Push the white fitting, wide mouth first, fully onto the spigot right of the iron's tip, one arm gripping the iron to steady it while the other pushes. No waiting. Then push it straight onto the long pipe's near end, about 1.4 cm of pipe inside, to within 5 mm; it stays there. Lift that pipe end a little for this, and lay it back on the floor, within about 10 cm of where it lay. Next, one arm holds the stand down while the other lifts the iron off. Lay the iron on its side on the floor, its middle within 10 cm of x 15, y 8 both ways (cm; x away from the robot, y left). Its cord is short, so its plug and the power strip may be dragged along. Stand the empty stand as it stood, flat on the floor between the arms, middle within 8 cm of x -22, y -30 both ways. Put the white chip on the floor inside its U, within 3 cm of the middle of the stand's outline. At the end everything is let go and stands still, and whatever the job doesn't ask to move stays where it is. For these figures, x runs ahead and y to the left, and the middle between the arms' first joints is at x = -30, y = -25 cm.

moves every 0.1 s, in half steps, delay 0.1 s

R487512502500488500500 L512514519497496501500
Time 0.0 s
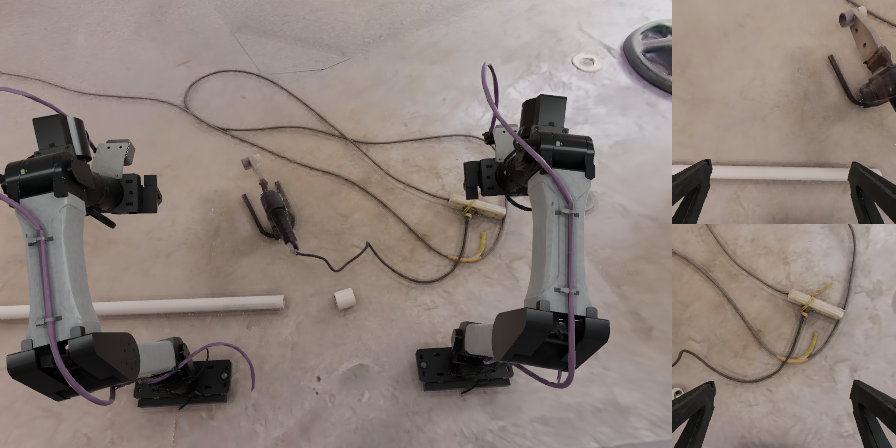C559 R575665368497588547600500507090 L404662359499588548600499505090

R475526503497478501500 L522526537496490500500
R447552506496456500500 L549552570495482501500
R421566506496434502500 L563572592492470502500
R406576501499420506494 L580580600497462505494
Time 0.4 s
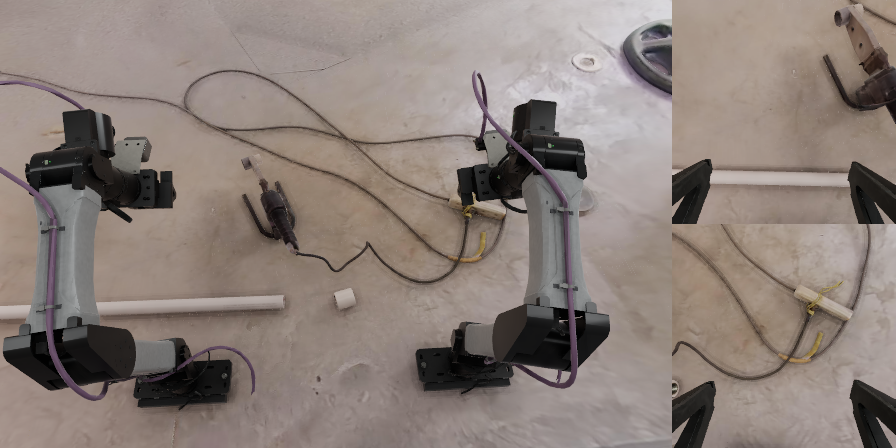C559 R571671368493590543598499518090 L411667365498589545600499506090

R401574498502416508494 L583576599505456508494
R399572493505414510494 L589570584514454508494
R396570486507412511500 L595564574521454508500
R398570476511410513500 L604564560526456507500
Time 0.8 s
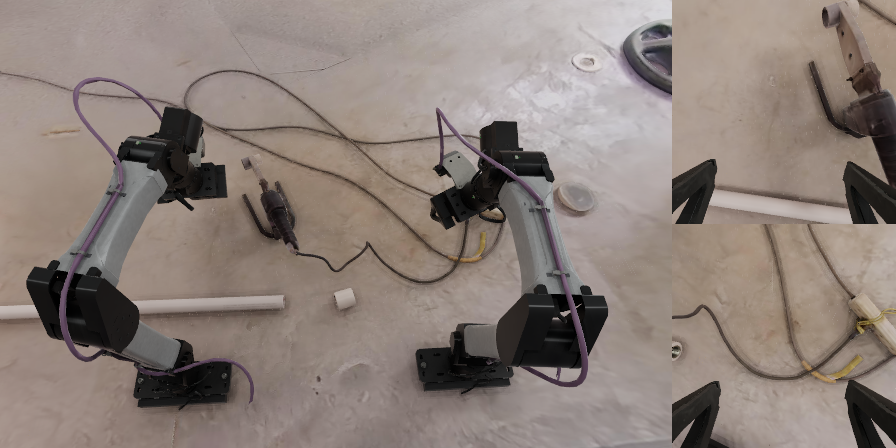C559 R558686366475591533583503555083 L429682378490590541599504517083

R399570467510410515500 L610564550529456506500
R403570455512412519494 L614562536533458504495
R404568446513412522494 L618560525537460501495
R408568435513412524495 L594548515535466500500
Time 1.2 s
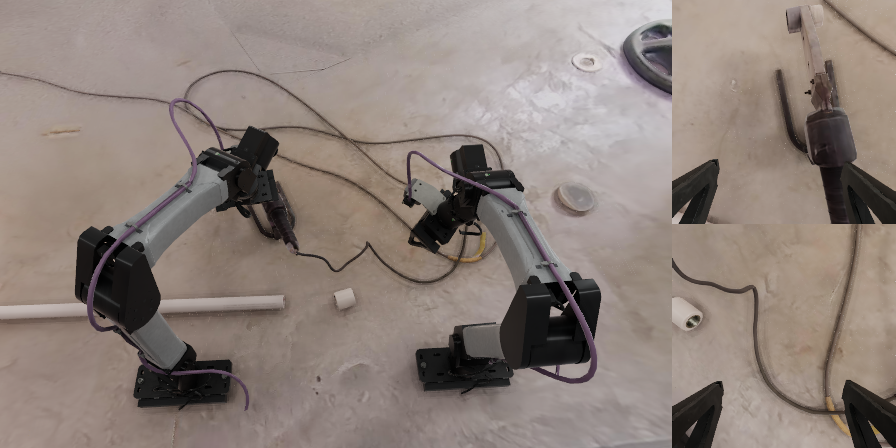C559 R544699360459589519553506585078 L451694384481585549596504529079

R411564427514412527500 L570536512531470500500
R417560417515414530495 L528514512523474500500
R421558410514416532500 L497502512515480502500
R436542421512430531500 L485496510510486503500
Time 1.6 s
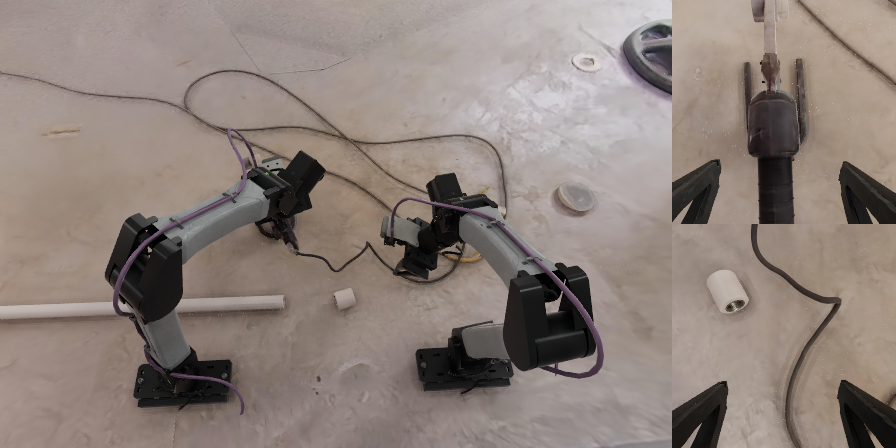C559 R533712348446584502512505599072 L465700384478579557593499538078

R448528436510442530500 L484496507506490506500
R464508462507464523500 L486498503503492507500
R477498477504478516500 L486500503503494507500
R484492483500488512500 L489500503501496505500
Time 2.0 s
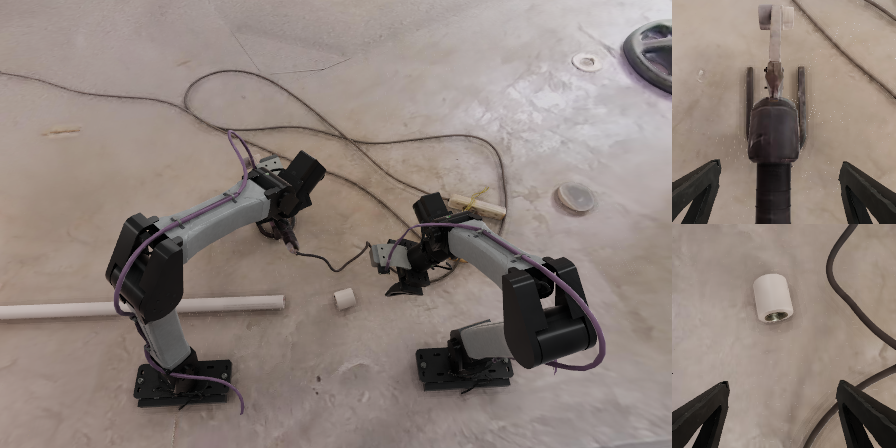C559 R527718341440579492486499599071 L464699385476578558591497542078

R487494483497492510500 L493502500
R489494479493494508500 L496504500
R492494479491494506500 L497502498
R494496480491496506500
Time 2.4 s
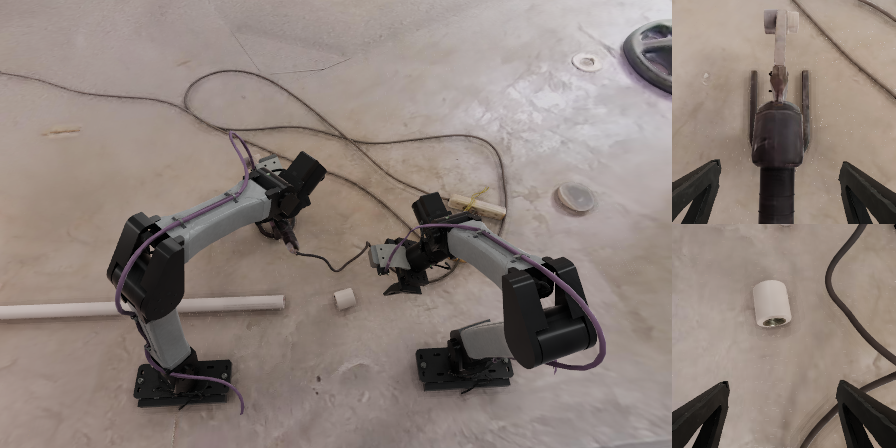C559 R525718341438578492483496599071 L463699386473577559590499543078

R498498485492498505500
R500500488495498501500
R501500494
hold
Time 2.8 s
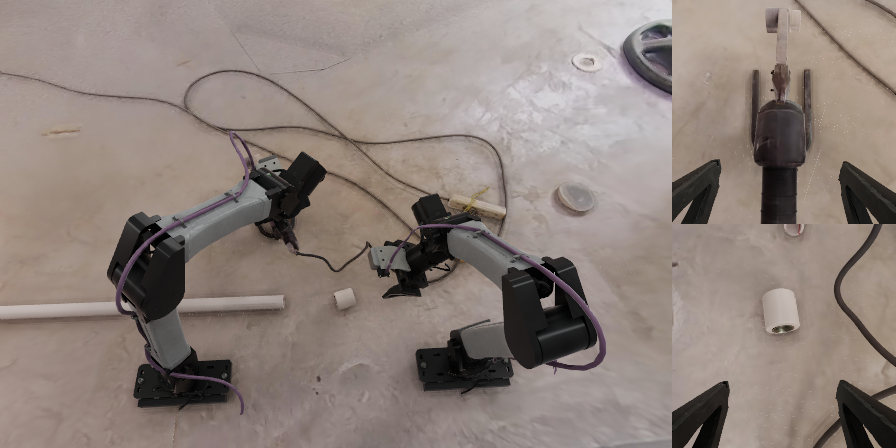C559 R525717339436576489481499598071 L463700385473577558590499543078

hold
hold
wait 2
R489508503 L499506506
R478516501500496500500 L497516510
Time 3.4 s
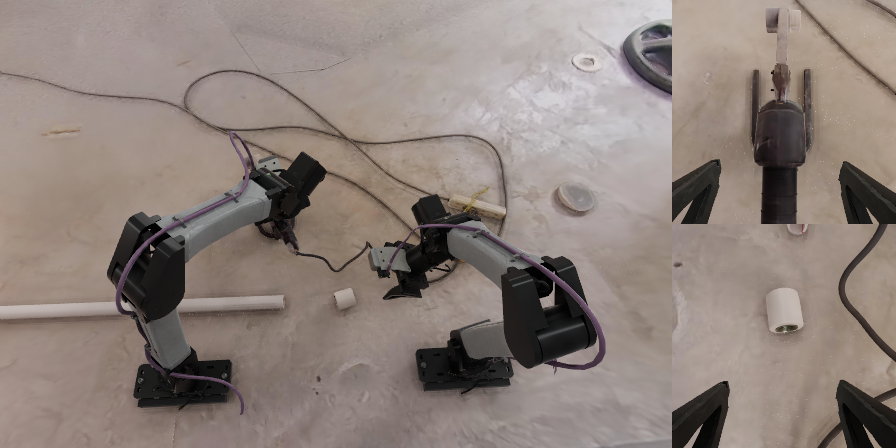C559 R525717338436576488481500598071 L463700385473577558590500543078

R455536496500490500495 L494536517
R442552495500488500495 L491556523
R434558497503490499500 L491570523497502501495
R433556506504492500500 L493572524497504501495
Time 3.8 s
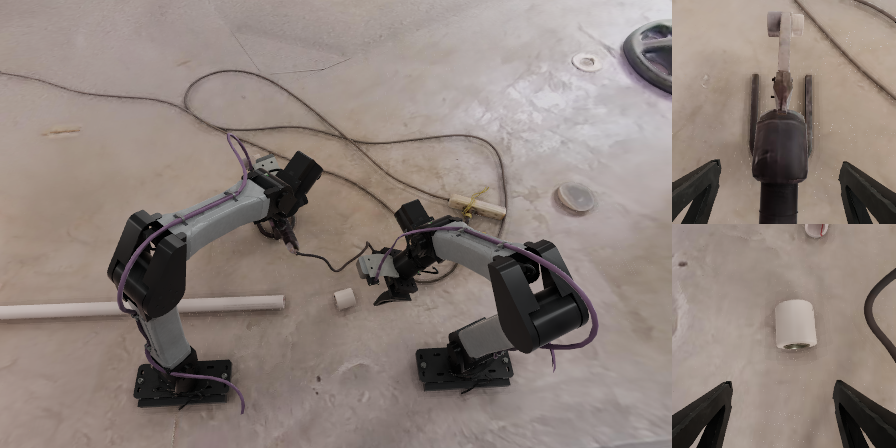C559 R518723335438576480472503596067 L461703388472576559589498545077

R439550512508496502500 L498560527
R446546516508500502500 L501552526499506497500
R457540516509504501500 L503542523499506497500
R465538516509506501500 L503536514499506497500
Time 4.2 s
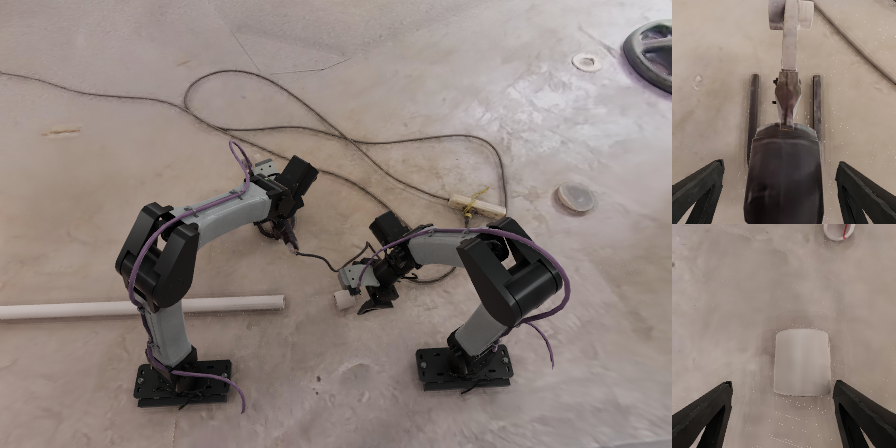C559 R509731333439575475465504594067 L458710392471576558589499545074

R475530515509508501500 L506530506498506496500
R482526515507508500500 L507524500497506498500
R489514514507508500500 L508522498497506498500
R493510515507508500500 L508522495496506500500
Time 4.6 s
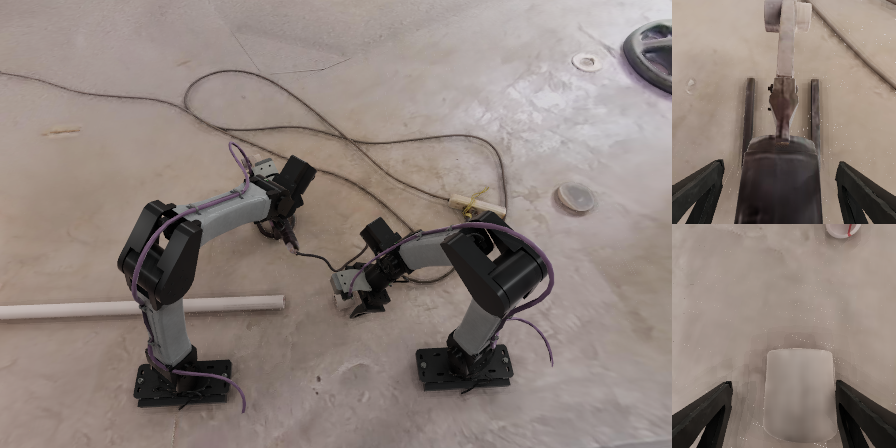C559 R505736333439575475466503594067 L458711394472575560589498545074

R497506512507506497500 L506524494494504499500
R500506512505506496500 L506524494494504499500
R500506512505504496500 L504522493494504499500
R500506512504504498500 L503514495
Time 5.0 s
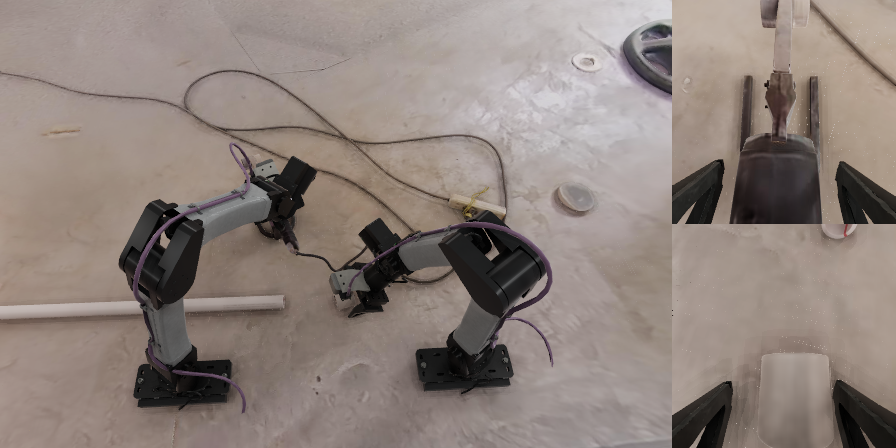C559 R505736333439575477467502594067 L459713394472576559590498544074

R499504509504504498500 L504504498
R500502507
R501502503
hold
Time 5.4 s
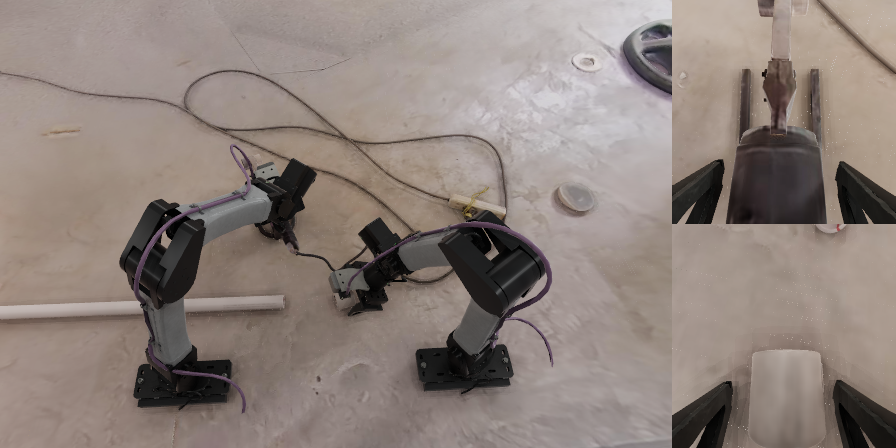C559 R505736334439576479468501595067 L459715393473577558590499543074

hold
hold
hold
R501500498500500500460 L500498500502500501460
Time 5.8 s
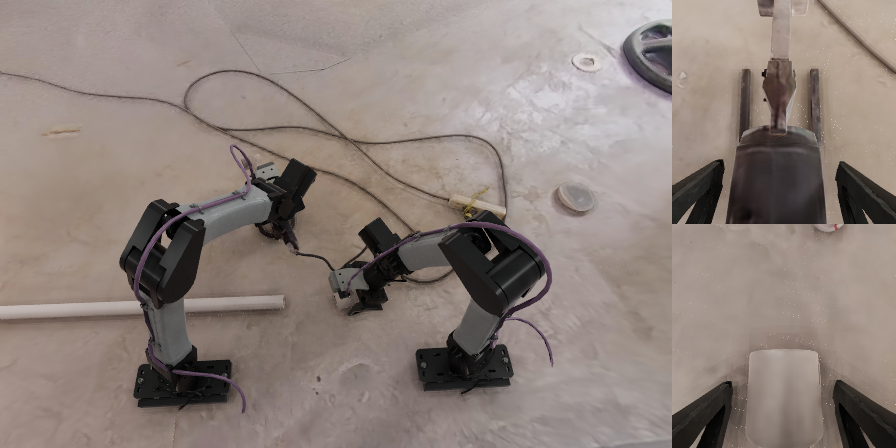C559 R505737335439577480469500595067 L459715393473577558590499543074

R501500498500500500460 L500498500502500501460
R500500500500500500460 L500498500502500501460
R499500497499500502460 L499498502502500501460
R498498499499500502460 L499498502502500501460
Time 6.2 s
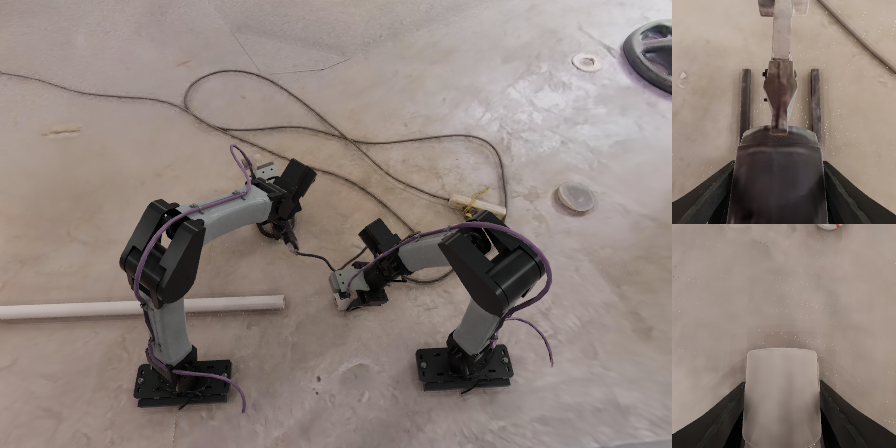C559 R505737334439577480469500595042 L459715393473577558590499543051

R498498499499500502460 L499498502502500501460
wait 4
R503474499 L499498502502504501490
R507452500 L499498502502510501490
R511408509502500501490 L501496503502520501490
R512374519504500500490 L502496501500530500490
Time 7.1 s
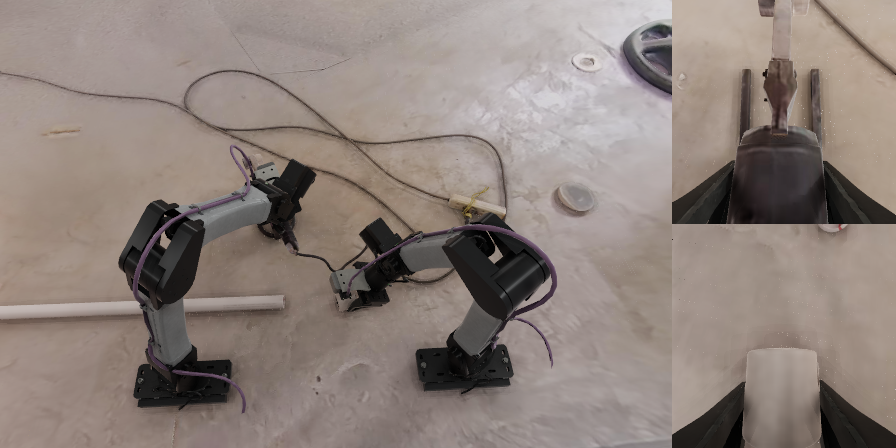C559 R506734333440577479469502595042 L459715393474576559591499541051

R511366551509506496490 L502496501499536502490
R515380568512510488490 L503494499497540501490
R521412592512518479490 L501494498496542502490
R525434613517524473490 L501494498496544502490
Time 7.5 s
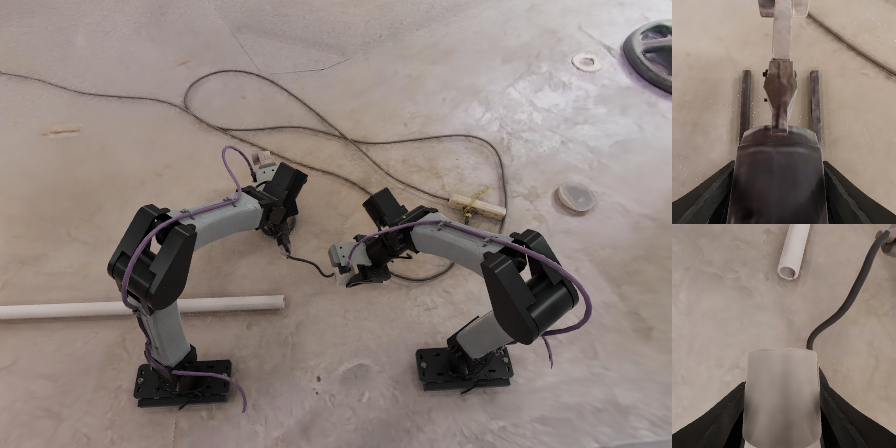C559 R504714343438577487473495596042 L459715394484575564596498527051

R523452636521530469490 L502492497496544502490
R522462649524534468490 L502492497496546502490
R520472657528538470490 L505492496496546502490
R517478665529542471490 L506492494496548502490
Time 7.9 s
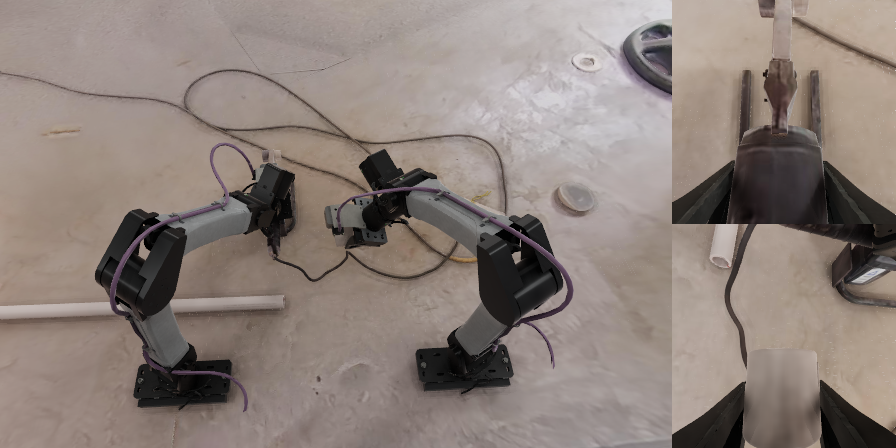C559 R505705364446584503485486598042 L459715394495576565599498510051

R512492669533546473490 L508490495496548502490
R508500676534548474490 L509490494498548503490
R506512679537550478490 L510490492499548502490
R503518684542552481490 L510488492499550502490
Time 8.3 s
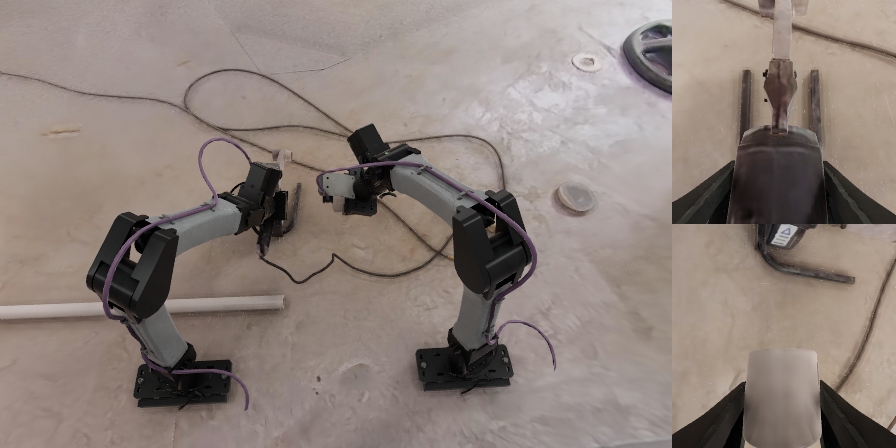C559 R504706387460589523501475597042 L459715394507576564600498492051

R500524682544554482490 L511488490499550502490
R497528678546554486490 L511488490499550502490
R490520655542548488490 L511490490499546502490
R484512631540540492490 L512492488497540501490
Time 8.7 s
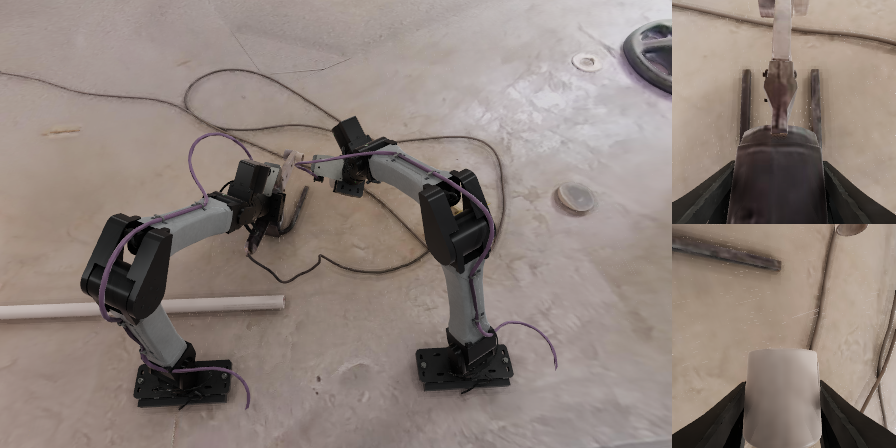C559 R503716410476587542519461590042 L459715394518577562596499473051

R473496591533528496490 L512500488495530501490
R461486565526520499490 L512506488493522503490
R465480546521514501490 L512510488492516502490
R471478541518510501490 L510514487492512502490
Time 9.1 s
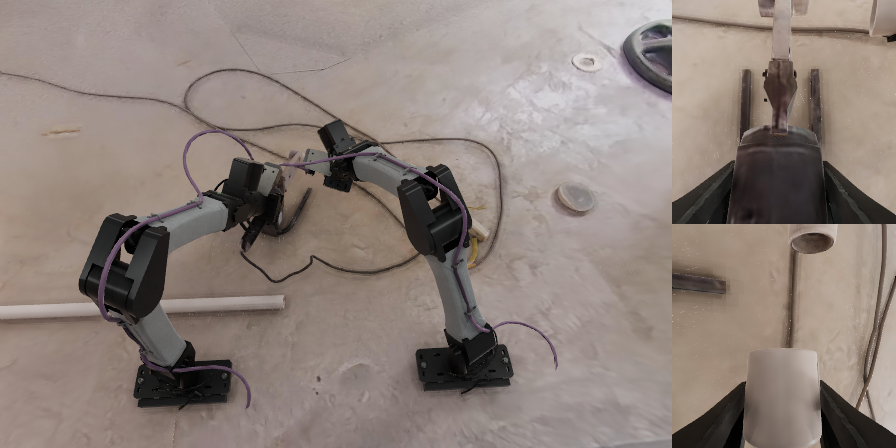C559 R499721420484584552527453584042 L459715394523577560594499465051

R488480532514508499490 L510512487490510501490
R497482531514508499490 L510512487490510501490
R500480531513508498490 L510512487490510501490
R500480528512508500490 L510512487490510501490
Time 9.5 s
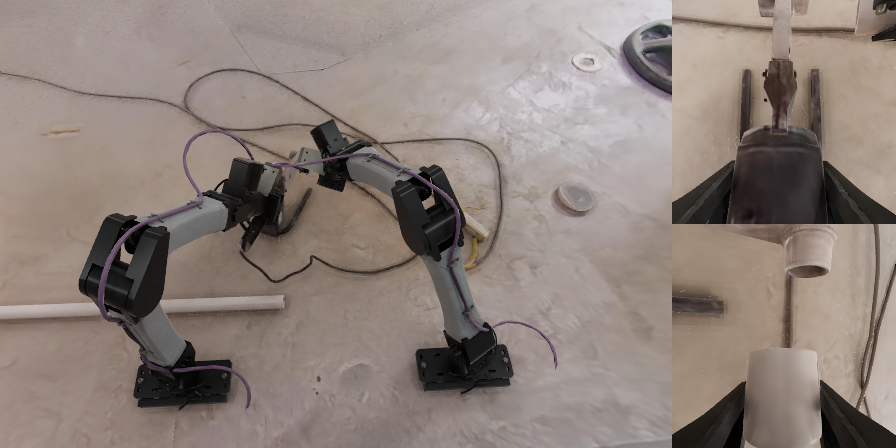C559 R496721421485583554528451583042 L459715394523577560594499465051

R500480528512506500490 L509512489490510501490
R501482526512506500490 L507512488492510502490
R500484523510504499490 L507512488492510502490
R499488518509504501490 L507512488493508500490
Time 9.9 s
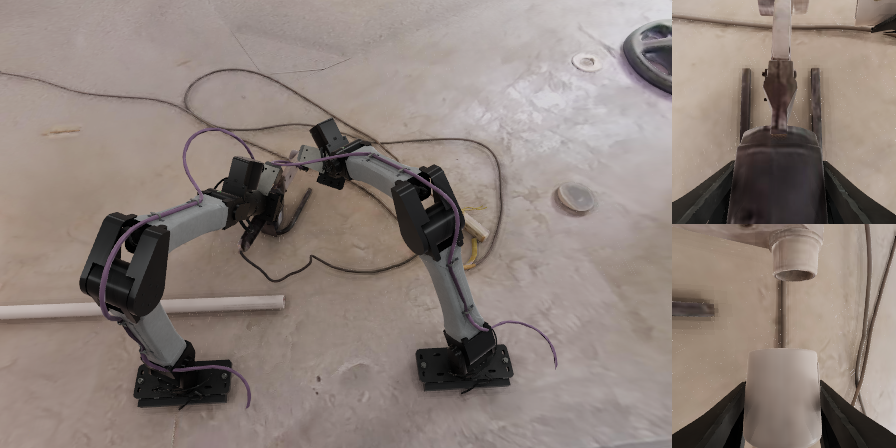C559 R496720422486582556529449581042 L459715394523578559593499464051

R498492511 L505512489495506501490
R500498504 L505510489496504500490
L505510489496502500490
L505510489
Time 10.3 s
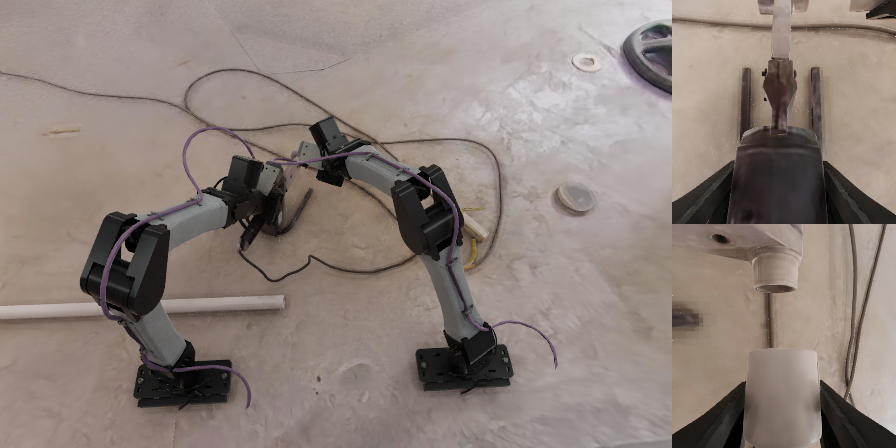C559 R496718424486580559531447579042 L460715395524578558593500462051

L503510490
R499504497 L503510490
R499502497 L503508490
R500504496 L502508492
R500504496 L502508492
R501502498 L502508492
R500504496 L502508492
R500504496 L502508492
R500504496 L502508492
R502504497 L502508492
R502504497 L502508492
R494504499 L502508492
R487504502 L502508492
R474502505 L502508492
R461500511499502497490 L502508492
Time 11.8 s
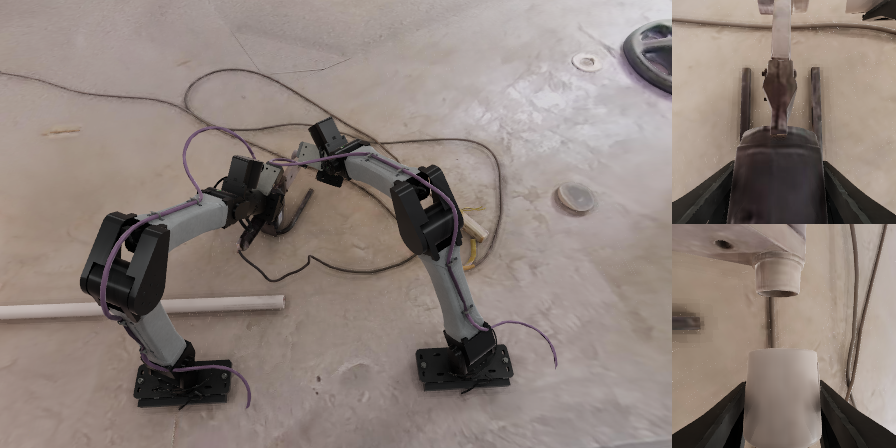C559 R495719424486580559531447579042 L460715395524578558592500462051

R458494515 L502508492
R462492512 L502508492
R479494508 L502508492
R489496507498504496490 L502508492
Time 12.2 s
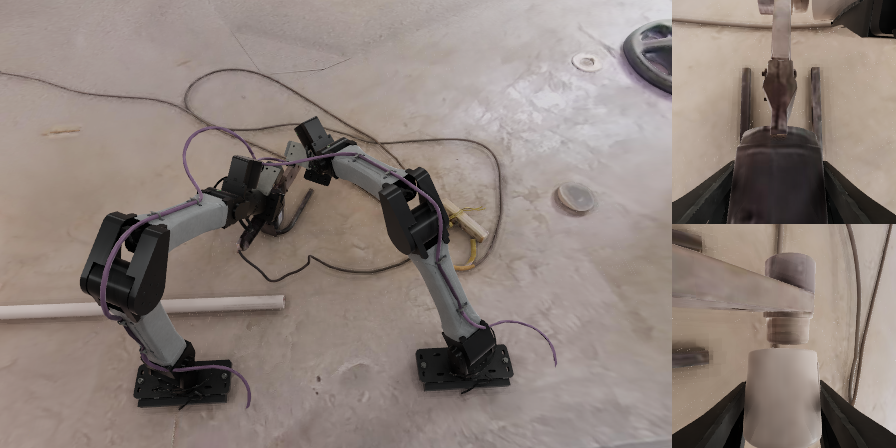C559 R487720426485579559530446579042 L460715395524578558592500462051

R499498506498504496490 L502508492
R497498505 L502508492
R496498502 L502508492
R496498502 L502508492
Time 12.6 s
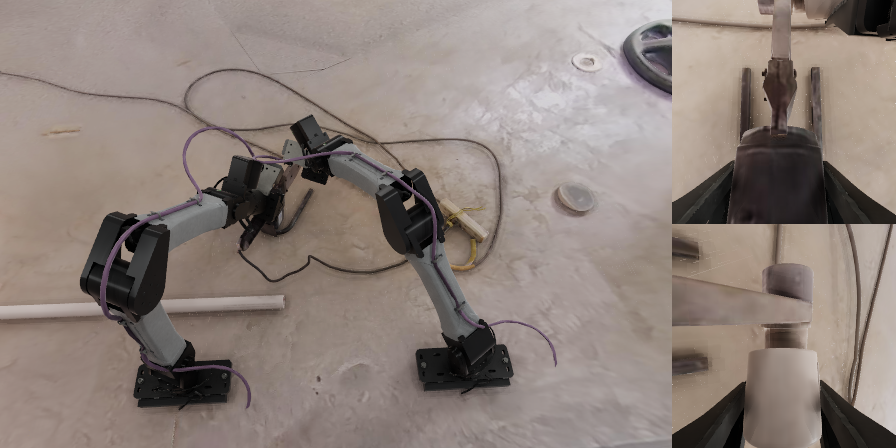C559 R486720427487580559531447579042 L460715395524578558592500462051

R496498502 L502508492
R498500503 L502508492
R497504505 L502508492
R498506508 L502508492
R498508508 L502508492
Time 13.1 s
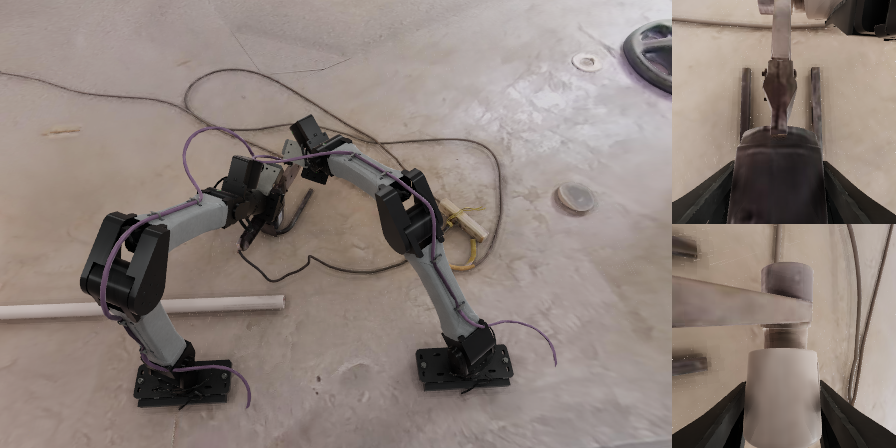C559 R486720427488580559531447579042 L460715395524578558592500462051

R498510511 L502508492
R498512511 L502508492
R498512511 L502508492
R500512512 L502508492
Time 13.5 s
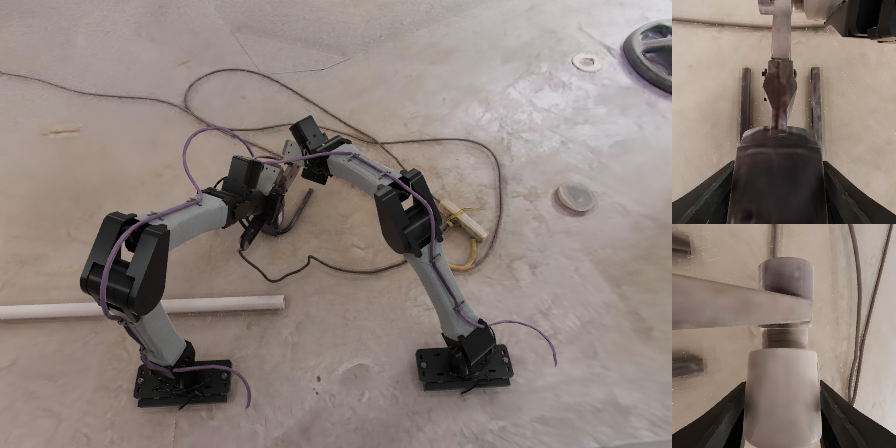C559 R487721428489580560531446578042 L460715395524578558593499462051

R499512509 L502508492
R498510508 L502508492
R499508506 L502508492
R499510506500496504490 L502508492
R496510507500494507490 L502508492
R494512506503488514490 L502508492
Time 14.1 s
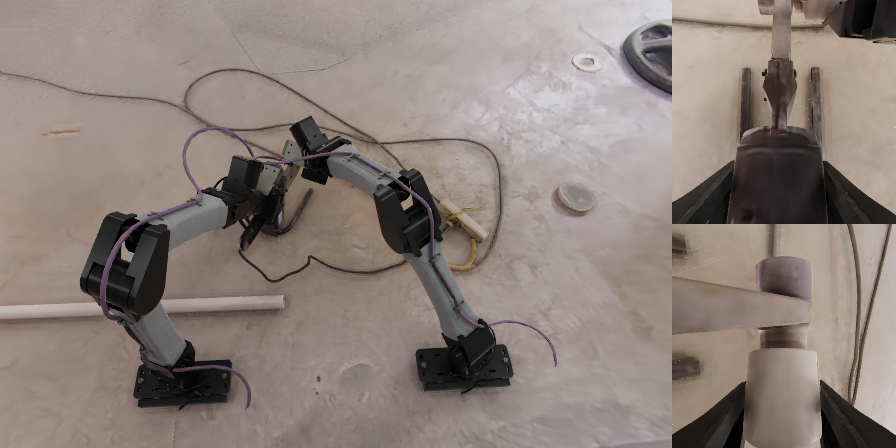C559 R486721429489579560532445578042 L460715395524578558593499462051

R495512504506484518490 L502508492
R493512503507480523490 L502508492
R492512505508478526490 L502508492
R491512504508478526490 L502508492
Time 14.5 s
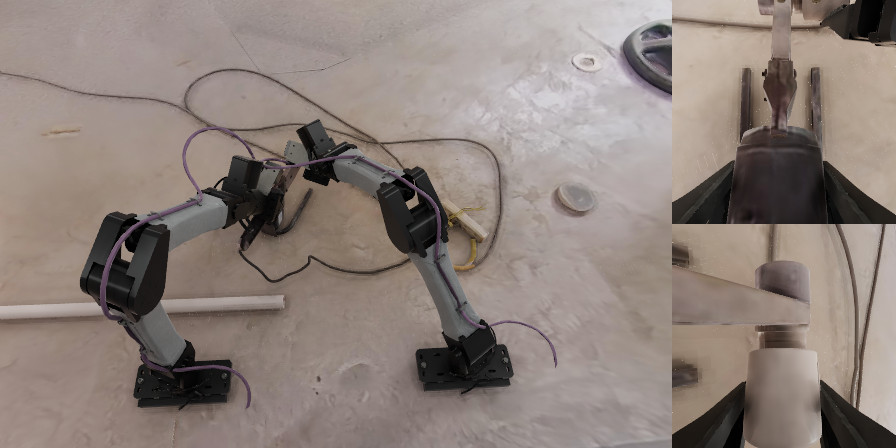C559 R486722429480575563533445577042 L460715395524578558593499463051

R490510505509476524490 L502508492
R488508504509478520490 L502508492
R488508504511480513490 L502508492
R486506503512486507490 L502508492
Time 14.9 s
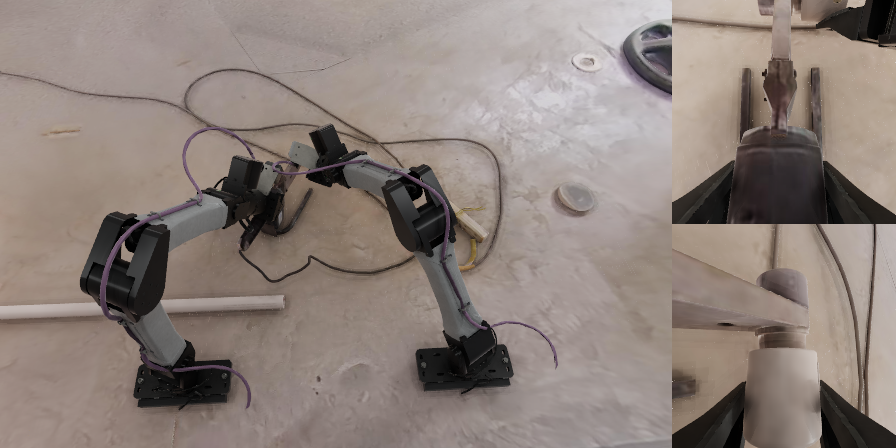C559 R485723430466569564533445577042 L460715395524578558593499463051

R486504501512488503490 L502508492
R487502502513490501490 L502508492
R488500504514492499490 L503508490
R491500504513494498490 L503508490
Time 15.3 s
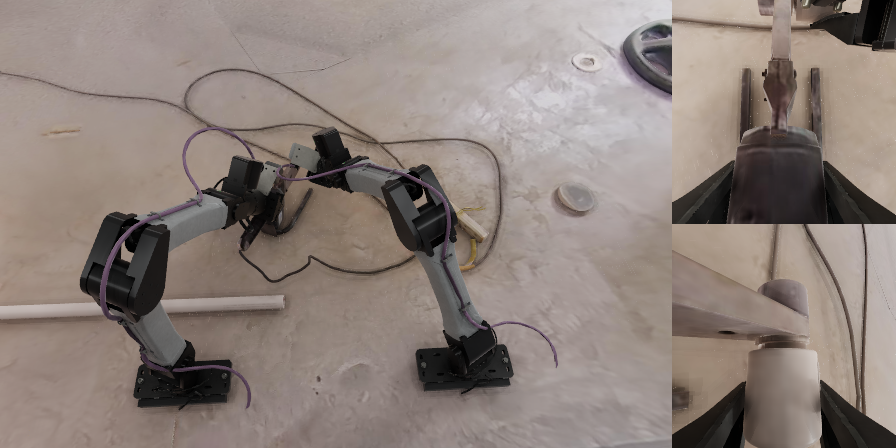C559 R484723432461564566532442575042 L460715395524577558593499463051

R491500504511494497490 L503508490
R492500502508496498490 L502508492
R495500501505498499490 L502508492
L502508492
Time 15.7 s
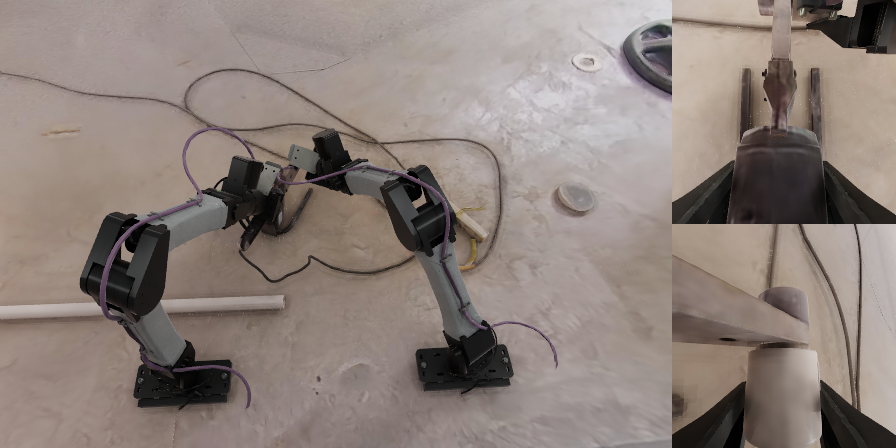C559 R483723432460561568530439573042 L460715395524577559593499463051

L502508492
L502508492
L503508490
L502508492
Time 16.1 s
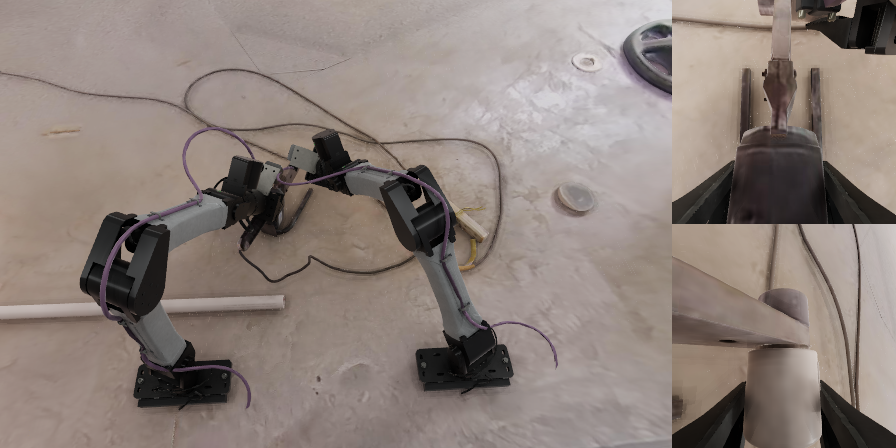C559 R482723432460561568530438573042 L460715395524577559593499463051

L502508492
L502508492
L502508492
L502508492
L502508492
L502508492
R502500501499502497490 L502508492
R502500501499506495490 L500508493
R507500500492508493490 L499508495496498500490
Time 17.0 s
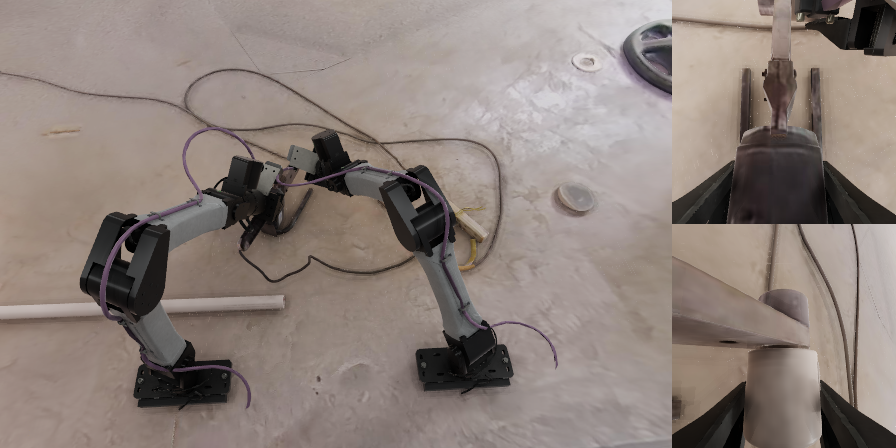C559 R482723432460561569530437572042 L460715395524577559593499463051

R513498498487510494490 L496508495496496500490
R516498496483510497490 L493508496495494501490
R520500494478512501490 L490508497496492500490
R524500491476512502490 L488508497496488500490
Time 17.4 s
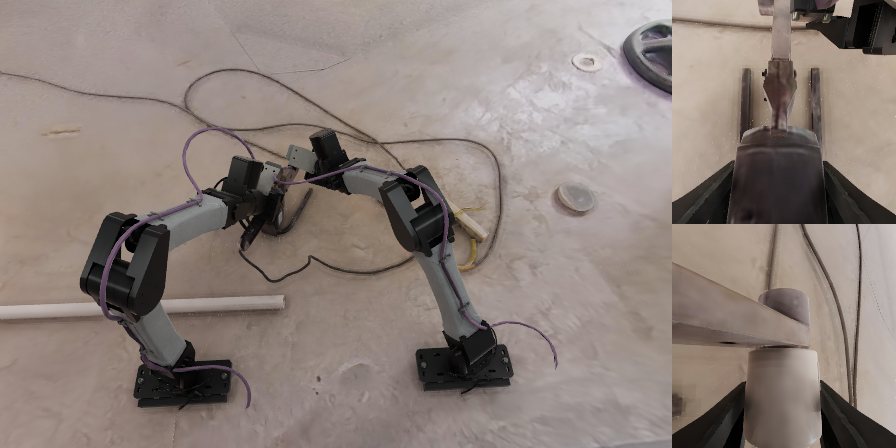C559 R483723432463563568529438573042 L460715395524577558593499463051

R526500488472514504490 L487508499496486500490
R531500488471516506490 L484508500495484501490
R530500485470516507490 L481508500495482501490
R533500480469516509490 L480508502496482500490
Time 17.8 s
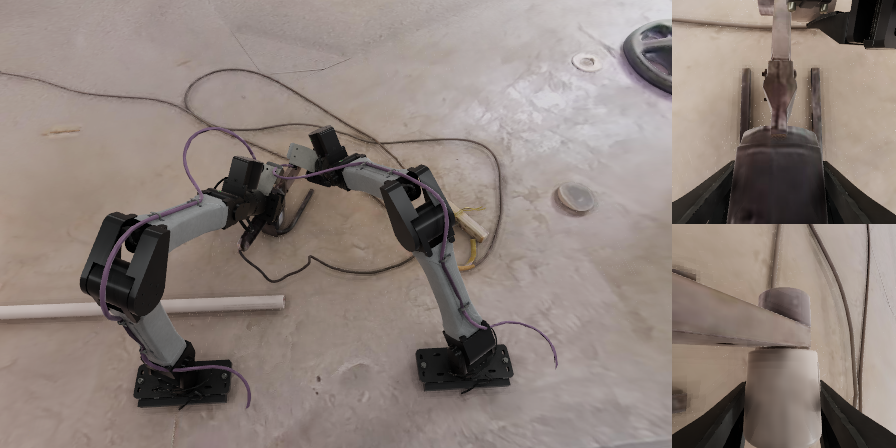C559 R484723431465567565530442576042 L460715394525577558592499462051

R539500479469516509490 L480508502496482500490
R551500475473516507490 L477508503496480500490
R563498470476514504490 L477508503496480500490
R565496469479512499490 L480508502496482500490
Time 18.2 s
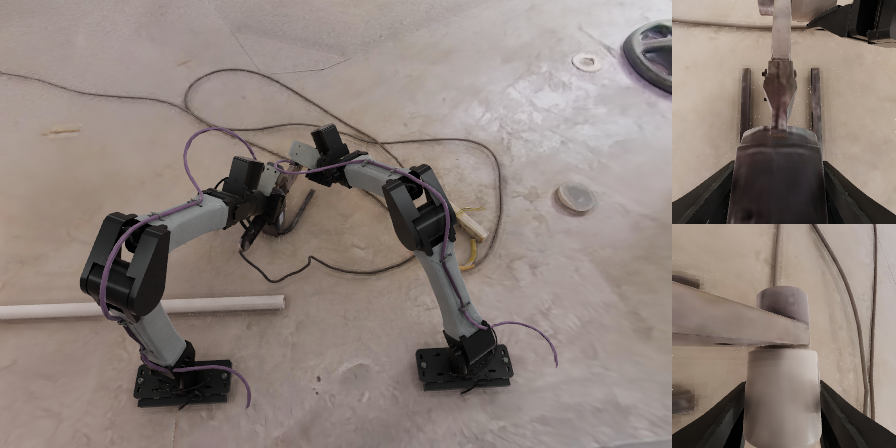C559 R484723431463569562535448578042 L461715394525578558592499461051

R564496471481510496490 L480508502496484500490
R552498476484508495490 L483508501496486500490
R539496482486506496490 L486508501496490500490
R534496486489506495490 L488508500496492500490
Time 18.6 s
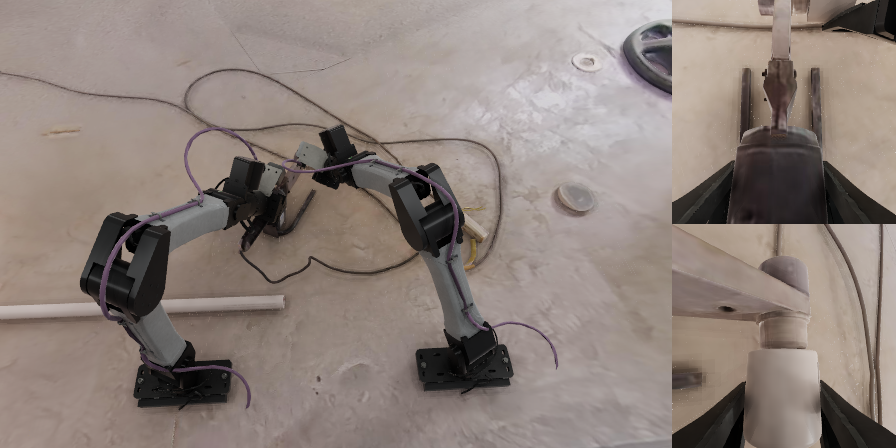C559 R489725427464572559536453580042 L461715394525578558592499461051

R525478497496506500490 L489508498496494500490
R521470504499506502490 L489508498496492500490
R520470505501506503490 L489508498496492500490
R516468505501506503490 L489508498496492500490
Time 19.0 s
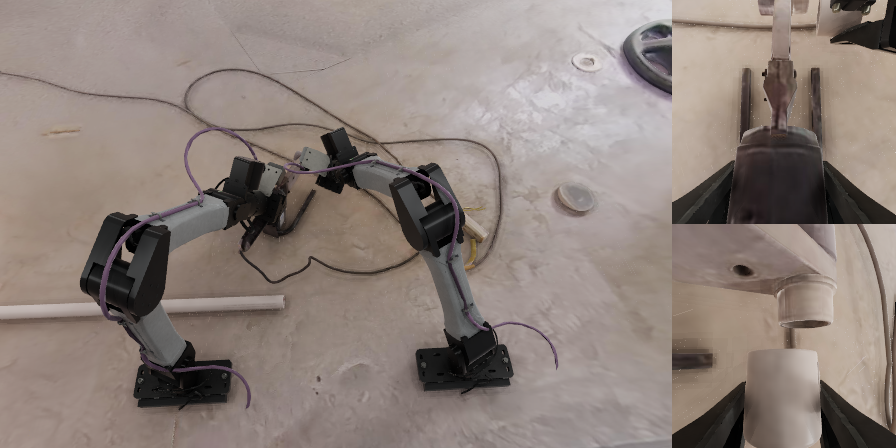C559 R492727425466576556536455582042 L461715394525578558592499461051

R509468505502504504490 L489508498496492500490
R501474503 L489508498496492500490
R497484501 L489508498496494500490
R497498501 L489508498497494501490
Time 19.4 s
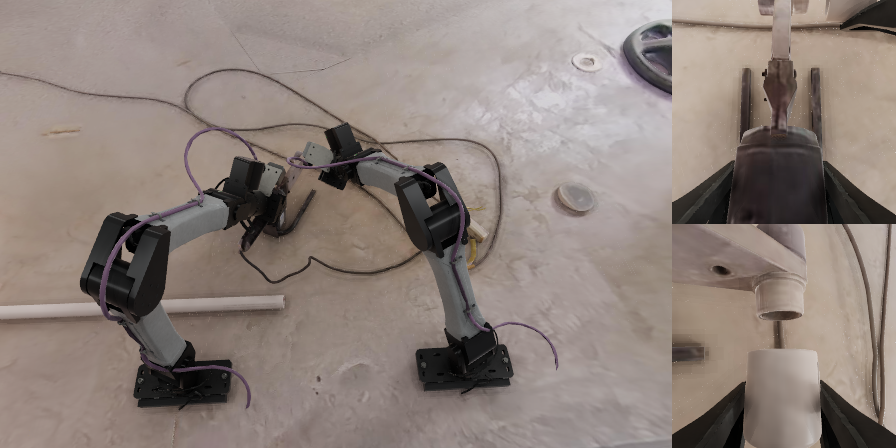C559 R494723426467575557538455581042 L461715394525578558592499461051

L489508498497494501490
L489508498497494501490
L489508498497494501490
L489508498497494501490
L489508498497494501490
L489508498497494501490
L489508498497494501490
R500500500 L491504499497494501490
R501496498 L494500499497496501490
R501492494 L496496500497498501490
R505488489 L498490499500500500490
R507482485 L498484499500500500514
R509478482 L498480499500500500508
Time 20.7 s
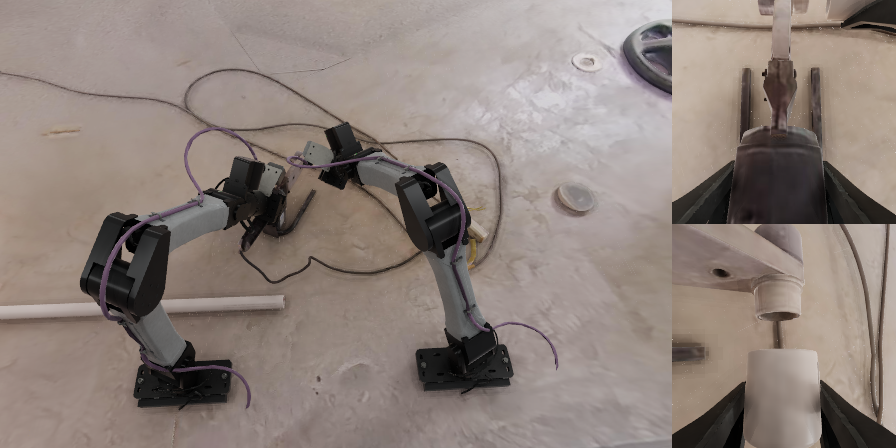C559 R494723426467575557538455581042 L461715394525578558592499461052

R506472483 L498468496500500500530
R506472483 L499434518513498498521
R509476482 L498400527521496496516
R511480481 L496372526525496494505
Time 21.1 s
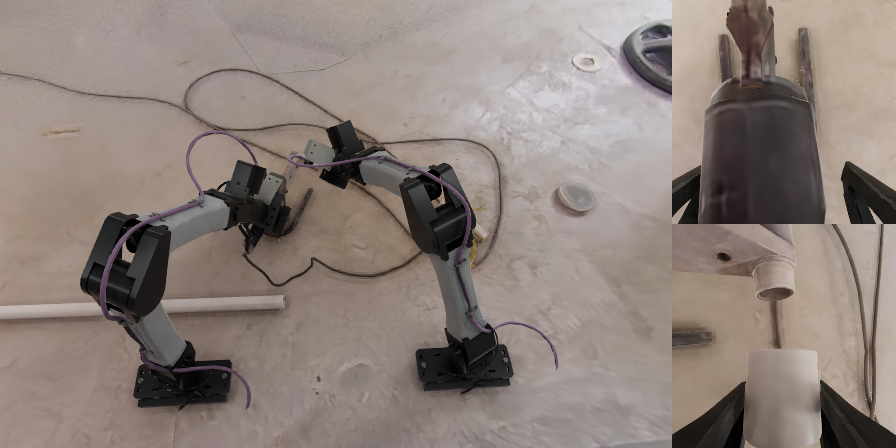C559 R495719424466574558539455581042 L460719387524585547591497459082

R510482480 L495340532530494493500
R510482480 L495312544536494491500
R510482480 L487314544531486488500
R510480480 L476332532523478486500
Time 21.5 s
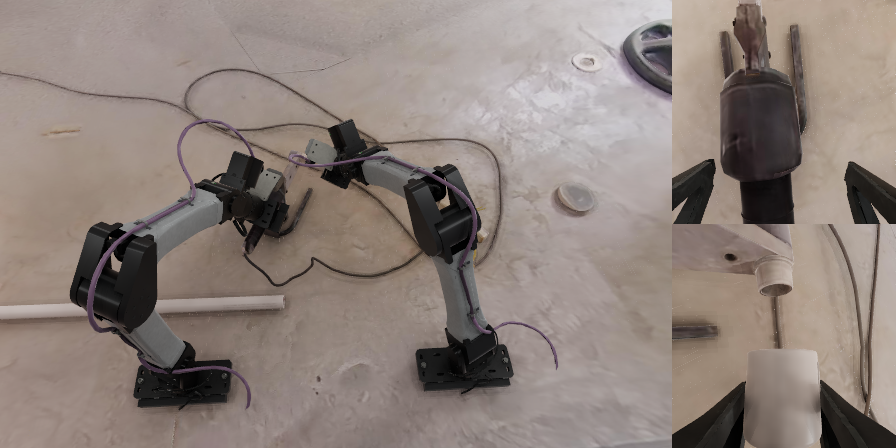C559 R496717422467575558539455581042 L460709384524587544591495458085

R506476475 L456372511507460481500
R503474469 L439402496493444477500
R488462446494496499490 L426426483483428471494
R473448425491490499490 L422436478479418469494
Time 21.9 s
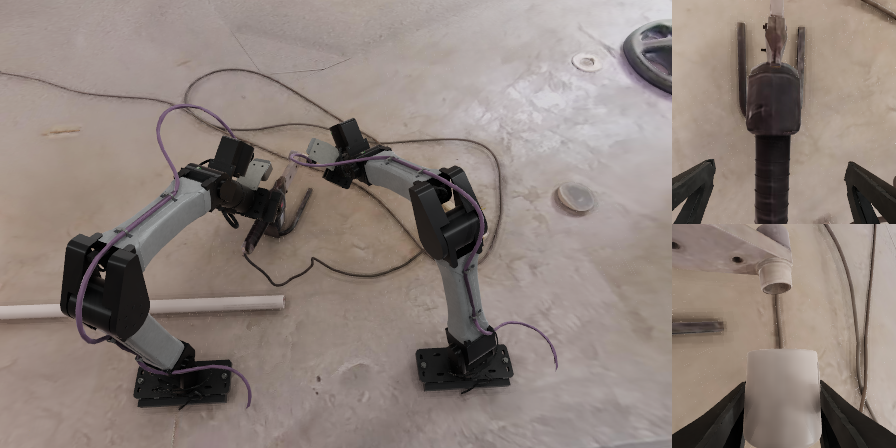C559 R497714419466575557539455581042 L455701379523590536596486474084

R456432391484486500490 L426444472476412469493
R449422368479482499490 L431448467477410472500
R448426347475480499490 L437458464476410474495
R453432338471480498490 L439468461477408477500
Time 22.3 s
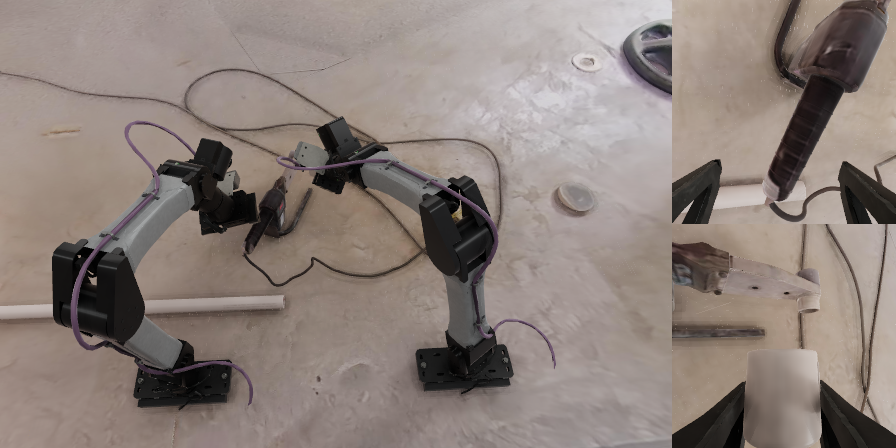C559 R489702405463577551532459585042 L445702368521596519595476520076

R464444331469480497490 L444480454475406480495
R472456326467482496490 L446492451473406483500
R487480321466482494490 L453498450471406487495
R497502316466480491490 L456502452471406490500
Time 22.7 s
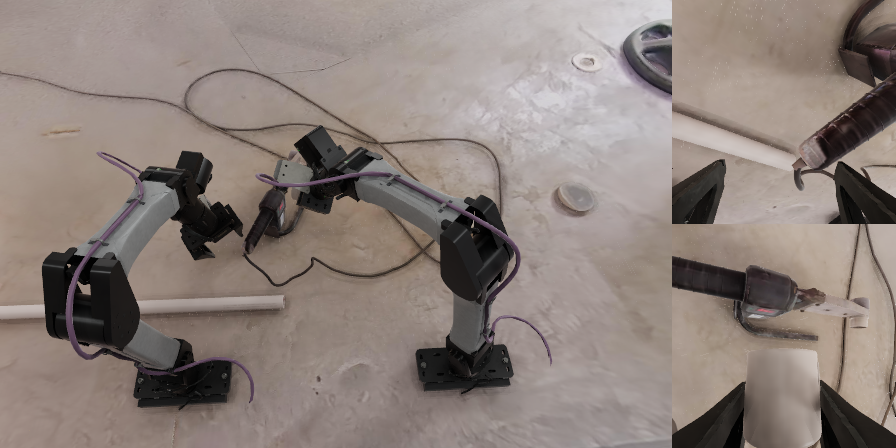C559 R481692379458583537522469593042 L437706356523597503574481565071

R514538315464480485490 L462506454472406492495
R526562319464482483490 L465512453473406495500
R535584330466484482490 L469516458472410500495
R542592338470484484490 L471520464471414501500
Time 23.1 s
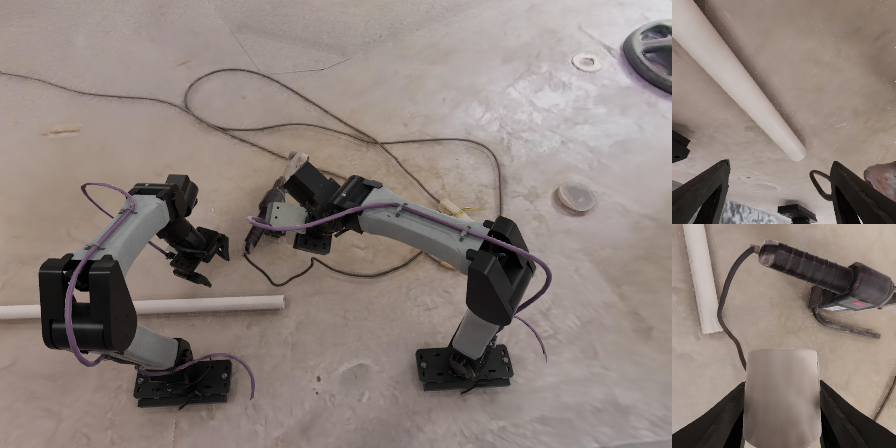C559 R482695351459589520509482598042 L433712341530595486537502593065

R544598358473486486490 L474530482479428504500
R537596373476486490490 L473540495488440504500
R518588405483490494490 L475538515500460507500
R504584428486492496490 L474536536511474509500
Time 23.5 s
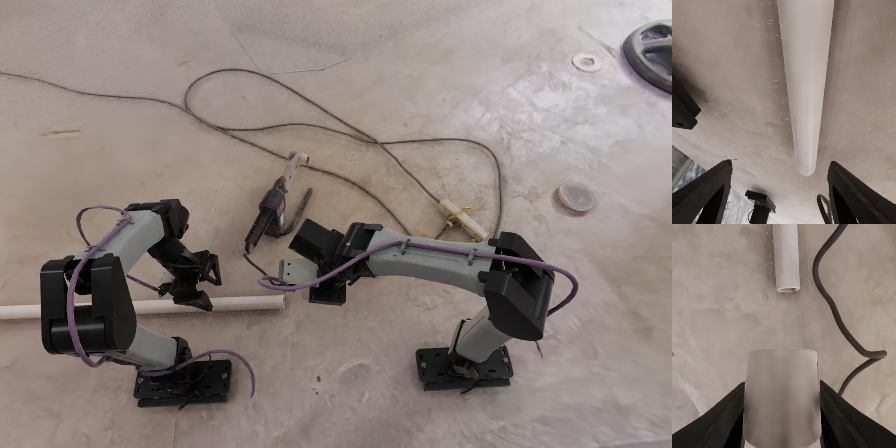C559 R490710328467594505499495600042 L431719330537590475504525597063

R488562458492496502490 L476520551520486510500
R483550478493500503490 L477508554524490510500
R486536489 L476498551524494510500
R494528491 L476496547523494509500
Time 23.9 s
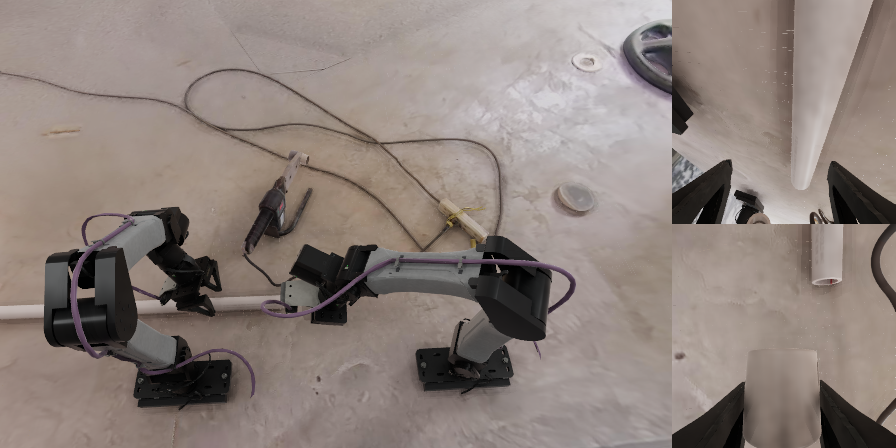C559 R489718322466594502497497600042 L430724330538589475498527596063

R500522488495498497490 L479494543522494511500
R506522487494496494490 L477494542522496511500
R509524485494496494490 L480492537520498510500
R509524485492496493490 L482492529515498509500
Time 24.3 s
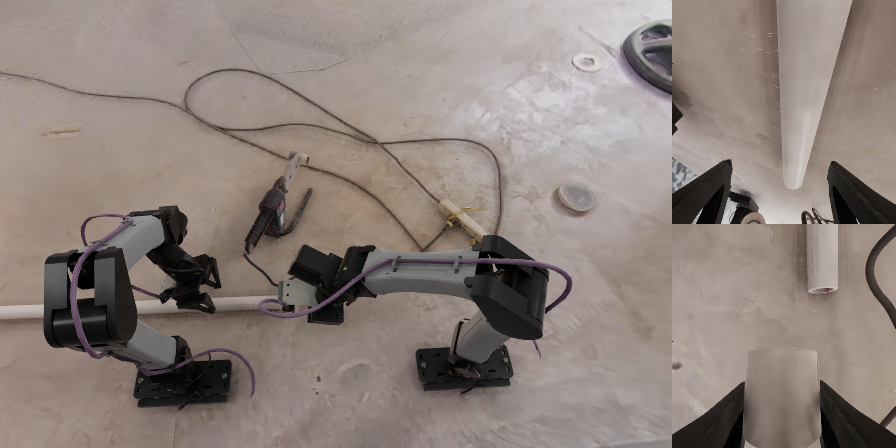C559 R488718322465594502498497600042 L430724332538590479496524597063

R510522487494496494490 L488492523512500507500
R505512491496498495490 L493494515507500504500
R503506495 L496498507
hold
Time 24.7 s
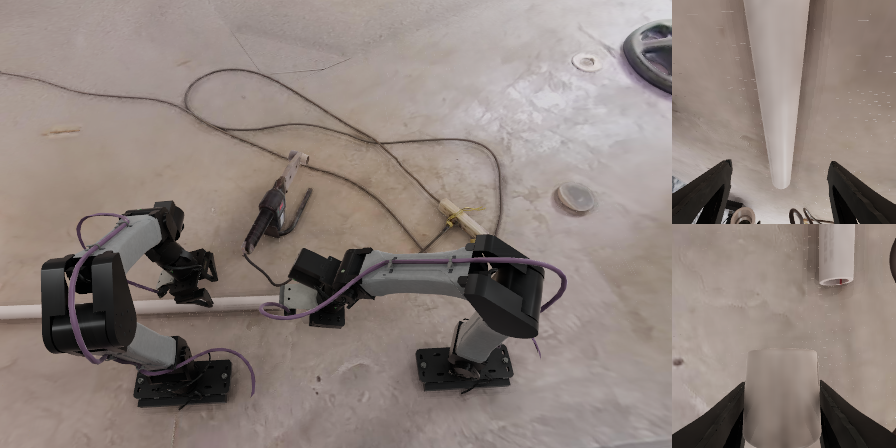C559 R489721320467594500497499600042 L428723335535593485495518598063

hold
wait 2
L505510496500500500493
L510520492500500500493
L517538487498500499489
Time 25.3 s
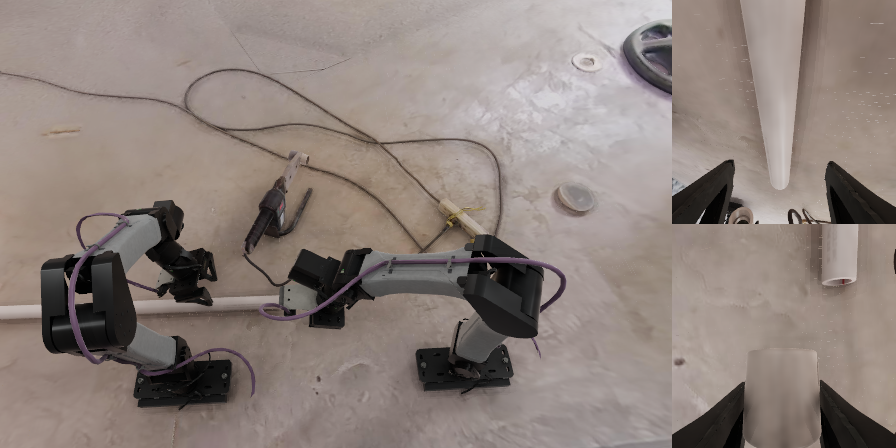C559 R489721320467594499497500600042 L428723336534593486494517598058

L522554478497500498492
L524556480497502498494
L523552486
L520546491
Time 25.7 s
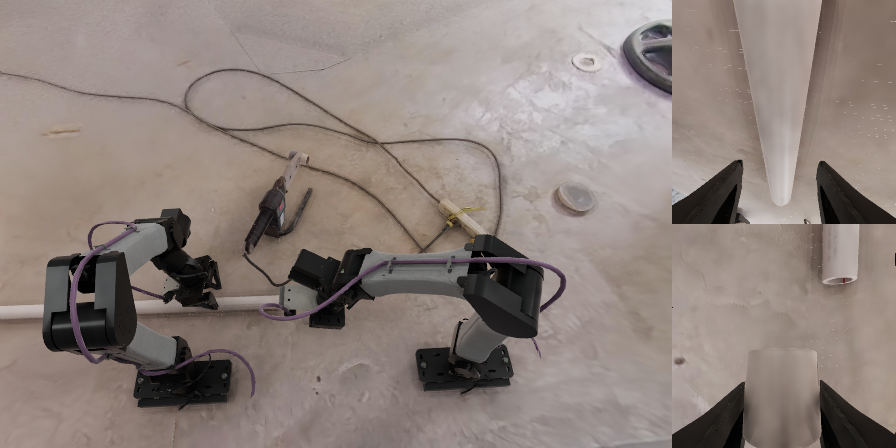C559 R489721320468595499497500600042 L429729334534593486495517598048

L520542491
L518536490
L517530487
L514522488
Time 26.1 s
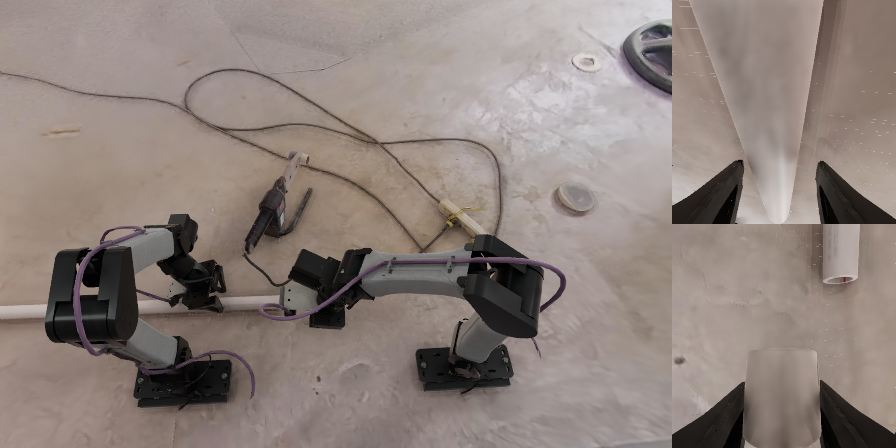C559 R489721320468595499497500600042 L431734334533593487495516599047

L514516485495500497500
L512514484493500496500
L511512481493500496500
L510512480493500496460
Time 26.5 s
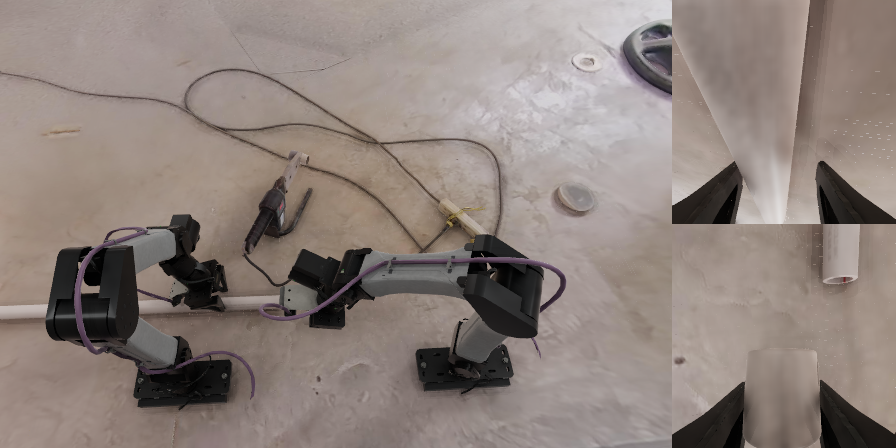C559 R489721320468595499497500600042 L431735335533594488494514599047

L510512480493500496460
L509510494498500496472
L509510496499500497471
L509512496499500497470
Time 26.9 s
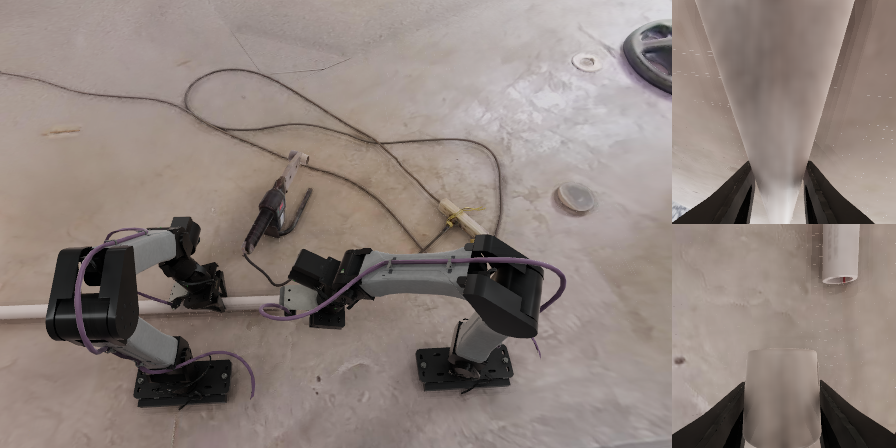C559 R489721320468595499497500600042 L431735333533593486494517598031

L508510498
L508510498
L509510496
L508510498
L508510498
L509506496
L508502495
L508494486
L508488475
L510488457500502496490
L511486436496502495490
R496498500 L511480420491504495490
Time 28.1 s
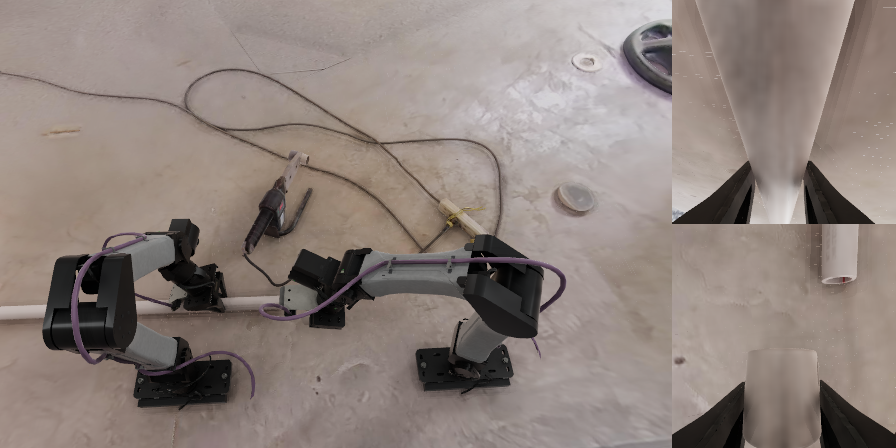C559 R489721320468595499497500600042 L432735332533594491494512599031

R491500499 L511476408484504495490
R481502496 L509462419483504494490
R476504493 L510450426483504494490
R476504493 L508450444485502493490
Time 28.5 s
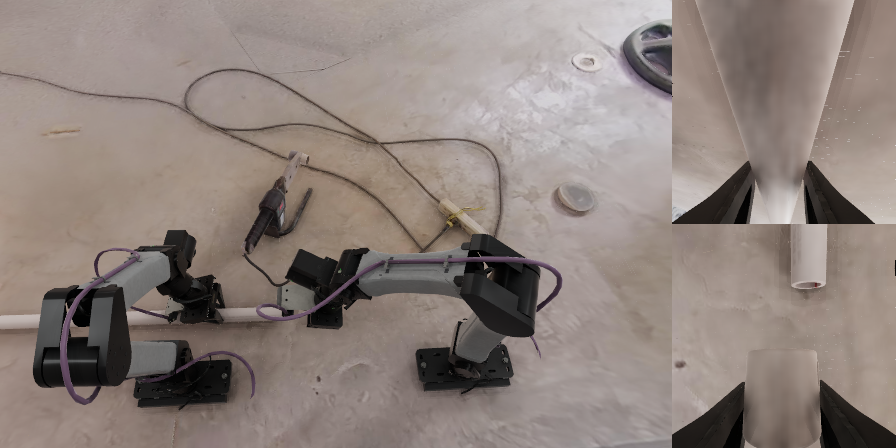C559 R487721320468595499496500600042 L432733324533594490495512599031

R480502498 L508450460490502494490
R488500500 L508462472490502494490
R492498502 L508468484492502493490
R495498501 L507472492496500495490
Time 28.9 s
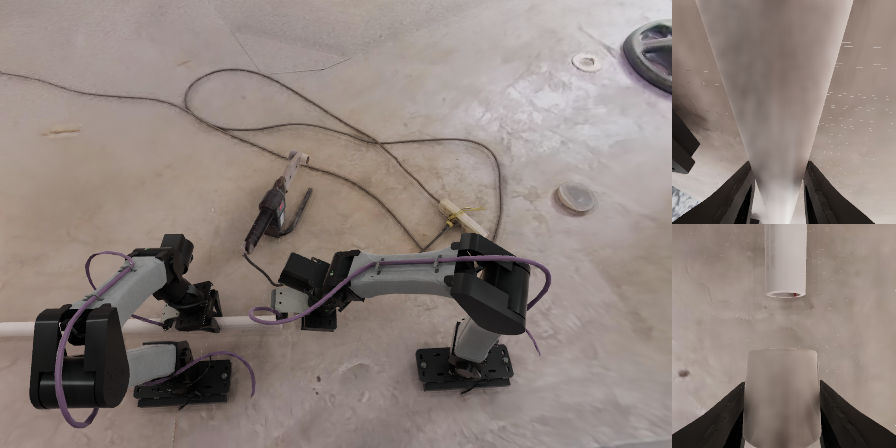C559 R485722319468595498496500600042 L432729319533593486496516599031

R495498501 L507472497
R496500502 L508474498
L508474498
L507478497
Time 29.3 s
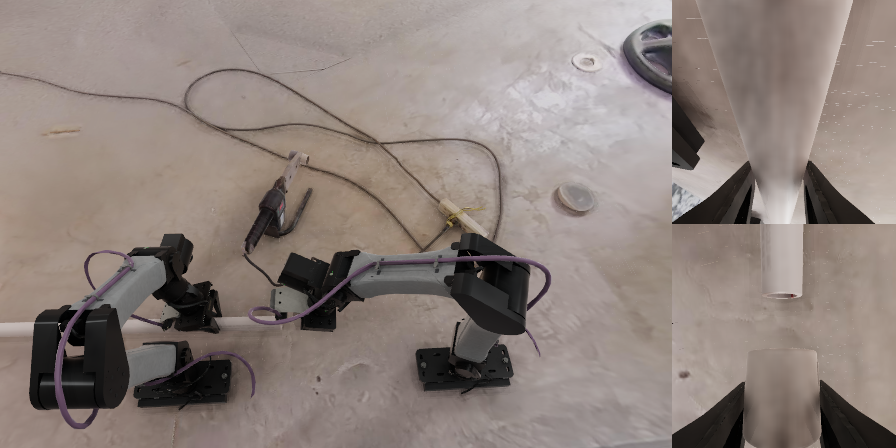C559 R484722319468595499496500600042 L432728319533593486496517598031

L507484492497500493490
L507492492496500495490
L506496494
L507496500
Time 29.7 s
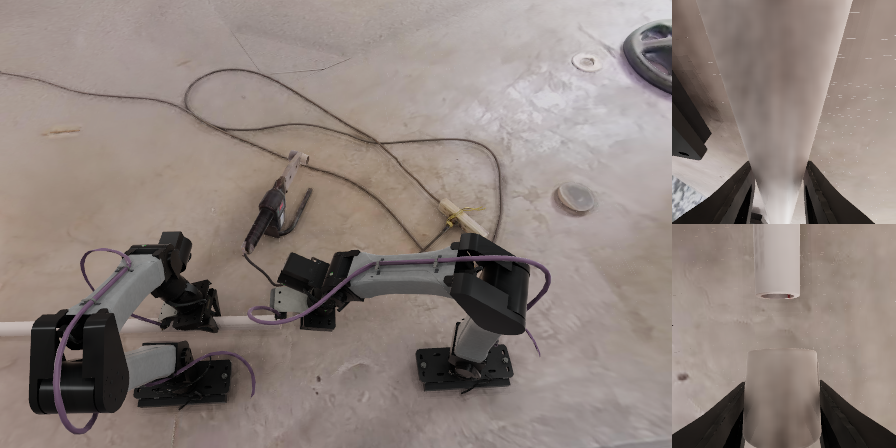C559 R484722319468595499497500600042 L432726318533593484496518598031

L505498503
L505498503
L505498503
L505498503
L505498503
L505498503
L505498503
L505498503
L506498501
R495502497 L505498503
R490502497 L506500501
R477504495 L505500503
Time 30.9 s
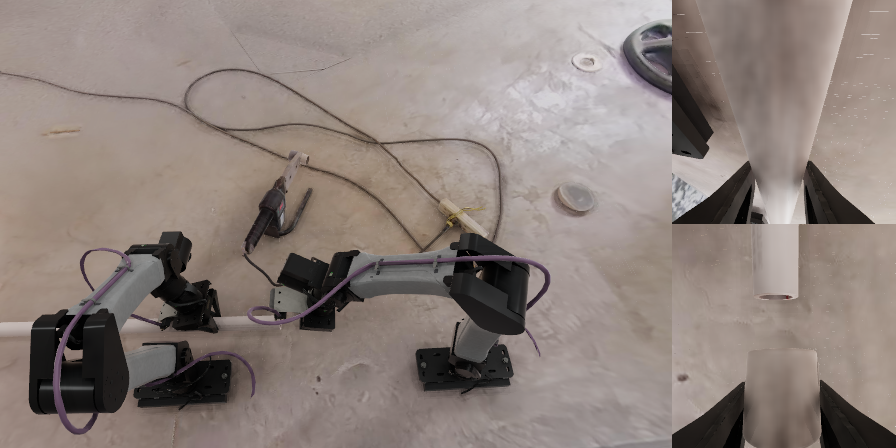C559 R484722319468595499497500600042 L432726318533593484496518598031

R463502496 L504500500
R457500497 L503500502
R459498498
R469496500
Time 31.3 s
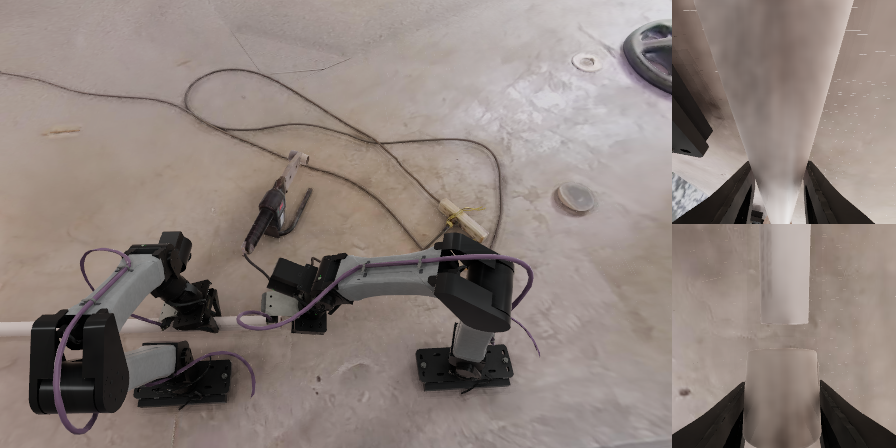C559 R479724318469595499496500600042 L433726318534593484496518598031

R475496503
R482496503
R486496503
R490496501
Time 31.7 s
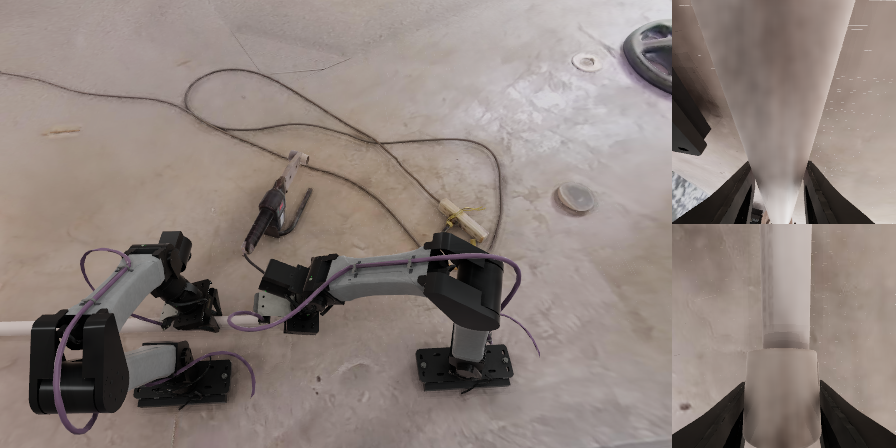C559 R476724318468595499497500600042 L433726318535592485496518598031

R491494499
R491496499
R491498499
R491502499
R491506499
R491510499
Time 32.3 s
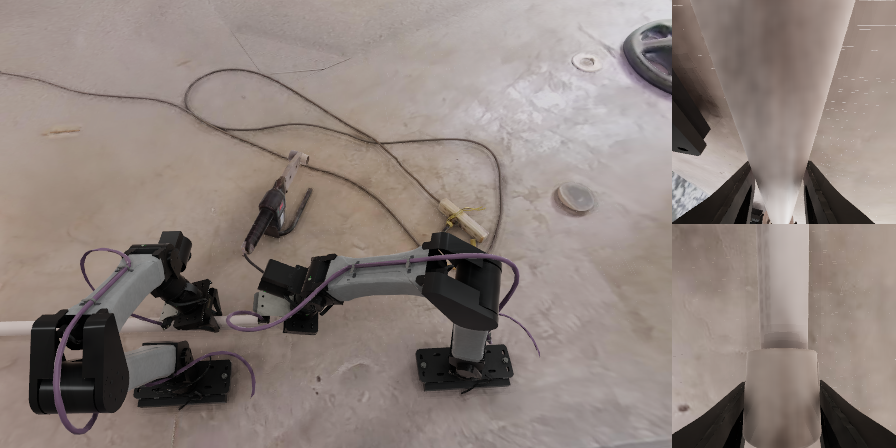C559 R476724318469595500497499600042 L433726318535592485496518598031

R491512499
R492514498
R490514497
R491514495
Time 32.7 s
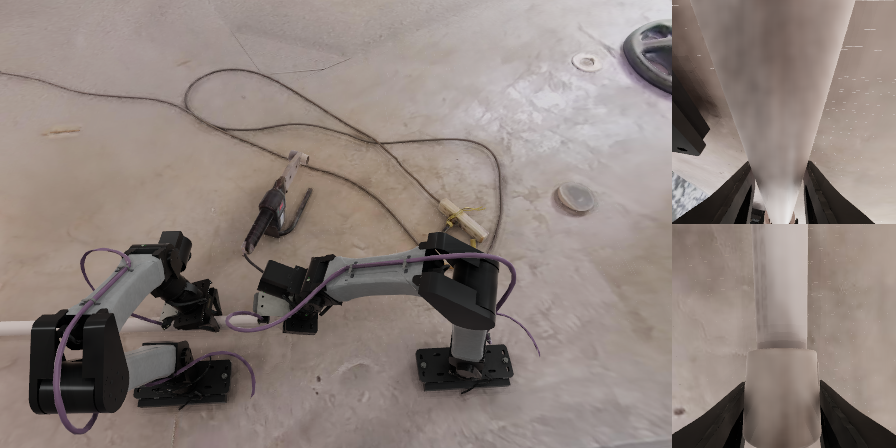C559 R476725318469595500498499600042 L433726318535592485496517598031

R493514496
R496510495
R496510495
R496510495498498508490
R496512495498498511490
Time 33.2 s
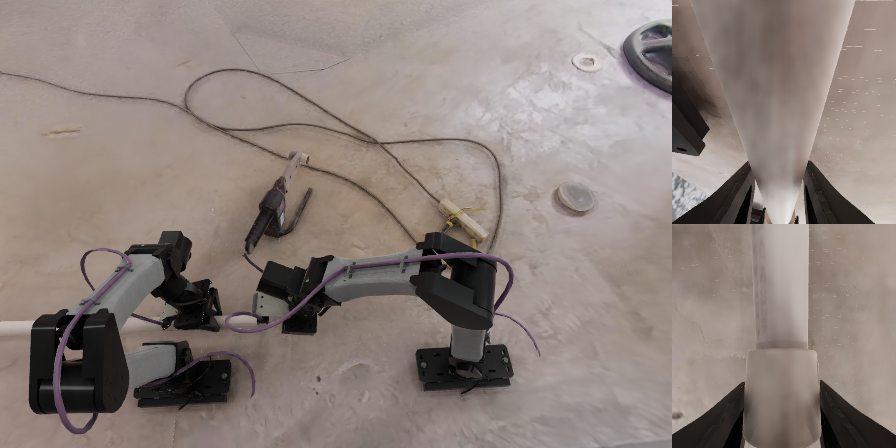C559 R475726318469595501498499600042 L433726318535592485496517598031

R494512494498498520490
R491510495496498526490
R491510495496496530490 L499498497
R491510495495496532490 L499496497
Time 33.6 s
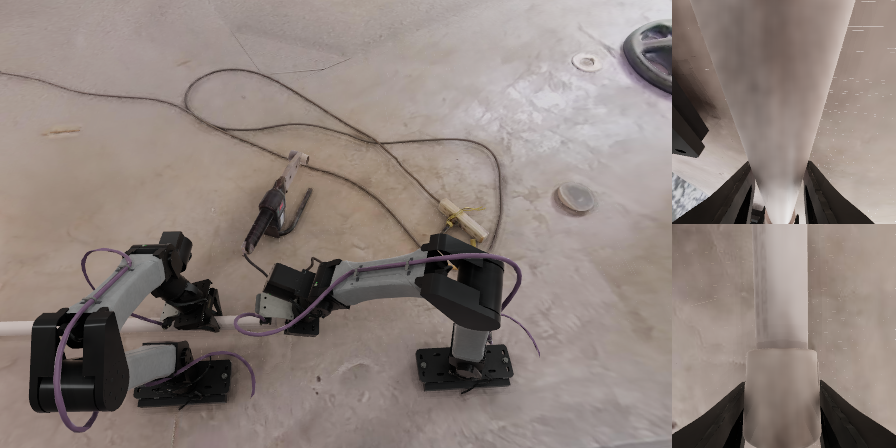C559 R475727318461592501498498600042 L433726318535592485496518598031

R491508495495496532490 L499496497
R491506495496496530490
R493504496496498526490
R495504497496498521490
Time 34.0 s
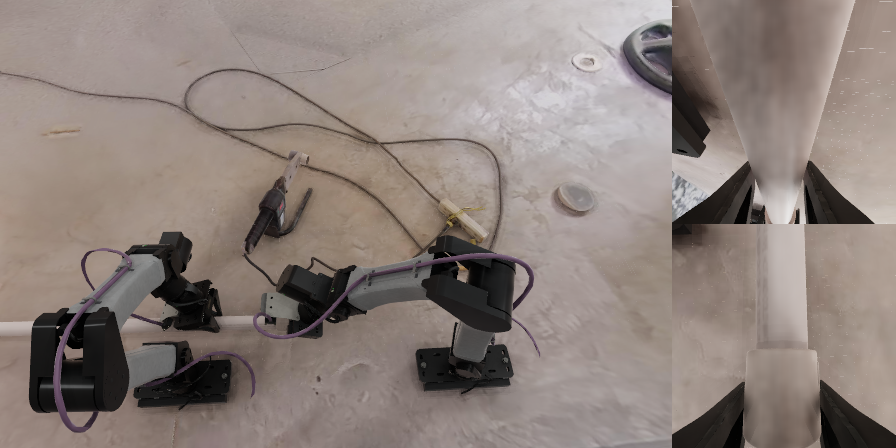C559 R473729318447585500498498600042 L433726318535592484496518598031

R495502497498498515490
R496500495497498510490
R496500495496498507490 L500500504
R497500498496500507490 L500502504
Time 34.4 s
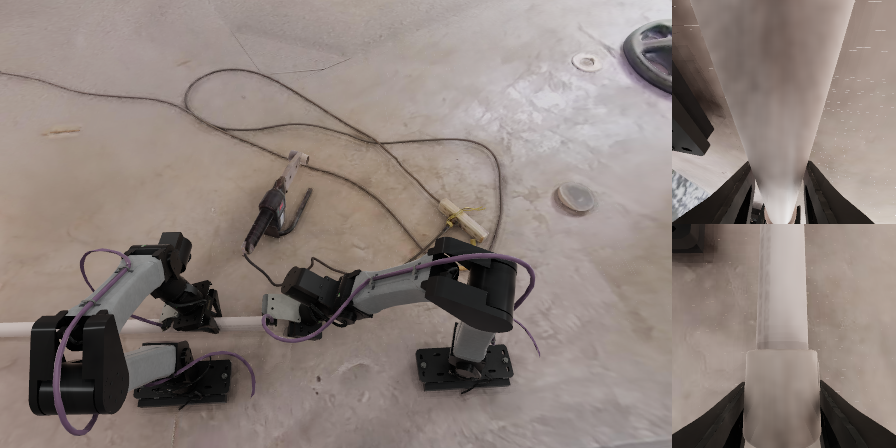C559 R471729317440580499496498600042 L433726317535592484496518598031

R497502498496500507490 L499502506
R496500500496500507490 L500502504
R497500498497500505490
R496500500
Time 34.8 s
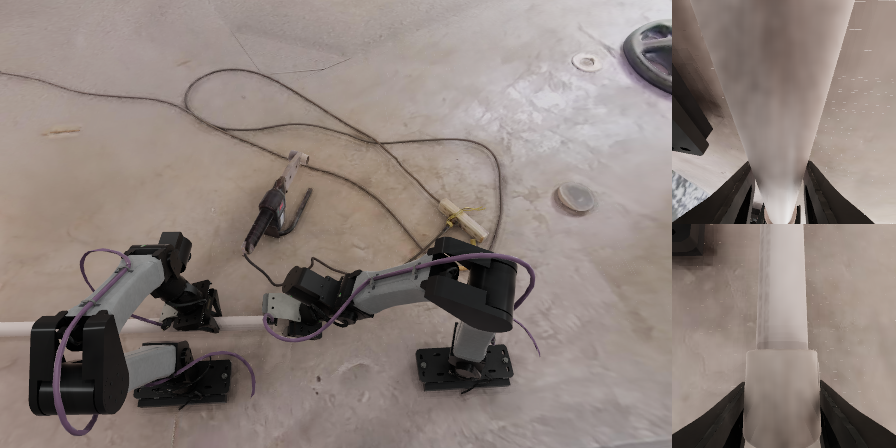C559 R471729318439579499497498600042 L433726318535592485496518598031

R497500498
hold
R496500500
R496500500
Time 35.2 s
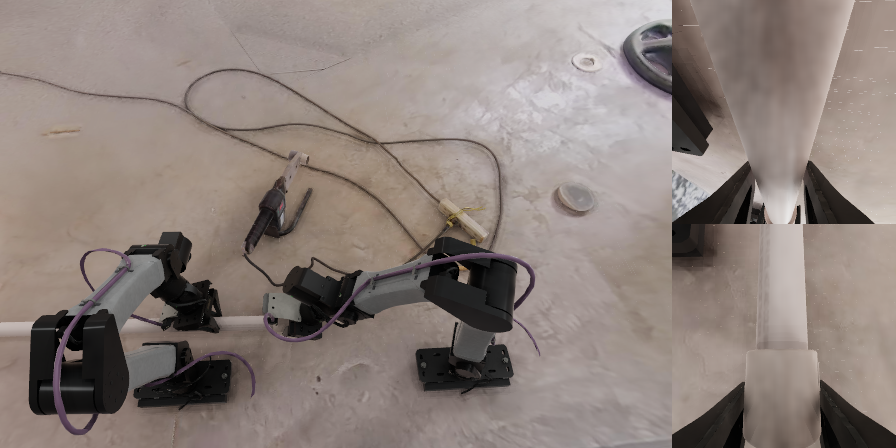C559 R471729318439579499497499600042 L433726318535592484496518598031

R497500498
R497498498
R497498498
R497498498
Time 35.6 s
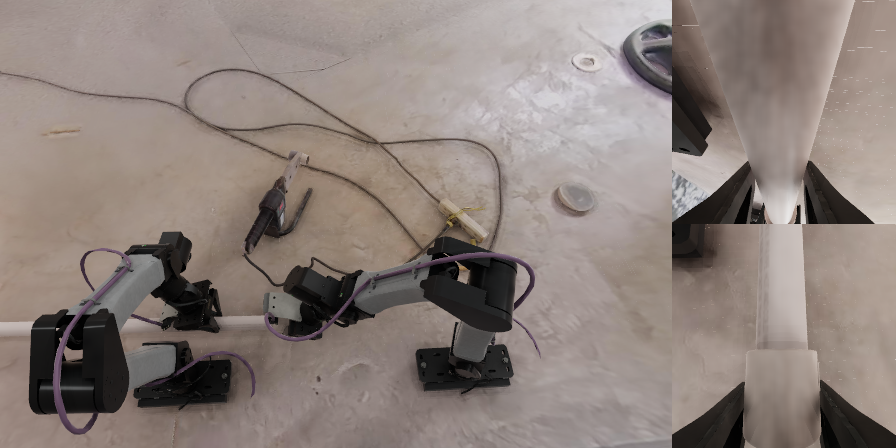C559 R471729318438579499497499600042 L433726318535592484496518598031

R497498498
R497498498
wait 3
R498498499499500502514
R498500499500500500508
R498500499500500500523
R509502501500500496514
R513504501501502494509
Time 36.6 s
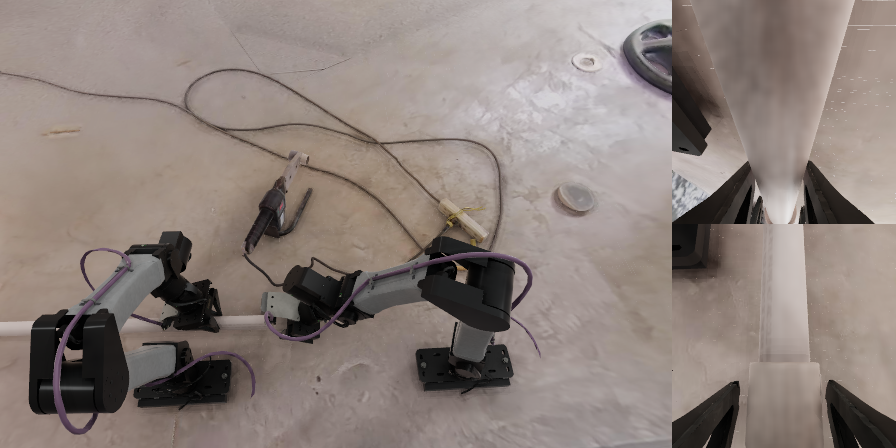C559 R469728318436577498497500600061 L433726318535592485496518598031

R513504501501502494500
R520490502501502494500
R525474501501502494500
R530442509 L499508502
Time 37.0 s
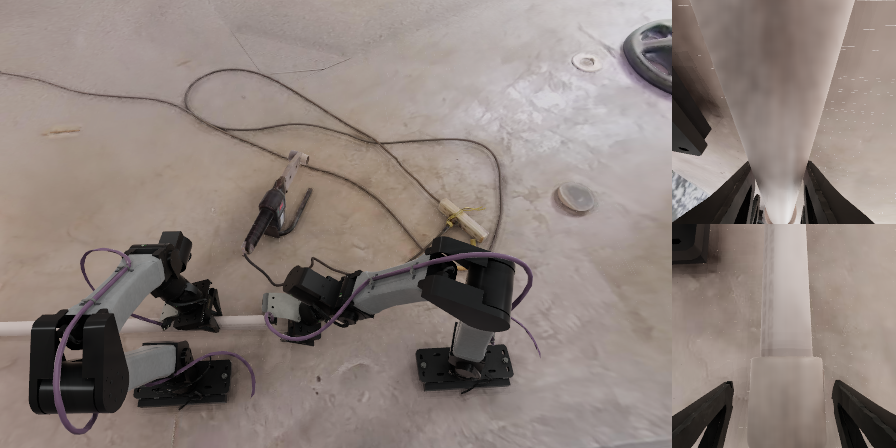C559 R470729317437578497497501600066 L433726318535592485496518598031

R534416518503504502500 L498514503
R521396543503508507493 L499528509
R506386567503514511493 L498540511
R490386601501520517485 L499544513
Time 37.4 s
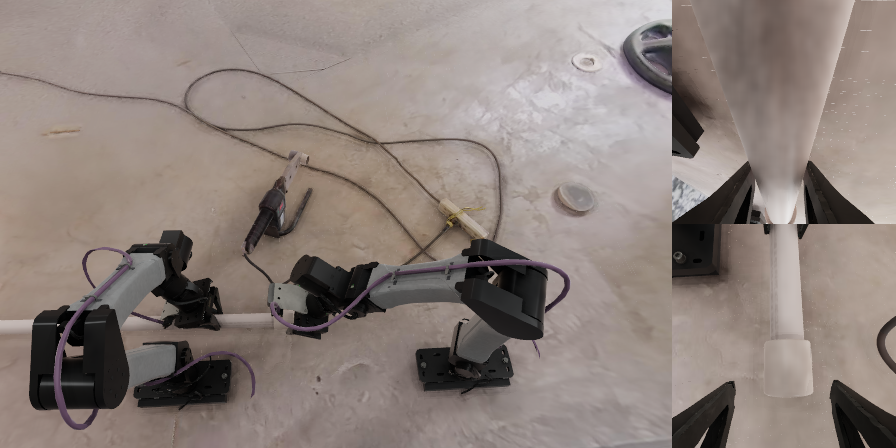C559 R473717320436577500500500600061 L433727320535593486496517598031

R484390619499522521489 L500544512
R488406640502524524483 L498538511499500502490
R489420650504526528488 L499534506
R499462656504526528482 L498528499
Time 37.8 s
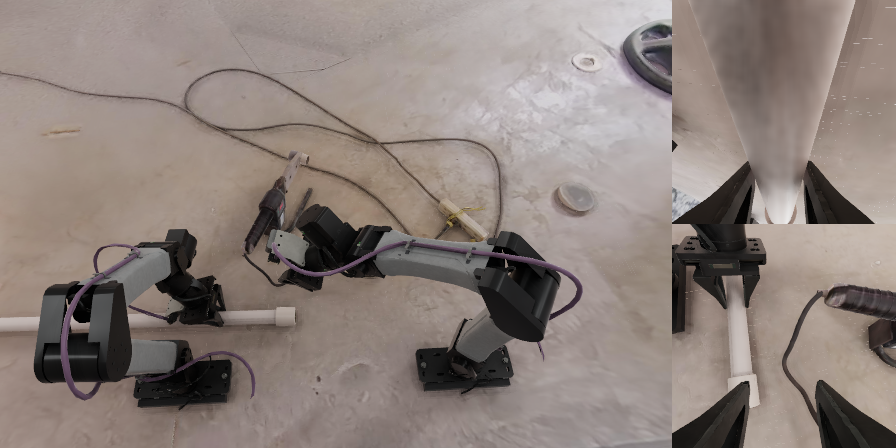C559 R471700341427568512516501599040 L433732323535593486495517598031

R506490660507526530488 L498524492
R516518662511524532483 L498520487
R522532661516522535489 L499516483
R532554648520520533487 L499514483495500501526
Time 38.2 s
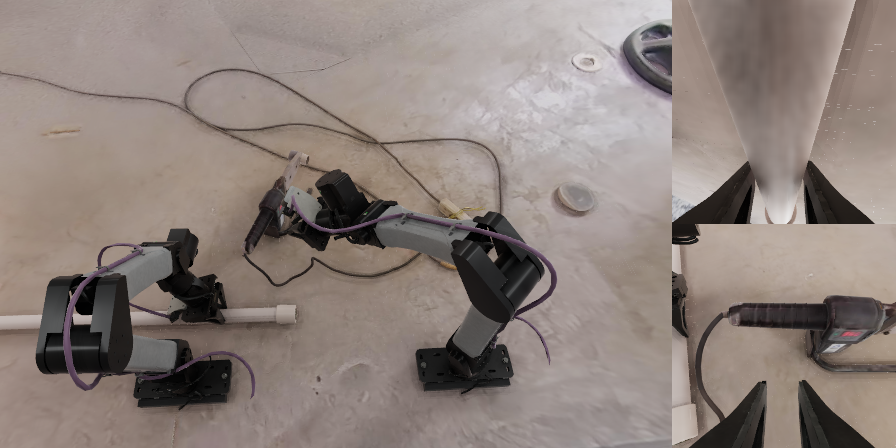C559 R474702367423559525533502594018 L433734325535593487495515599031

R537572635521520531492 L500514481495502501526
R528568613523516528495 L498514480495502501523
R515556598524512526500 L485518482495502509500
R488536574522506522496 L479500488497502512500
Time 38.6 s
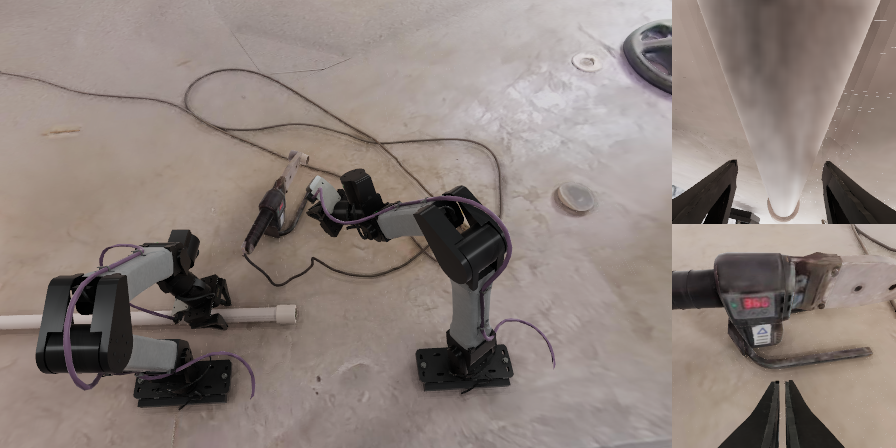C559 R482719387422551537545503589003 L435733324539591486496517598056

R470524557519502519500 L476482497500502512500
R463506545517500515500 L475446503500504512500
R465492542515500514500 L472418511503506511500
R475484529513500510500 L471404525512516512500
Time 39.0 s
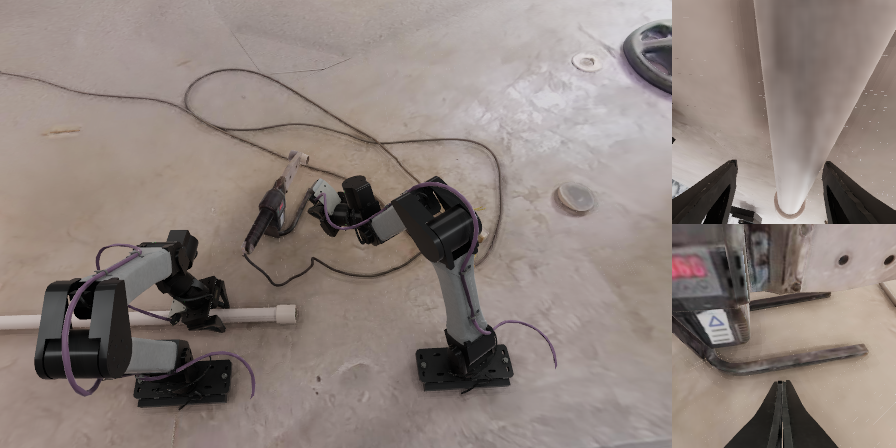C559 R480729395421546541547502588000 L434730324538591485496518598056

R482484517509500508500 L471406525516528512500
R489488510507500504500 L477416535526546516505
R492490509505500503500 L479422550535562519505
R492492509505500503500 L486426569545574522505
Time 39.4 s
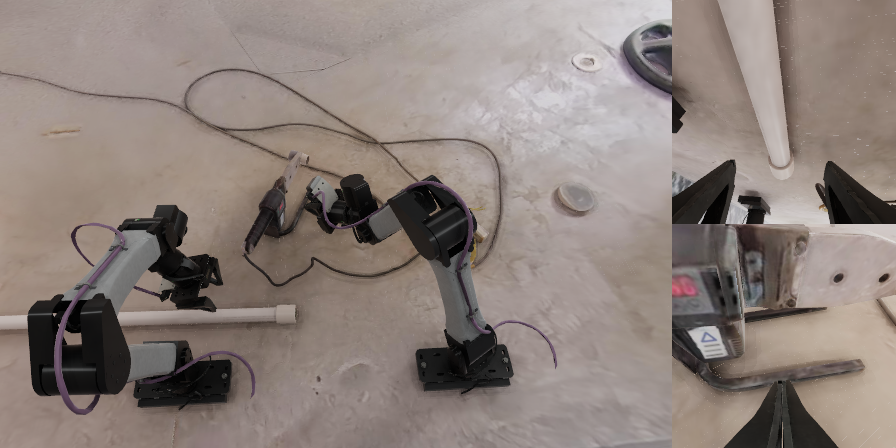C559 R478728397420543542546500589000 L433715331535593492508505600059

R492492509505500503500 L491430581552582527500
R495492509 L495436588555584529505
R497496505 L499442595556584531500
L503446603557584533505
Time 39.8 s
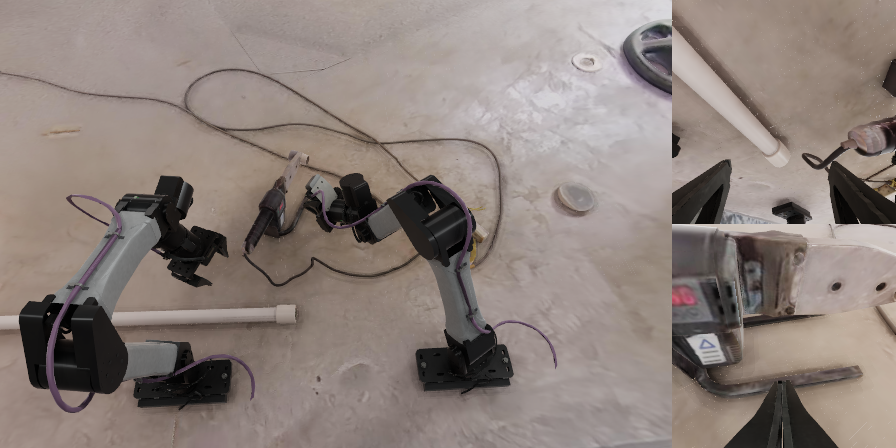C559 R477727398419541543546499589000 L435703343528596504545483588065

L509446613562584533500
L516452617565584535505
L522454621569582537500
L530458624572582539505
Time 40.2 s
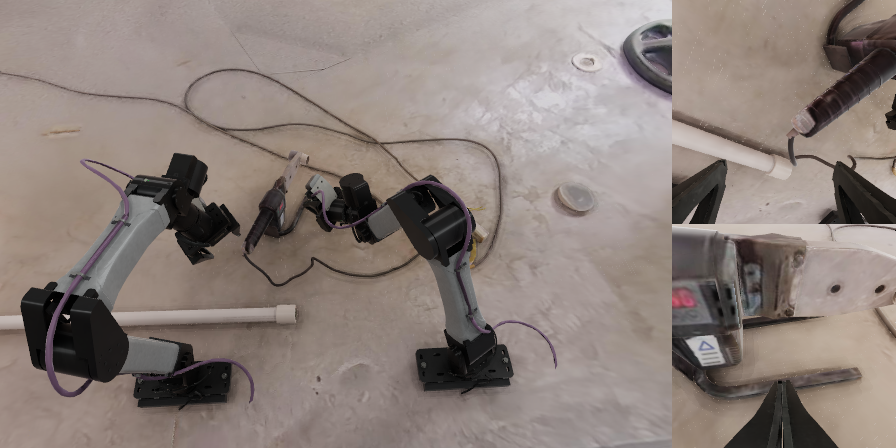C559 R477727398419541543546499589000 L440697355523596517578471555070

L536460629577580539500
L544460632578578540505
L550460633580576542500
L551466624578568540500
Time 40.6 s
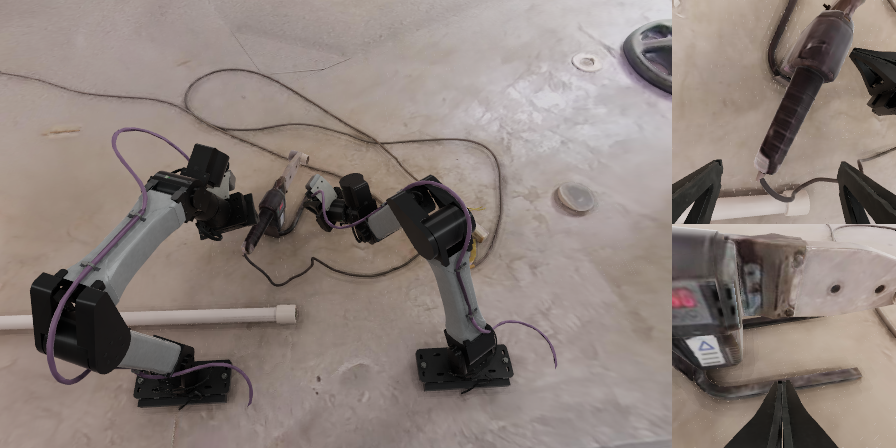C559 R477727398419541543546499589000 L448696367521592533596474510076

L549472616576560537500
L534492598564544529500
L525510583551530524500
L511512567539516517500
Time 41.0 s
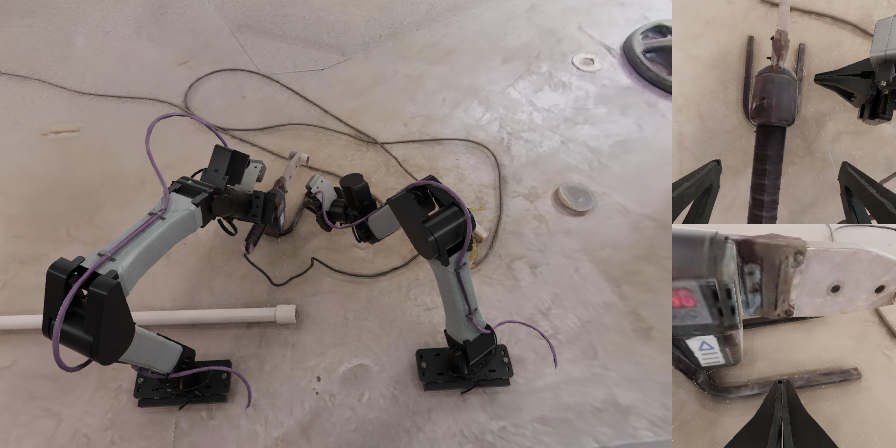C559 R477727398419541543546499589000 L457697378524584549596488474077

L505506557533508511500
L500490549529502506500
L499480544525500506500
L499476539523498505500
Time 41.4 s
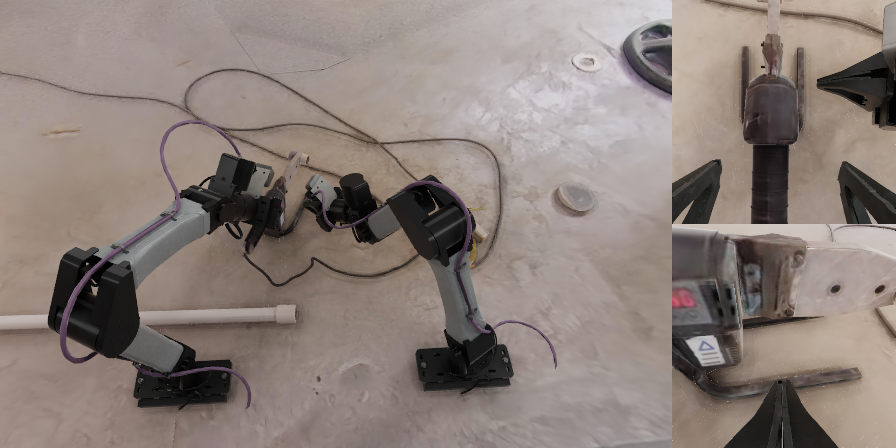C559 R477727398419541543546499589000 L458702381524582553594493468077

L497478536520498505500
L496478533519496504500
L495480532519496504500
L497482528515496502500
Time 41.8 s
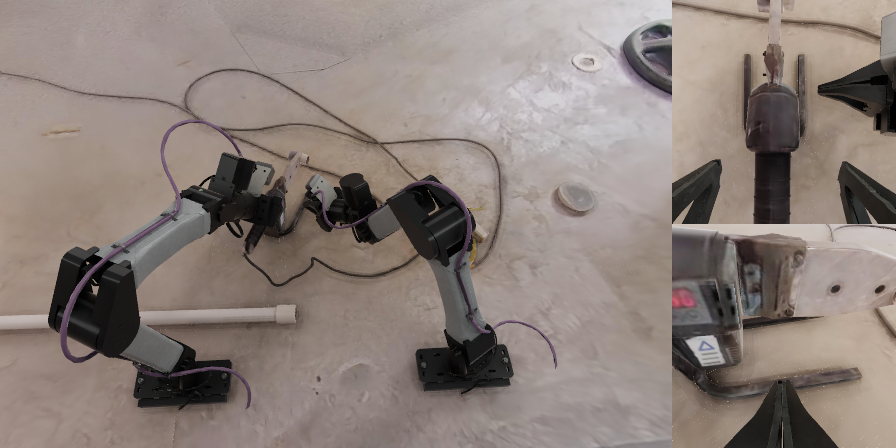C559 R477727398419541543546499589000 L458701382523580555594495467077

L499486521511498502500
L500492512506500501500
L500494507
L501494503
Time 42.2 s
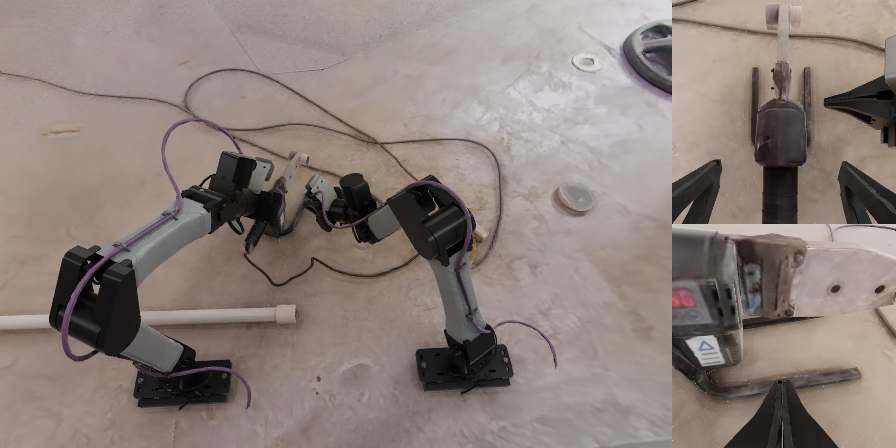C559 R477727398419541543546499589000 L458700385521577560595498468077

L502496501
hold
hold
hold
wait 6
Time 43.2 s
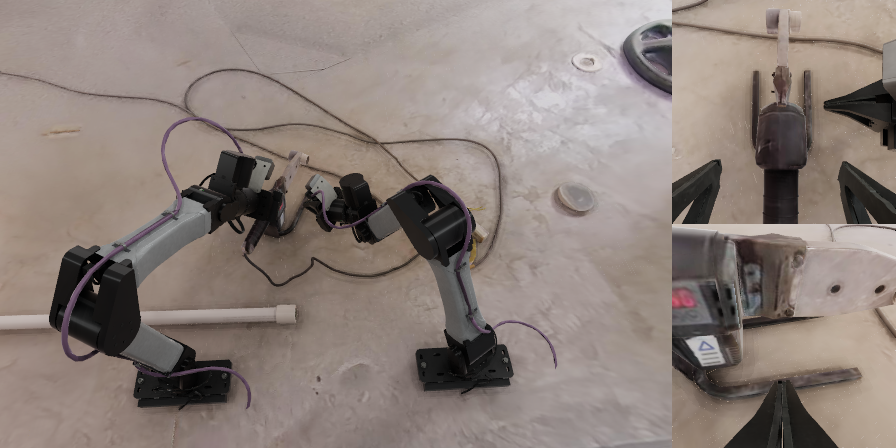C559 R477727398419541543546499589000 L458699386521577560595499468077

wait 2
R496504502 L501510503
R491508504 L502518508
R480516509 L504536516
R474524512 L509548524503498499500
R471526513 L508554529504498498496
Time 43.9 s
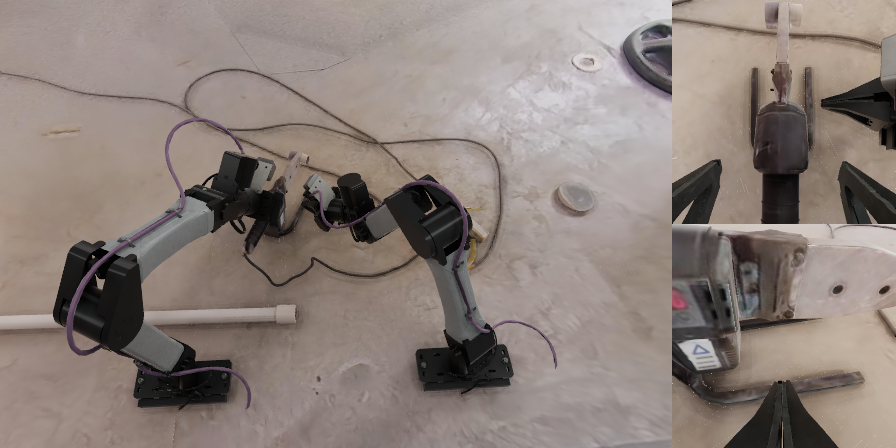C559 R475728399419541543546499589000 L458702387521578559595499468077

R474524512 L508558526
R481520512 L508554526
R487516511 L508548526
R493514508 L505536522
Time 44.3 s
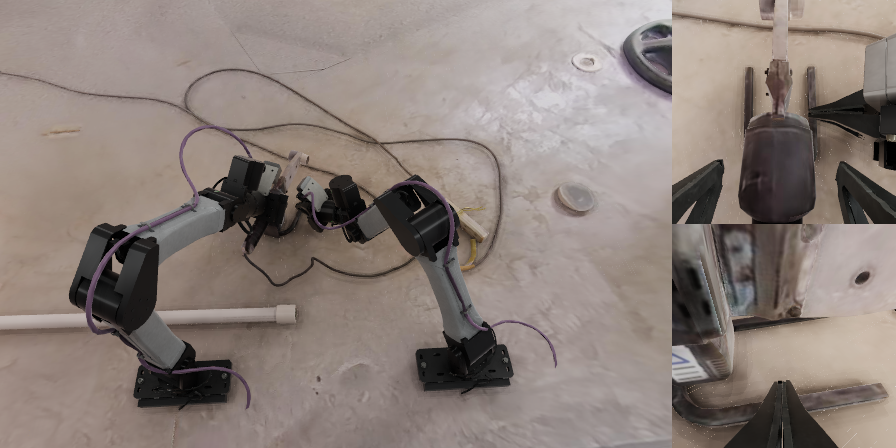C559 R471733401419542542546499589000 L460710391521578559595499468074

R495514504 L504528516
R496512502 L501516510
R496512502 L500510504
R497514501 L497508501
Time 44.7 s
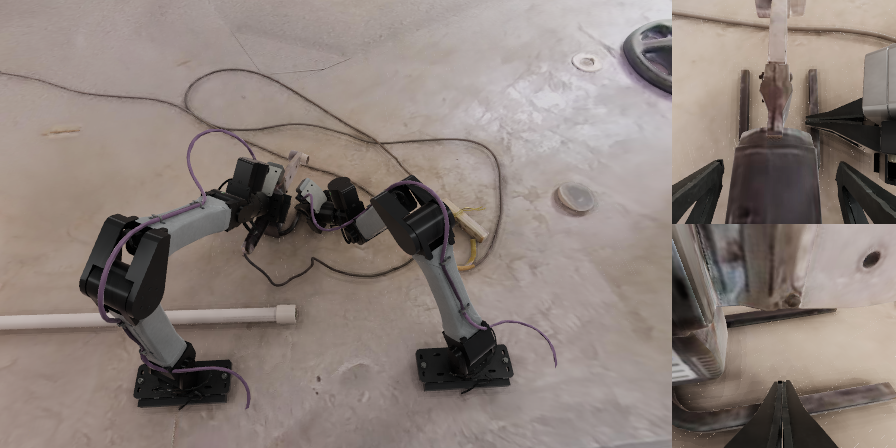C559 R471735401419541542546499589000 L461714394521577560595499468074

R500518500 L498508499
R502522497 L497510498500498500460
R503524495 L497510498500498500460
R503524495 L498512496500498500460
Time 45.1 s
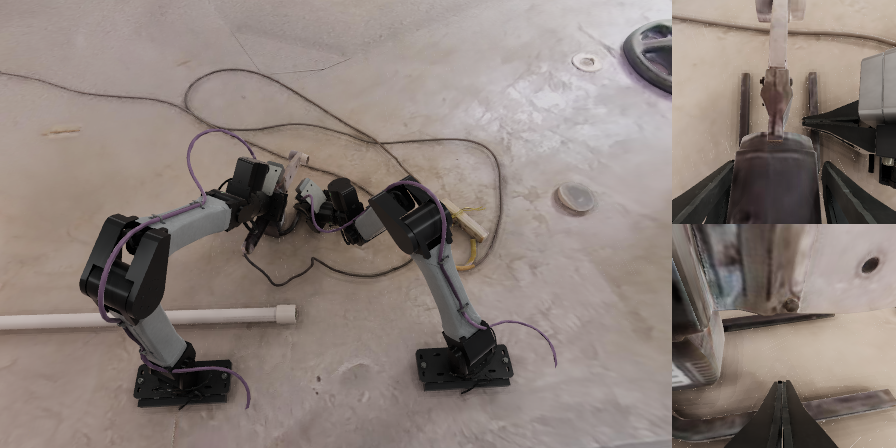C559 R470735402419539543546497589000 L461713394521577561595499468053

R504524493494500499500 L498512496500500500460
R504524493494500499500 L498510496500500500460
R505524491493500496500 L498510496498498499460
R505524491493500496500 L500508496
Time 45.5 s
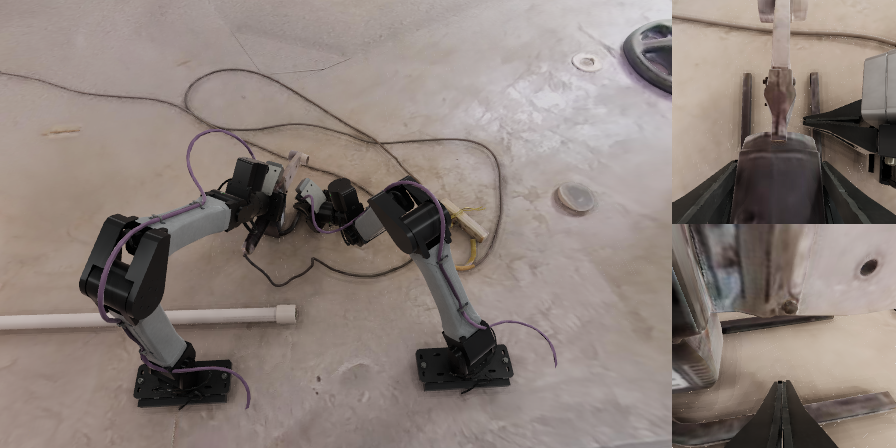C559 R470735402418538544546497589000 L461713394521576561595499469051

R505524491493498496500 L500504496
R505522491493498496500 L498498496
R505522491493498496500 L498494496
R505522491493500496500 L498490496
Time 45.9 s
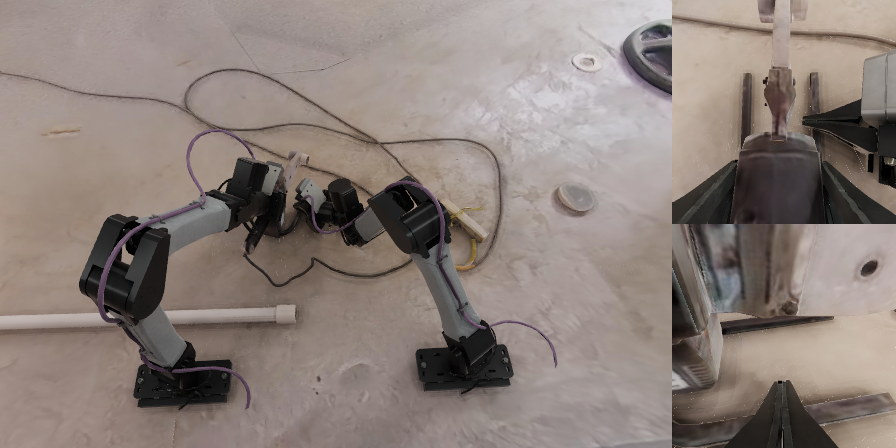C559 R470735403418537544546497589000 L461713394521576561595499469051

R505522491493500496500 L499488497
R507522492493500496500 L498486496
R507522492493500496500 L498482496
R507520492493500496500 L498480496
R505520491493500496500 L499478497
R505518491493500496500 L500476496
R507518492493500496500 L499474497
R506518494493500496500 L498472496
R506516494495500497500 L498470496
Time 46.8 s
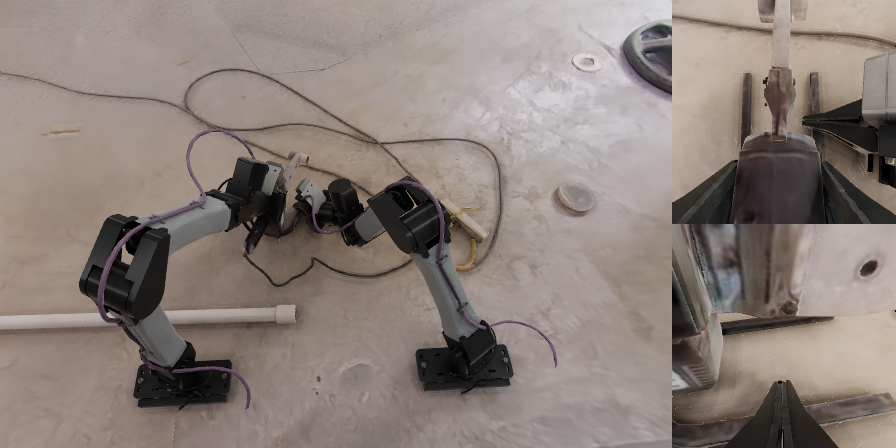C559 R470735402418537544546497589000 L461713394521577561595499469051

R506516494496500495500 L499468497
R506516494496500495500 L499466497
R508516495496500495500 L499462497
R507516497496502495500 L499458497
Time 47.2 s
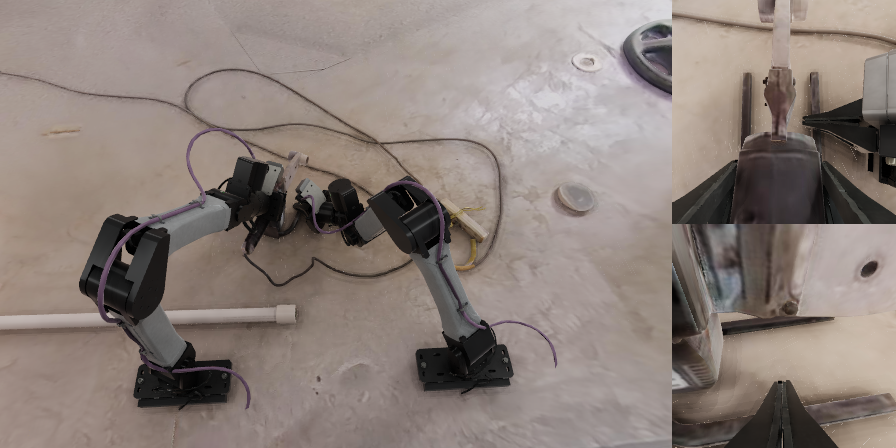C559 R469735402417537543545498589000 L461713394520577560595499469051

R507516497496502495500 L501452498
R507516497496502495500 L501446498
R507516497496502495500 L500434500
R508516498496502495500 L501420503
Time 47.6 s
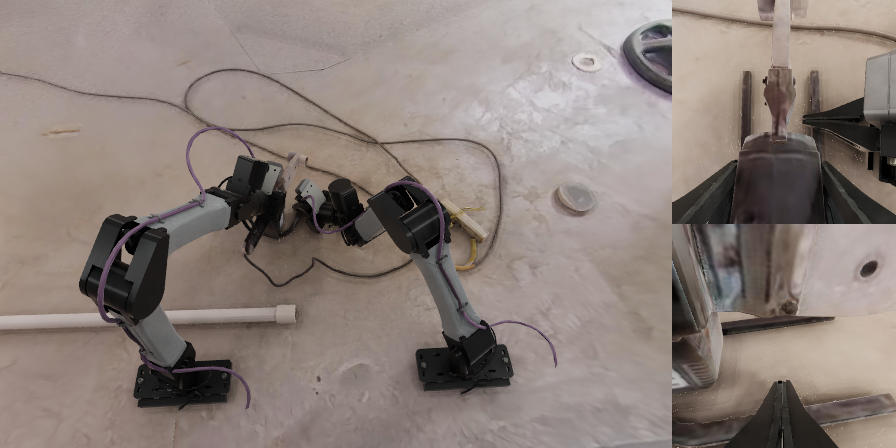C559 R469735401417536541544498590000 L460713393520579558595499470051

R509516501496504495500 L502400504508502498490
R510516503497506493500 L505378508511502497490
R511516505499508495500 L508368514515502495490
R512516507500508493500 L508364517520504494490
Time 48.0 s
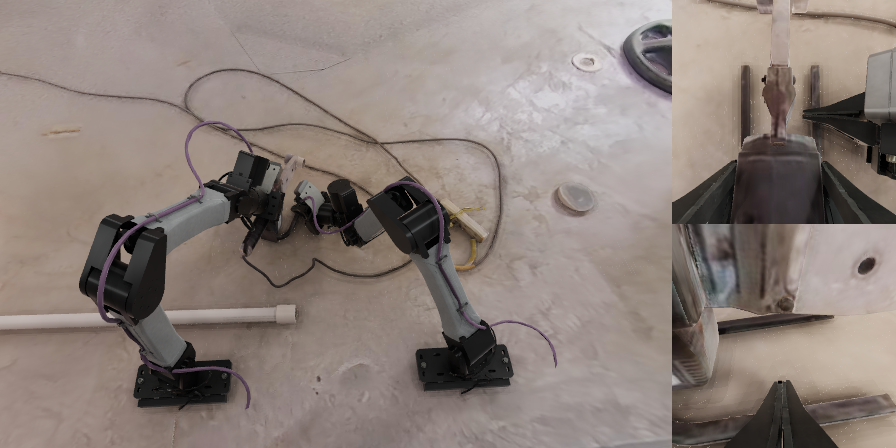C559 R468735400415536539541500591000 L459712391517583552596499471051

R515516509500510493500 L512370523527504491490
R518518513498510492500 L514374527530506490490
R519516514500510493500 L516374528531506488490
R521516515500510493500 L519374530533506487490
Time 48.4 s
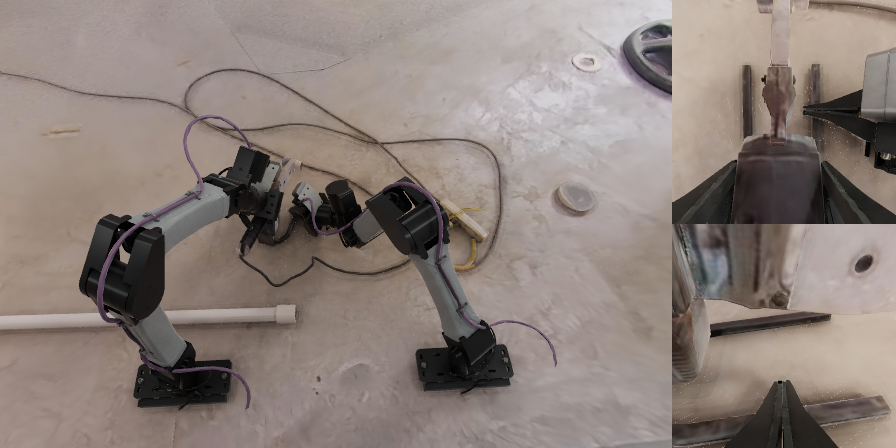C559 R467735399415536537540500592000 L458711390514586549596500472051

R519516514500510493500 L519376530533506487490
R519516514500510493500 L519380530533506487490
R519514514500510493500 L515390533532504489490
R519516514500510493500 L512412531530502490490
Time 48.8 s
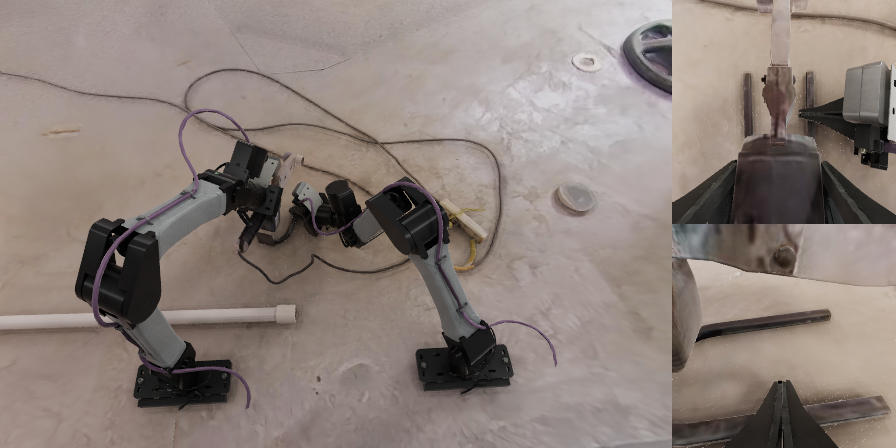C559 R467735399415536538540500592000 L459705390517584552595499470051

R519516514500510493500 L508444521520502494490
R519516514500510493500 L503476514511500497490
R519516514500510493500 L502500508
R519516514500510493500 L501504505
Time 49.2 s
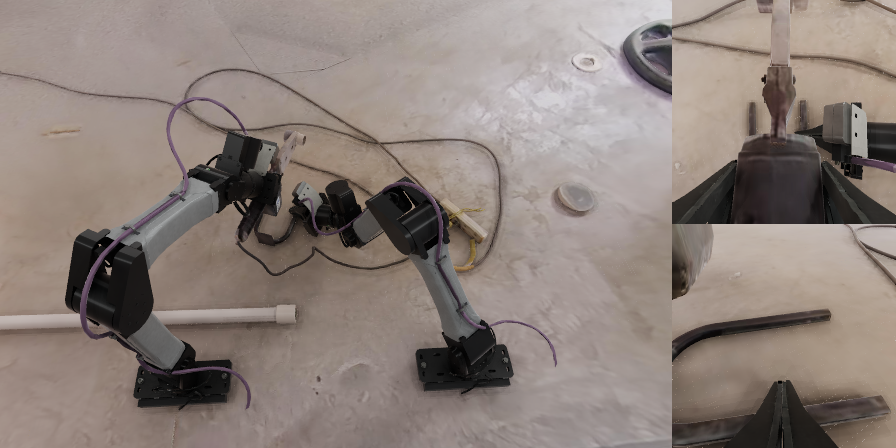C559 R467735399415536538540500592000 L460695393520578560595499469051

R519516514500510493500 L501504505
R519516514500510493500 L501504505
R519516514500510493500 L502504504
R519516514500510493500 L502506504
R519516514500510493500 L501506503
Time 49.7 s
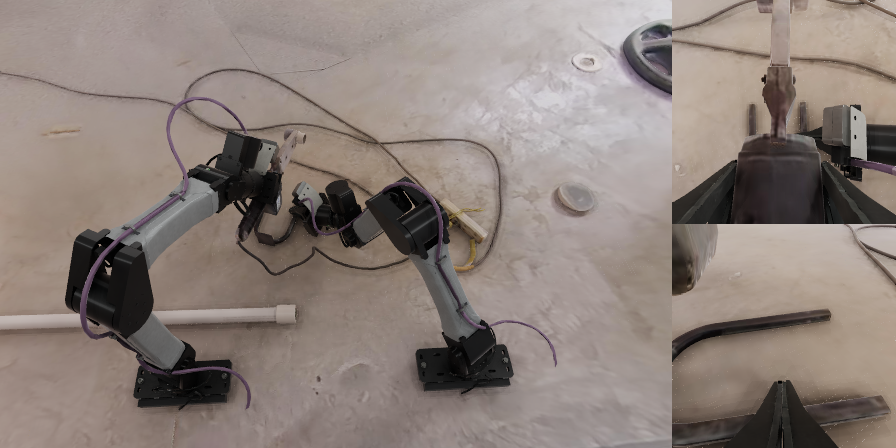C559 R467735399415536538540500592000 L460695394521577560595499469051

R519516514500510493500 L502508501
R519516514500510493500 L500508500
R519516514500510493500 L500508500
R518508513499510495500 L483510497498496492490
R514498511499508495500 L464512494499490486490
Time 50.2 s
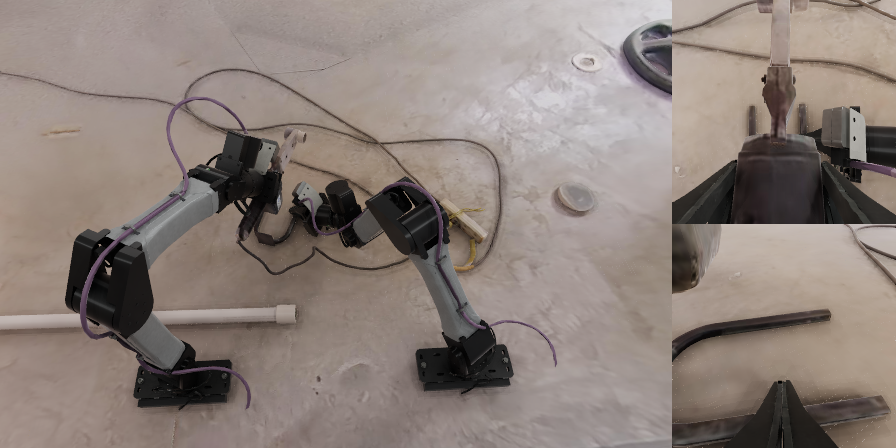C559 R467735399415536538540500592000 L461694394521577561595499469051

R510482506499504497500 L430516488503482472490
R508466502501502498500 L397514477503474460490
R511452497 L380498474507470453490
R515438495502500501500 L386480480515470448490
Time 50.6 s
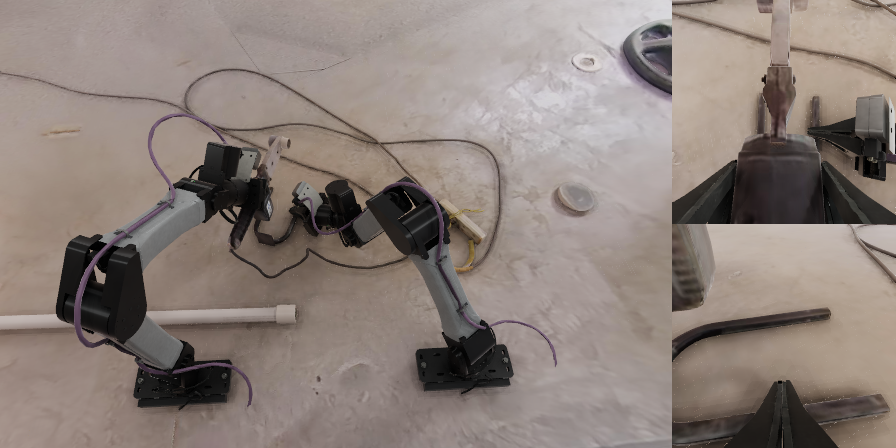C559 R467735398415538538541501591000 L449701392523576561597487480051

R518424494 L402470488522474445490
R518410497508498507500 L416472489524478442490
R517398499513496510500 L421480487522480441490
R512382503518496513500 L425488485520482440490
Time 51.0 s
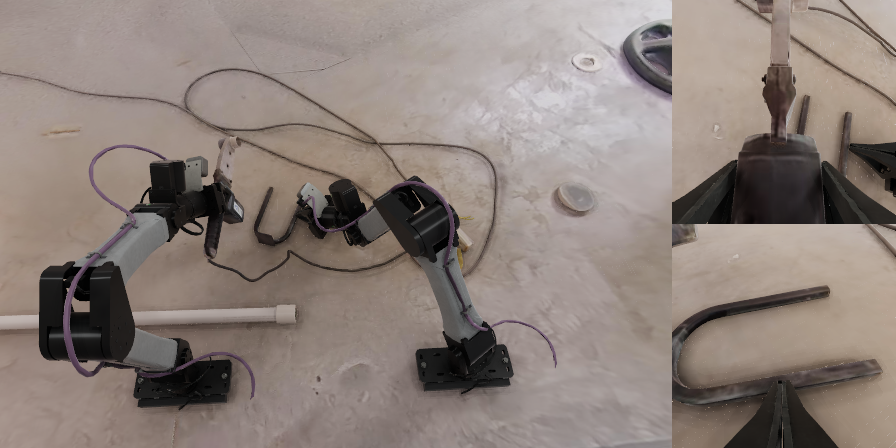C559 R473737395419547535543506590000 L427702390524567570594466501051

R497352512525494517514 L428494484520482440490
R487338513528492519506 L431496486523484439490
R456330511527488509505 L435500488524484437490
R433328506523486500500 L435508491524486437490
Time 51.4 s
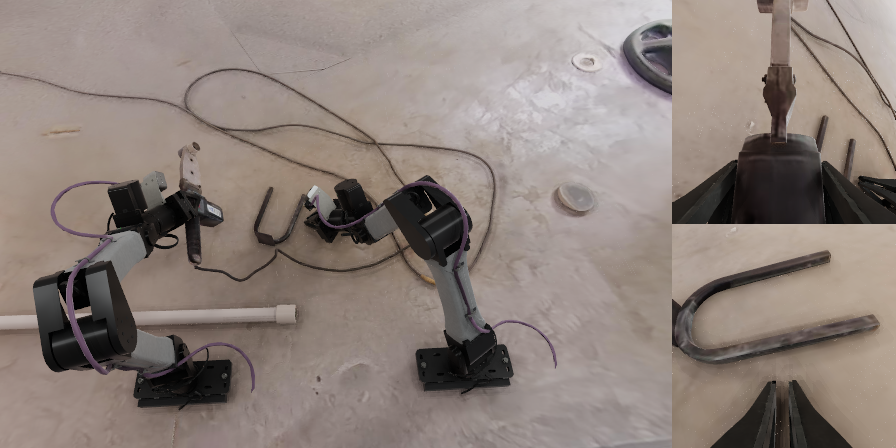C559 R479736390423556532545511589006 L409705387523557579581444517051

R404336489517482484511 L435516491521486438490
R383344469512476472510 L435520488519486437490
R395366438508472460514 L440516487521486438490
R419390421504472451510 L443512486523488439490
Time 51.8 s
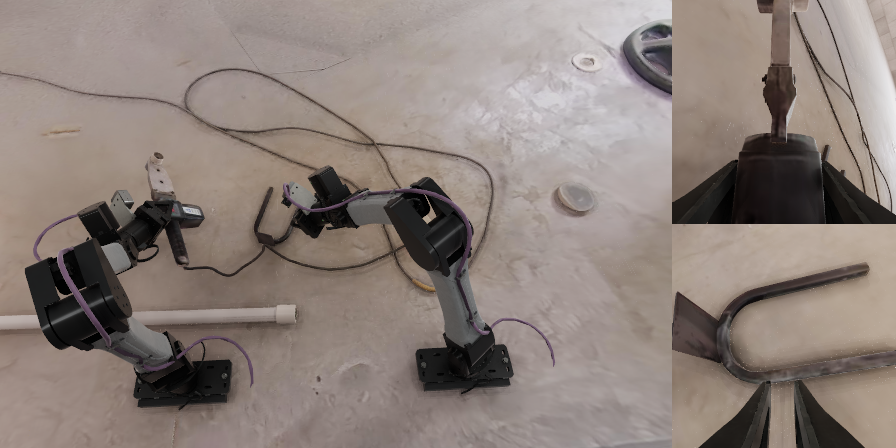C559 R468728385434572521539509592017 L392712385520547586560424527051

R453418432504478458508 L465510488522494448490
R472440450505482468500 L486510489521498454490
R484452481508490486500 L522510490519506465490
R479442508513494506500 L547512491517512473490
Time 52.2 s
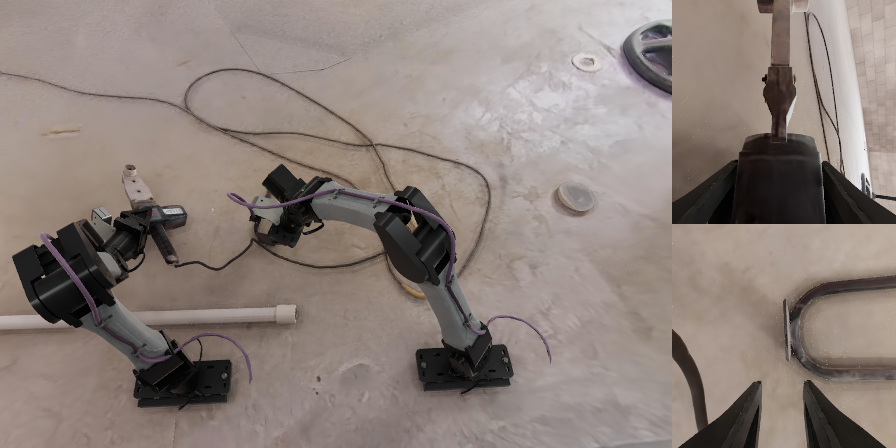C559 R463724370457590508529505596027 L380717385515538591539413530051

R464424529520496521500 L561514492512514479490
R447410538524494531500 L561516492512514484490
R438406540526494534500 L555516494510514487490
R436406541525494536500 L543518491509512489490
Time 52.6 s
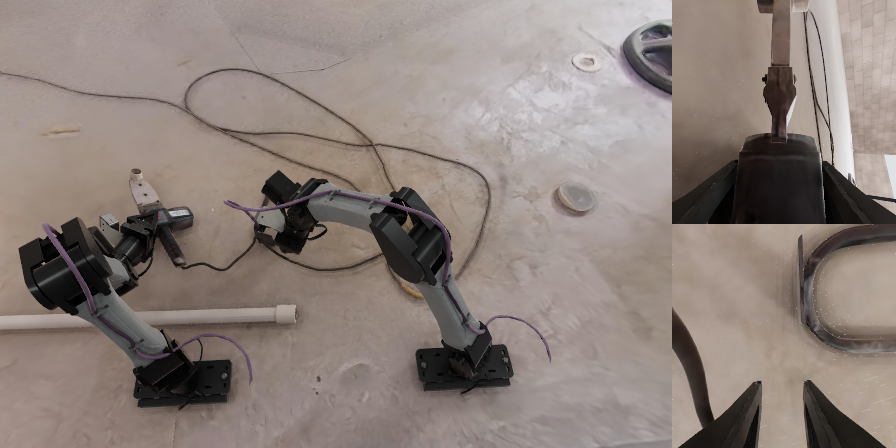C559 R468727367466594505529506596027 L384721385518534592534410527051

R438408540525496536500 L532514489506510490490
R443418536522496532500 L526510488505510491490
R456430527518498528500 L527504486505510491490
R464450520513498522500 L527502486503510490490
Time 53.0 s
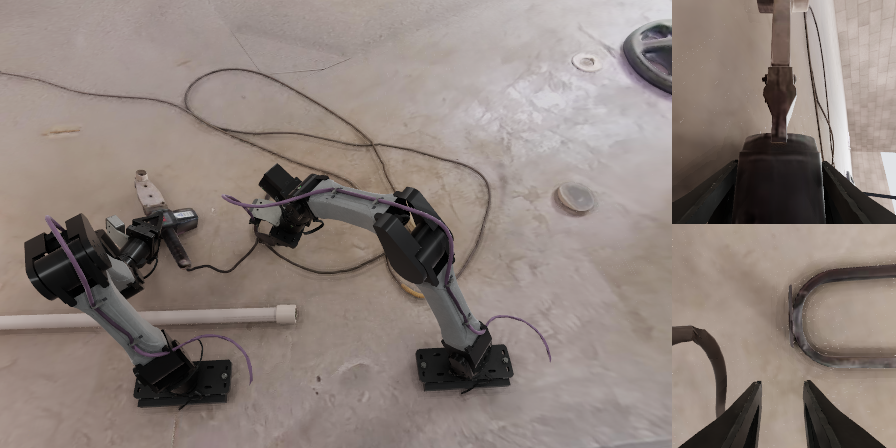C559 R464721370459591510527502596027 L385723386518532593534409525051

R477474512508498514500 L528502484502510489490
R487494506503500507500 L528504484502510489490
R495504501 L529504483502510489490
R500506500 L529504483502510489490
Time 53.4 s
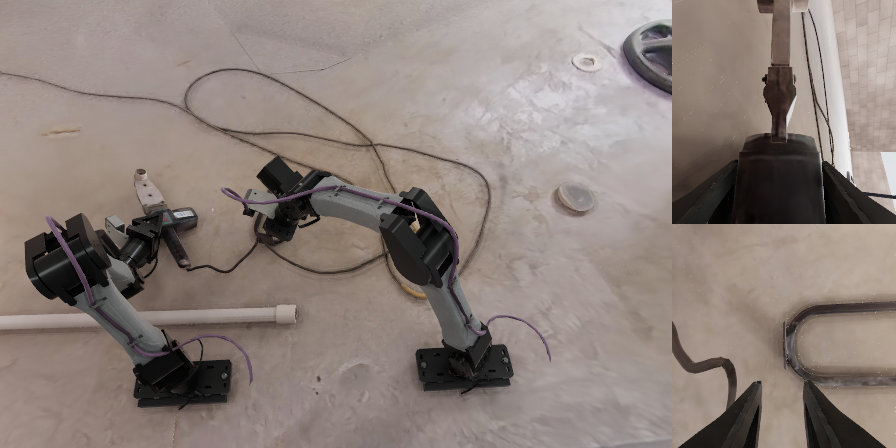C559 R460715372452586514527499596027 L385723386518532593534409524051

R501508498 L528504484500510488490
R503508499 L522502490501510491490
R504508498 L515500495501508494490
R504508498 L508498498
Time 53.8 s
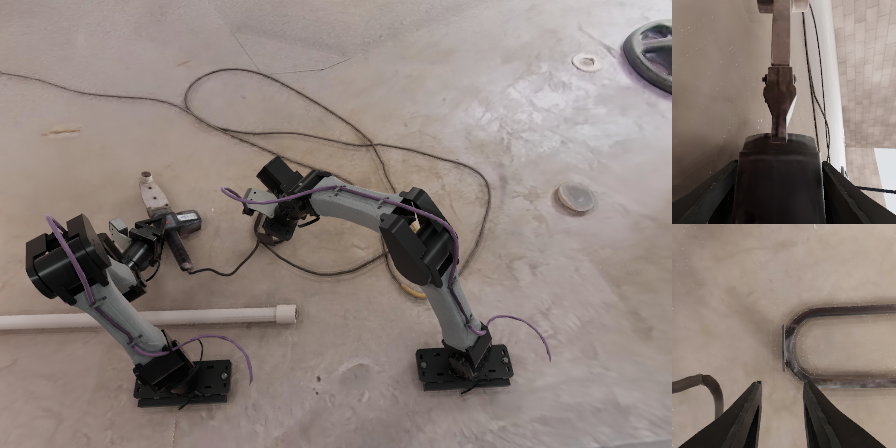C559 R459715372451586514527499596027 L388724384522531593531408523051

R504508498 L505500499
R504508498
R503508499
R504508498
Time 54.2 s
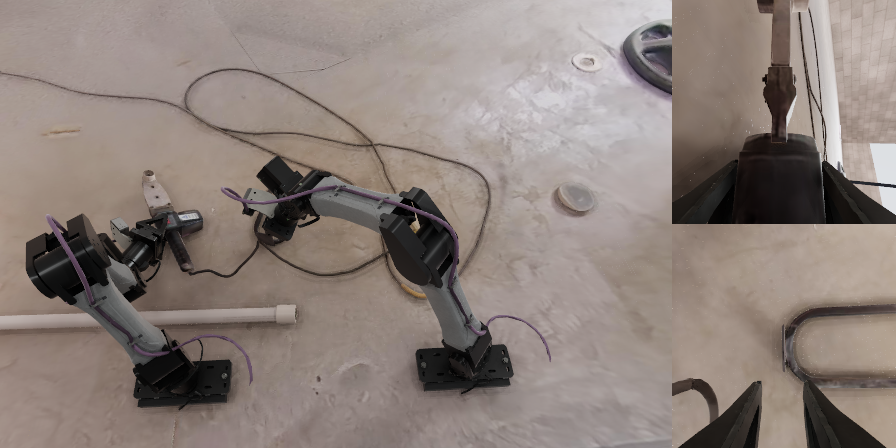C559 R459715372451586514527499596027 L389723384524529592531407521051

R504508498
R497518501
R492528502498498499500
R481546505
R471564508
R467570508 L498502499499498502514
R464562509500496500500
R460544508 L498502499499498502520
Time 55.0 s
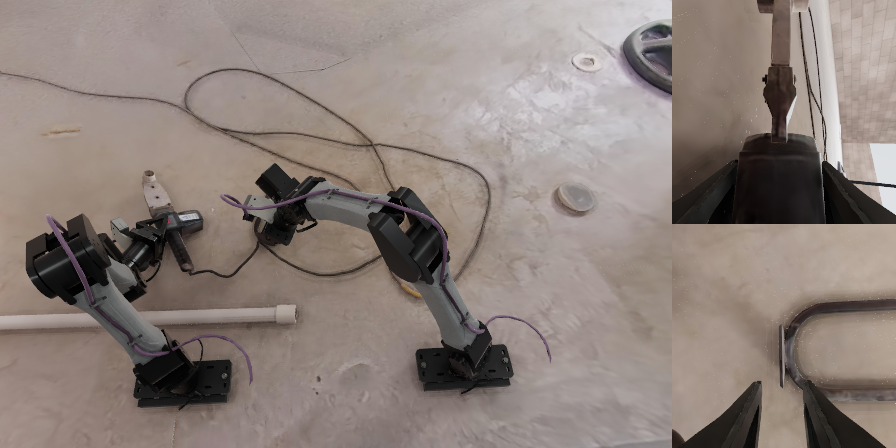C559 R458725373453588512527501596027 L389723384524529593531407521058

R459532510504498505500 L497508498497498501507
R466526510504498505500 L497510498496496500513
R471526508 L497510498496496500509
R480520506 L497510498496496500505
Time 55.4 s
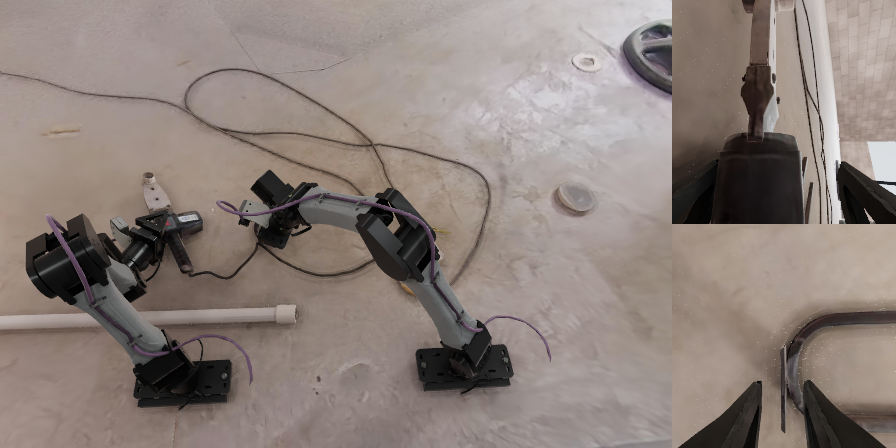C559 R454730374452587512526500597027 L389722384525528593531407520078

R484514504 L495510497
R486508503 L495508492
R487508502 L493508489
R487508502502500501473 L492506479
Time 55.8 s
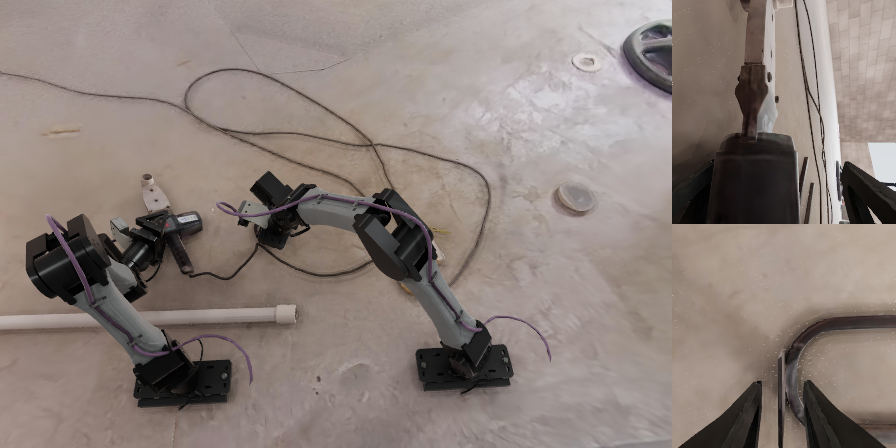C559 R453731375452587513526500597027 L389723384524529593530407521080

R487508502502500501473 L491504469
R490508501502500501490 L488498462
R495508501 L486488461
R497508501 L486470461504504505500
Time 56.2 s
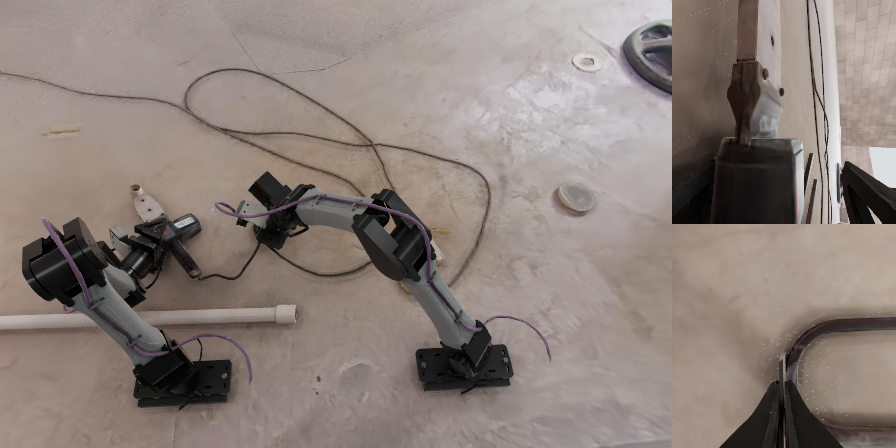C559 R452731375452586513526500597003 L388726379523531592528407525080

R497508501 L489460461506506506500
R497494501 L493442461506506506494
R498482499 L498432464503508502494
R500452500 L506416471501508498486
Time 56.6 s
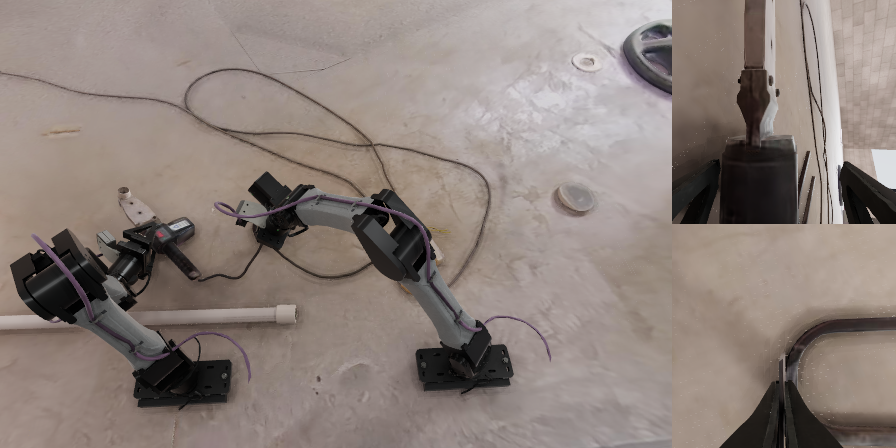C559 R452731375451586513526500597003 L384719373520530593531408523077

R501424498 L512410477499510495489
R502396501 L519440481489508487490
R503378502 L520482482480506476495
R510388499 L517524480475502471500
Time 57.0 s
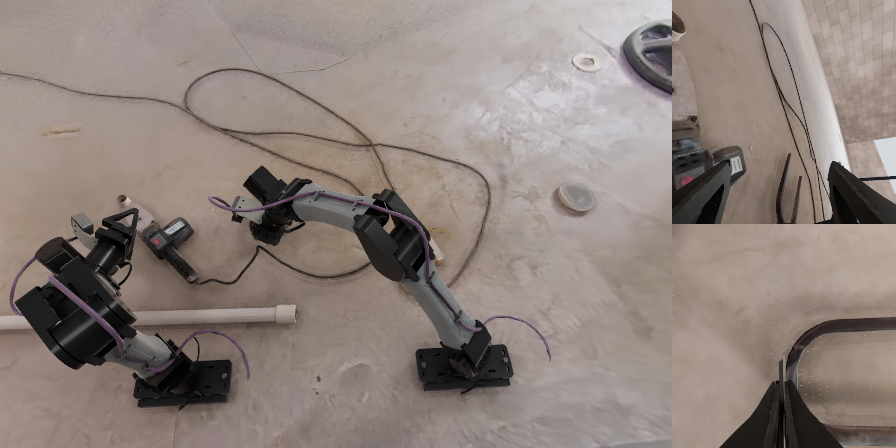C559 R450725375452587513525500597003 L383698372520522595542410511062

R515400495 L515542483475500471500
R519424493 L511542486478500475500
R516432493 L510534487482500480500
R511434497 L507532488484500481500
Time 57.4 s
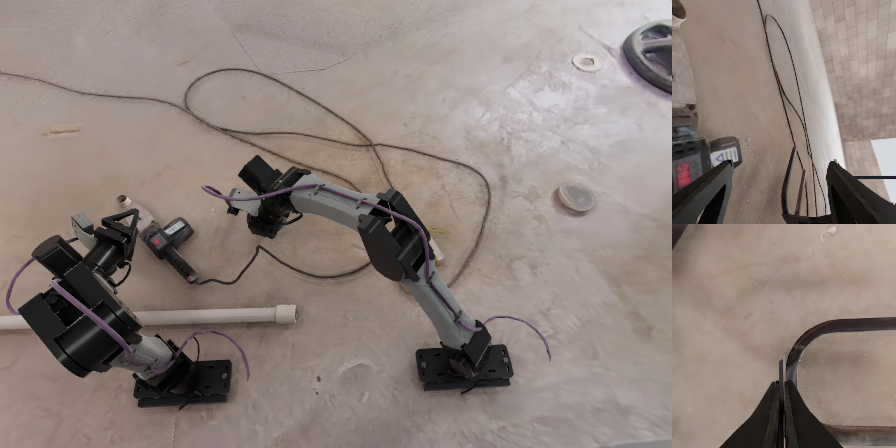C559 R450719375454588511525501597003 L384698371522525594538409515061

R507432500506500506498 L506528490484500483500
R505430503505500508498 L505524491488500486500
R505432503506500509498 L506520494489500487500
R502434504506500509498 L506518494492500490500
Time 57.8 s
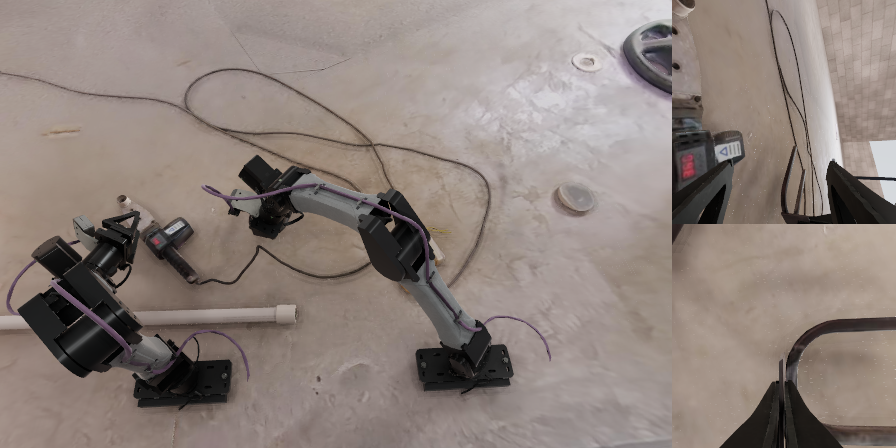C559 R451719374455589510525502597003 L384700370523527593534408518061

R502444504506500509498 L505514496494500491500
R501466505504500505498 L502510497496500495500
R501492503 L500506500
R502510501
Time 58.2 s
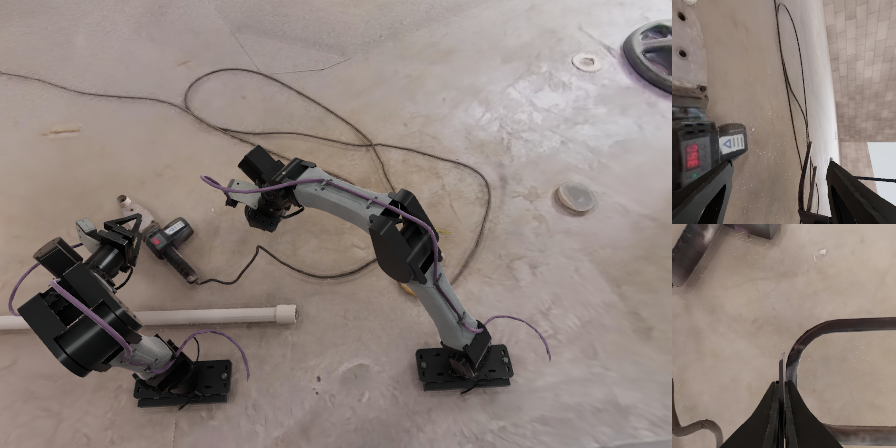C559 R451709375451586514525499597003 L385702370524529593531407521061

R503516499
R503516499
R500516500
R500514500
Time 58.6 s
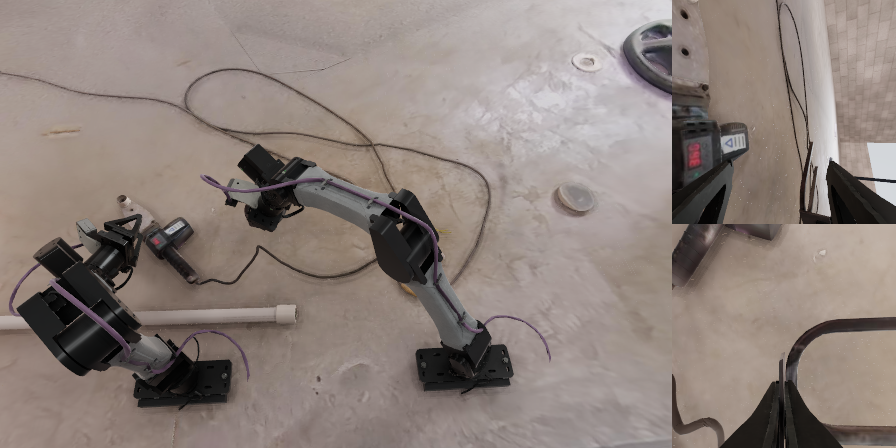C559 R451709375451586513525499597003 L385702370524529592530407522061

R500514500
R500514500
R498514499
R500514500
R507496481498496499498 L496500514495502504500
R517478464499492497498 L494502529491504506500
R536446426499482497498 L489508557479508515494
R552402396500476500498 L491520576467510520494
R562364371503468507498 L499534591453514528492
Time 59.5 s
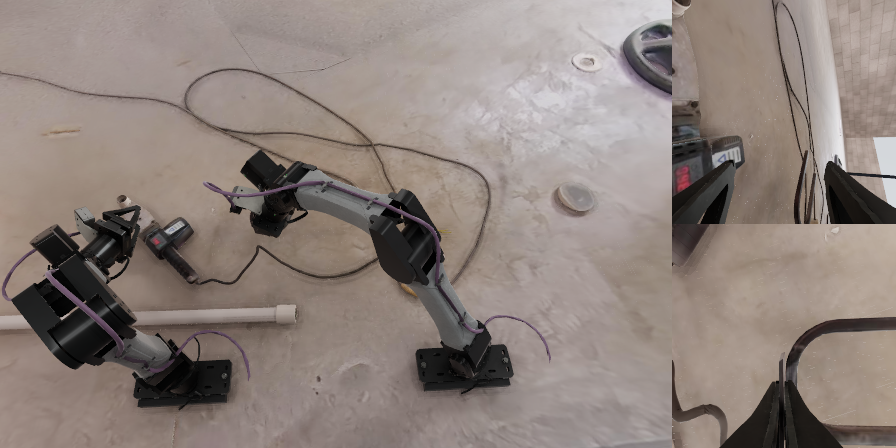C559 R455712370455589509522501598003 L383700377527533591537410522057

R567354363504466509498 L506550590444518534494
R582382360503466507498 L525564578435524542492
R594420360500466500498 L537576562430528546494
R607460362496464495498 L552580538428534550492
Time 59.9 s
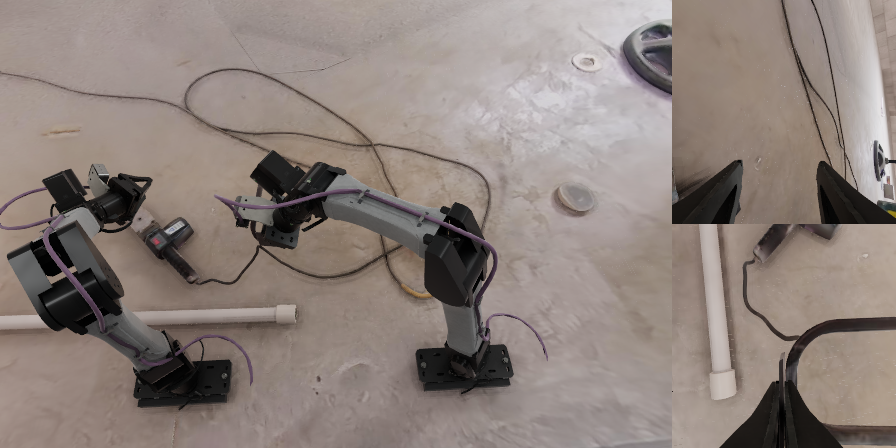C559 R465691350449586505506498600003 L385700397530554579557424531047

R612480362496464495498 L556582520426540553495
R617498365497464498498 L559578499427544554493
R618508368498464499498 L560574482427550554495
R617528377499464502498 L561566465429554555493
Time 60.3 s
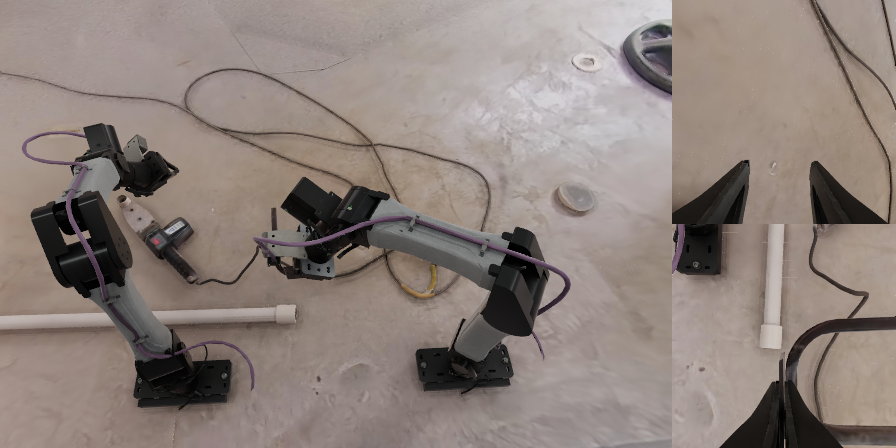C559 R483688329452588495489499599003 L396707410528579555581451530038

R613544386498464503498 L560560452432556555495
R610566396498466503498 L558552439432560555494
R602576405498466503498 L553544432435562554500
R587584417499468506498 L538536430440554548500
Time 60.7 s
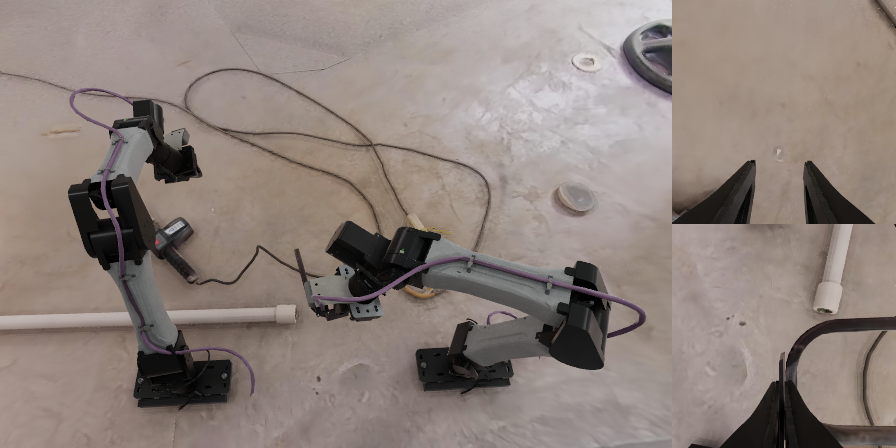C559 R503697312455588486472501596003 L409712412517595527597479511030

R577588427499470509498 L523528427447544541500
R555588444499476509498 L501522433459526529500
R537584459499480509498 L488516443470514519500
R512576477499488509498 L480514453476504513500
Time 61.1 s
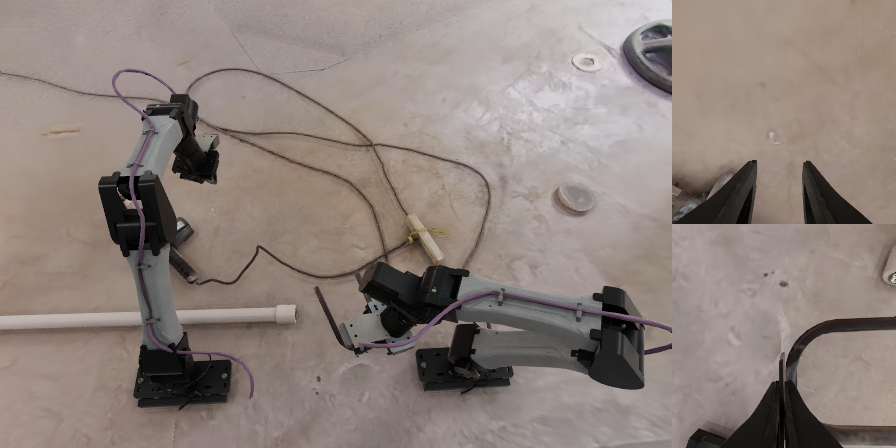C559 R517713301458588480459501591003 L416714408506599510599495490029

R497570486499492509498 L483512462480500509500
R488554493500494512498 L485512467483500508500
R484544495500496512498 L485514470484500507500
R483530497498496511498 L489512475487498506500
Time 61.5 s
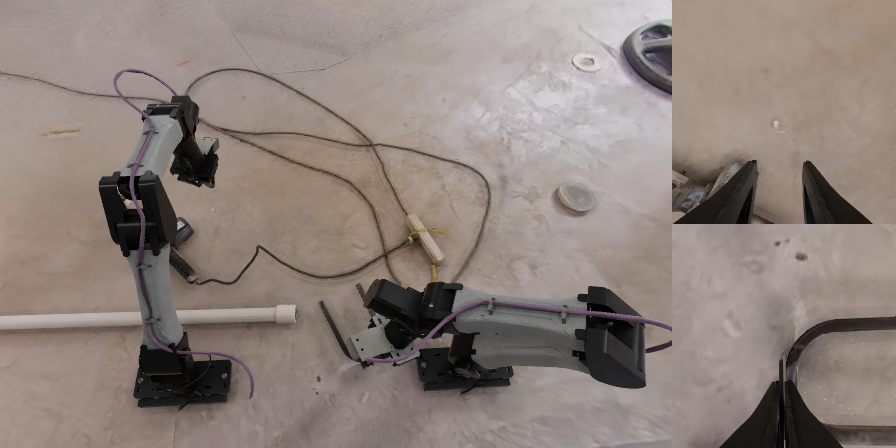C559 R519726299459588479457501590003 L415715405503600505599498488029

R486522496499498509498 L493510481491498504500
R490516494498498508498 L495506490495498501500
R495512492499498506498 L497504493
R498508492 L499504497
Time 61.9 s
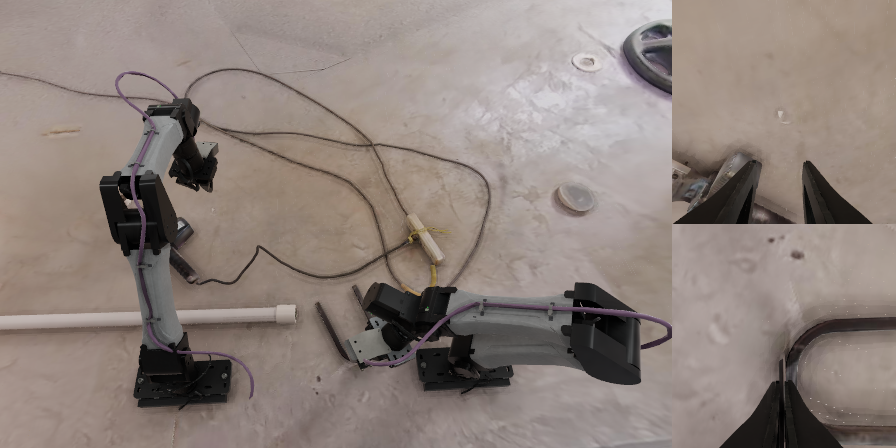C559 R518729300456587479456499590003 L414716403501600501599499488029

R501506491
R502506492
R505506491
R506506490496498500528
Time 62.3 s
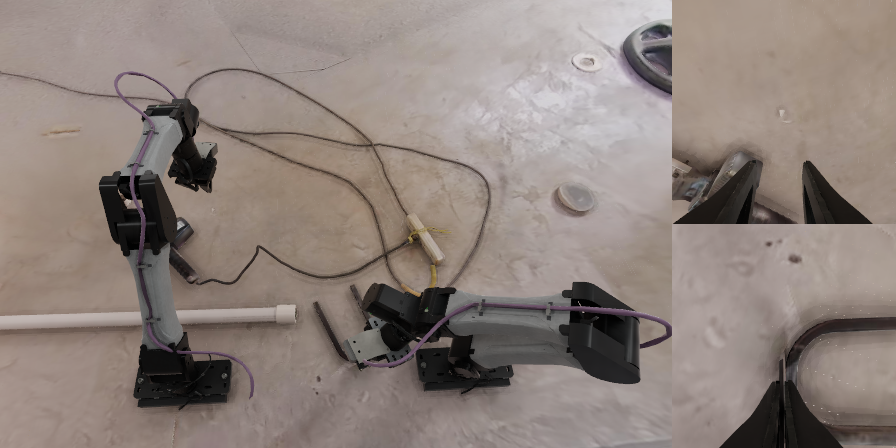C559 R517730300455587480456498590003 L414716403501600501599499489029

R506504490496498500528
R504502493496498500519
R509504494
R509504496
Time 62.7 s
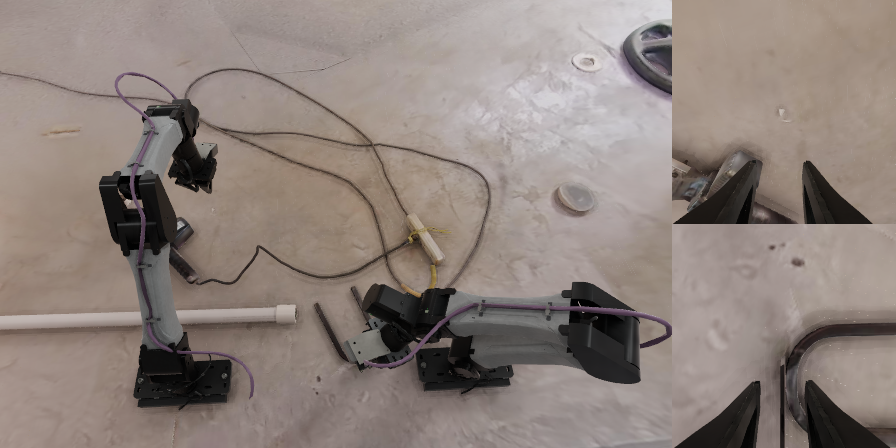C559 R517730299454586478455499589029 L414716402501600500599499489029

R508504498
R507504500
R505504499
R504486500
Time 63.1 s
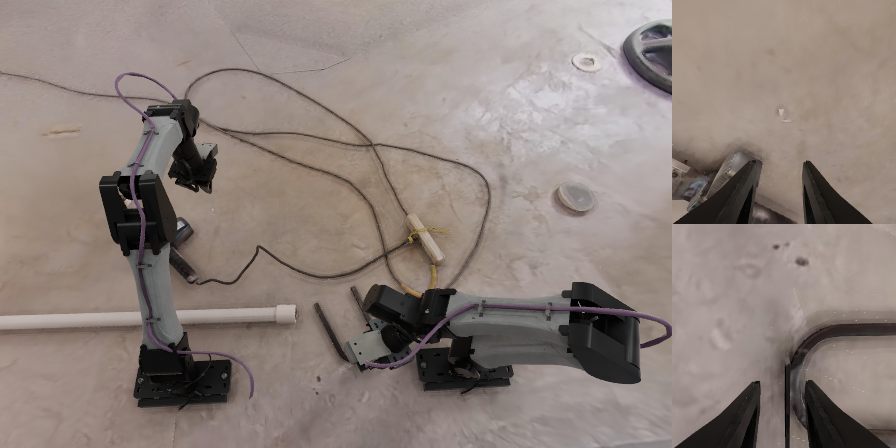C559 R517730298454586477455500589029 L414716402501600500599499489029

R504466500
R500432507501504498500
R493400515
R501396540503516499500
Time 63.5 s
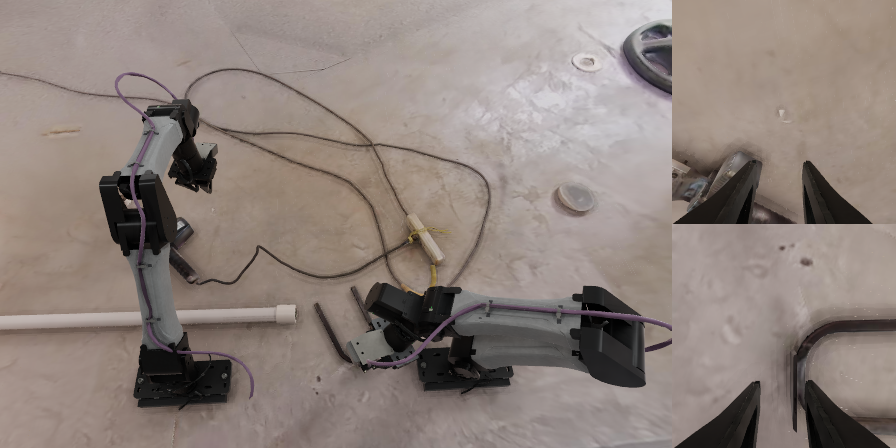C559 R518725298455586477455500589029 L414716403501600500599499489029

R517412561501526494500
R541438590500542488510
R553450609499548486510
R569456617498554487511
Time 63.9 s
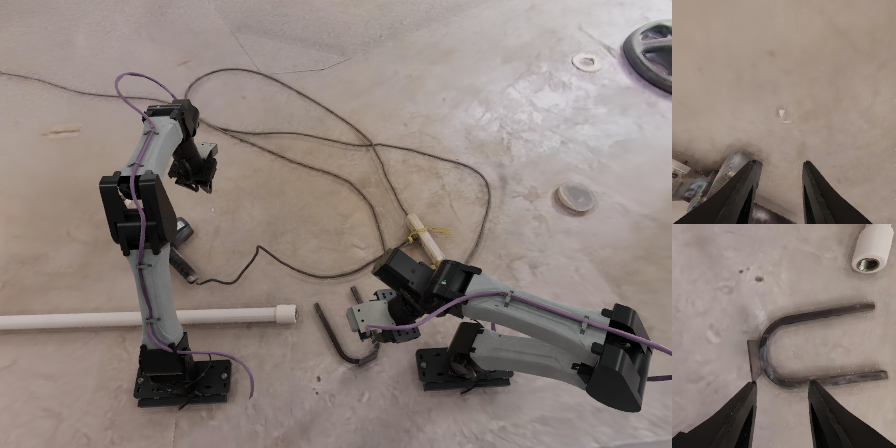C559 R519711311451586488473498596036 L414716403501600500599499489029

R578456618500552488507
R594456604499552490510
R603456593498552492506
R617452578499552495509
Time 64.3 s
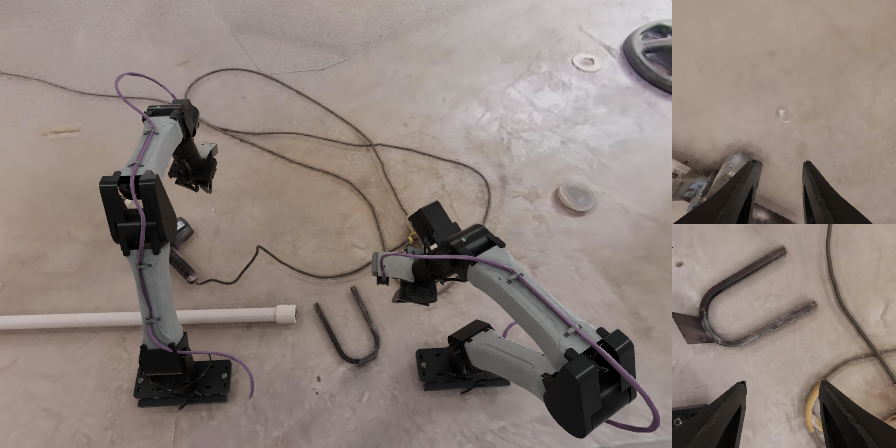C559 R533705332455589505510499600049 L414716403501600500599499489029

R622452565498552496507
R603460542496540495507
R579468524495528497500
R540480508496510500500
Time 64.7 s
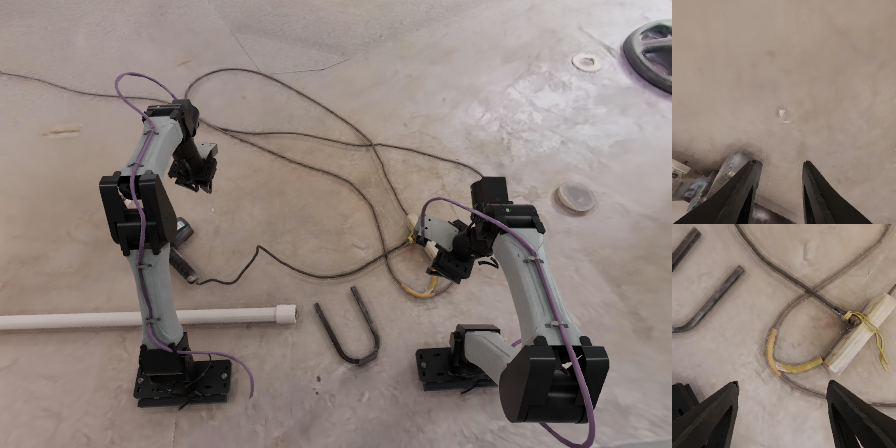C559 R552698344461590519542498591059 L414716403501600500599499489029

R516486500
R504490498
R500488500
R499488502
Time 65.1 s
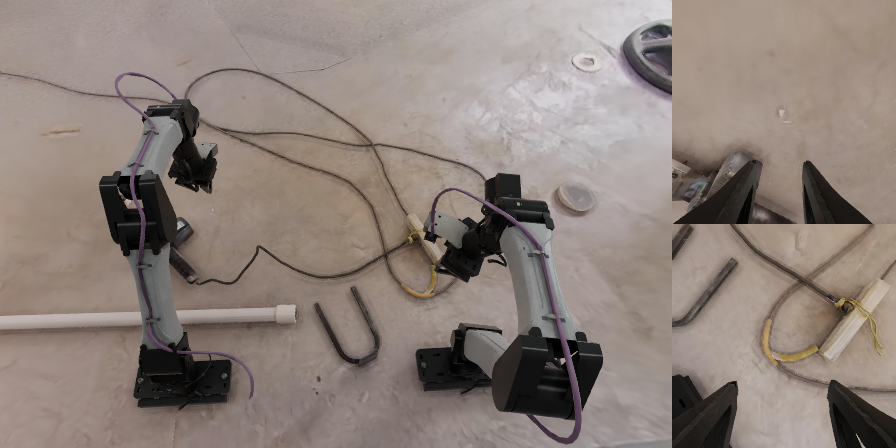C559 R556698344462591519544500590060 L414716403501600500599499489029

R501488503
R501490503
R501496503
hold
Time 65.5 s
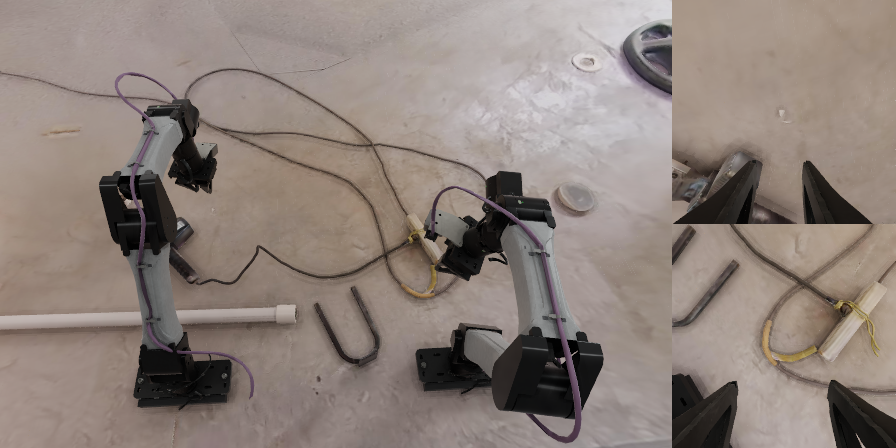C559 R556696344462590519543500590060 L414716403501600500599499489029

hold
hold
hold
L500514500
L498528499
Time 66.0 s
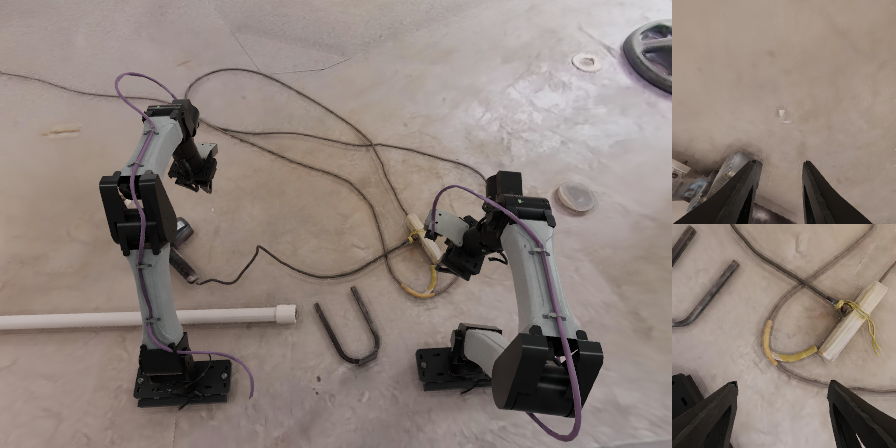C559 R556696344461590518543500590060 L414716403501600500599499489029

L500554500
L499570506
L498574511506500501495
L497570517507500500495
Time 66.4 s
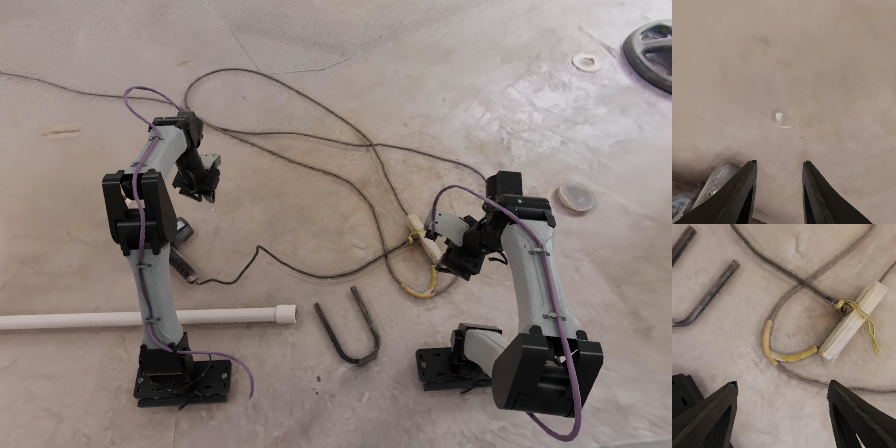C559 R556696344461590518543500590060 L414726400501600497599499489028

L498554520509500501500
L498542522509500501500
L499526518509500501500
L498520515507500500500
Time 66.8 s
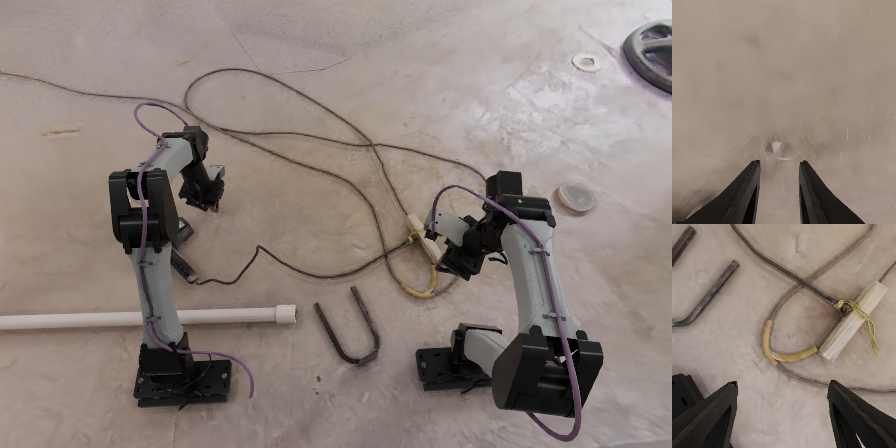C559 R556696344461590518543500590060 L414736400501600497599499489025

L498514511
L498510511
L499510506
L497508505
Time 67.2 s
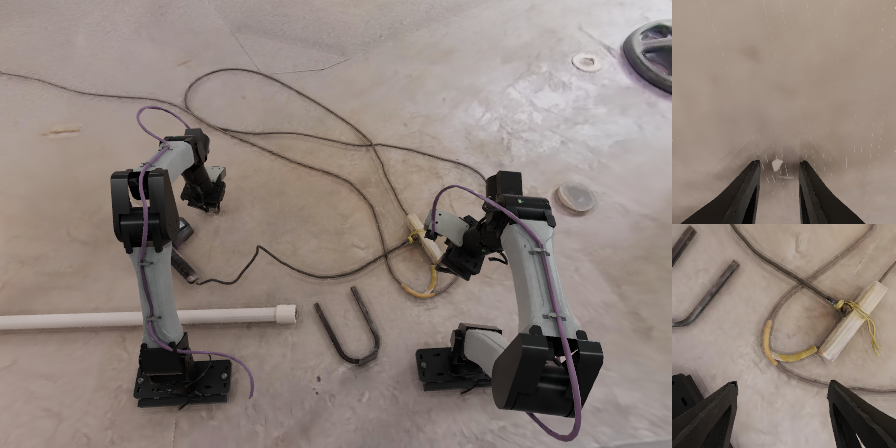C559 R556696344461590518543500590060 L414738401501600499599499489025

L498508503
L498510503
L499510502
L499510502
L497510501
L498510499
L498510499
L498510499
L498508499
L498510499
L498510499
L498510499
L498510499
L498510499
L498510499
L498510499500500500476
L498508499500500500476
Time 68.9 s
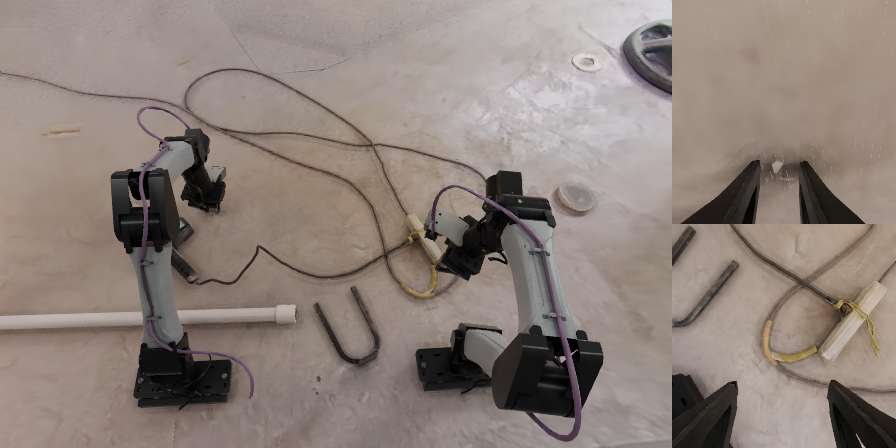C559 R556696344462590518543500590060 L414738402501600500599499489017

L498508499500500500492
L497502498
L498504499
L499504497
hold
L499504497
L499504497
L499504497
L499494497
L499484497
L499464497
L499444497
L499434497
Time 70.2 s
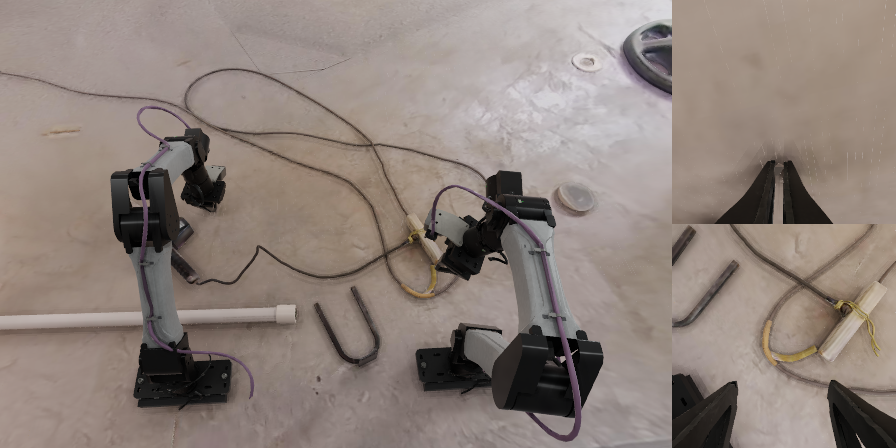C559 R556696344461590518543500590060 L414738402501600499599499489005

L499428506
L499436509
L499446506
L499452506506500501496
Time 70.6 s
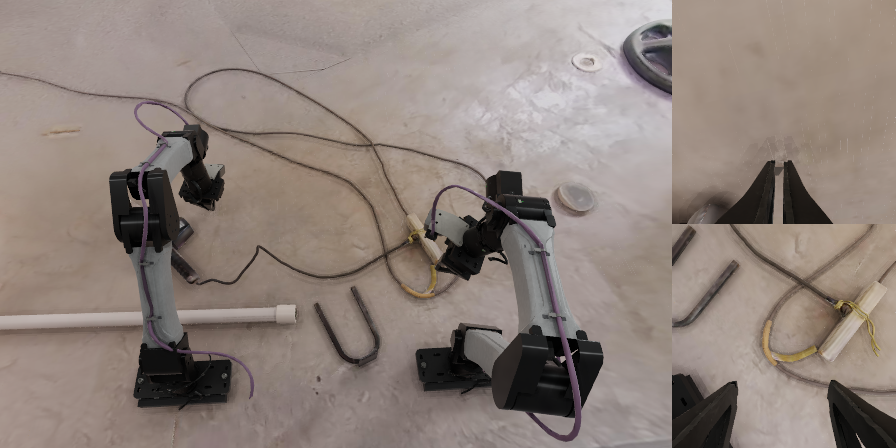C559 R556696344462590518543500590060 L414735401501600497599499489005

L499454509506500501496
L498454511509500501496
L499454513509500501496
L500458512509500501496
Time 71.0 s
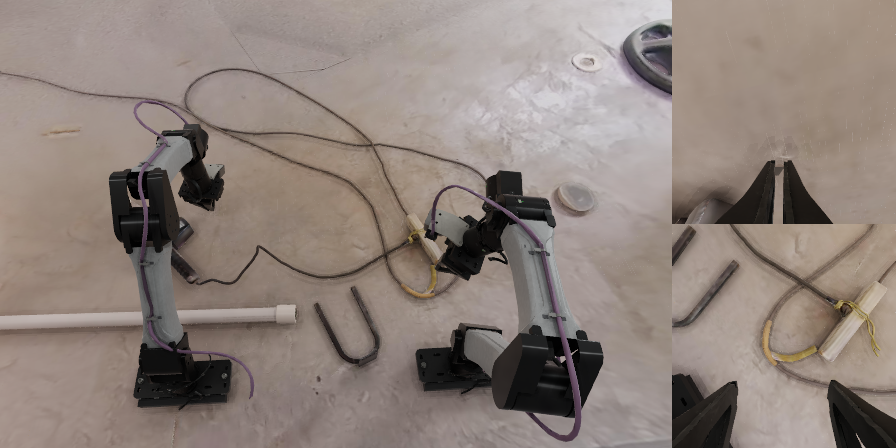C559 R556696344462590518543500590060 L414734400501600496599499489005

L500462512509500501496
L500474507
L501490503
hold
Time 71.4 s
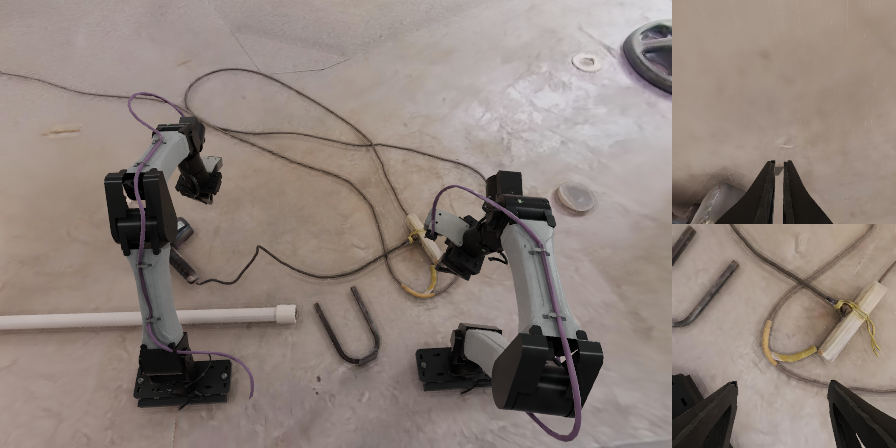C559 R556696344461590518543500590060 L414728402501600501599499489005

L501508498
L501508498
L499508497
L498508499
L499508497
L501508498
L501506498
L501506498
L498506499
L500488488
L501468479
L515432464500504500496
L526394453504506500496
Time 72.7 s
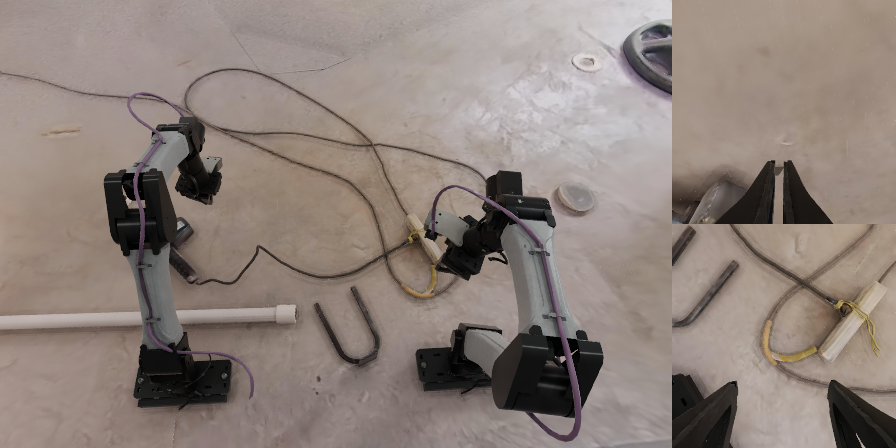C559 R556696344461590518543500590060 L414728401501600500599499489005

L561372453513514498496
L594370457517522499496
L629390457520530498496
L647408458521534496496
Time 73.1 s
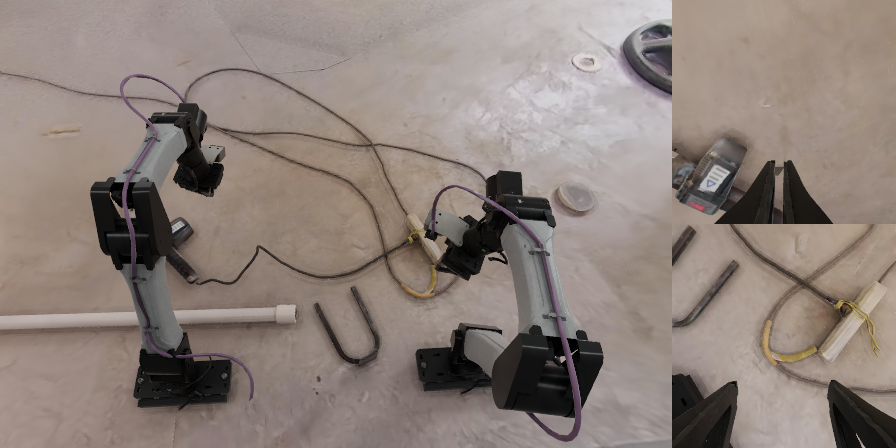C559 R556696344461590518543500590060 L423709396501600508598501481005

L650422449522536495496
L648424449523536493496
L647430439521536492496
L648434438522536490496
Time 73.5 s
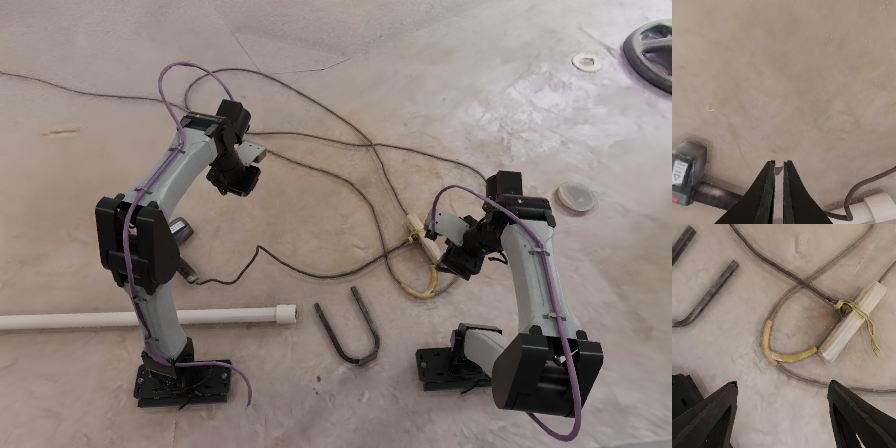C559 R556696344461590518543500590060 L449697386506598517591501460005

L643450423518538490496
L639462414513538489496
L632478402507538492496
L627490395504538493496
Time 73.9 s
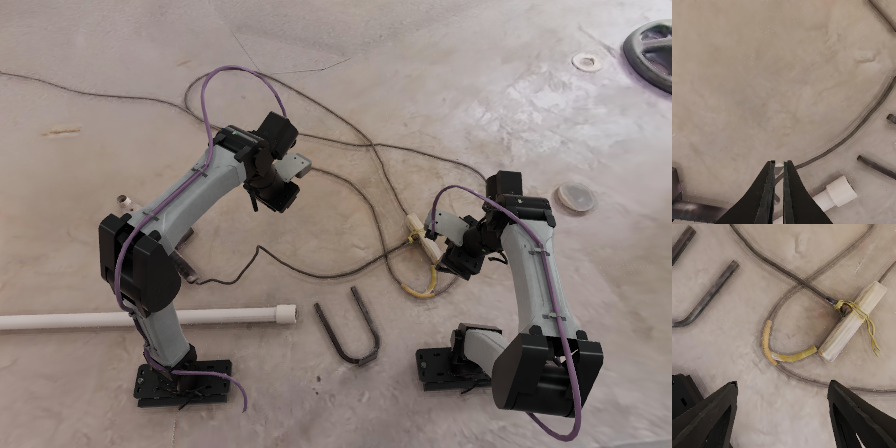C559 R556696344461590518543500590060 L474690372514597521579501439005

L617512384499540497496
L608524376497540501496
L595538370495538504496
L586546370494538506496
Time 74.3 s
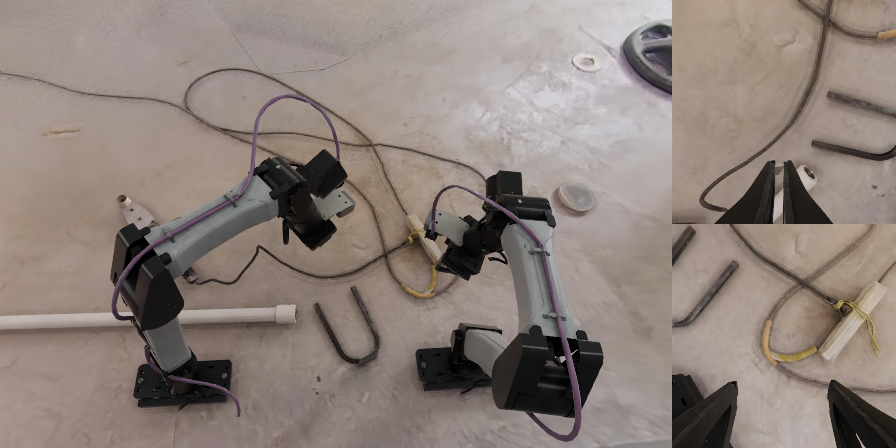C559 R556696344461590518543500590060 L493693351518597514562500421005

L573562369492536509496
L563572370492534514496
L550590387492530514496
L538602406493524515496
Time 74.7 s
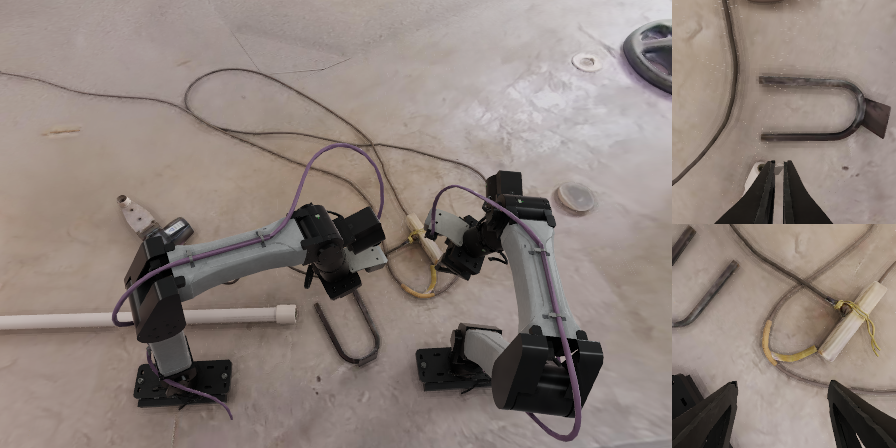C559 R556696344461590518543500590060 L504702327514599506542499409005

L524608445495514511496
L521606473497506505496
L518604494
L516600500
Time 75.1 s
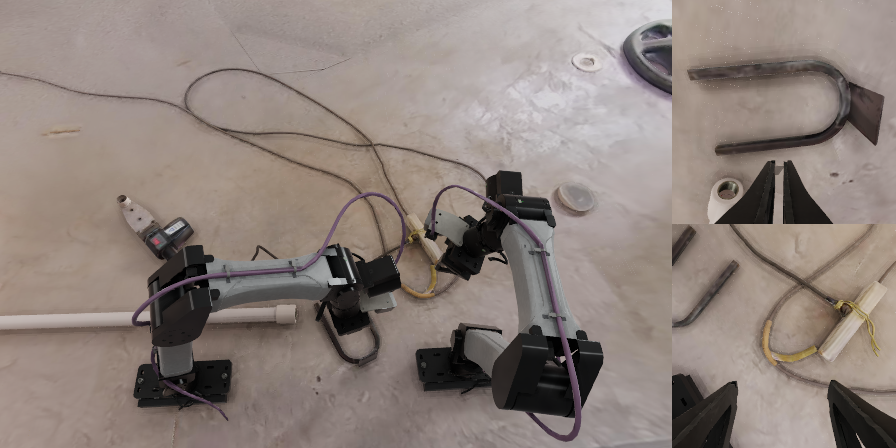C559 R556696344461590518543500590060 L506718316507600501533499406005

L519586504501500494496
L520572505501500494496
L520556505501500494496
L516546505
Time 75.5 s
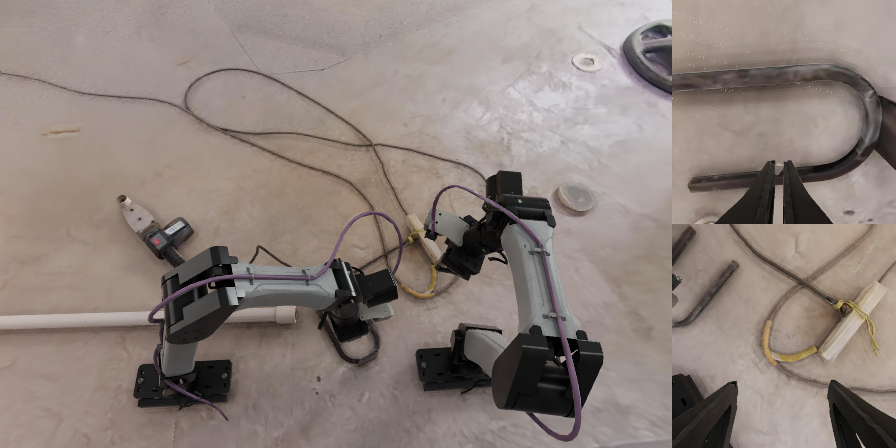C559 R556696344461590518543500590060 L507730316507600502533499406005

L510538503
L504534500
L503526499
L500520500
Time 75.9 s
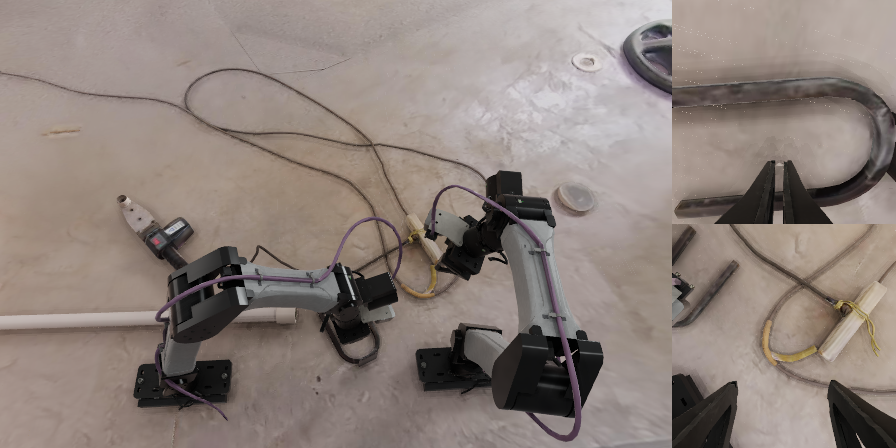C559 R556696344461590518543500590060 L508734316509600502533499406005

L500516500
L498516499
L497516498499500502514
L497516498499500502512
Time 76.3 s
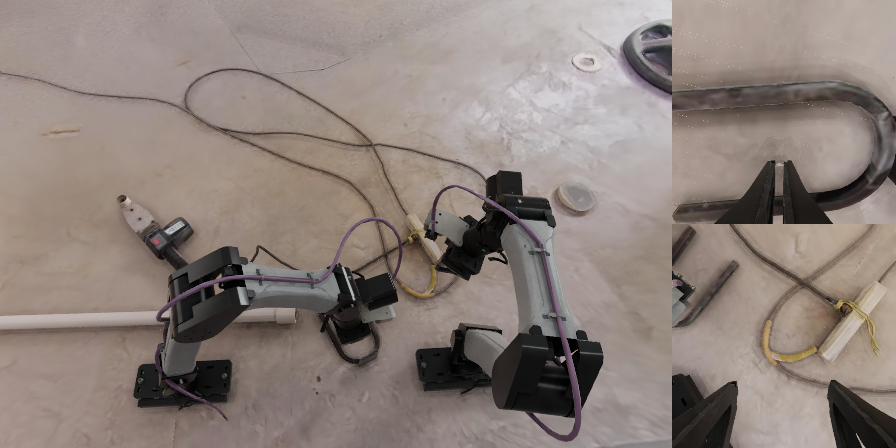C559 R556696344461590518543500590060 L509735317510600502533499406006

L497514498499500502509
L498510499
hold
hold
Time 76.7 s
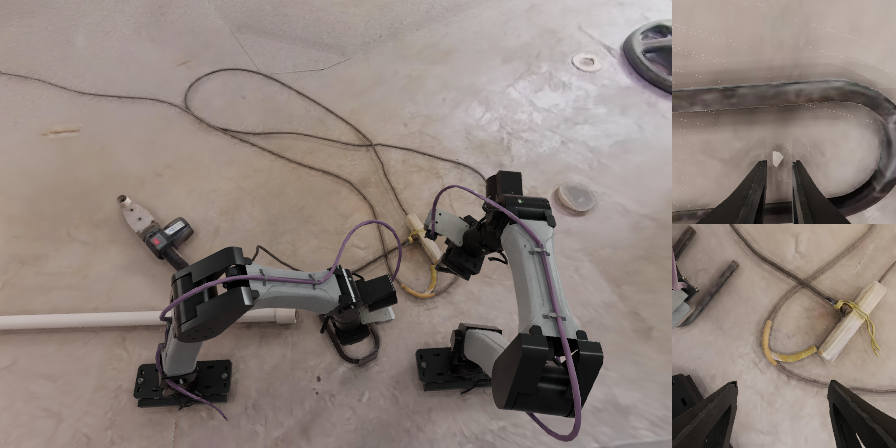C559 R556696344461590518543500590060 L508737316509600502534499406016

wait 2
L498486499
L498472499
L500438500500500500512
L503406502501500498512
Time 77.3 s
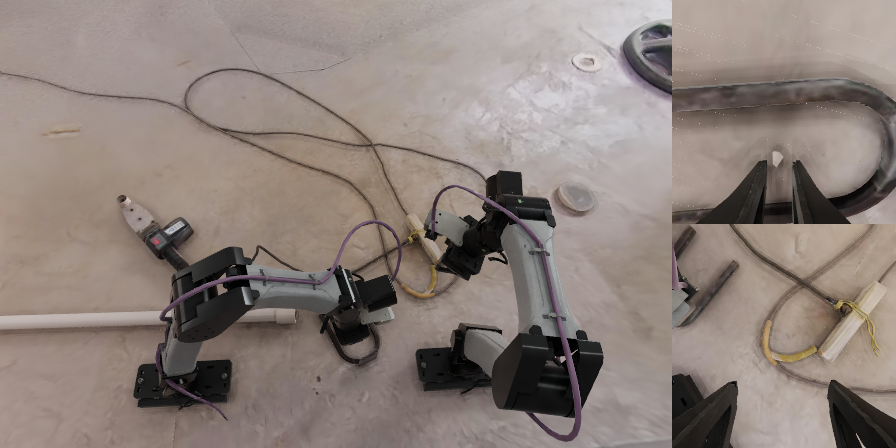C559 R556696344461590519543500590060 L508737316508600502534499406019

L510372503502500497522
L510354503502500492516
L500370500503500495515
L490396497501500498508
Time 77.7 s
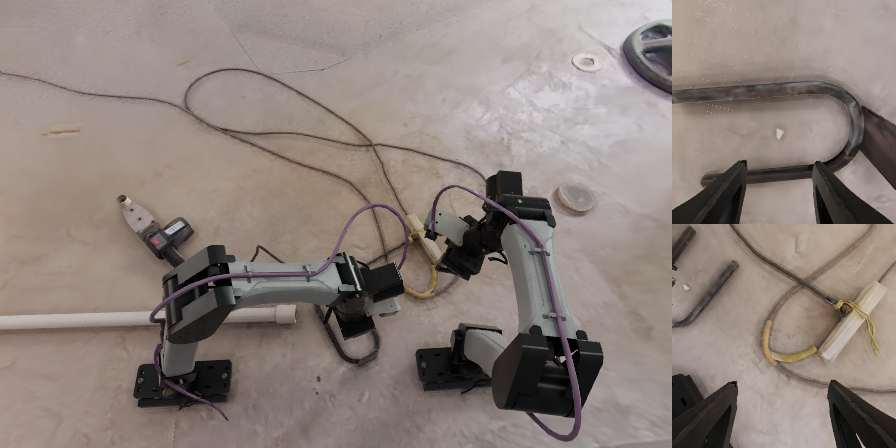C559 R556696344461590519543500590060 L510723317509600502534499406044

L484434495
L488456497
L492466498
L500466500
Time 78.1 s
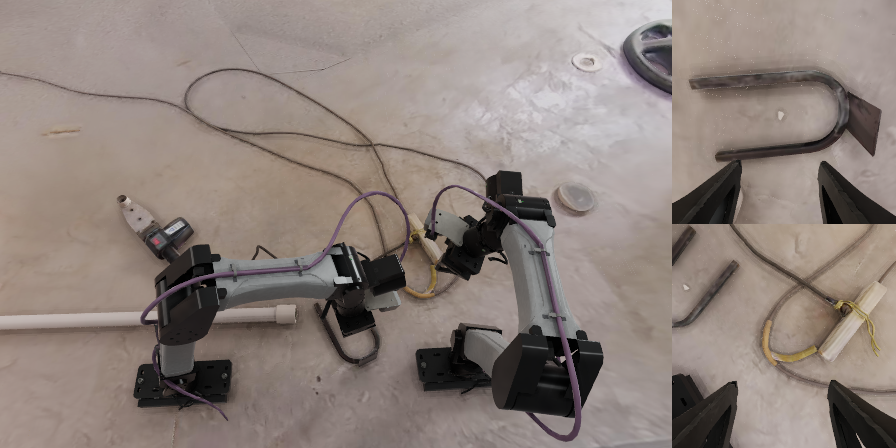C559 R556696344461590519543500590060 L509716317507600501534499406050

L503464502501500494500
L505464503501500494500
L506468501502500492500
L504476500503502495500
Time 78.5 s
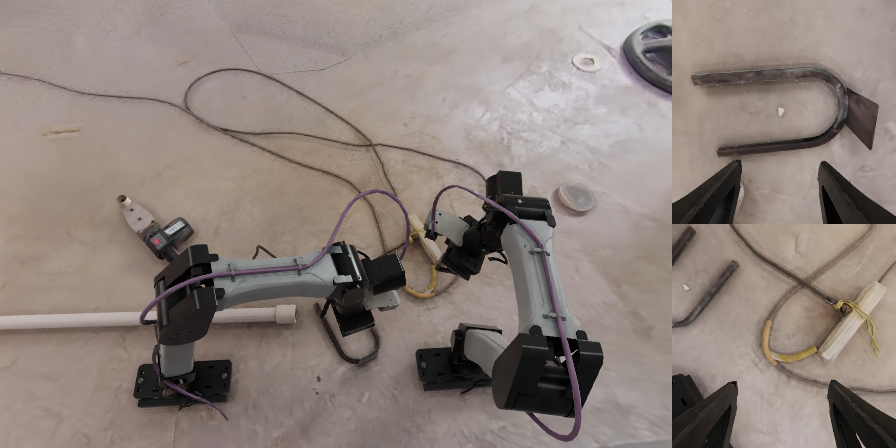C559 R556696344461590519543500590060 L508714317507600502534499406050

L500488500
L500500500
L500504500
L502504501
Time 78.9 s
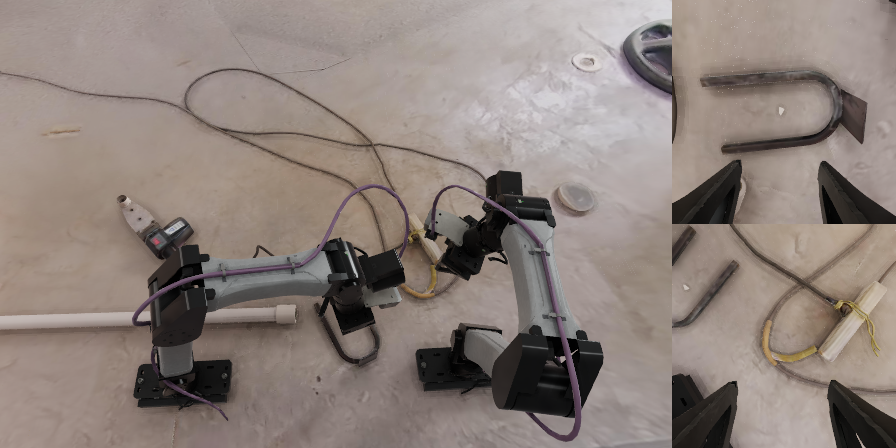C559 R556696344461590519543500590060 L509711317509600502534499406050

L503504499
L503504499
L503506499
L500506500
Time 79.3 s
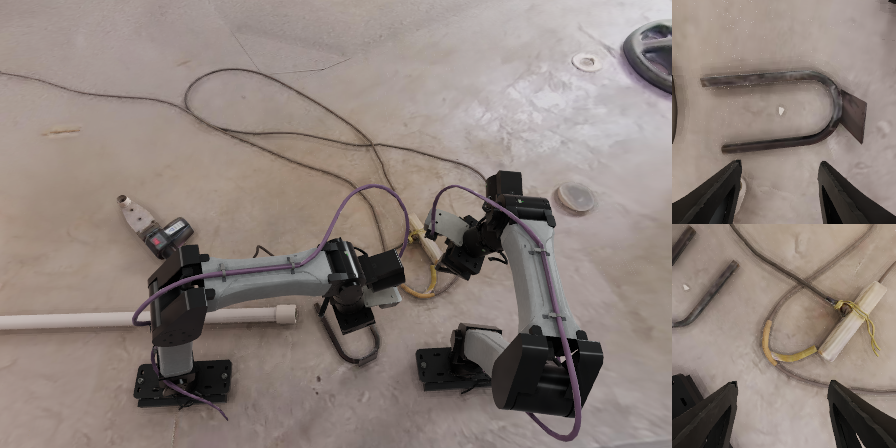C559 R556696344461590519543500590060 L509711317509600502534499406050

L500504500
L501506498
L501504498
L500504500
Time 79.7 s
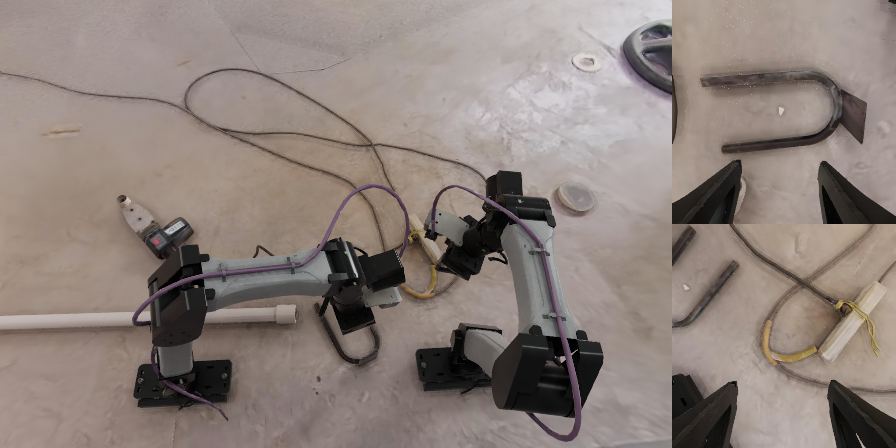C559 R556696344461590519543500590060 L509711317509600502534499406050

L500504500
L500504500
L500504500
L500504500
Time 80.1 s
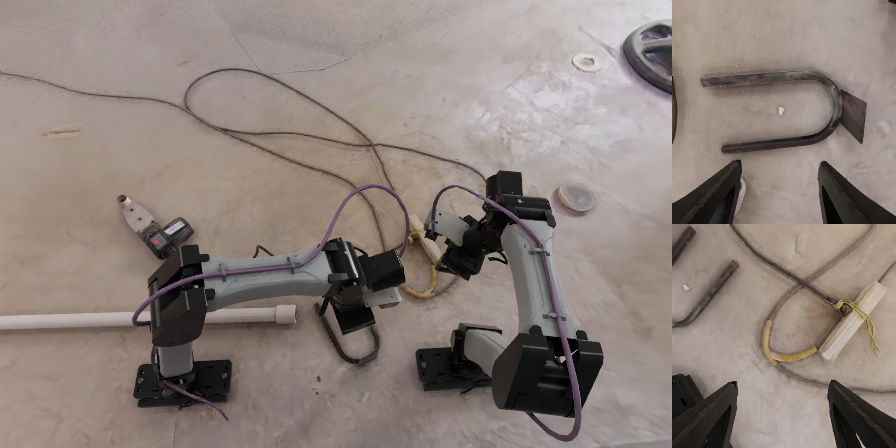C559 R556696344461590519543500590060 L509711317509600502534499406050

L502504501
L500504500
L500504500
done
